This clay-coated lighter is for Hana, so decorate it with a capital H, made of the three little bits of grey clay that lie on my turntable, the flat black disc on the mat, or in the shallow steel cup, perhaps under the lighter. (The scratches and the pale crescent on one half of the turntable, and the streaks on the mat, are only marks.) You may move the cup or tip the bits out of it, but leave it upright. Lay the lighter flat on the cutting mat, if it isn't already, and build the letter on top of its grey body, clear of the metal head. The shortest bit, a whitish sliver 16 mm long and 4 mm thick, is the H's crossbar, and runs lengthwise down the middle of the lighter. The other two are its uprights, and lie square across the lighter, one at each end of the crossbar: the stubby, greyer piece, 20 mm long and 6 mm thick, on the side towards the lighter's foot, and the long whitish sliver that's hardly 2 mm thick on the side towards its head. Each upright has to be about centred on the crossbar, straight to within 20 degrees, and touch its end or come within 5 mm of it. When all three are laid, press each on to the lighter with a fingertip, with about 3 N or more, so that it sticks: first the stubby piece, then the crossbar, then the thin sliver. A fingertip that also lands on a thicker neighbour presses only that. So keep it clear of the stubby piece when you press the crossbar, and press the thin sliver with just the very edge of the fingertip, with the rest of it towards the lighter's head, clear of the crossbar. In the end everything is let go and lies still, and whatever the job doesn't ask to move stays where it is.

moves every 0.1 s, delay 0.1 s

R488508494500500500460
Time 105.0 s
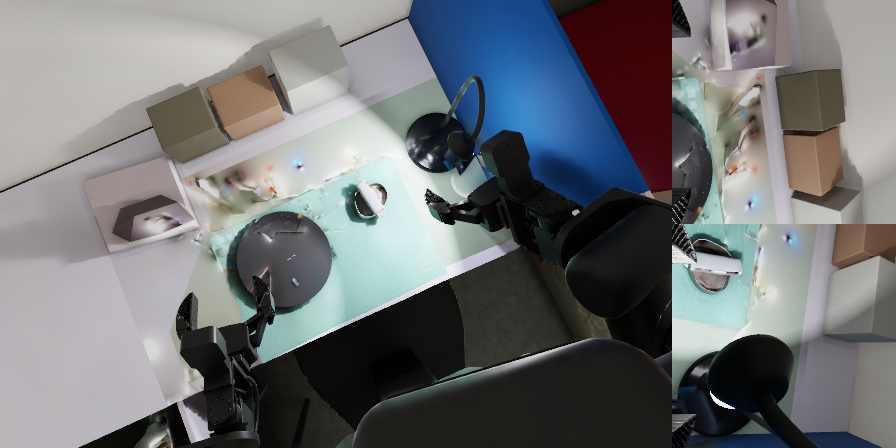C584 R551691293466581548583501556106e613642199 L450694246478560577596502526105e489623122

R475516488500500499460
R458529478498499499460
R449535476498499499474
R447544481498498500486e487511511
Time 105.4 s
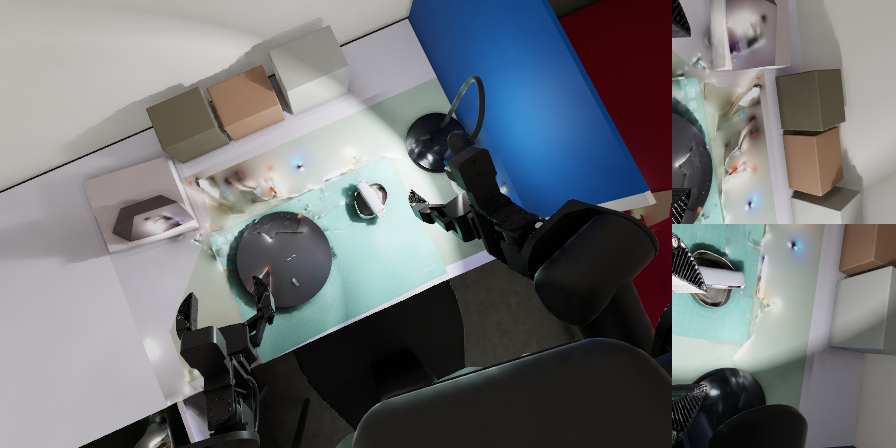C584 R538700288469581549583499555064e609643199 L450694246478560577596502526105e489623122

R451549487498498501493e490512519
R469542496
R477531497
R486517501
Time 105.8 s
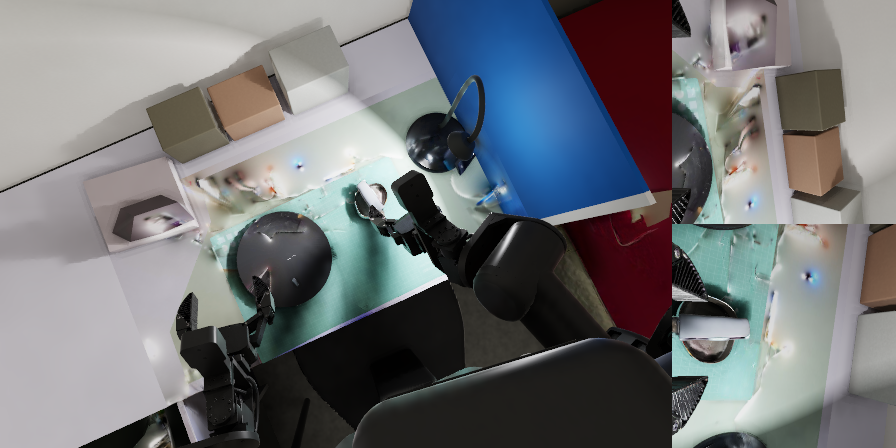C584 R524716285468582547583500556058e605647203 L450694246478560577596502526105e489623122

R491510499e504504514
R496503501e507502512
R500502502
hold
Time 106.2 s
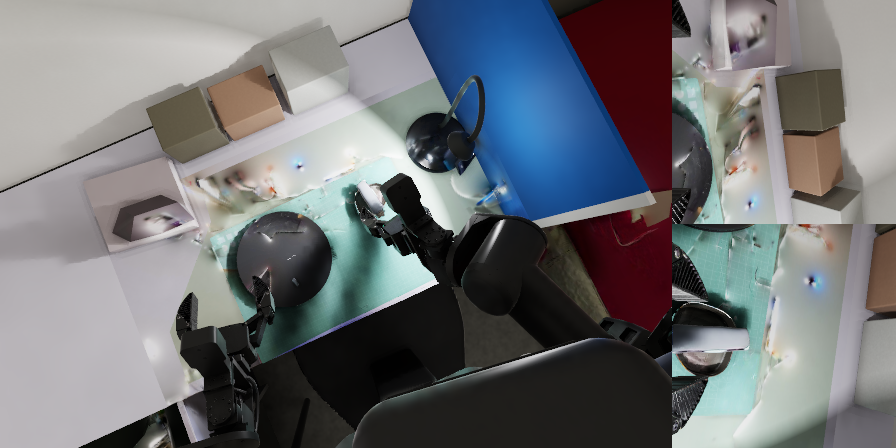C584 R522719284467582547583501556058e605648207 L450694246478560577596502526105e489623122

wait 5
R499506503500500500493
R497512505500500500493
R495520507500500500494
R493524508e501505520
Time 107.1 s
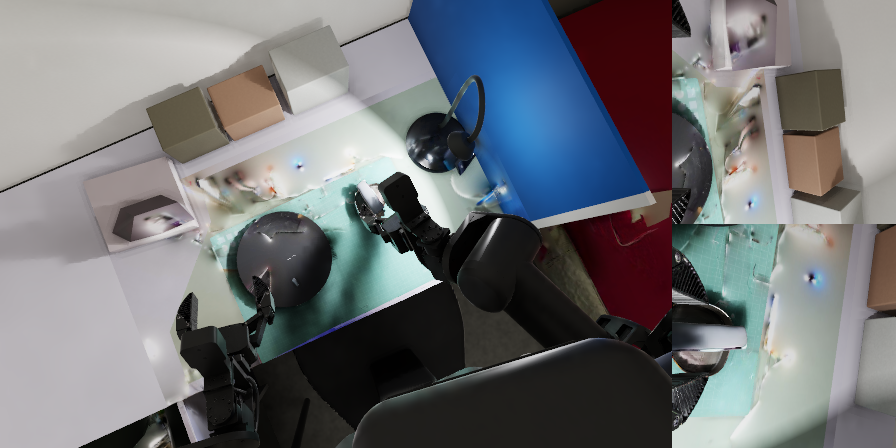C584 R521723287468582547583500556052e605649209 L450694246478560577596502526105e489623122

R494522507e502505522
R497517509
R496511506
R496508503
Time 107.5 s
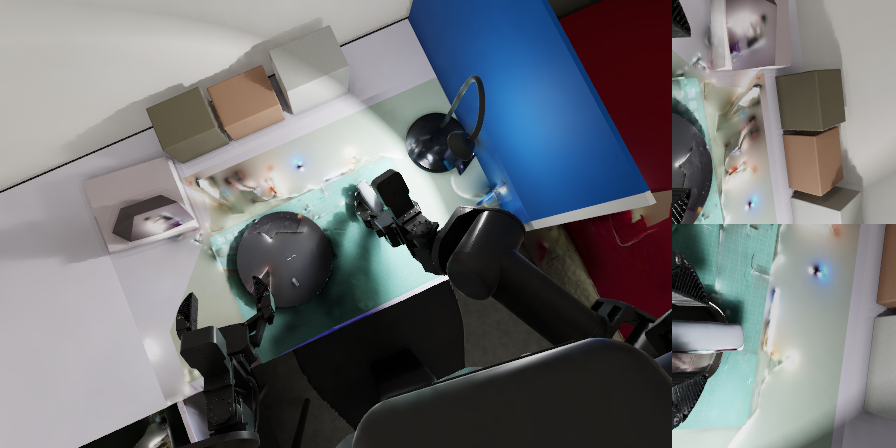C584 R519730289468582547583500556051e605650215 L450694246478560577596502526105e489623122

R497504501e504501513
R498502501e507500514
R500501502
hold
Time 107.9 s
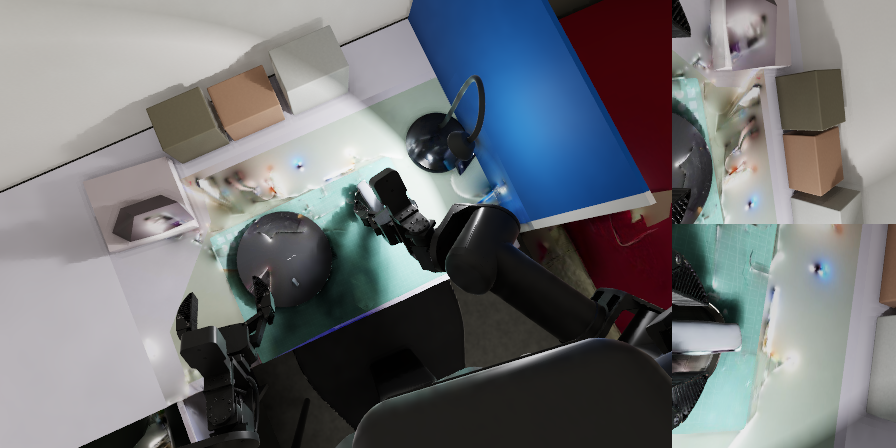C584 R518732290467582547583500556051e605651218 L450694246478560577596502526105e489623122

hold
hold
hold
R500500500500501500464
R500500500500501500464
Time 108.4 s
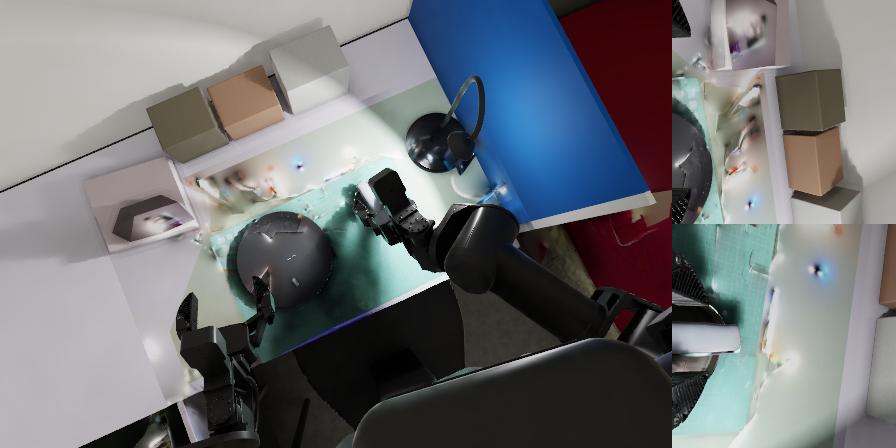C584 R518732290468582547583500556043e605651218 L450694246478560577596502526105e489623122

R500500500500500500472
R501501500500500500489
R501501500500500500489
R500500500500500500489
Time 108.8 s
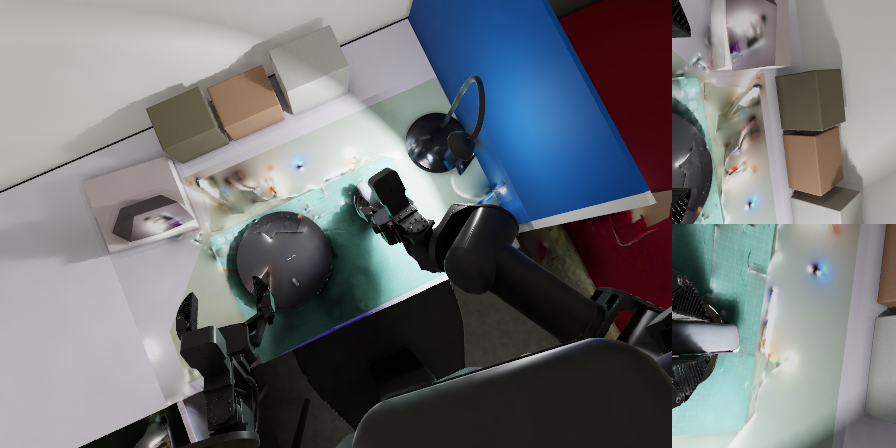C584 R518731290468582548583500556027e605651218 L450694246478560577596502526105e489623122

R500494499
R500488499
R496483487500499500490
R493483476500498500490
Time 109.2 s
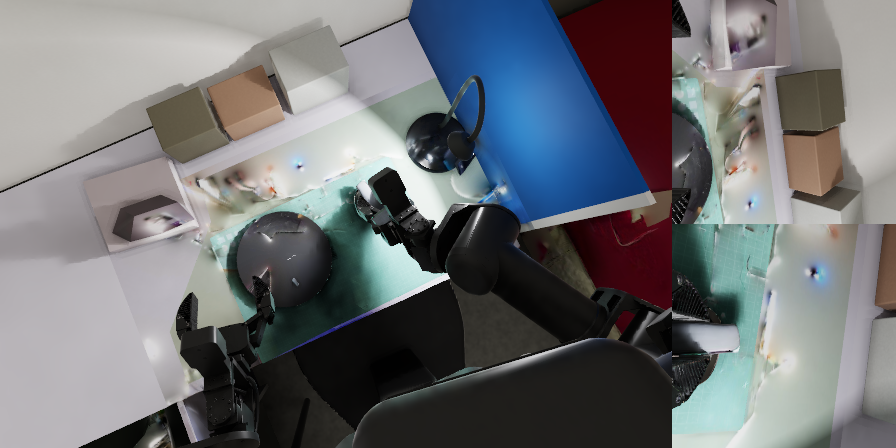C584 R518728289468582548583500556027e606650217 L450694246478560577596502526105e489623122

R487490457500496500490e510495490
R484495448500495500490e511494489
R483504441499494500490
R483509443499495501490
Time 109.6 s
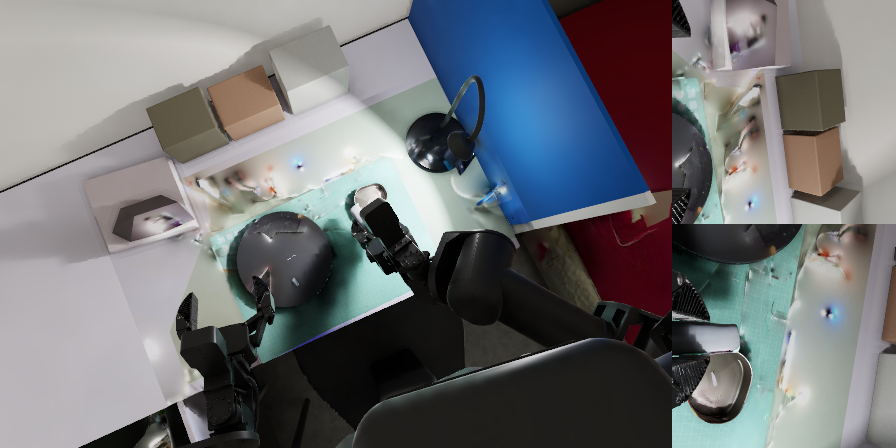C584 R512725271465582546579499561027e608648212 L450694246478560577596502526105e489623122

R486517445499496500490
R487521448499496500490
R491520467e498501499
R496516485e499503506
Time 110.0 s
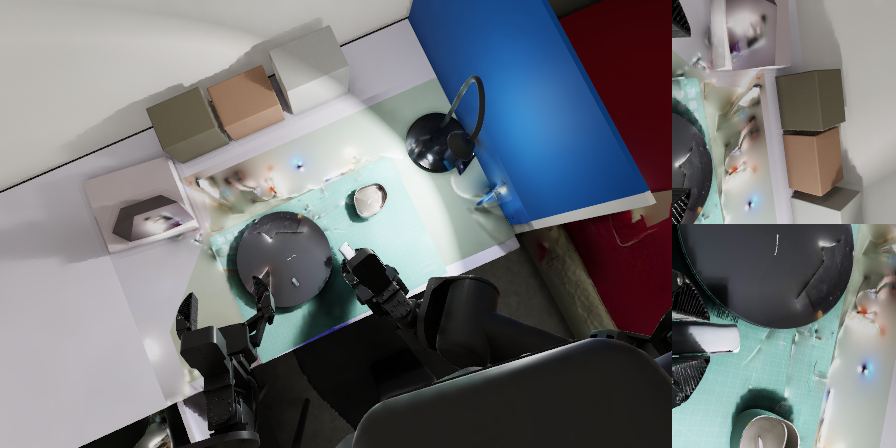C584 R508733252463582543576501565027e608647208 L450694246478560577596502526105e489623122

R499509501
R499504501
hold
R498499500
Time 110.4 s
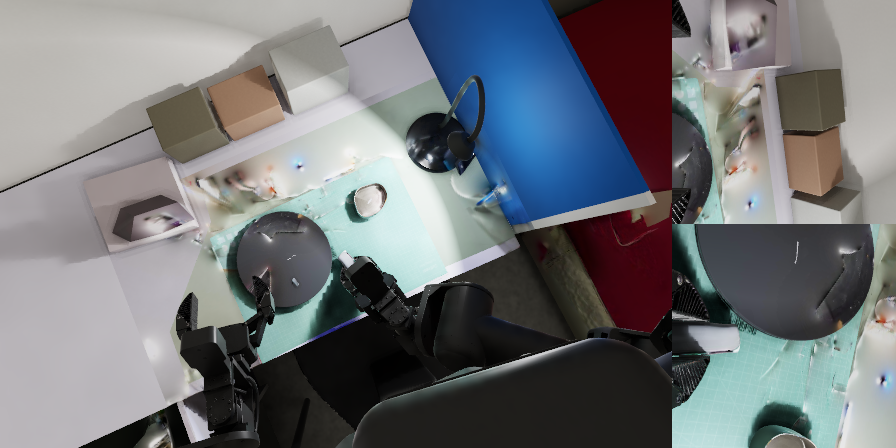C584 R508736252463582543576500565027e608648209 L450694246478560577596502526105e489623122

R498499501
R498499501
R498499501
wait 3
R500501500
R500502500
R500503500
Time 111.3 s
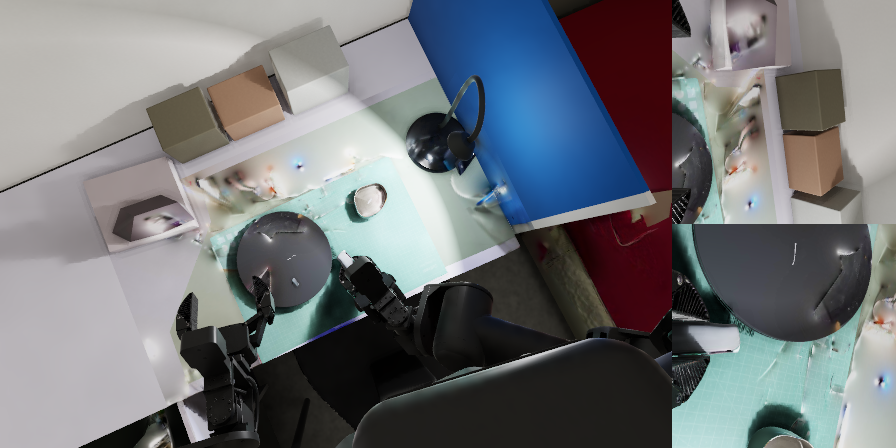C584 R508736252463582544576500565027e608648209 L450694246478560577596502526105e489623122

R500503500
R500503500e502502509
R500503500e502502510
R501503501
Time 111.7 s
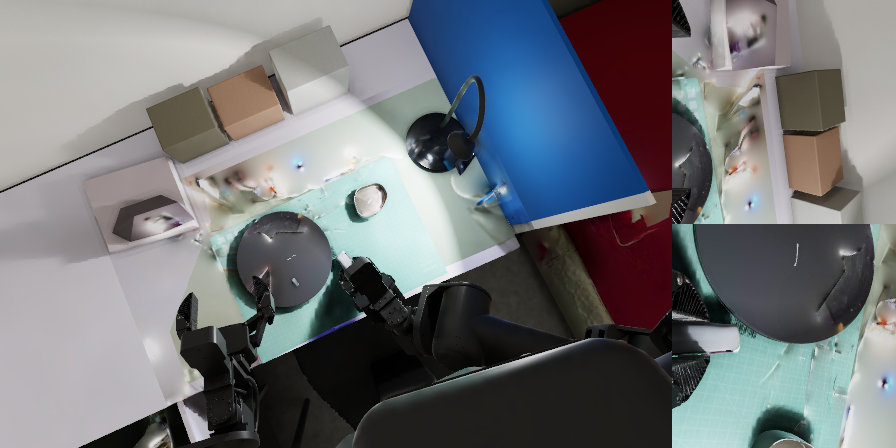C584 R507737252463582543576501565027e608648211 L450694246478560577596502526105e489623122

R500500500
hold
R501499500
hold
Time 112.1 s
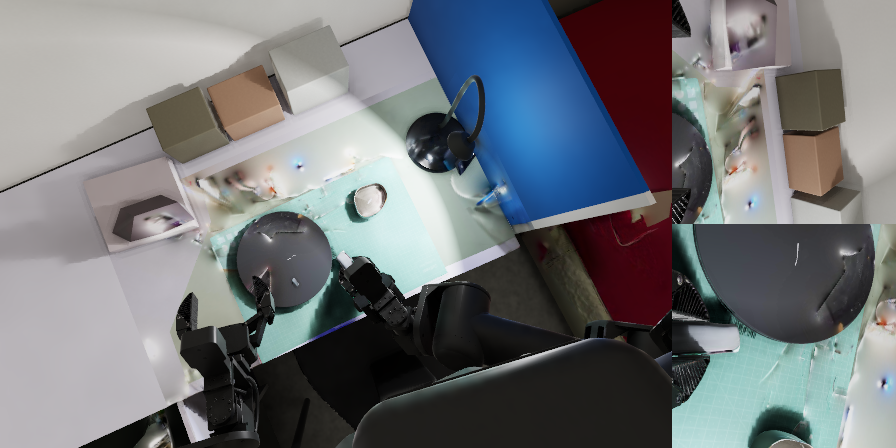C584 R507737252463582543576500565027e608648212 L450694246478560577596502526105e489623122

hold
hold
hold
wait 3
R500501500500500500521
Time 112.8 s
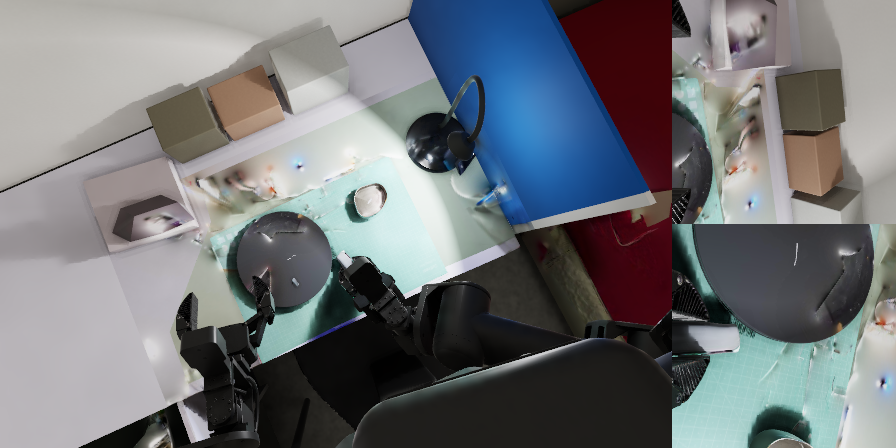C584 R507737252463582544576500565027e608648212 L450694246478560577596502526105e489623122

R500501500500500500521
R500500500500500500517
R500500500500500500507
hold
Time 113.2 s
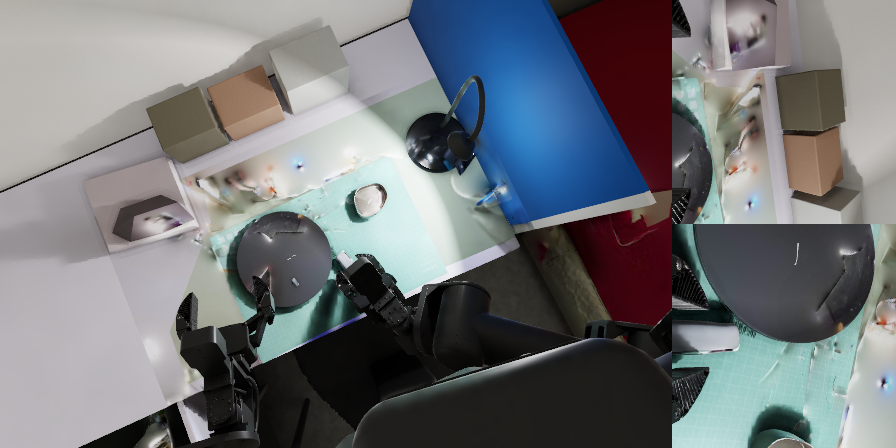C584 R507737252463582544576500565046e608648212 L450694246478560577596502526105e489623122

hold
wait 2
R501492499
R501484499
R506474506504500504540
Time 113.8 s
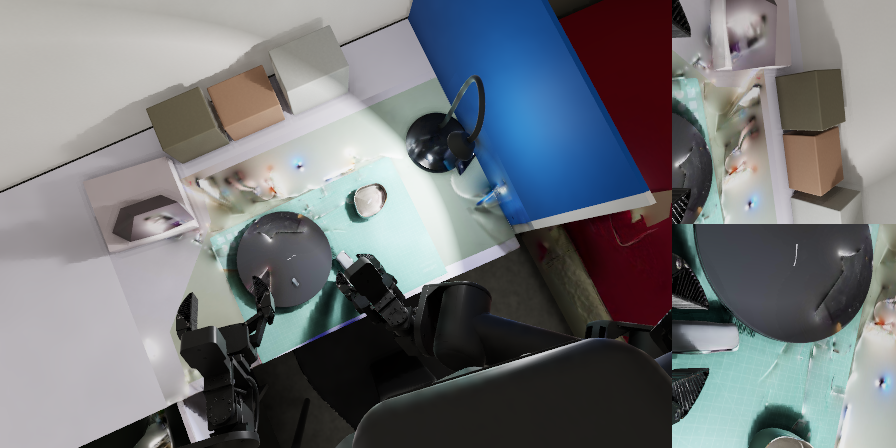C584 R507734251463582543576500565046e611647212 L450694246478560577596502526105e489623122

R511469514507499507540
R522474528515498514540
R529478542522497520533
R538497540523497519521
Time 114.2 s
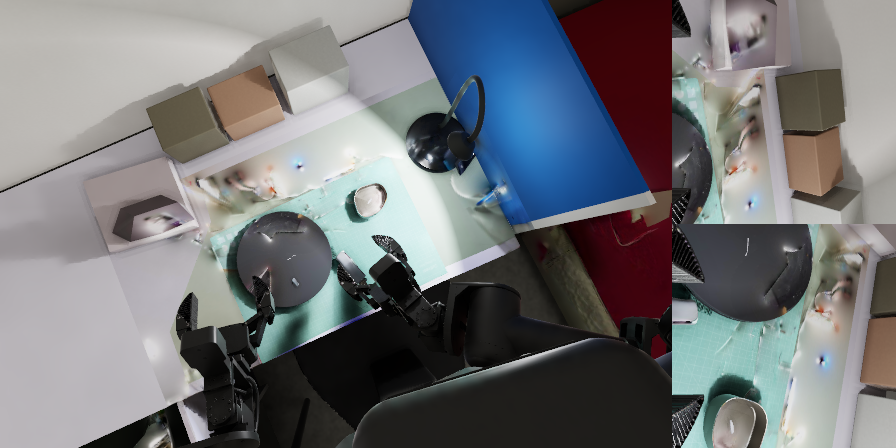C584 R513721264446561558575502566093e620643214 L450694246478560577596502526105e489623122

R527506524514498510512
R525511524514498510505
R515503521512498510500
R520511521510499506500
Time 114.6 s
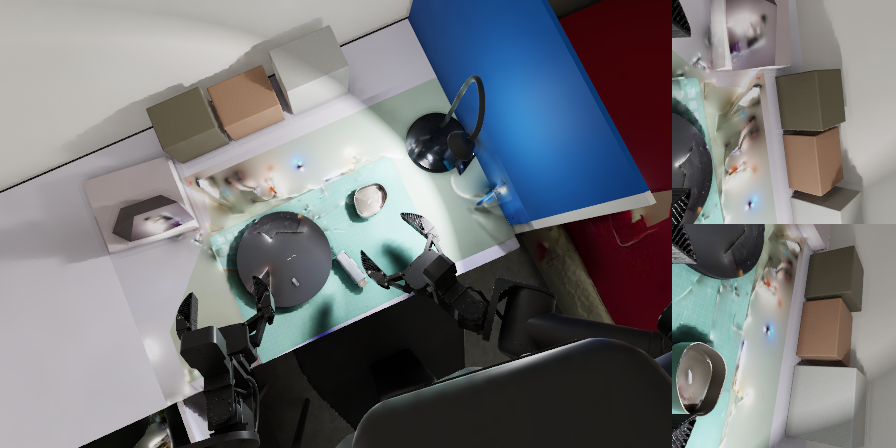C584 R523723274436538567573501569106e623642217 L450694246478560577596502526105e489623122

R514506520510499509500
R512507517508500506500
R508506511505500502500
R501501505
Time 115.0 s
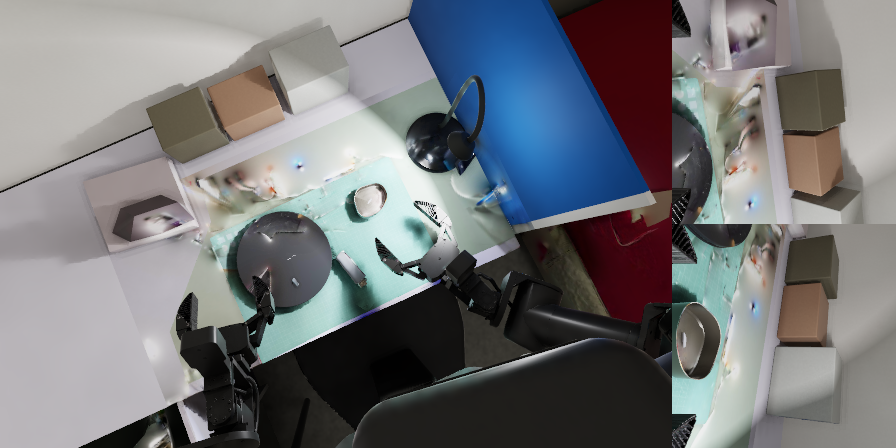C584 R527724279433525570572500570106e618645219 L450694246478560577596502526105e489623122

R500501503
R499499502
R499499501
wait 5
R494507506
R488514513
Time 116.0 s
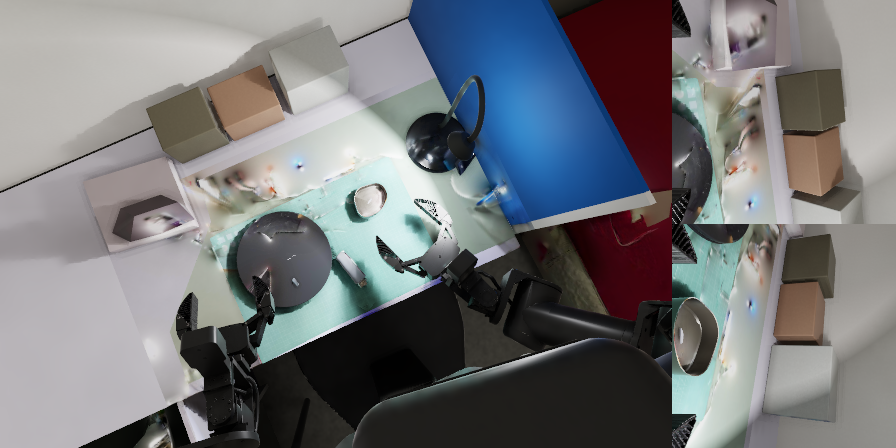C584 R527725280432524569572500570106e613648221 L450694246478560577596502526105e489623122

R481521521
R477525524
R479520521
R484513517
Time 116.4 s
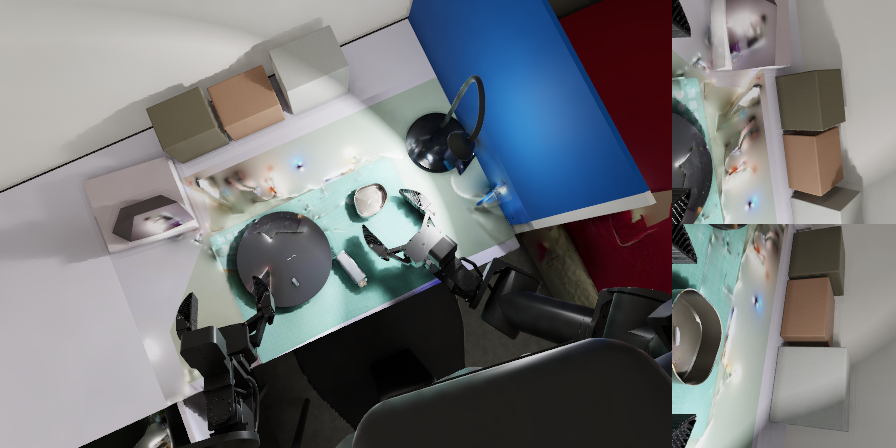C584 R519733289432524570572500570106e601652225 L450694246478560577596502526105e489623122

R491509511
R493506508
R496504505
R498502504
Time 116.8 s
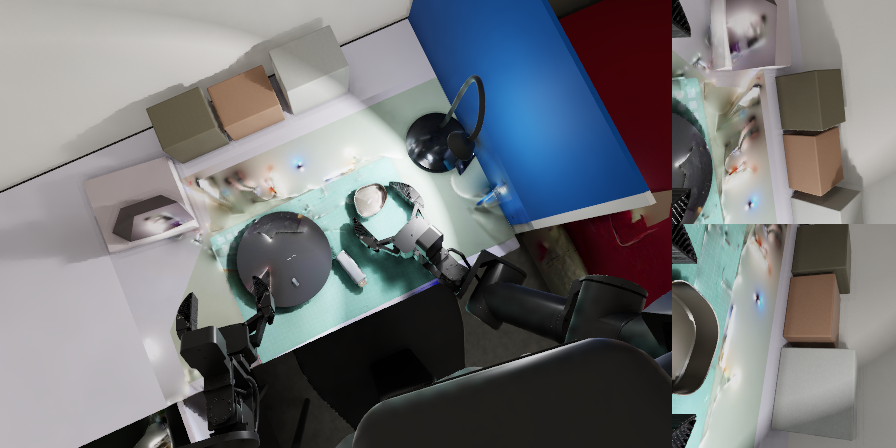C584 R515736292432524570572500570106e593654228 L450694246478560577596502526105e489623122

R500501502
hold
hold
hold
R500500500500500500460
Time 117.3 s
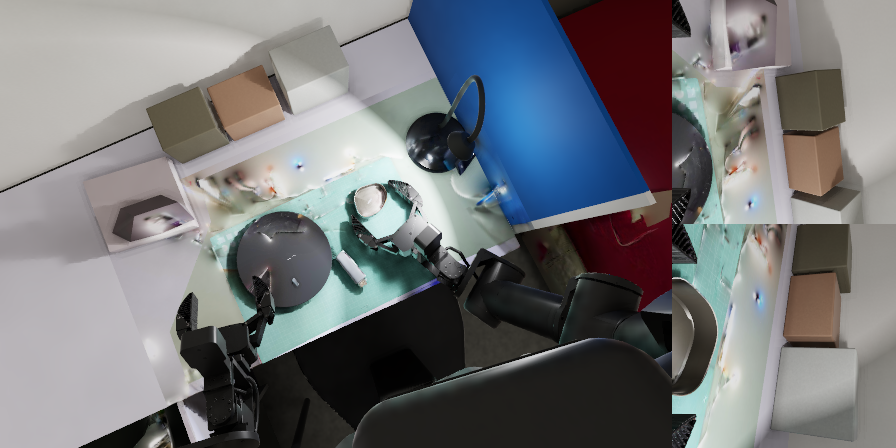C584 R515736292432524570572500570106e592655229 L450694246478560577596502526105e489623122

R500500500500500500460
R500500500500500500460
R500500500500500500470
R500500500500500500476
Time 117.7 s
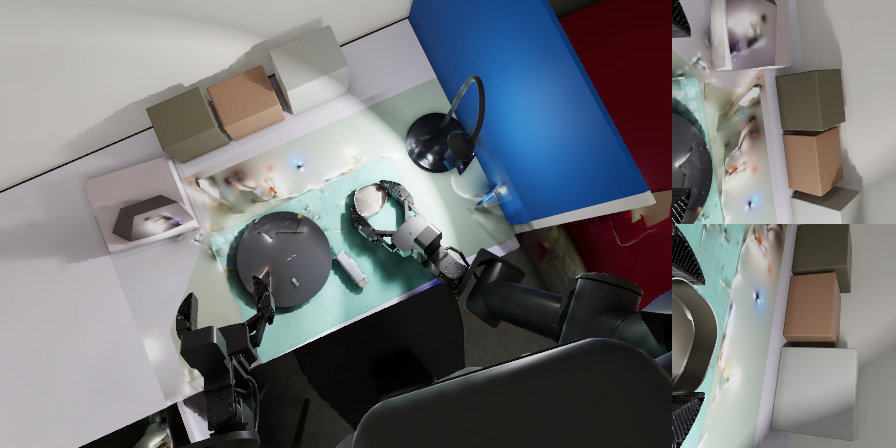C584 R515736292432524570572500570081e593654229 L450694246478560577596502526105e489623122

R500500500500500500476
R500500500500500500476
R500491500
R500482500
R498479495491503506490
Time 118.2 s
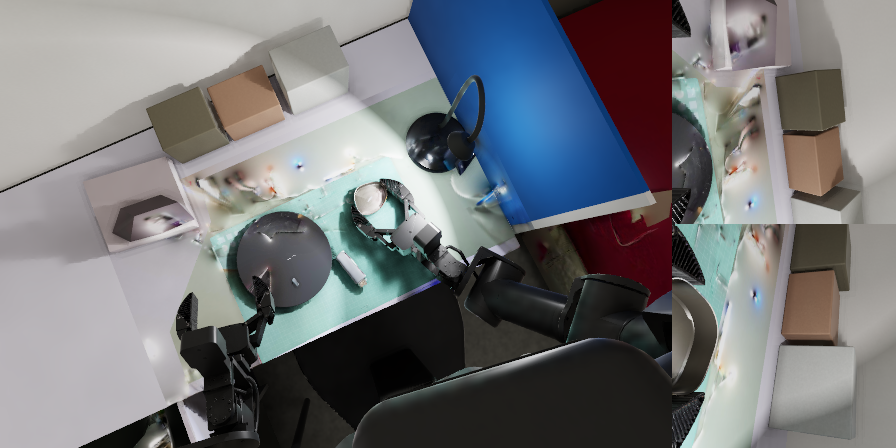C584 R515733294433524570572499569081e598653227 L450694246478560577596502526105e489623122

R494481490482507511490
R490485486475510516490
R490490487470512519490
R490493487468513520490
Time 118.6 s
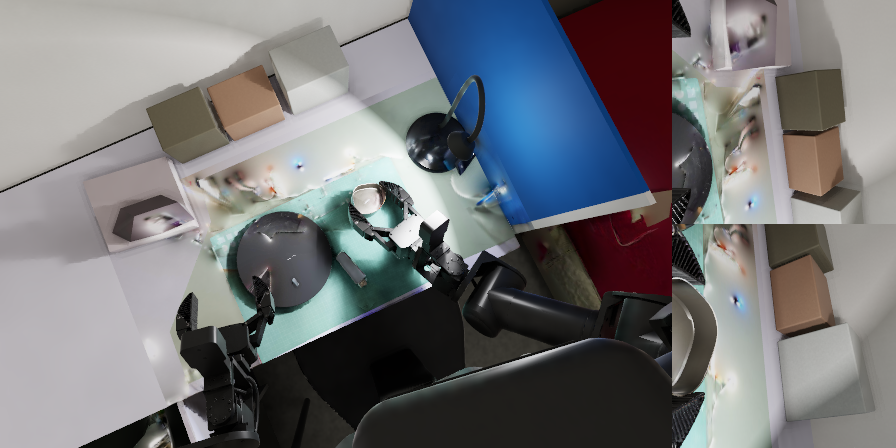C584 R513729290437535569578536552081e608650221 L450694246478560577596502526105e489623122

R489492487468513519490
R489494488468514519490
R490495489468514518490
R491498490468514517490
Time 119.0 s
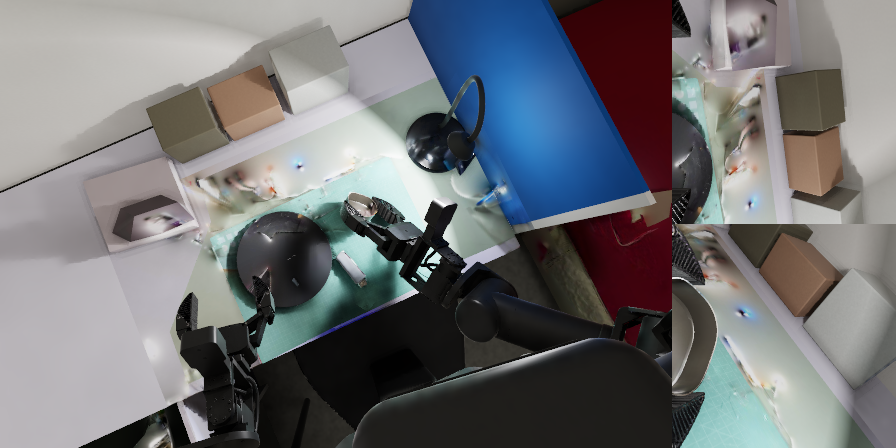C584 R509728286439551561569572509081e611648215 L450694246478560577596502526105e489623122

R491499491468515517490
R492501492467515517490
R492502492467515516490e498500498
R494503495468515515490
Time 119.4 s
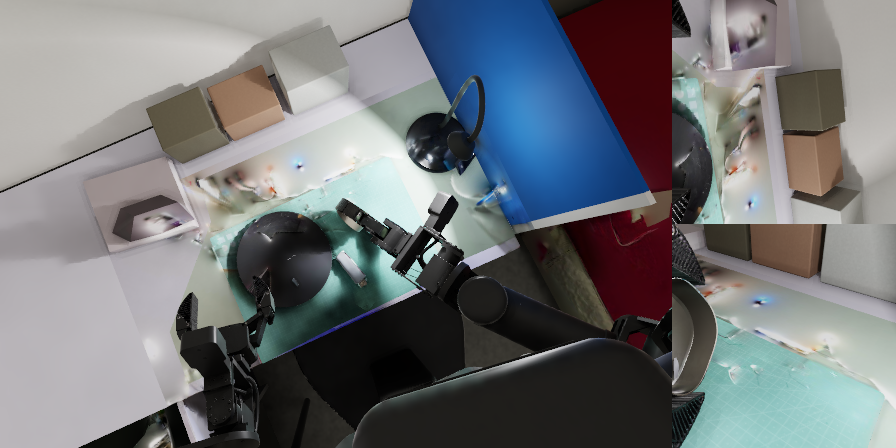C584 R506729281438563547546578457081e610648212 L450694246478560577596502526105e489623122

R493504495467514514490
R496506499467515514490
R498506501468516515490
R503505501476512519490e503501509
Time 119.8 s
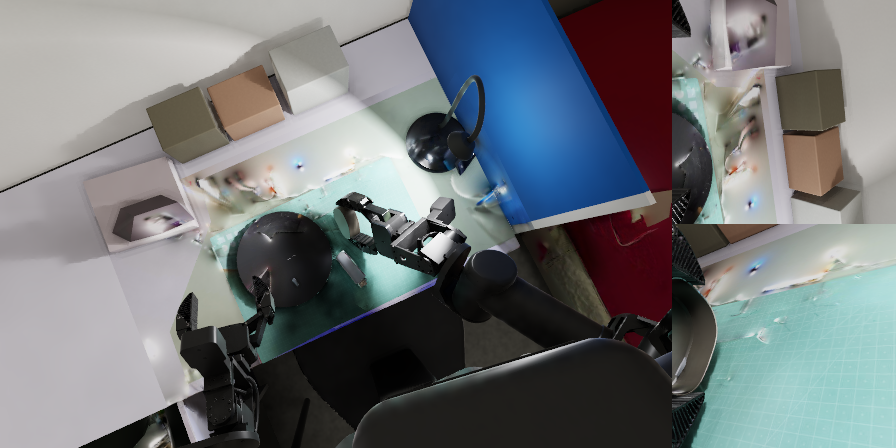C584 R503732278431567528518553417081e608648213 L450694246478560577596502526105e489623122

R506503502485510524490e512499516
R511503502496505520490
R509500500503501517490
R505499499504499511490
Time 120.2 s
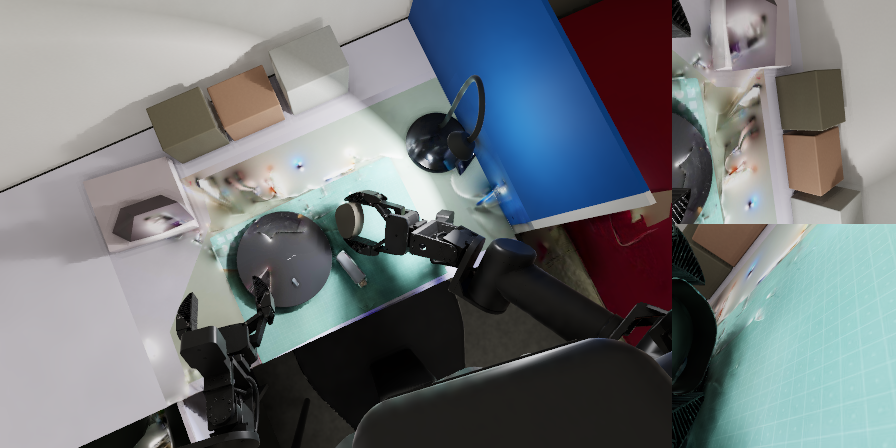C584 R505730279415545528495546411081e610649217 L450694246478560577596502526105e489623122

R504502500502499505490
hold
hold
hold
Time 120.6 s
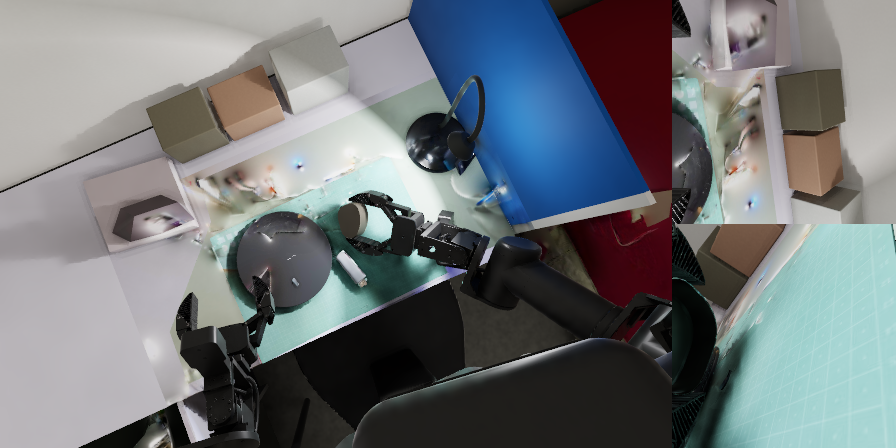C584 R506731279413541529493547412081e610649220 L450694246478560577596502526105e489623122

hold
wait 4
R502498501507498493490
R503495503515495486490
R504490504523493479490
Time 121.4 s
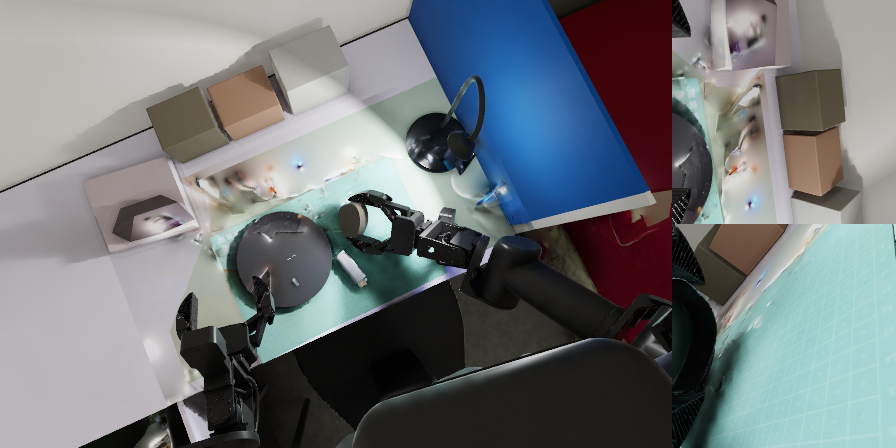C584 R506731280417546530502557418081e612648218 L450694246478560577596502526105e489623122

R506489504527491474490
R505486504528491474490
R505487505529491474490
R505491505531489477490
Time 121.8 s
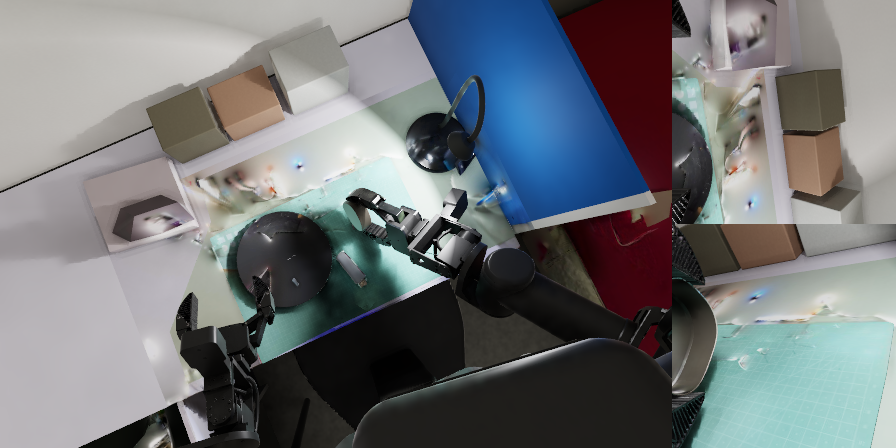C584 R510727284434561544539578451081e615646215 L450694246478560577596502526105e489623122

R506494505532487480490
R509500508533486482490
R509502510534485483490
R511506510534485482490
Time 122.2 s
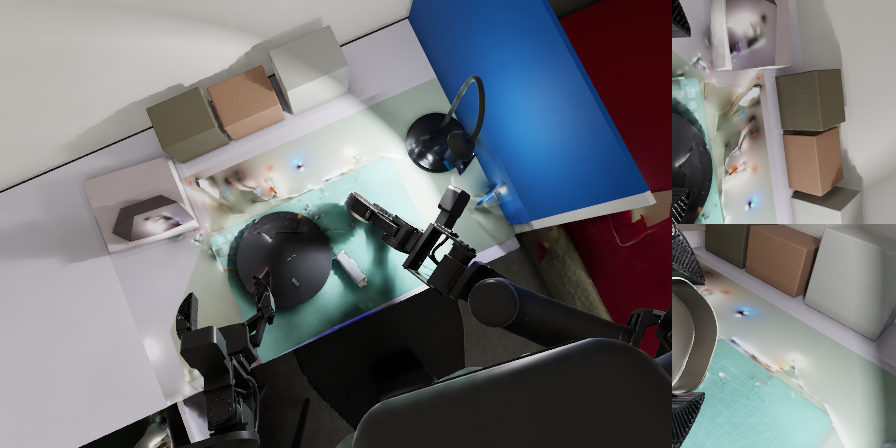C584 R513725288439552560565576501081e615646216 L450694246478560577596502526105e489623122

R511507509534485481490
R510510509533485480490
R509511510533486480490e484508507
R509511511533486480490e479510509
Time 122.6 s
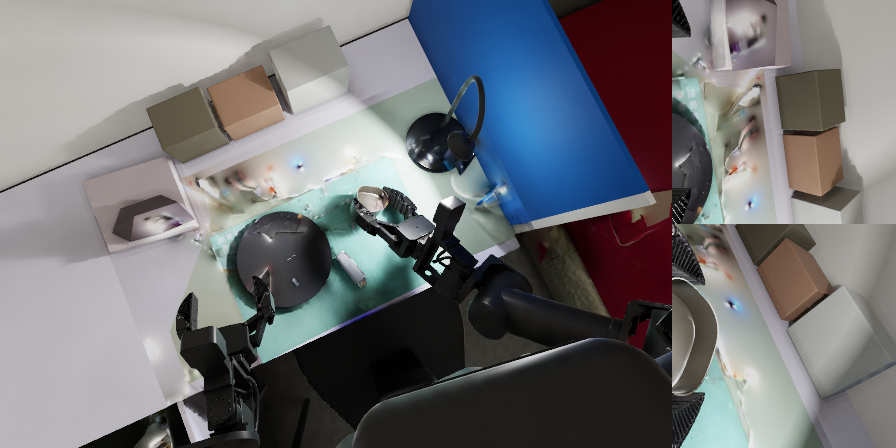C584 R516727291436536568576542549081e612648220 L450694246478560577596502526105e489623122

R510513511533487480490
R511516512526491484490
R508520509518494489490
R504516506509497494490
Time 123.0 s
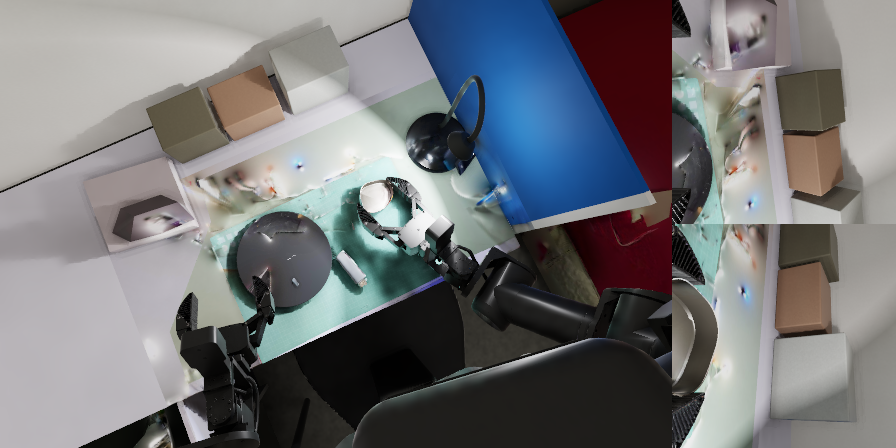C584 R519732293432524569572503569081e602652225 L450694246478560577596502526105e489623122

R502514505502500498490
R500506503
R500504501
hold
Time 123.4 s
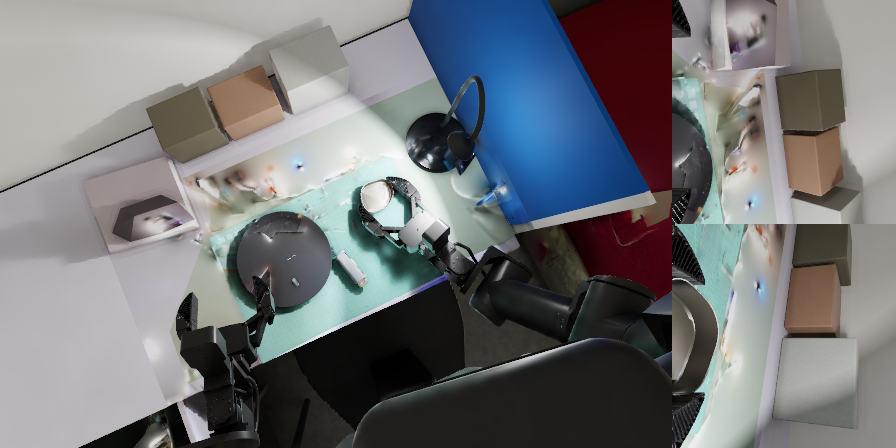C584 R519736294432525570572500570081e595654228 L450694246478560577596502526105e489623122

Re499500506
Re500500505
hold
hold
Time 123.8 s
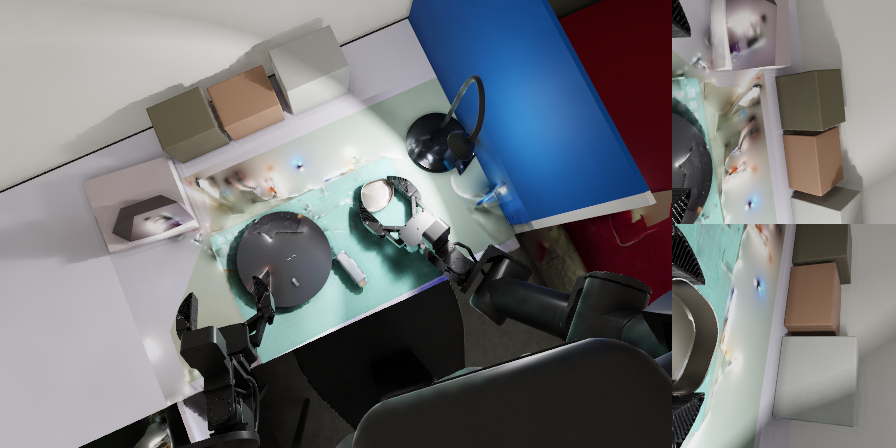C584 R519736295432524569572500570081e595654229 L450694246478560577596502526105e489623122

hold
hold
hold
hold
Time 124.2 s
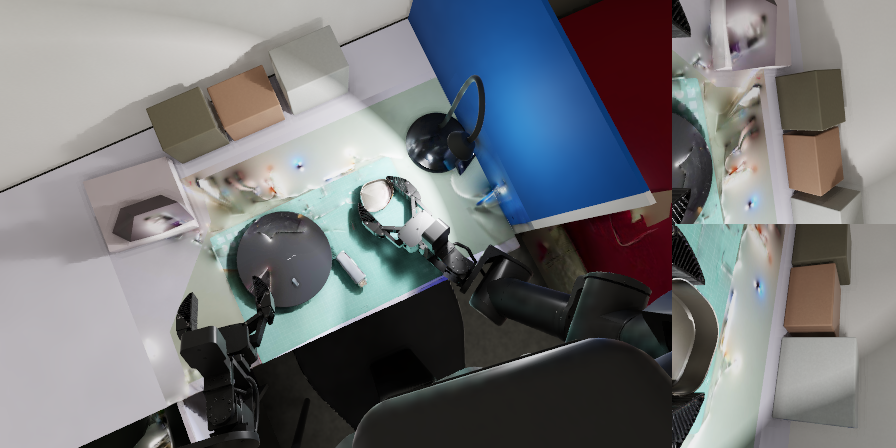C584 R519736294433524570572500569081e595654229 L450694246478560577596502526105e489623122

hold
hold
hold
R500500501500500500520 L503506500499493496460
R500500501500500500520 L506512500497486492460
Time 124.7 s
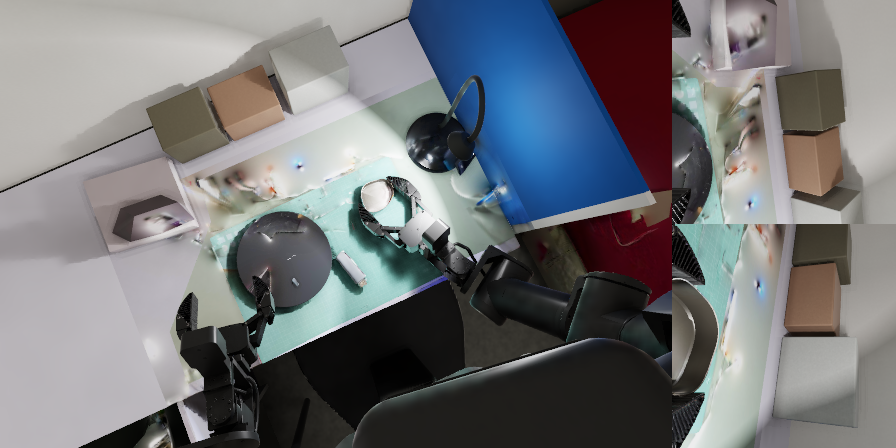C584 R519736295433524570572500569082e595654229 L450696245476561575595501530103e491624123

R500500500500500500518 L512517502497479487460e523514516
R500500500500500500509 L514519503497474485460e527517522
L516522503496473484460
L517523503496472483471
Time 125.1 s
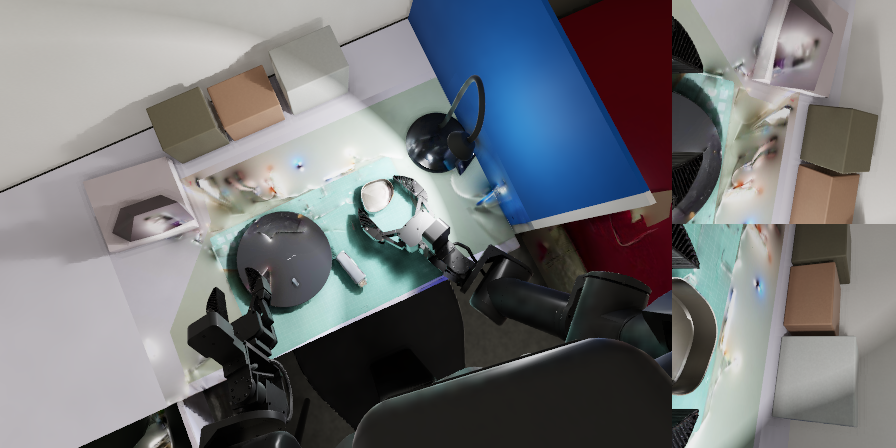C584 R519736295433524570572500569101e596654229 L454704244465571560578486562050e499629130

R504495495 L515523504496473483482e493521518
R508489491 L515523503495474484493e488522519
R513484484e540489496 L515522504495474485500
R516480481e543486496 L517523504496473484500
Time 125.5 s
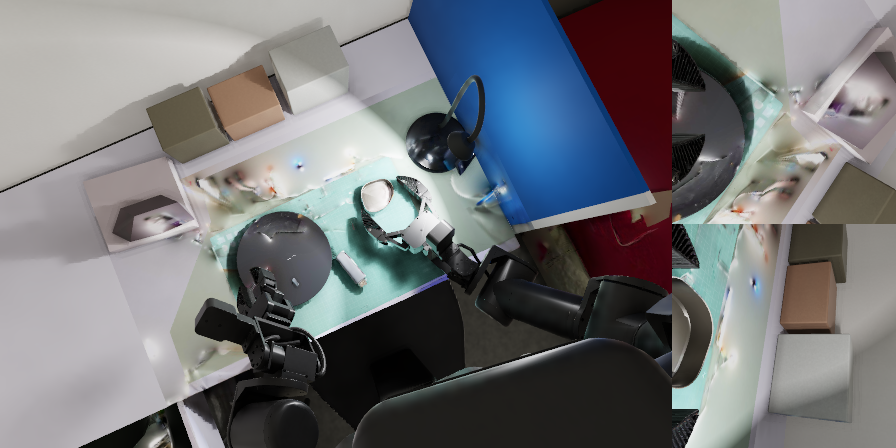C584 R523732293434524571573500568101e605651227 L460713244462584539542478588033e499637138

R527477476496500496500 L517522504496473483500e490520524
R539474473491503493500 L517520503496473484500e487520524
R548471472488504492500 L516516504496473485500
R550470472488505491500 L518514504495473484500
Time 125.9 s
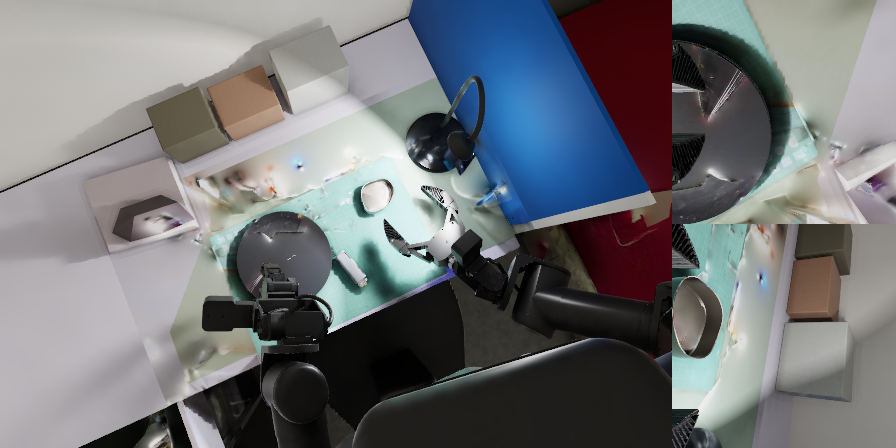C584 R538723285439537570576500565101e628639227 L466722243471594519498479598033e496644148

R540476478490504493500 L518512505495473484500e488517528
R528482483493502495500 L517511505496473484500e485515528
R516490491496501497500e515480500 L517511504496473485500
R509495494497501498500e508489497 L517510504495473485500
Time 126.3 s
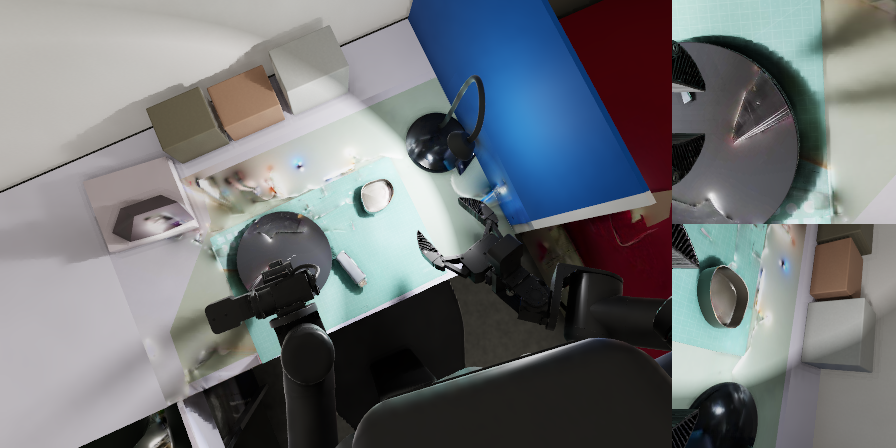C584 R550716279446549568578500562101e643625228 L473727244489599504455492589033e493650159

R504498497 L517510504497482489500e490508520
R502499499 L513510505499490494500e491505512
L510509501499496498500
L507506502
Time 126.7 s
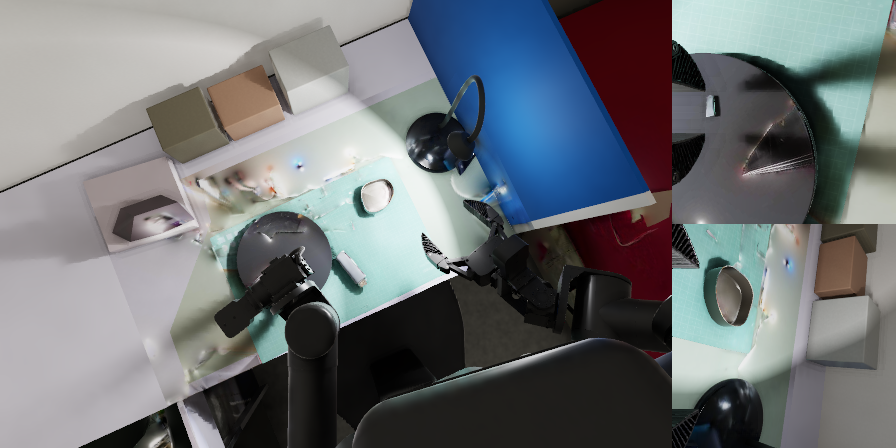C584 R551715278447550568579500562101e644623228 L479731244500600500439500579033e490652165

L504503501e491502501
L502501501e489502500
hold
hold
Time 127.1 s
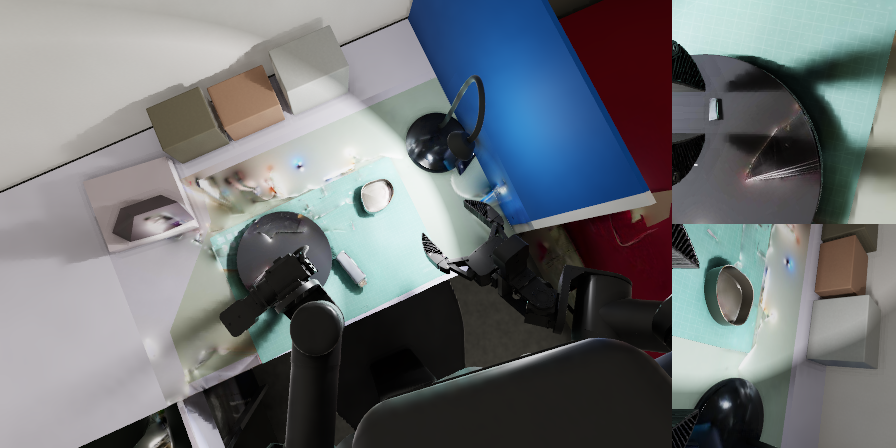C584 R551715278447550568579500562101e644623228 L480731245500600500439500579033e489653165

hold
hold
L498502498500501500500
L497504497500502500500
L496504497500503500500e479501498
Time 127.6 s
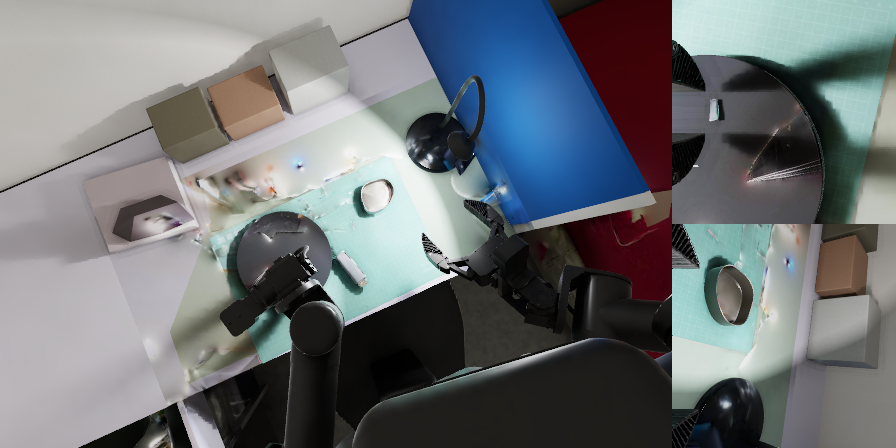C584 R551715278447550568579500562101e644623228 L480732244500600500440500580033e486653165

L497505496e474501498
L495504498501503501500
L498504499501503500500
L497505497500502500500
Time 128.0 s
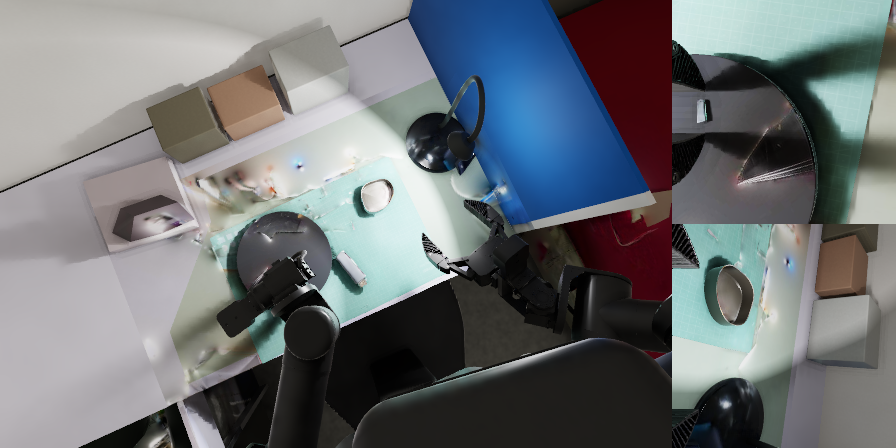C584 R551715278447550568579500562101e644623228 L479734243501600500443500582033e479653164

L497506497500502500500e479500501
L497504497e475500502
L497501500
L501501502
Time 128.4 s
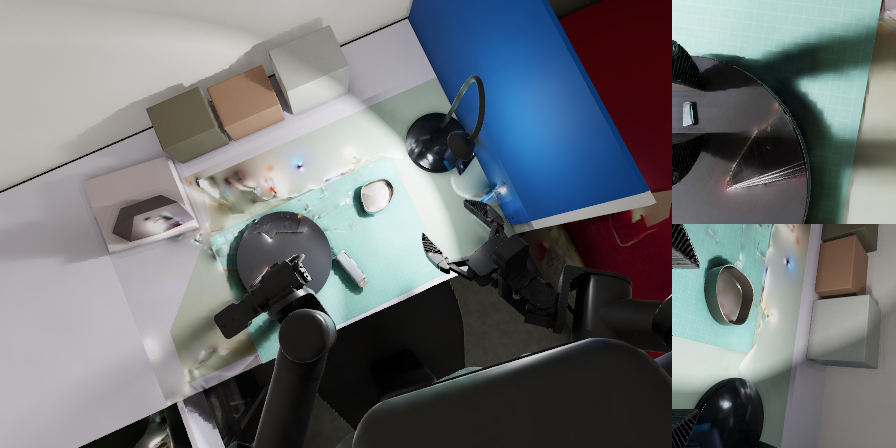C584 R551715278447550568579500562101e644623228 L478736242501600500444501583033e474653165

L500502501
Le486500504
L500502500e483500505
L498501502
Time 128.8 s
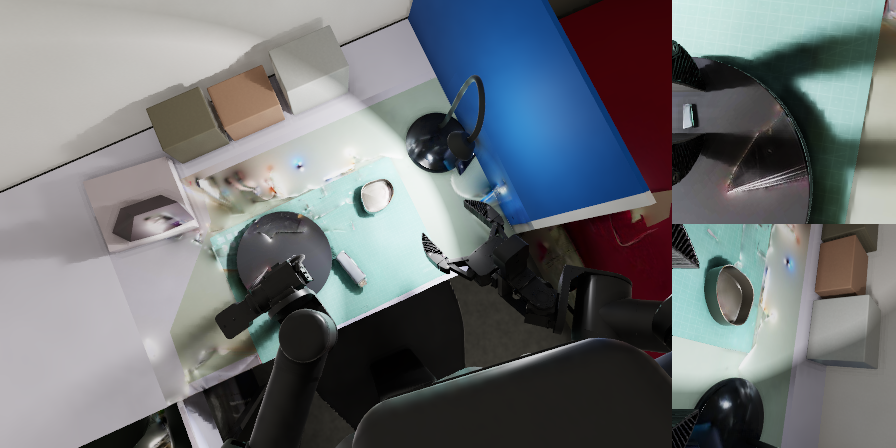C584 R551715278447550568579500562101e644623228 L478737241501600500444501583033e471653165

L500501502
L499502501
L500502500e491500504
L500500500
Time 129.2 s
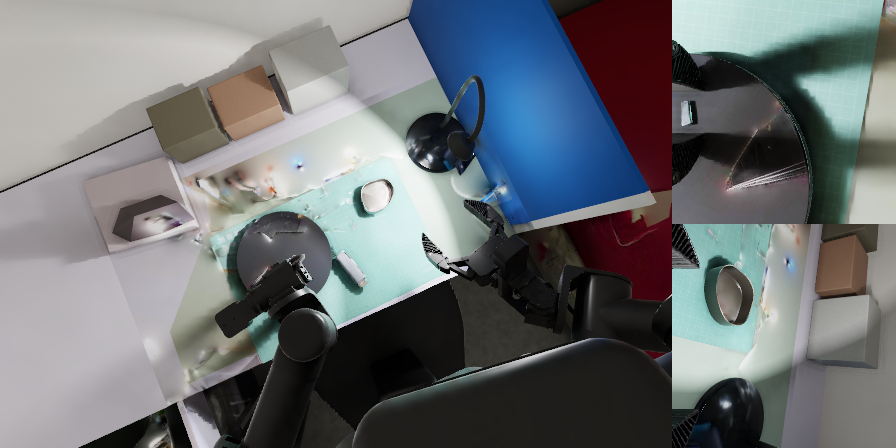C584 R551715278447550568579500562101e644623228 L478737242501600500443501582033e469653166

L500500500500500500500
hold
hold
L500500500500500500482
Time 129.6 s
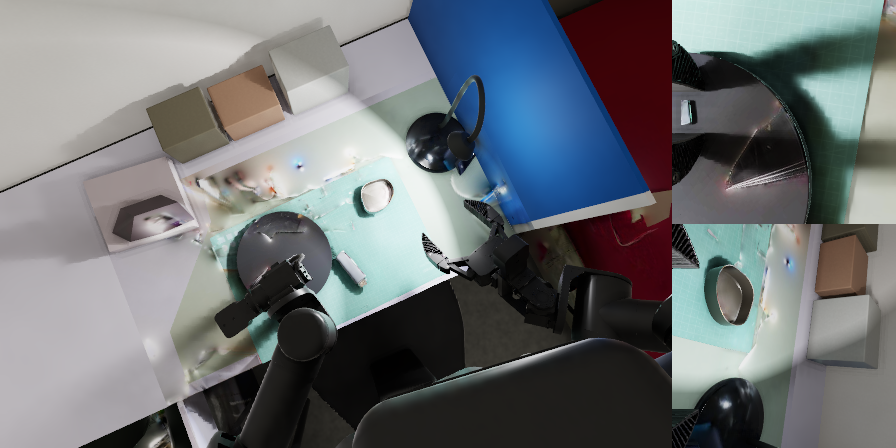C584 R551715278447550568579500562101e644623228 L478737242501600500444501583033e467653167

L500500499500500500482
L500500500500500500485
L500501500500500500494
hold
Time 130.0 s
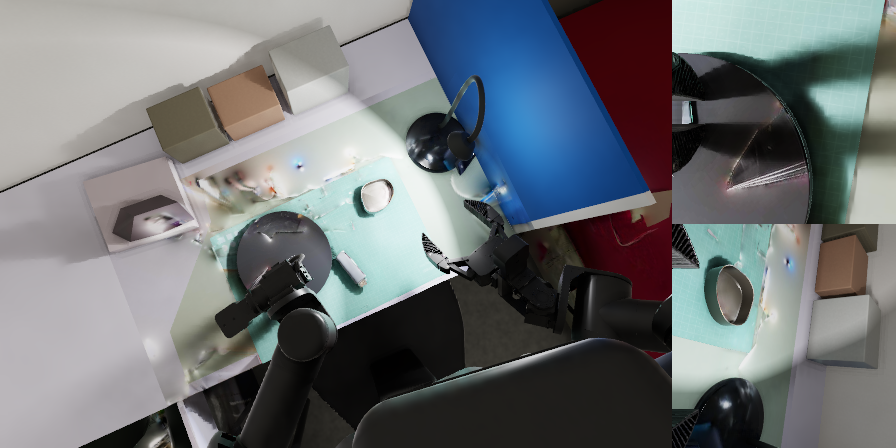C584 R551715278447550568579500562101e644623228 L478737242501600500444501583018e467653167

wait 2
L500501499500500500506
L500501499
L500500500
hold
L500493500
L500485500
L506482503500509500500
L513483506501519500500
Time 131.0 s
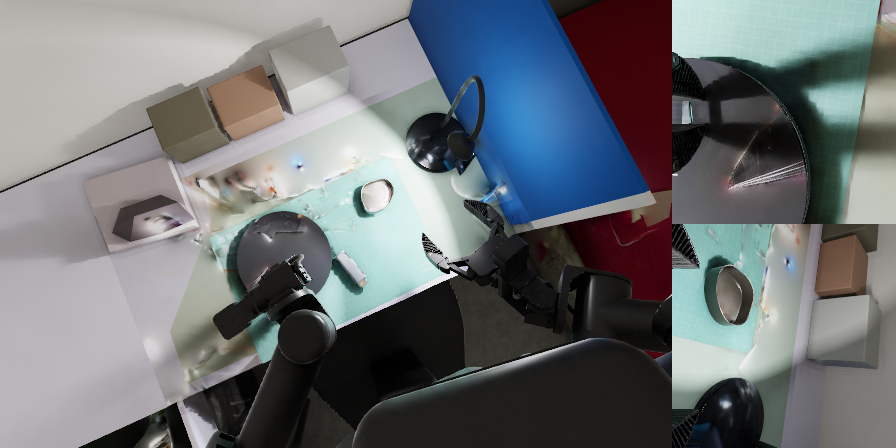C584 R551715278447550568579500562101e644623228 L478733241501600499447501585018e465652167

L518489509501527500500e476496509
L521493510501531500500e475496514
L522495511500533500500
L522496510500532500500
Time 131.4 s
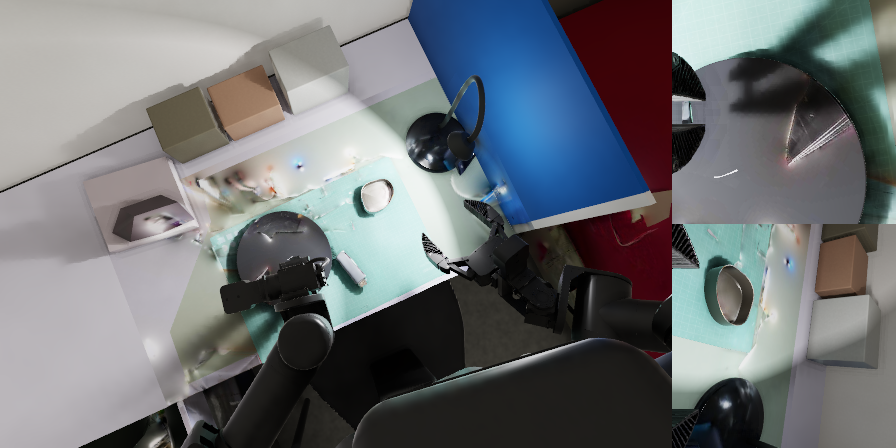C584 R551715278447550568579500562101e644623228 L487730245501600499487501599018e457651171

L521498510501532501500
L520499509501532501500
L520500510500533500500
L519501511500532500500
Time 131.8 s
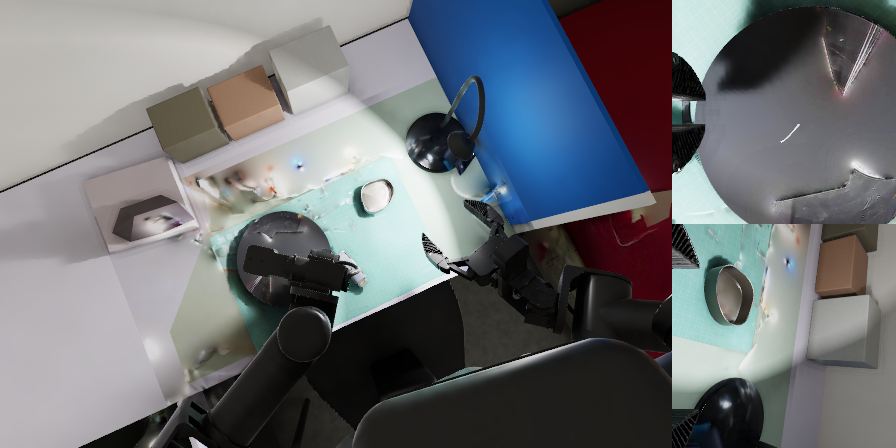C584 R551715278447550568579500562101e644623228 L496730248501600499533501594018e451650179

L519502511501532501500
L520503510501532501500
L516502509501525500500
L510501508500518500500
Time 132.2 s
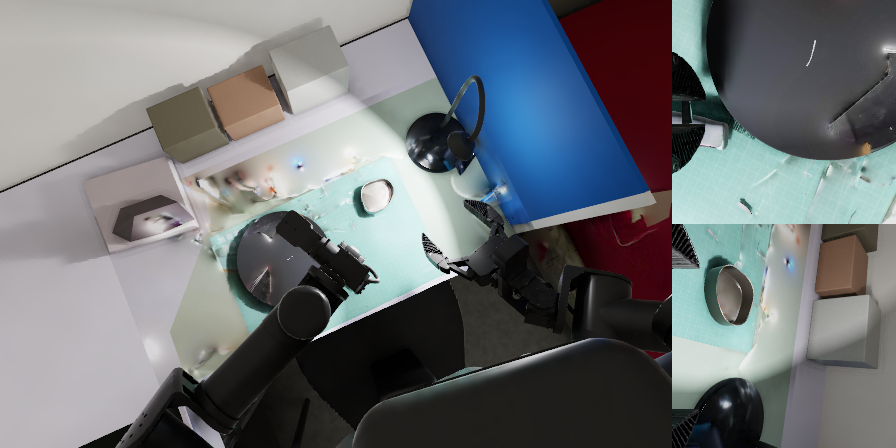C584 R551715278447550568579500562101e644623228 L504731251501600500569500572018e448649188

L506500505500510501500e495496518
L504499504501506501500e494496514
L501500502
hold
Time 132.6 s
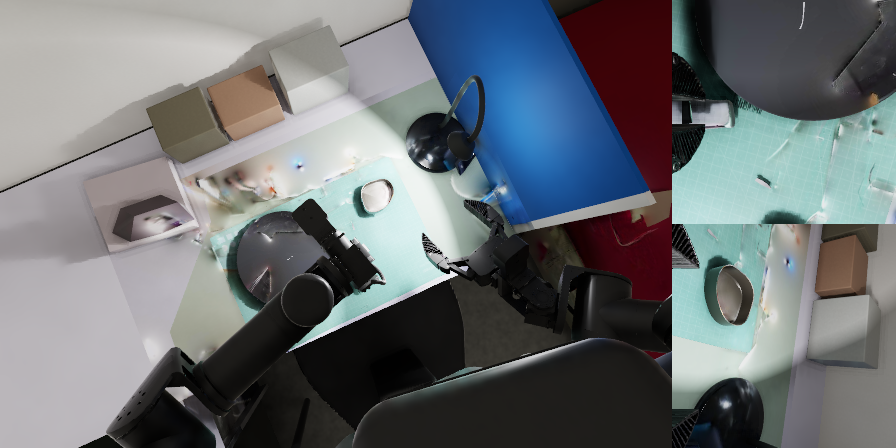C584 R551715278447550568579500562101e644623228 L506731253500600500576500565018e447648194

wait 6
L500502501
L499505502500501500500
L499505502
L500505502
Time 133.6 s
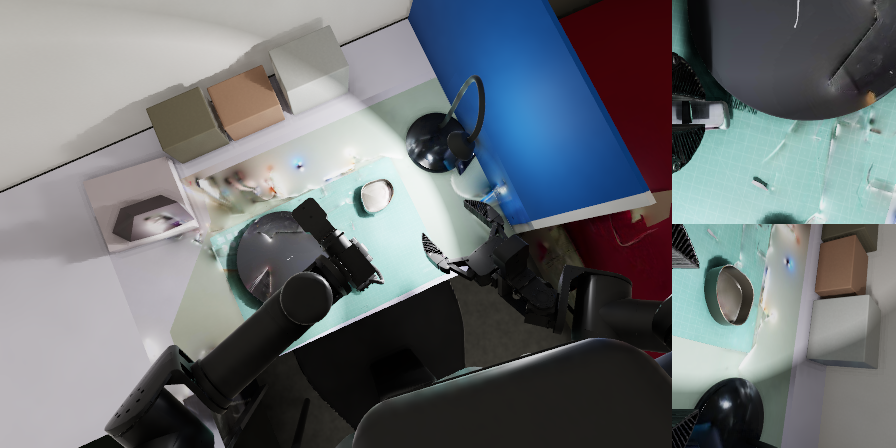C584 R551715278447550568579500562101e644623228 L505733253500600500577500564018e446647195

L501506501e497497508
L501504500e497497507
hold
hold
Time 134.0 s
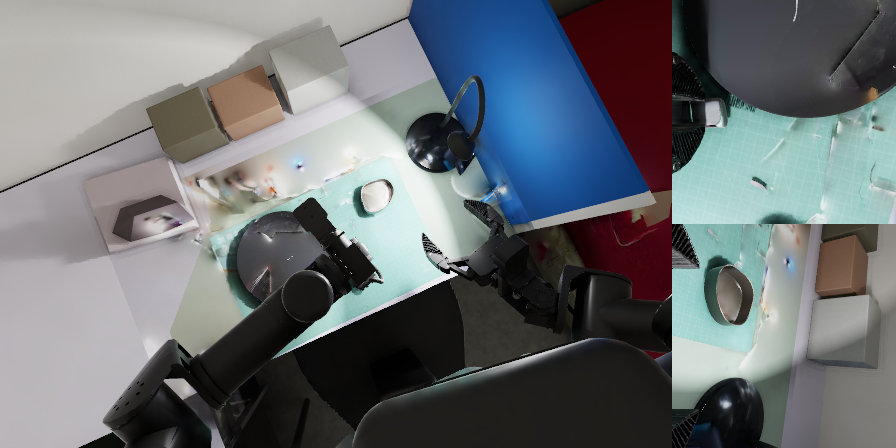C584 R551715278447550568579500562101e644623228 L506734253500600500577500564018e446647196

hold
L500500500500500500514
L500500500500500500508
L500500500500500500506
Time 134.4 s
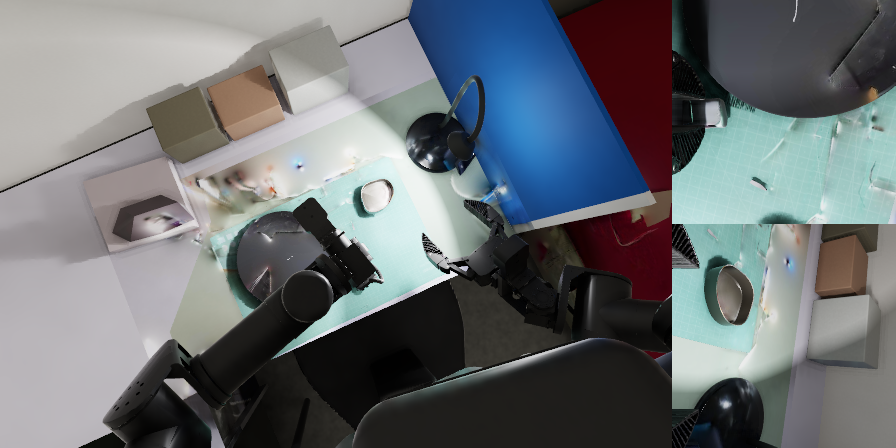C584 R551715278447550568579500562101e644623228 L506734253500600500577500564026e446647196

hold
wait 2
L500493502500502500500
L501486504
L505487519500515500491
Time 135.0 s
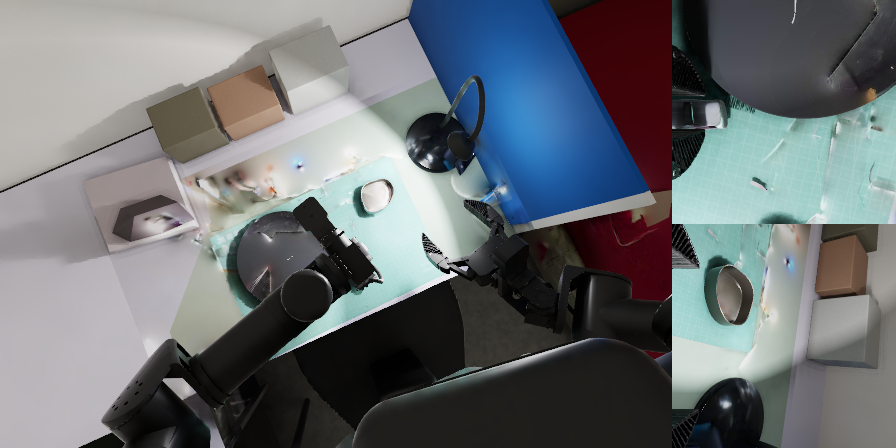C584 R551715278447550568579500562101e644623228 L505732253500600499578501562026e446646200

L509492533500527499491
L506497539501531500492
L503502533501531501500
L502510523501519501500
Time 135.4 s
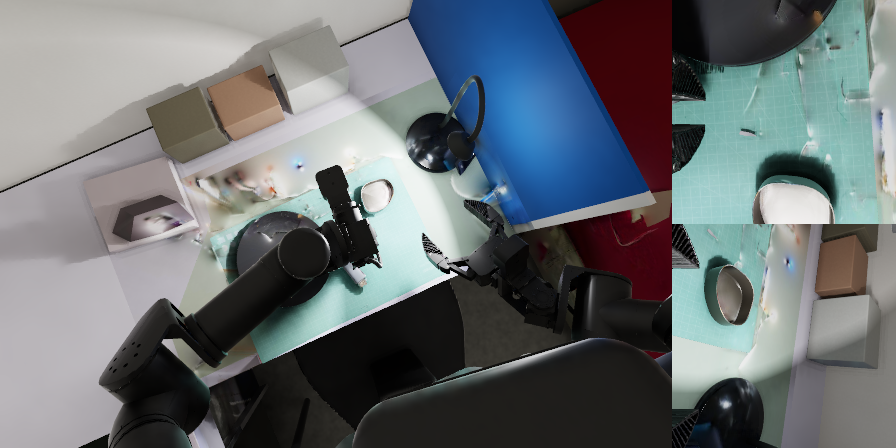C584 R551715278447550568579500562101e644623228 L509731265501600499597500525018e447642213

L501516519501507501500
L501515509e509496515
L502509505e505496511
L501503503
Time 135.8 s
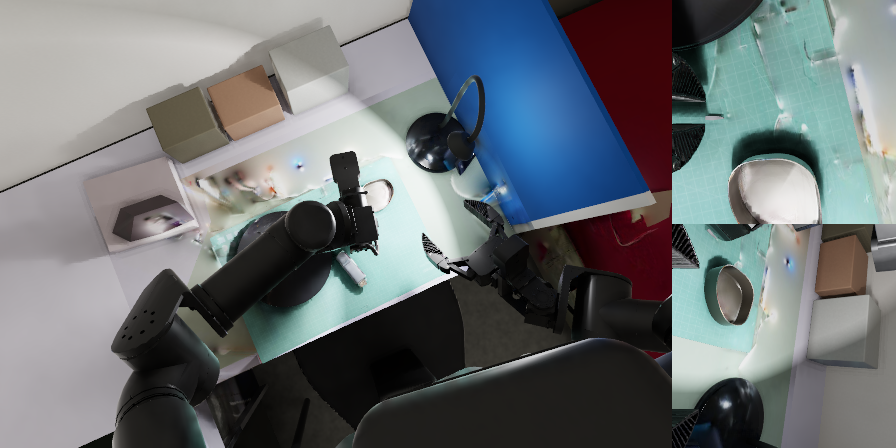C584 R551715278447550568579500562101e644623228 L509736270500600500598500519017e451639221

hold
hold
L502500500
L502500500
hold
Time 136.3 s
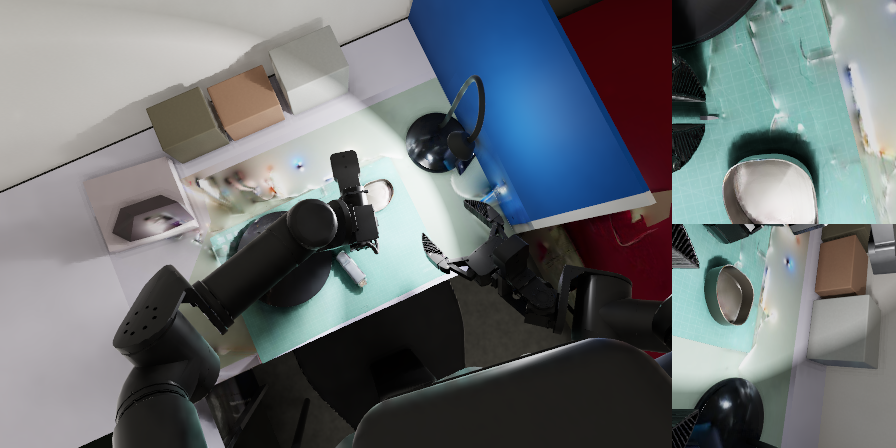C584 R551715278447550568579500562101e644623228 L509736270500600500598500519017e451639222

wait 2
L501502501
L501505502
L500505503
L499505502
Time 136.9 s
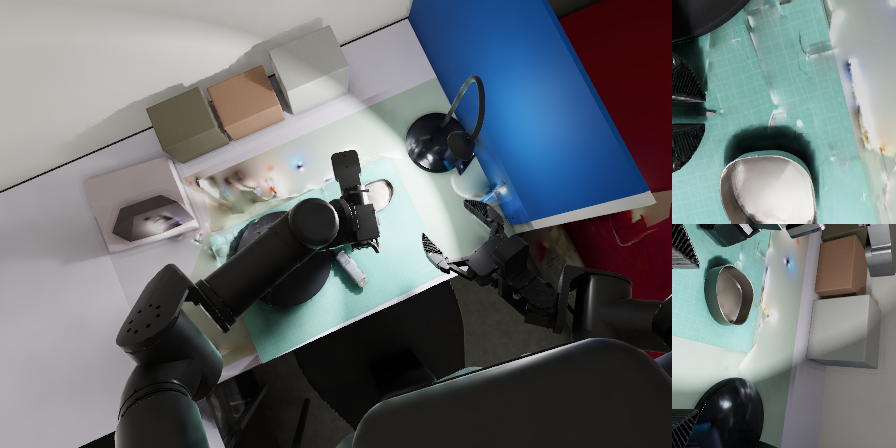C584 R551715278447550568579500562101e644623228 L510738271500600500598500519017e452639223

L500505502
L500504501
L500503501
L499502500
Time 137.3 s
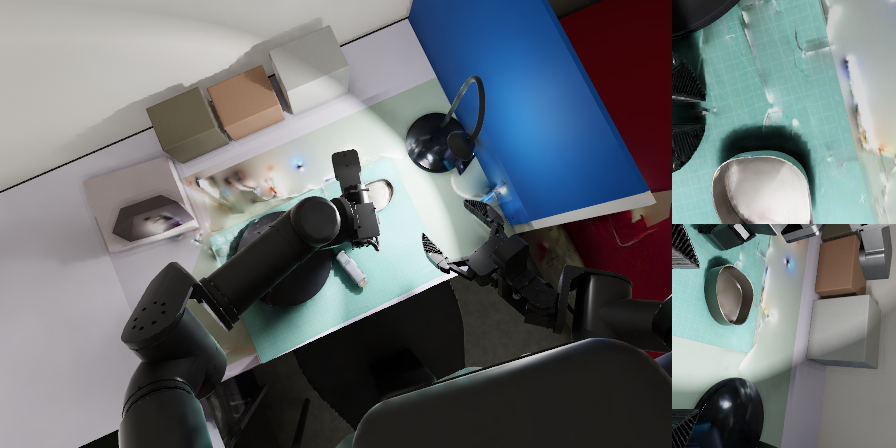C584 R551715278447550568579500562101e644623228 L510739272500600500598500519017e453639223

L499502500
L500502500
L500503500
L500503500
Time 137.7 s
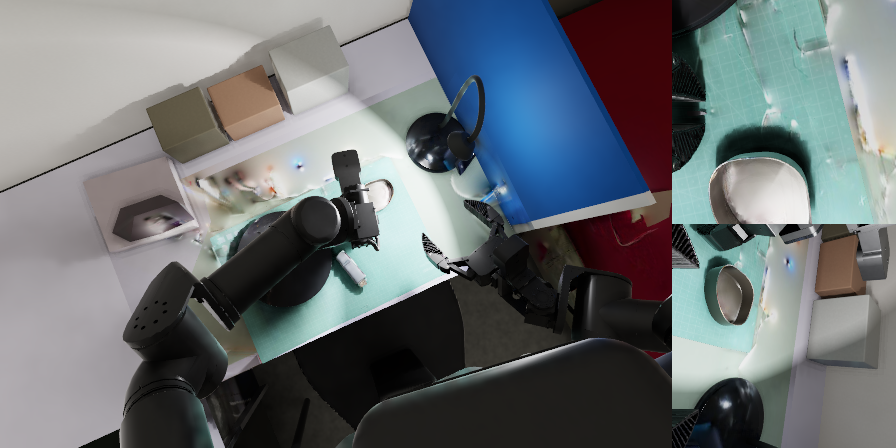C584 R551715278447550568579500562101e644623228 L510740272500600500598500519017e453639223

L500500500
hold
hold
hold
L500500500500500500483
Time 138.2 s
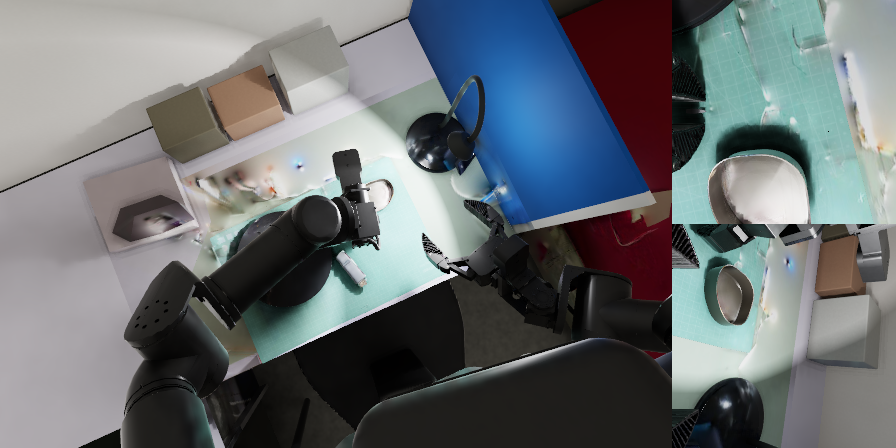C584 R551715278447550568579500562101e644623228 L510740272500600500598500519017e454639224

L500500500500500500483
L500500500500500500489
hold
hold
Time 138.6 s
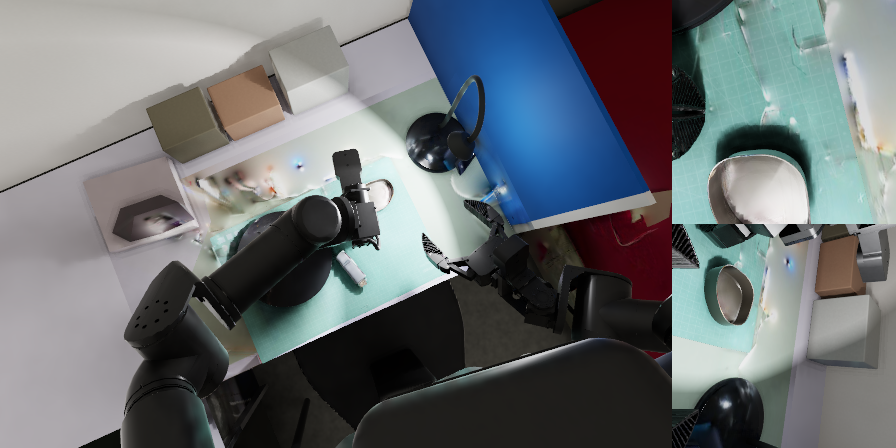C584 R551715278447550568579500562101e644623228 L510740272500600500598500519003e453639223

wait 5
L500494500
L500487500
L500480498
L500475497
L499480483500488499499
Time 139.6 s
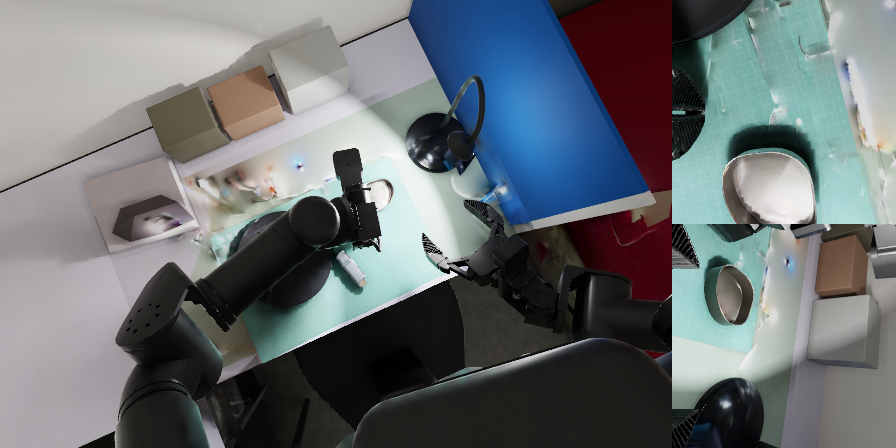C584 R551715278447550568579500562101e644623228 L510733270499600499598501519003e450640219

L499486469500477499499
L501498453499474499499
L504503452499474499499
L503505461499480499499
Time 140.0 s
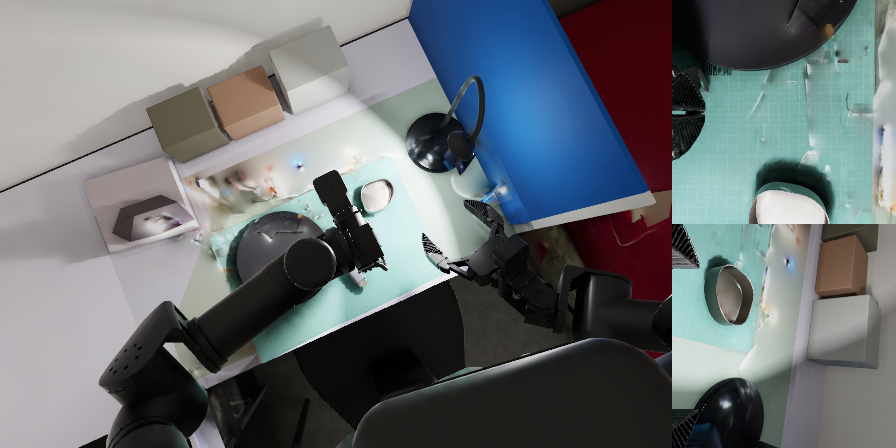C584 R551715278447550568579500562101e644623228 L509731257499600500585501552003e446644206

L502505471499486499499
L501502484500491499499e495500489
L500501490500495499499e494498498
L500500497
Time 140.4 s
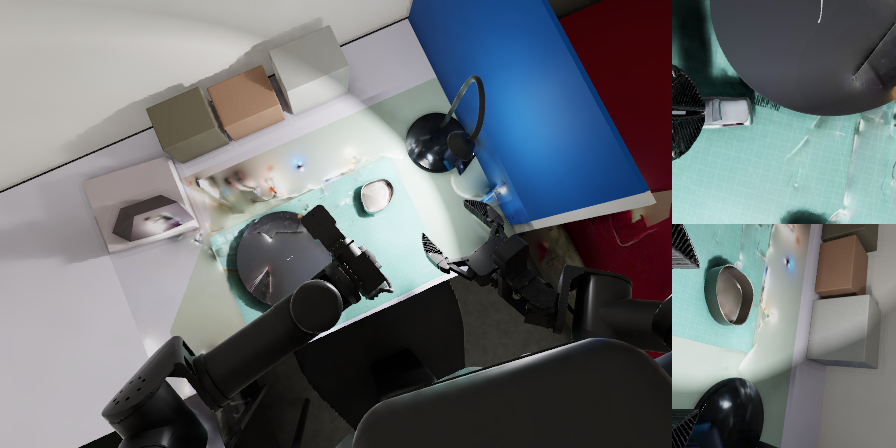C584 R551715278447550568579500562101e644623228 L509732249500600499577500564003e445646197

hold
hold
hold
L501502502500499500499
L501504502500497500499
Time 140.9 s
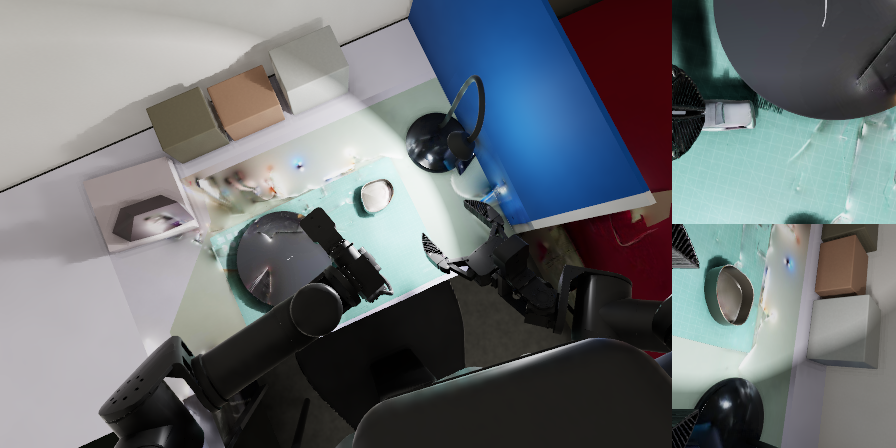C584 R551715278447550568579500562101e644623228 L509732249500600500576500564003e444646197

L501506501
L500507499
L500504500e498498505
Le498498505
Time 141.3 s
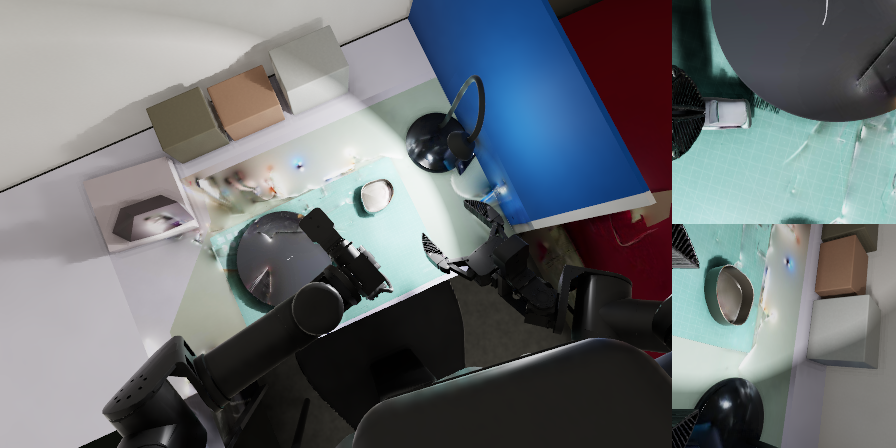C584 R551715278447550568579500562101e644623228 L509734249500600499575500566003e445646198

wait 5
L499500501
hold
hold
Le497497506
Le497497506
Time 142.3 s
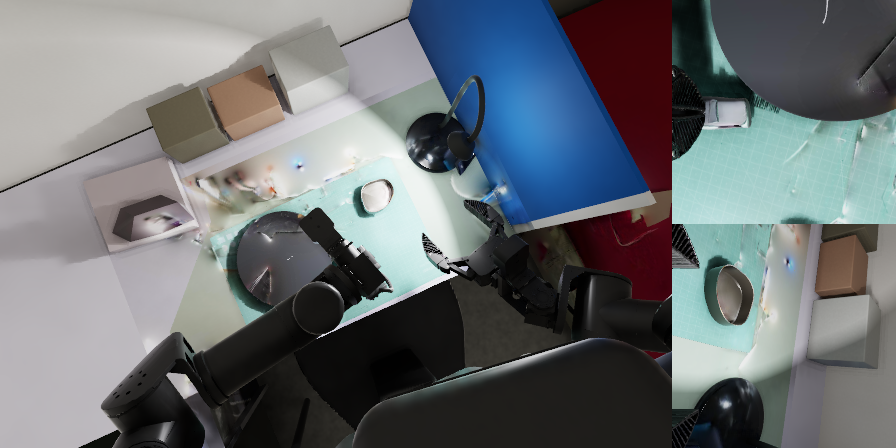C584 R551715278447550568579500562101e644623228 L509734249501600499575500566002e444645199

hold
hold
hold
hold
L500500500500500500514
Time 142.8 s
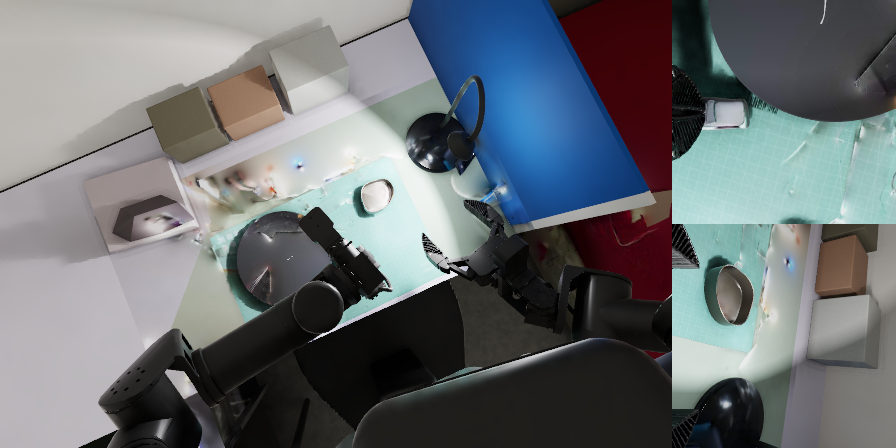C584 R551715278447550568579500562101e644623228 L509734249500600500575500566002e444645200

L500500500500500500509
L500500501500500500506
hold
hold
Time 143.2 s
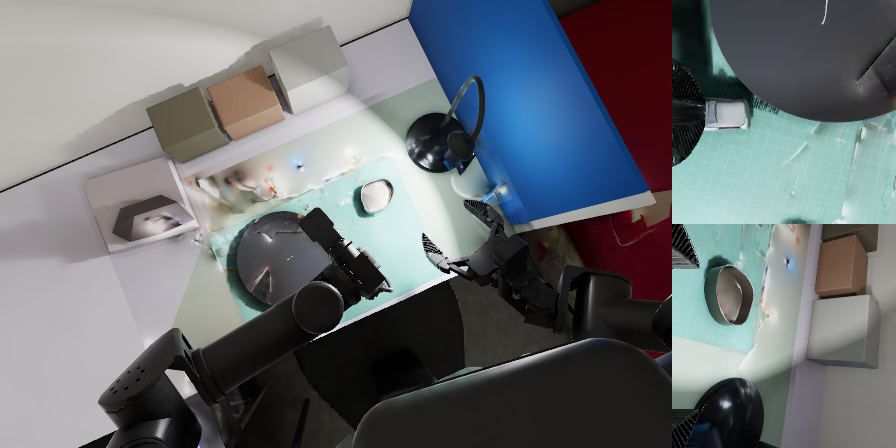C584 R551715278447550568579500562101e644623228 L509734249500600500575500566010e443644200

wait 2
L497493500
L494485501500501500500
L470486506500504500500
L448490512500507500500
L432497516501508501525
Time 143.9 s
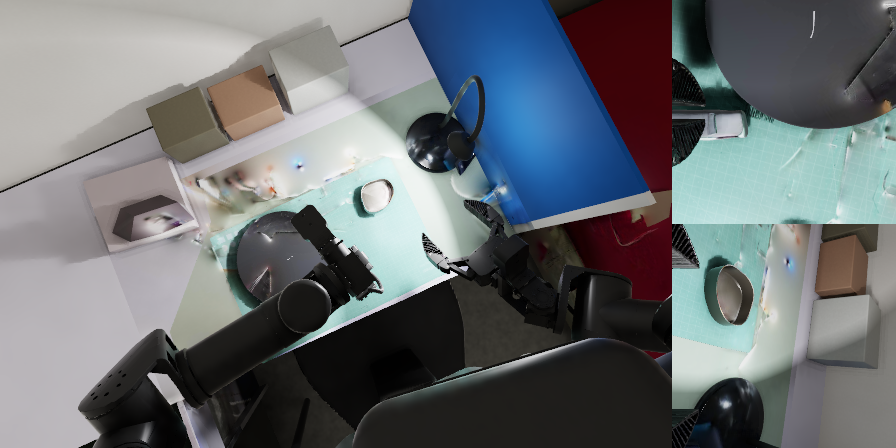C584 R551715278447550568579500562101e644623228 L499730250501600498579501561010e436640200

L435500517502509501525
L449506512501506501520
L464509509500503501508
L481508504
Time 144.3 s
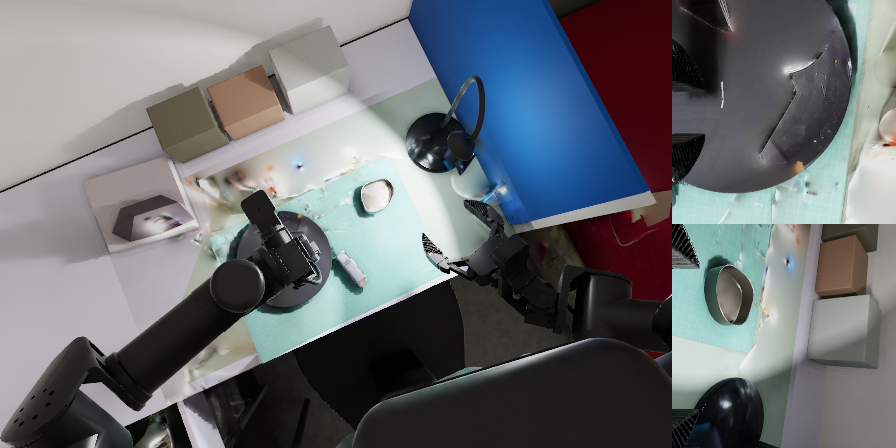C584 R551715278447550568579500562101e644623228 L479732255501600500585499553034e426631199

L488506502
L496503500
L497501499
hold
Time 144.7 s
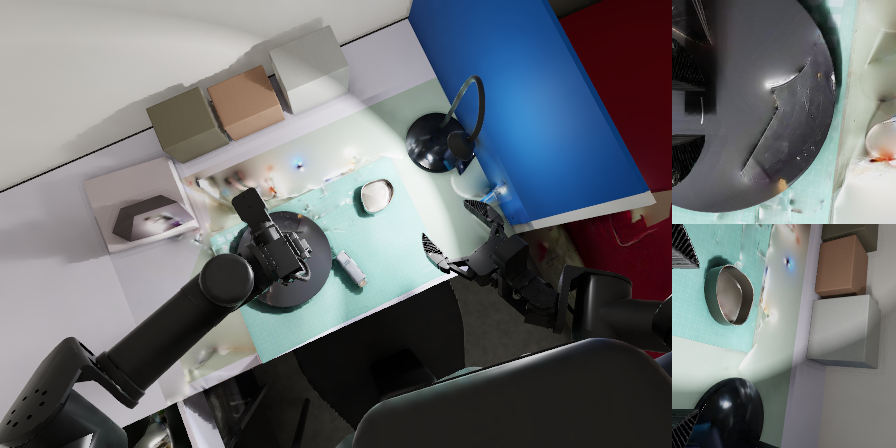C584 R551715278447550568579500562101e644623228 L477733255500600500584500553035e425631200

hold
hold
hold
L499503501
L499506502
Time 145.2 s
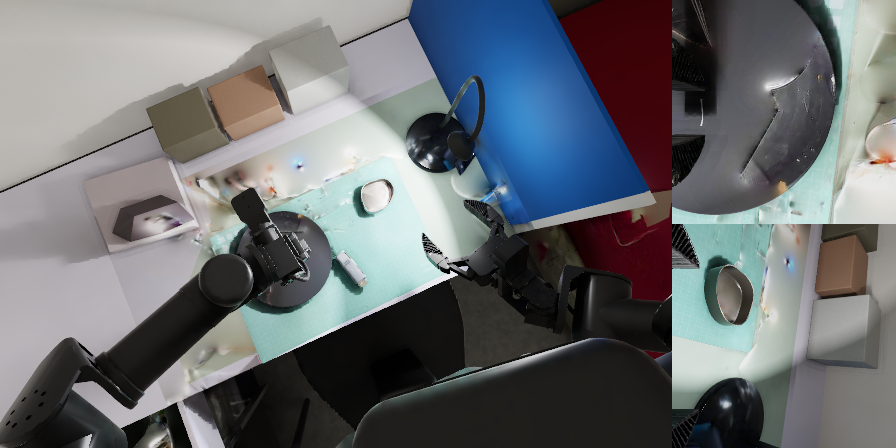C584 R551715278447550568579500562101e644623228 L476734255500600499585500553035e425631200

L499506502
L499506502
L499506502
L499505501
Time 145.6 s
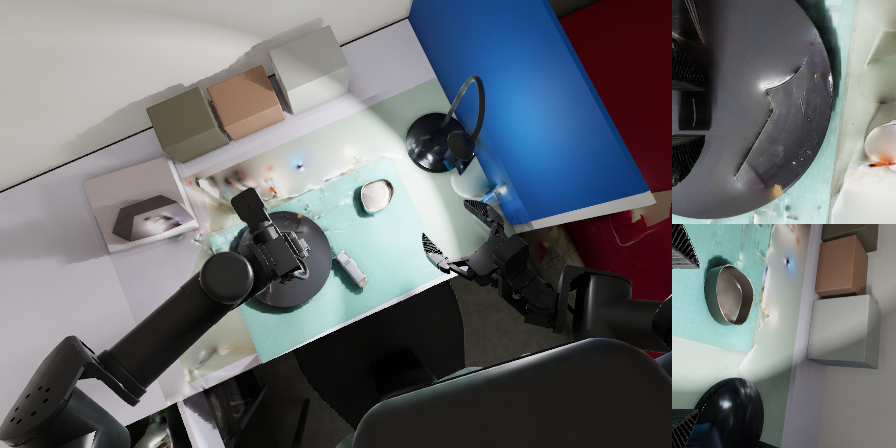C584 R551715278447550568579500561101e644623228 L476736256500600499584500554034e426631200

L500503501
L500503501
L501502500
L500502500
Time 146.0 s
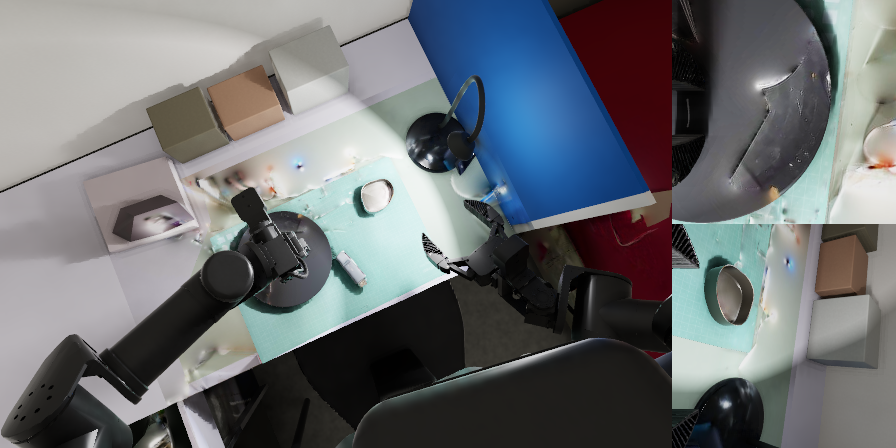C584 R551715278447550568579500562101e644623228 L475737256500600499584500554035e426631201

L500503500
L500500500
hold
hold
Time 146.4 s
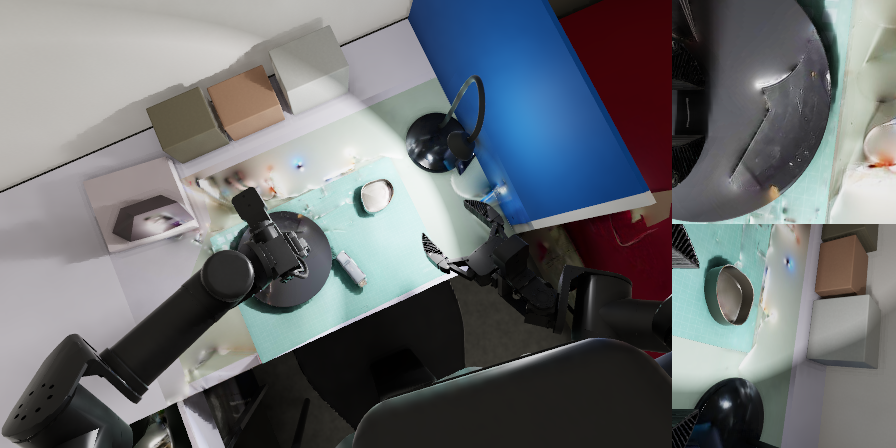C584 R551715278447550568579500562101e644623228 L475737256500600499585500553036e426631201

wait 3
L500501500500500500483
L500501500500500500483
L501501500500500500486
L502501500500500499494
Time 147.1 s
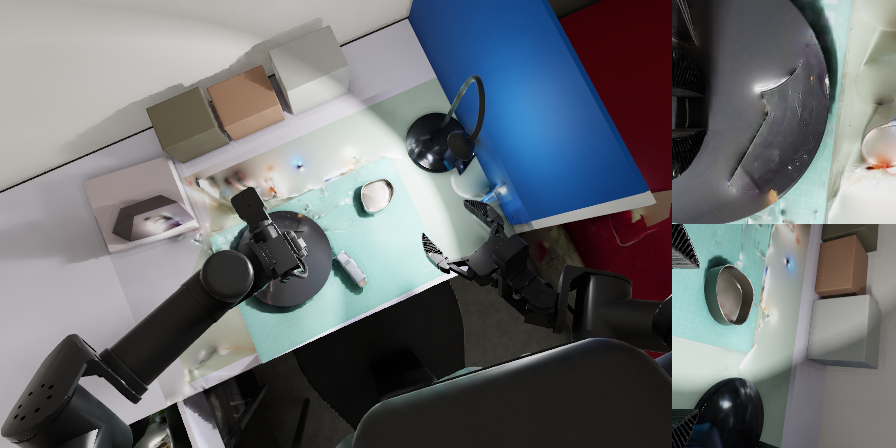C584 R551715278447550568579500561101e644623228 L475737256500600500585500553022e426631201

L501500499
hold
hold
hold
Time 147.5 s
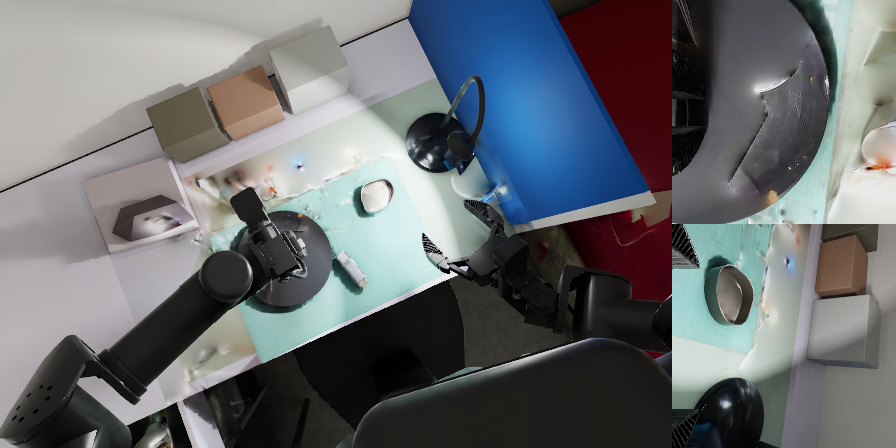C584 R551715278447550568579500561101e644623228 L475737256500600500585500553021e426631200

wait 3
L501493500
L501486500
L514482498500498501500
L526481497501496501500
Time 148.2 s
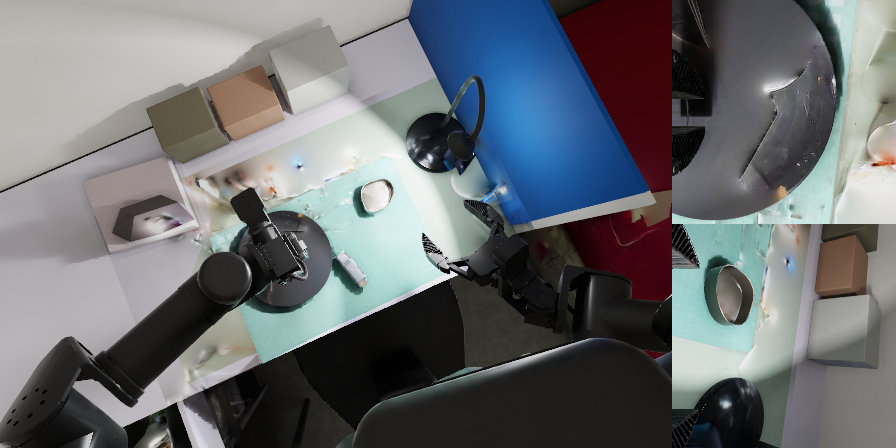C584 R551715278447550568579500561101e644623228 L476732255499600499584501555021e427632200

L546488491501495499500
L553495488500494500500
L558501486500494499500
L558506485500494499500
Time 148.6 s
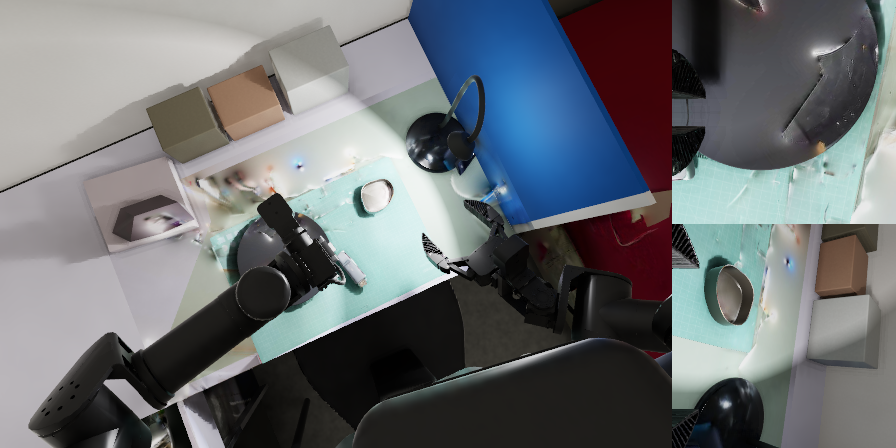C584 R551715278447550568579500561101e644623228 L495729252500600500579500562021e433638200

L544507487499495500500
L532506490499496500500
L515504496
L510503496
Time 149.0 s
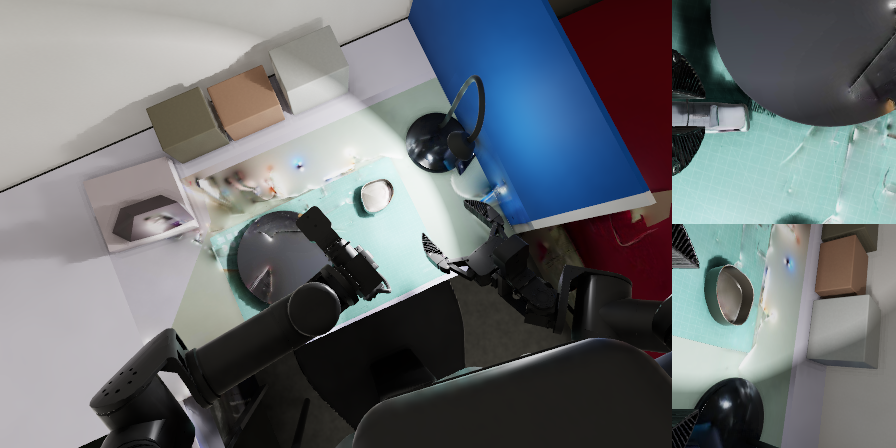C584 R551715278447550568579500561101e644623228 L510731249500600500575500566021e442644200

L503502498
Le499498504
Le498498504
L499500502
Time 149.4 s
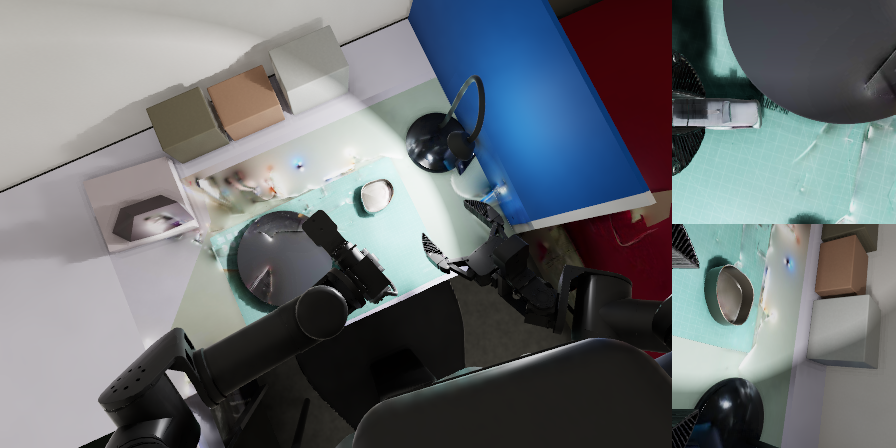C584 R551715278447550568579500561101e644623228 L510732248500600499575501566021e444645200

L500499502
L500499502
hold
hold
hold
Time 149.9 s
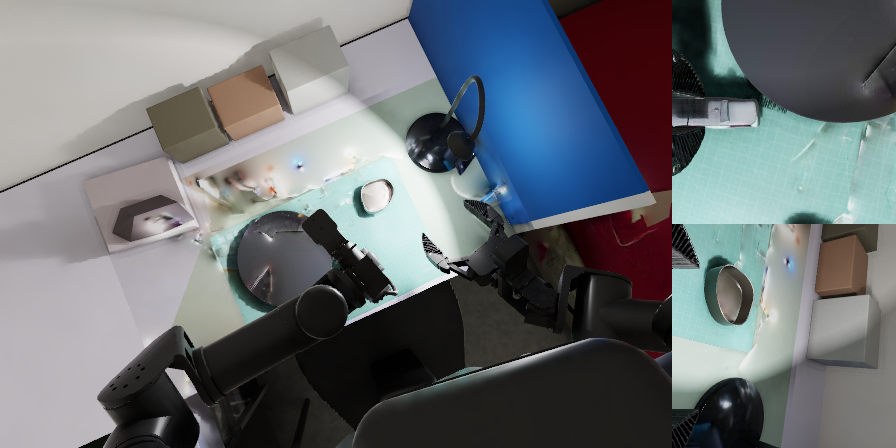C584 R551715278447550568579500561101e644623228 L510732248500600500575501566021e443644201

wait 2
L499502500
L498504500
L499506500
L500507500
L500505500e499498505
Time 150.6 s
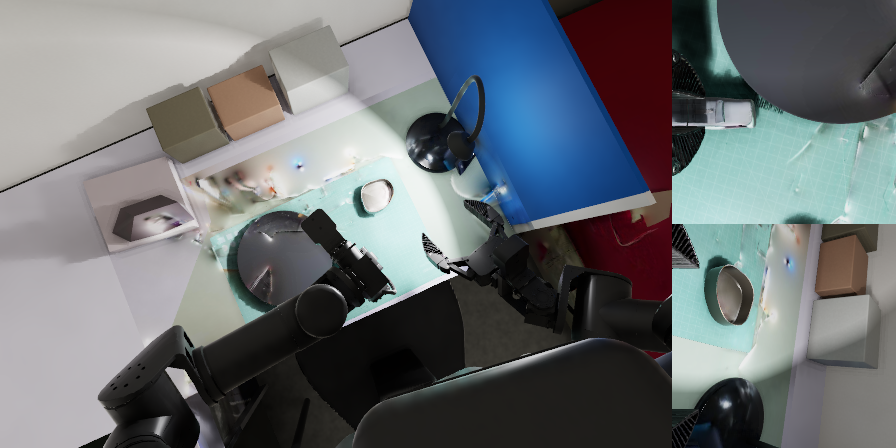C584 R551715278447550568579500561101e644623228 L510733249499600500575500566021e443644201

L500502499e498497505
hold
hold
hold
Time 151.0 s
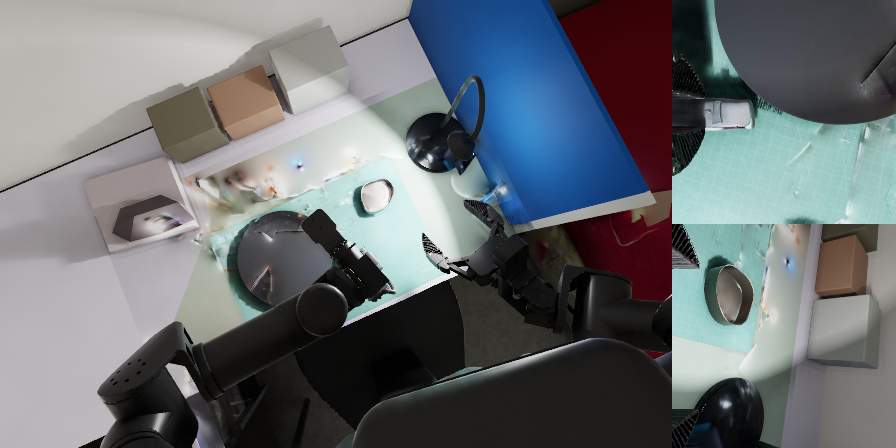C584 R551715278447550568579500561101e644623228 L510734248499600500575501566021e443644203

hold
L501500500500500499508
L500500500500500499508
L499500500500500500507
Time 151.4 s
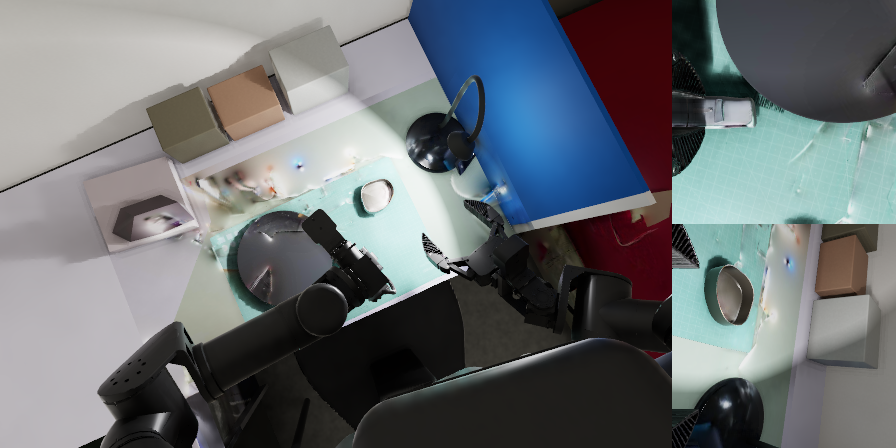C584 R551715278447550568579500561101e644623228 L510734248500600500575500566026e443644203

hold
hold
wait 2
L499495501
L499490501
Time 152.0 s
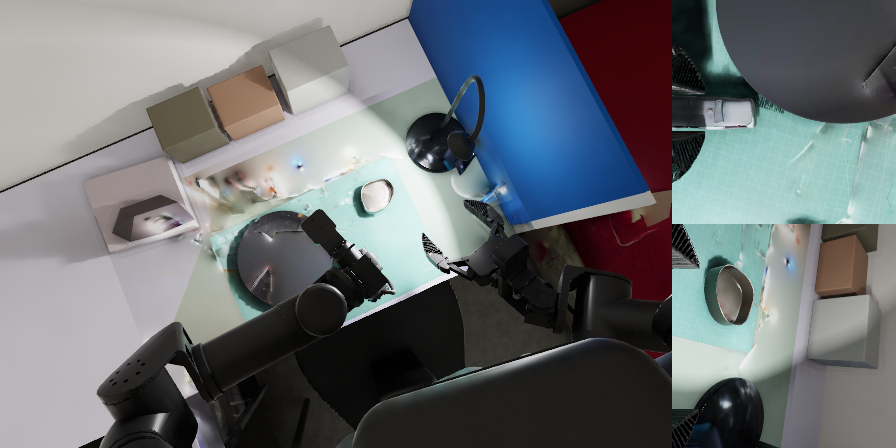C584 R551715278447550568579500561101e644623228 L510733248500600499575501566029e443643203

L492491510
L485495517
L485497516
L491499510e493492510
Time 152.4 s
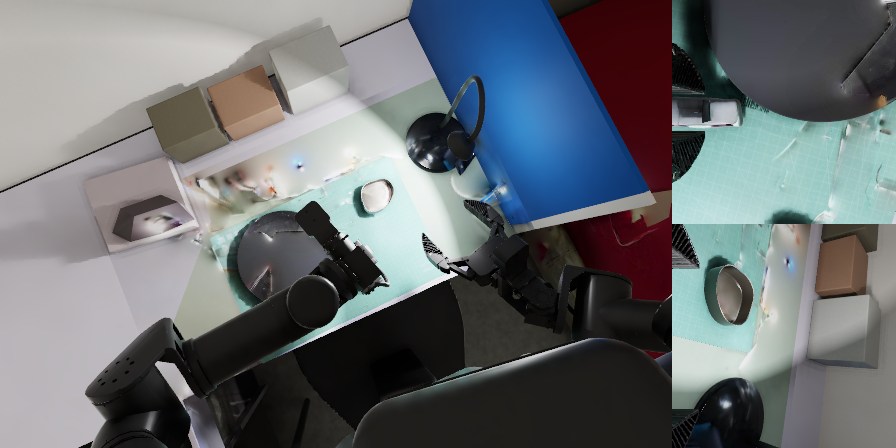C584 R551715278447550568579500561101e644623228 L506730253500600500575500566029e441642204

L497501503e496494508
L497501501
hold
L500501498
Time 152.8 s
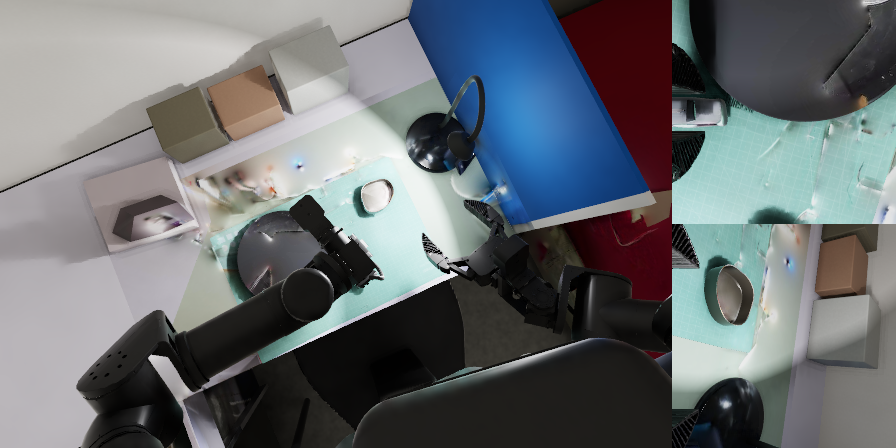C584 R551715278447550568579500561101e644623228 L505731254500600500575500566029e439640206

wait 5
L499502502500500500471
L497504503500500500471
L497503503500500500479
L499503502
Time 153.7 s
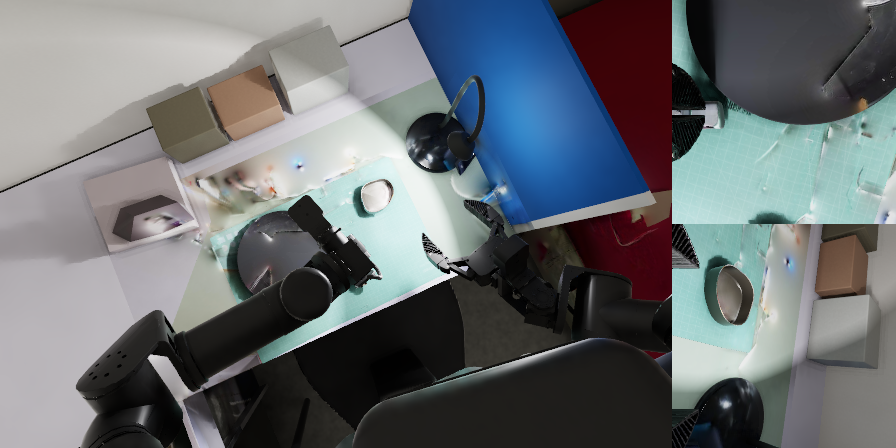C584 R551715278447550568579500561101e644623228 L504732254500600500575500566000e439640207

L500505502e500497507
L500506501e500497508
L500506501
L500504501
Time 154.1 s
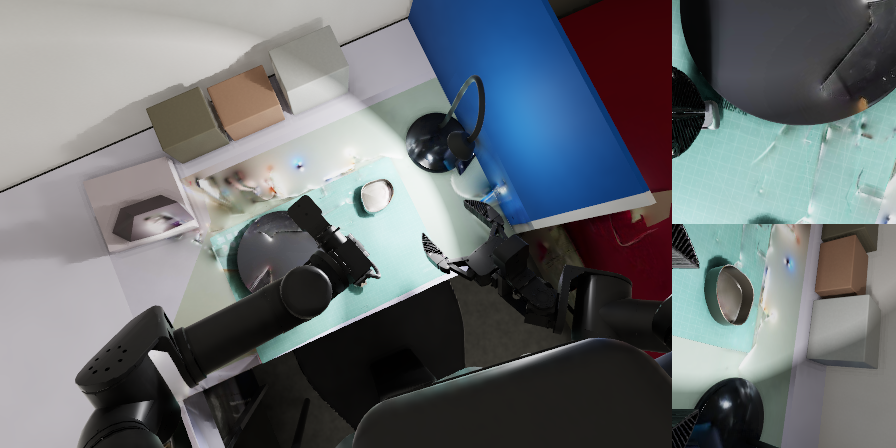C584 R551715278447550568579500561101e644623228 L504734254500600500575500566000e439639208

L500502501
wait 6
L500497500
L500492500
L505493494
L510496490
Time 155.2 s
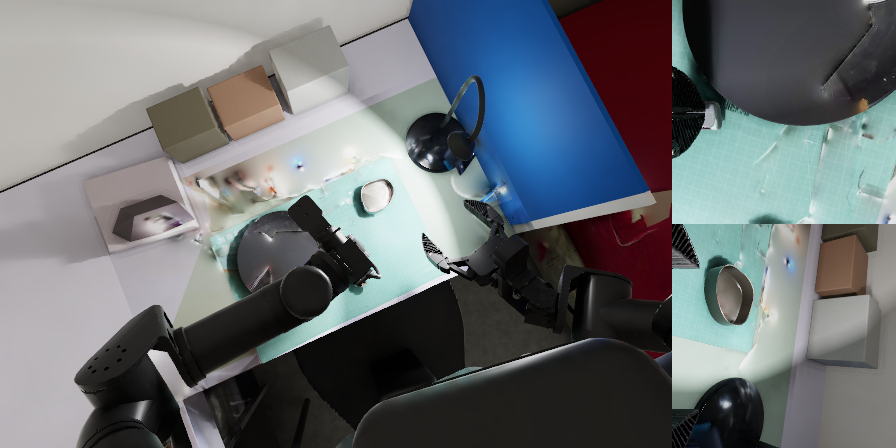C584 R551715278447550568579500561101e644623228 L504732254500600500575500566000e439639208

L510499489
L510500490
L508499492e502499505
L509499490e501498506
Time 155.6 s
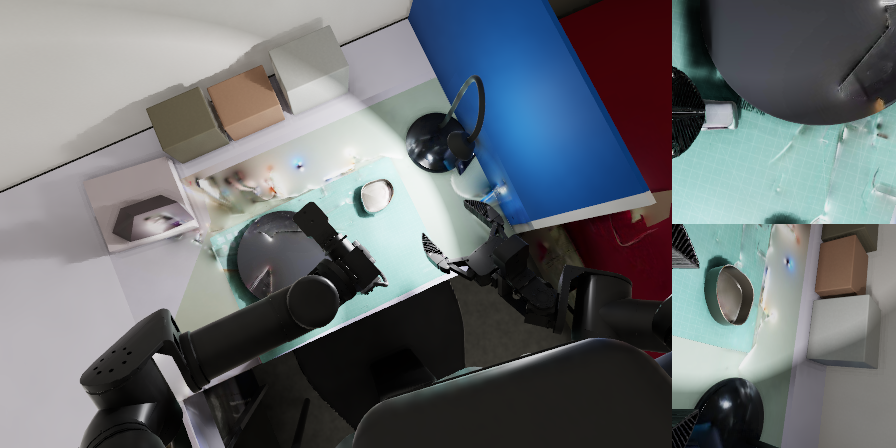C584 R551715278447550568579500561101e644623228 L508732250500600499574500567000e440640207

L508499493
L505499497
L503502500
L502506500
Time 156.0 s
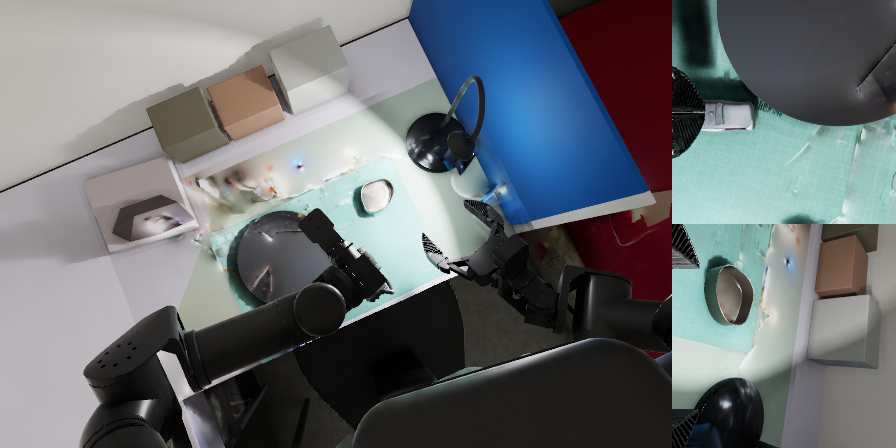C584 R551715278447550568579500561101e644623228 L509732249500600500575500566000e440640209

L501507499
L501507498e501498507
L502504499e501498507
hold
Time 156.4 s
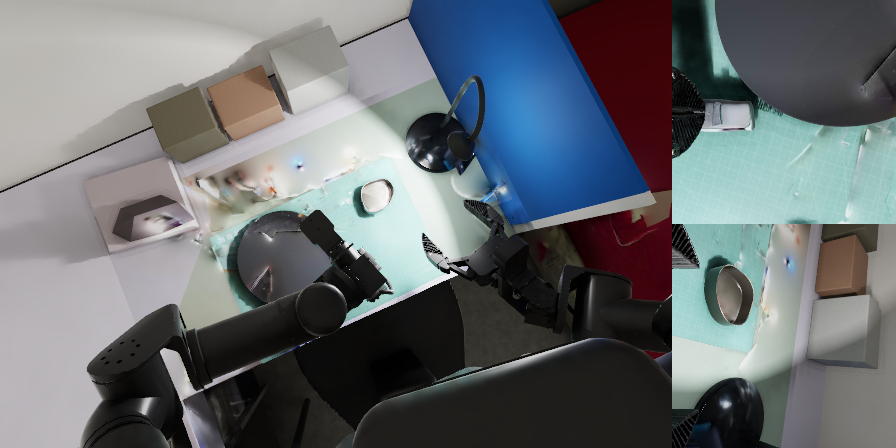C584 R551715278447550568579500561101e644623228 L509734248500600500575500566000e440640209

hold
hold
L500496500
L500492500
L503493498499501499514
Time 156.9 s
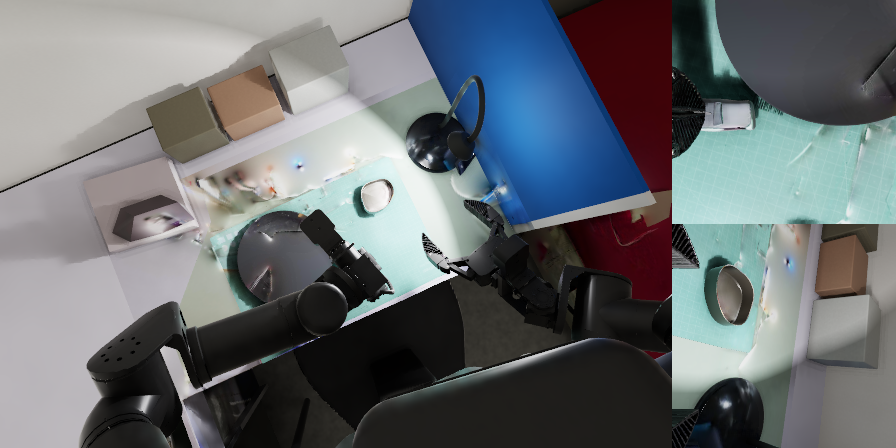C584 R551715278447550568579500561101e644623228 L510733248500600499575500566000e440639210

L506496496498501499512
L506498496498500499510
L505501498
L503505499e500497506
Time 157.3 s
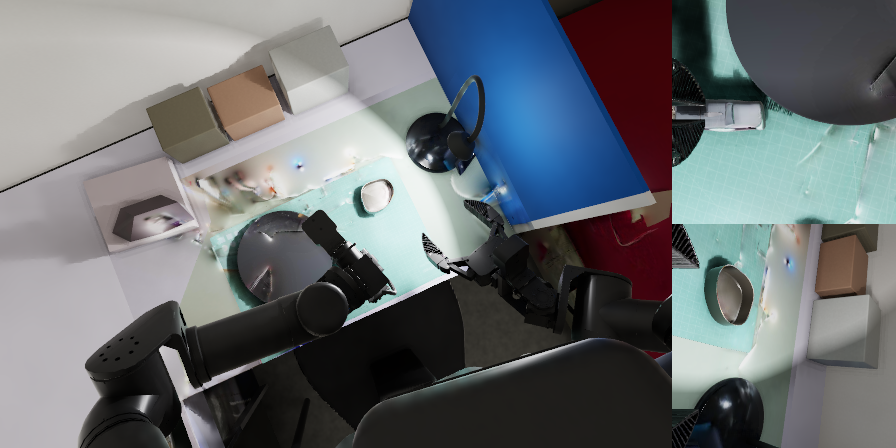C584 R551715278447550568579500561101e644623228 L511732247501600497575501566011e440639211

L502504500e500496508
L499504501
L500505502
L500504500
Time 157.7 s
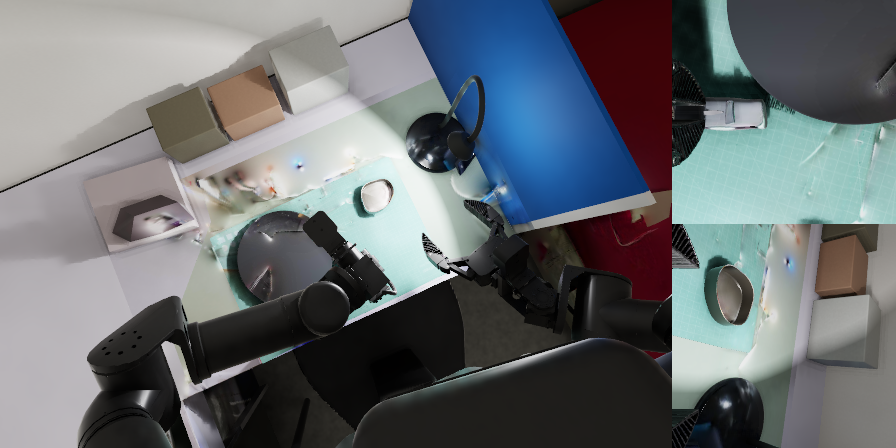C584 R551715278447550568579500561101e644623228 L511734247501600497575501566011e440638212

hold
hold
hold
hold
L501502500
L501502500
L501502500
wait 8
L501497500
L501492500
L504482497501500500540
L506475495502500501540
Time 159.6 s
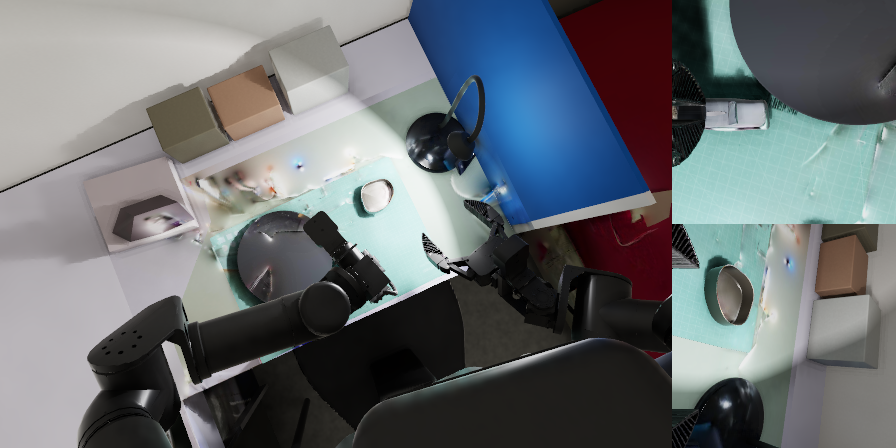C584 R551715278447550568579500561101e644623228 L511731246501600497575501566019e440638212

L509477492502501500540
L510482491501501500533
L506489493501500501521e501496510
L505493496501500500512e501494513
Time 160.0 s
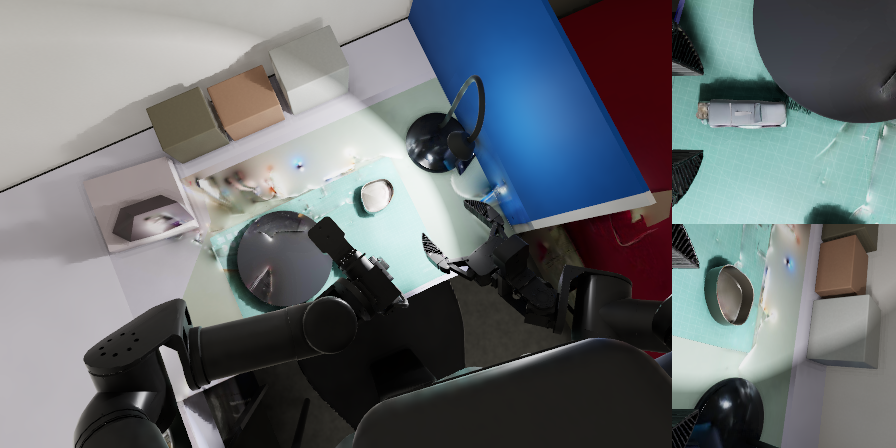C584 R551715278447550568579500561101e644623228 L514724243500600499575501567066e439638212

L502496499
L501498501
L502499501
L502499501
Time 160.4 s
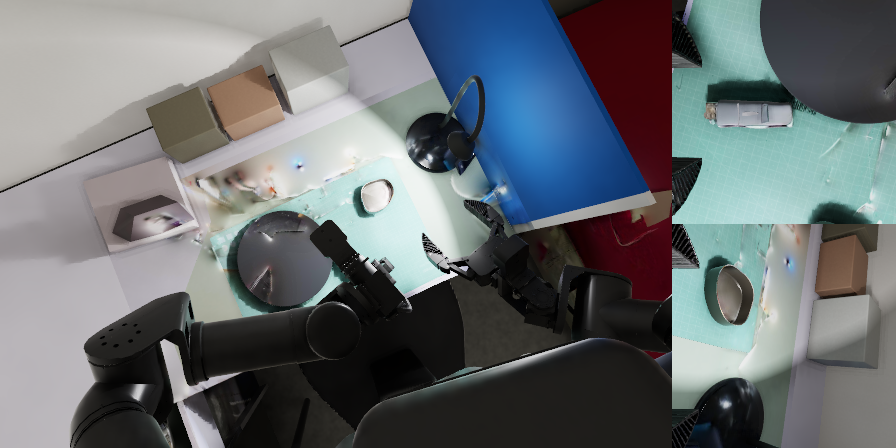C584 R551715278447550568579500561101e644623228 L515723243500600500575500566069e439636215

hold
hold
hold
hold
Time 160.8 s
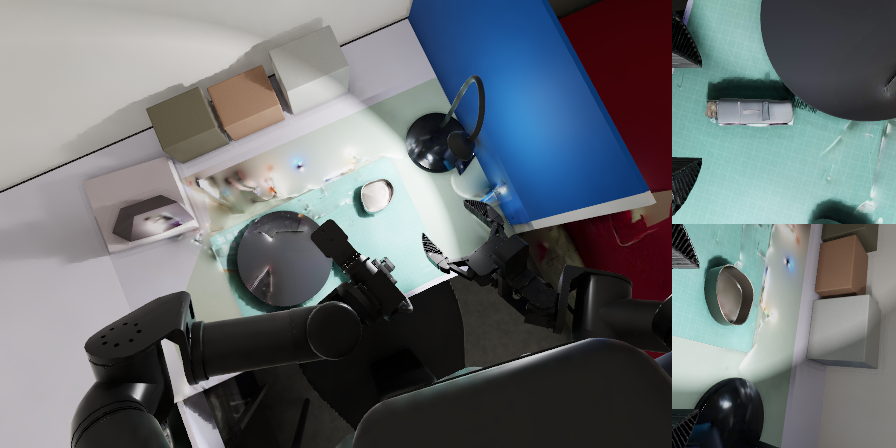C584 R551715278447550568579500561101e644623228 L515723243500600500575500566069e439636215

hold
hold
hold
hold
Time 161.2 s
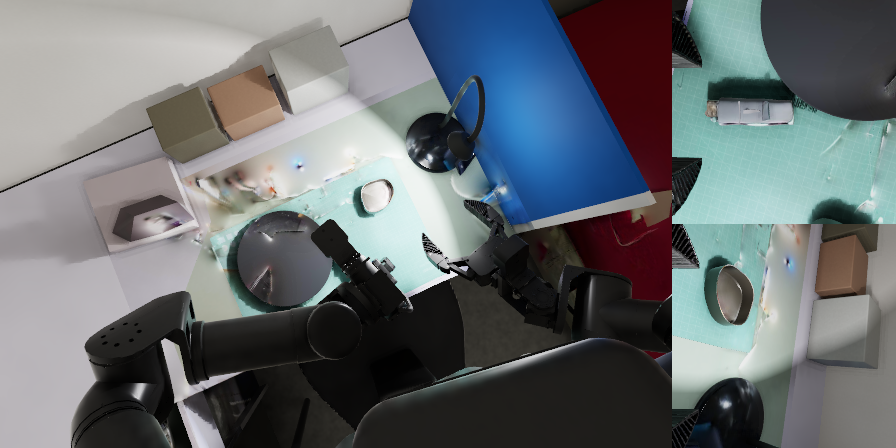C584 R551715278447550568579500561101e644623228 L515723243500600500575500566069e439636215

hold
hold
hold
hold
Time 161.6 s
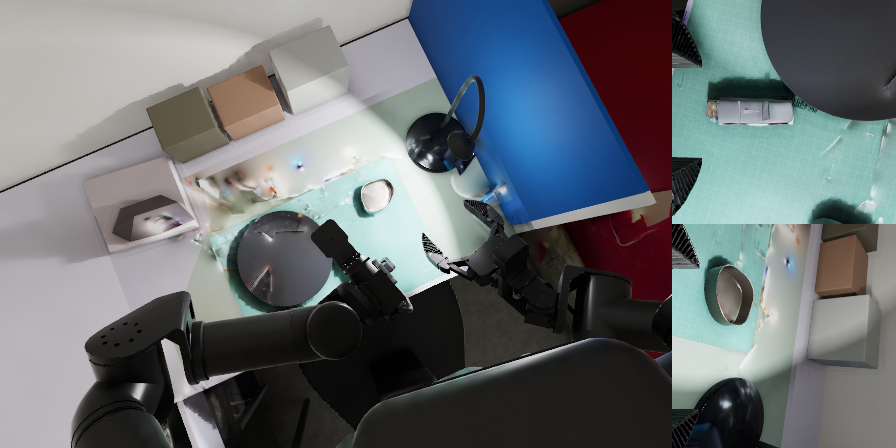C584 R551715278447550568579500561101e644623228 L515723243500600500575500566069e439636215

done
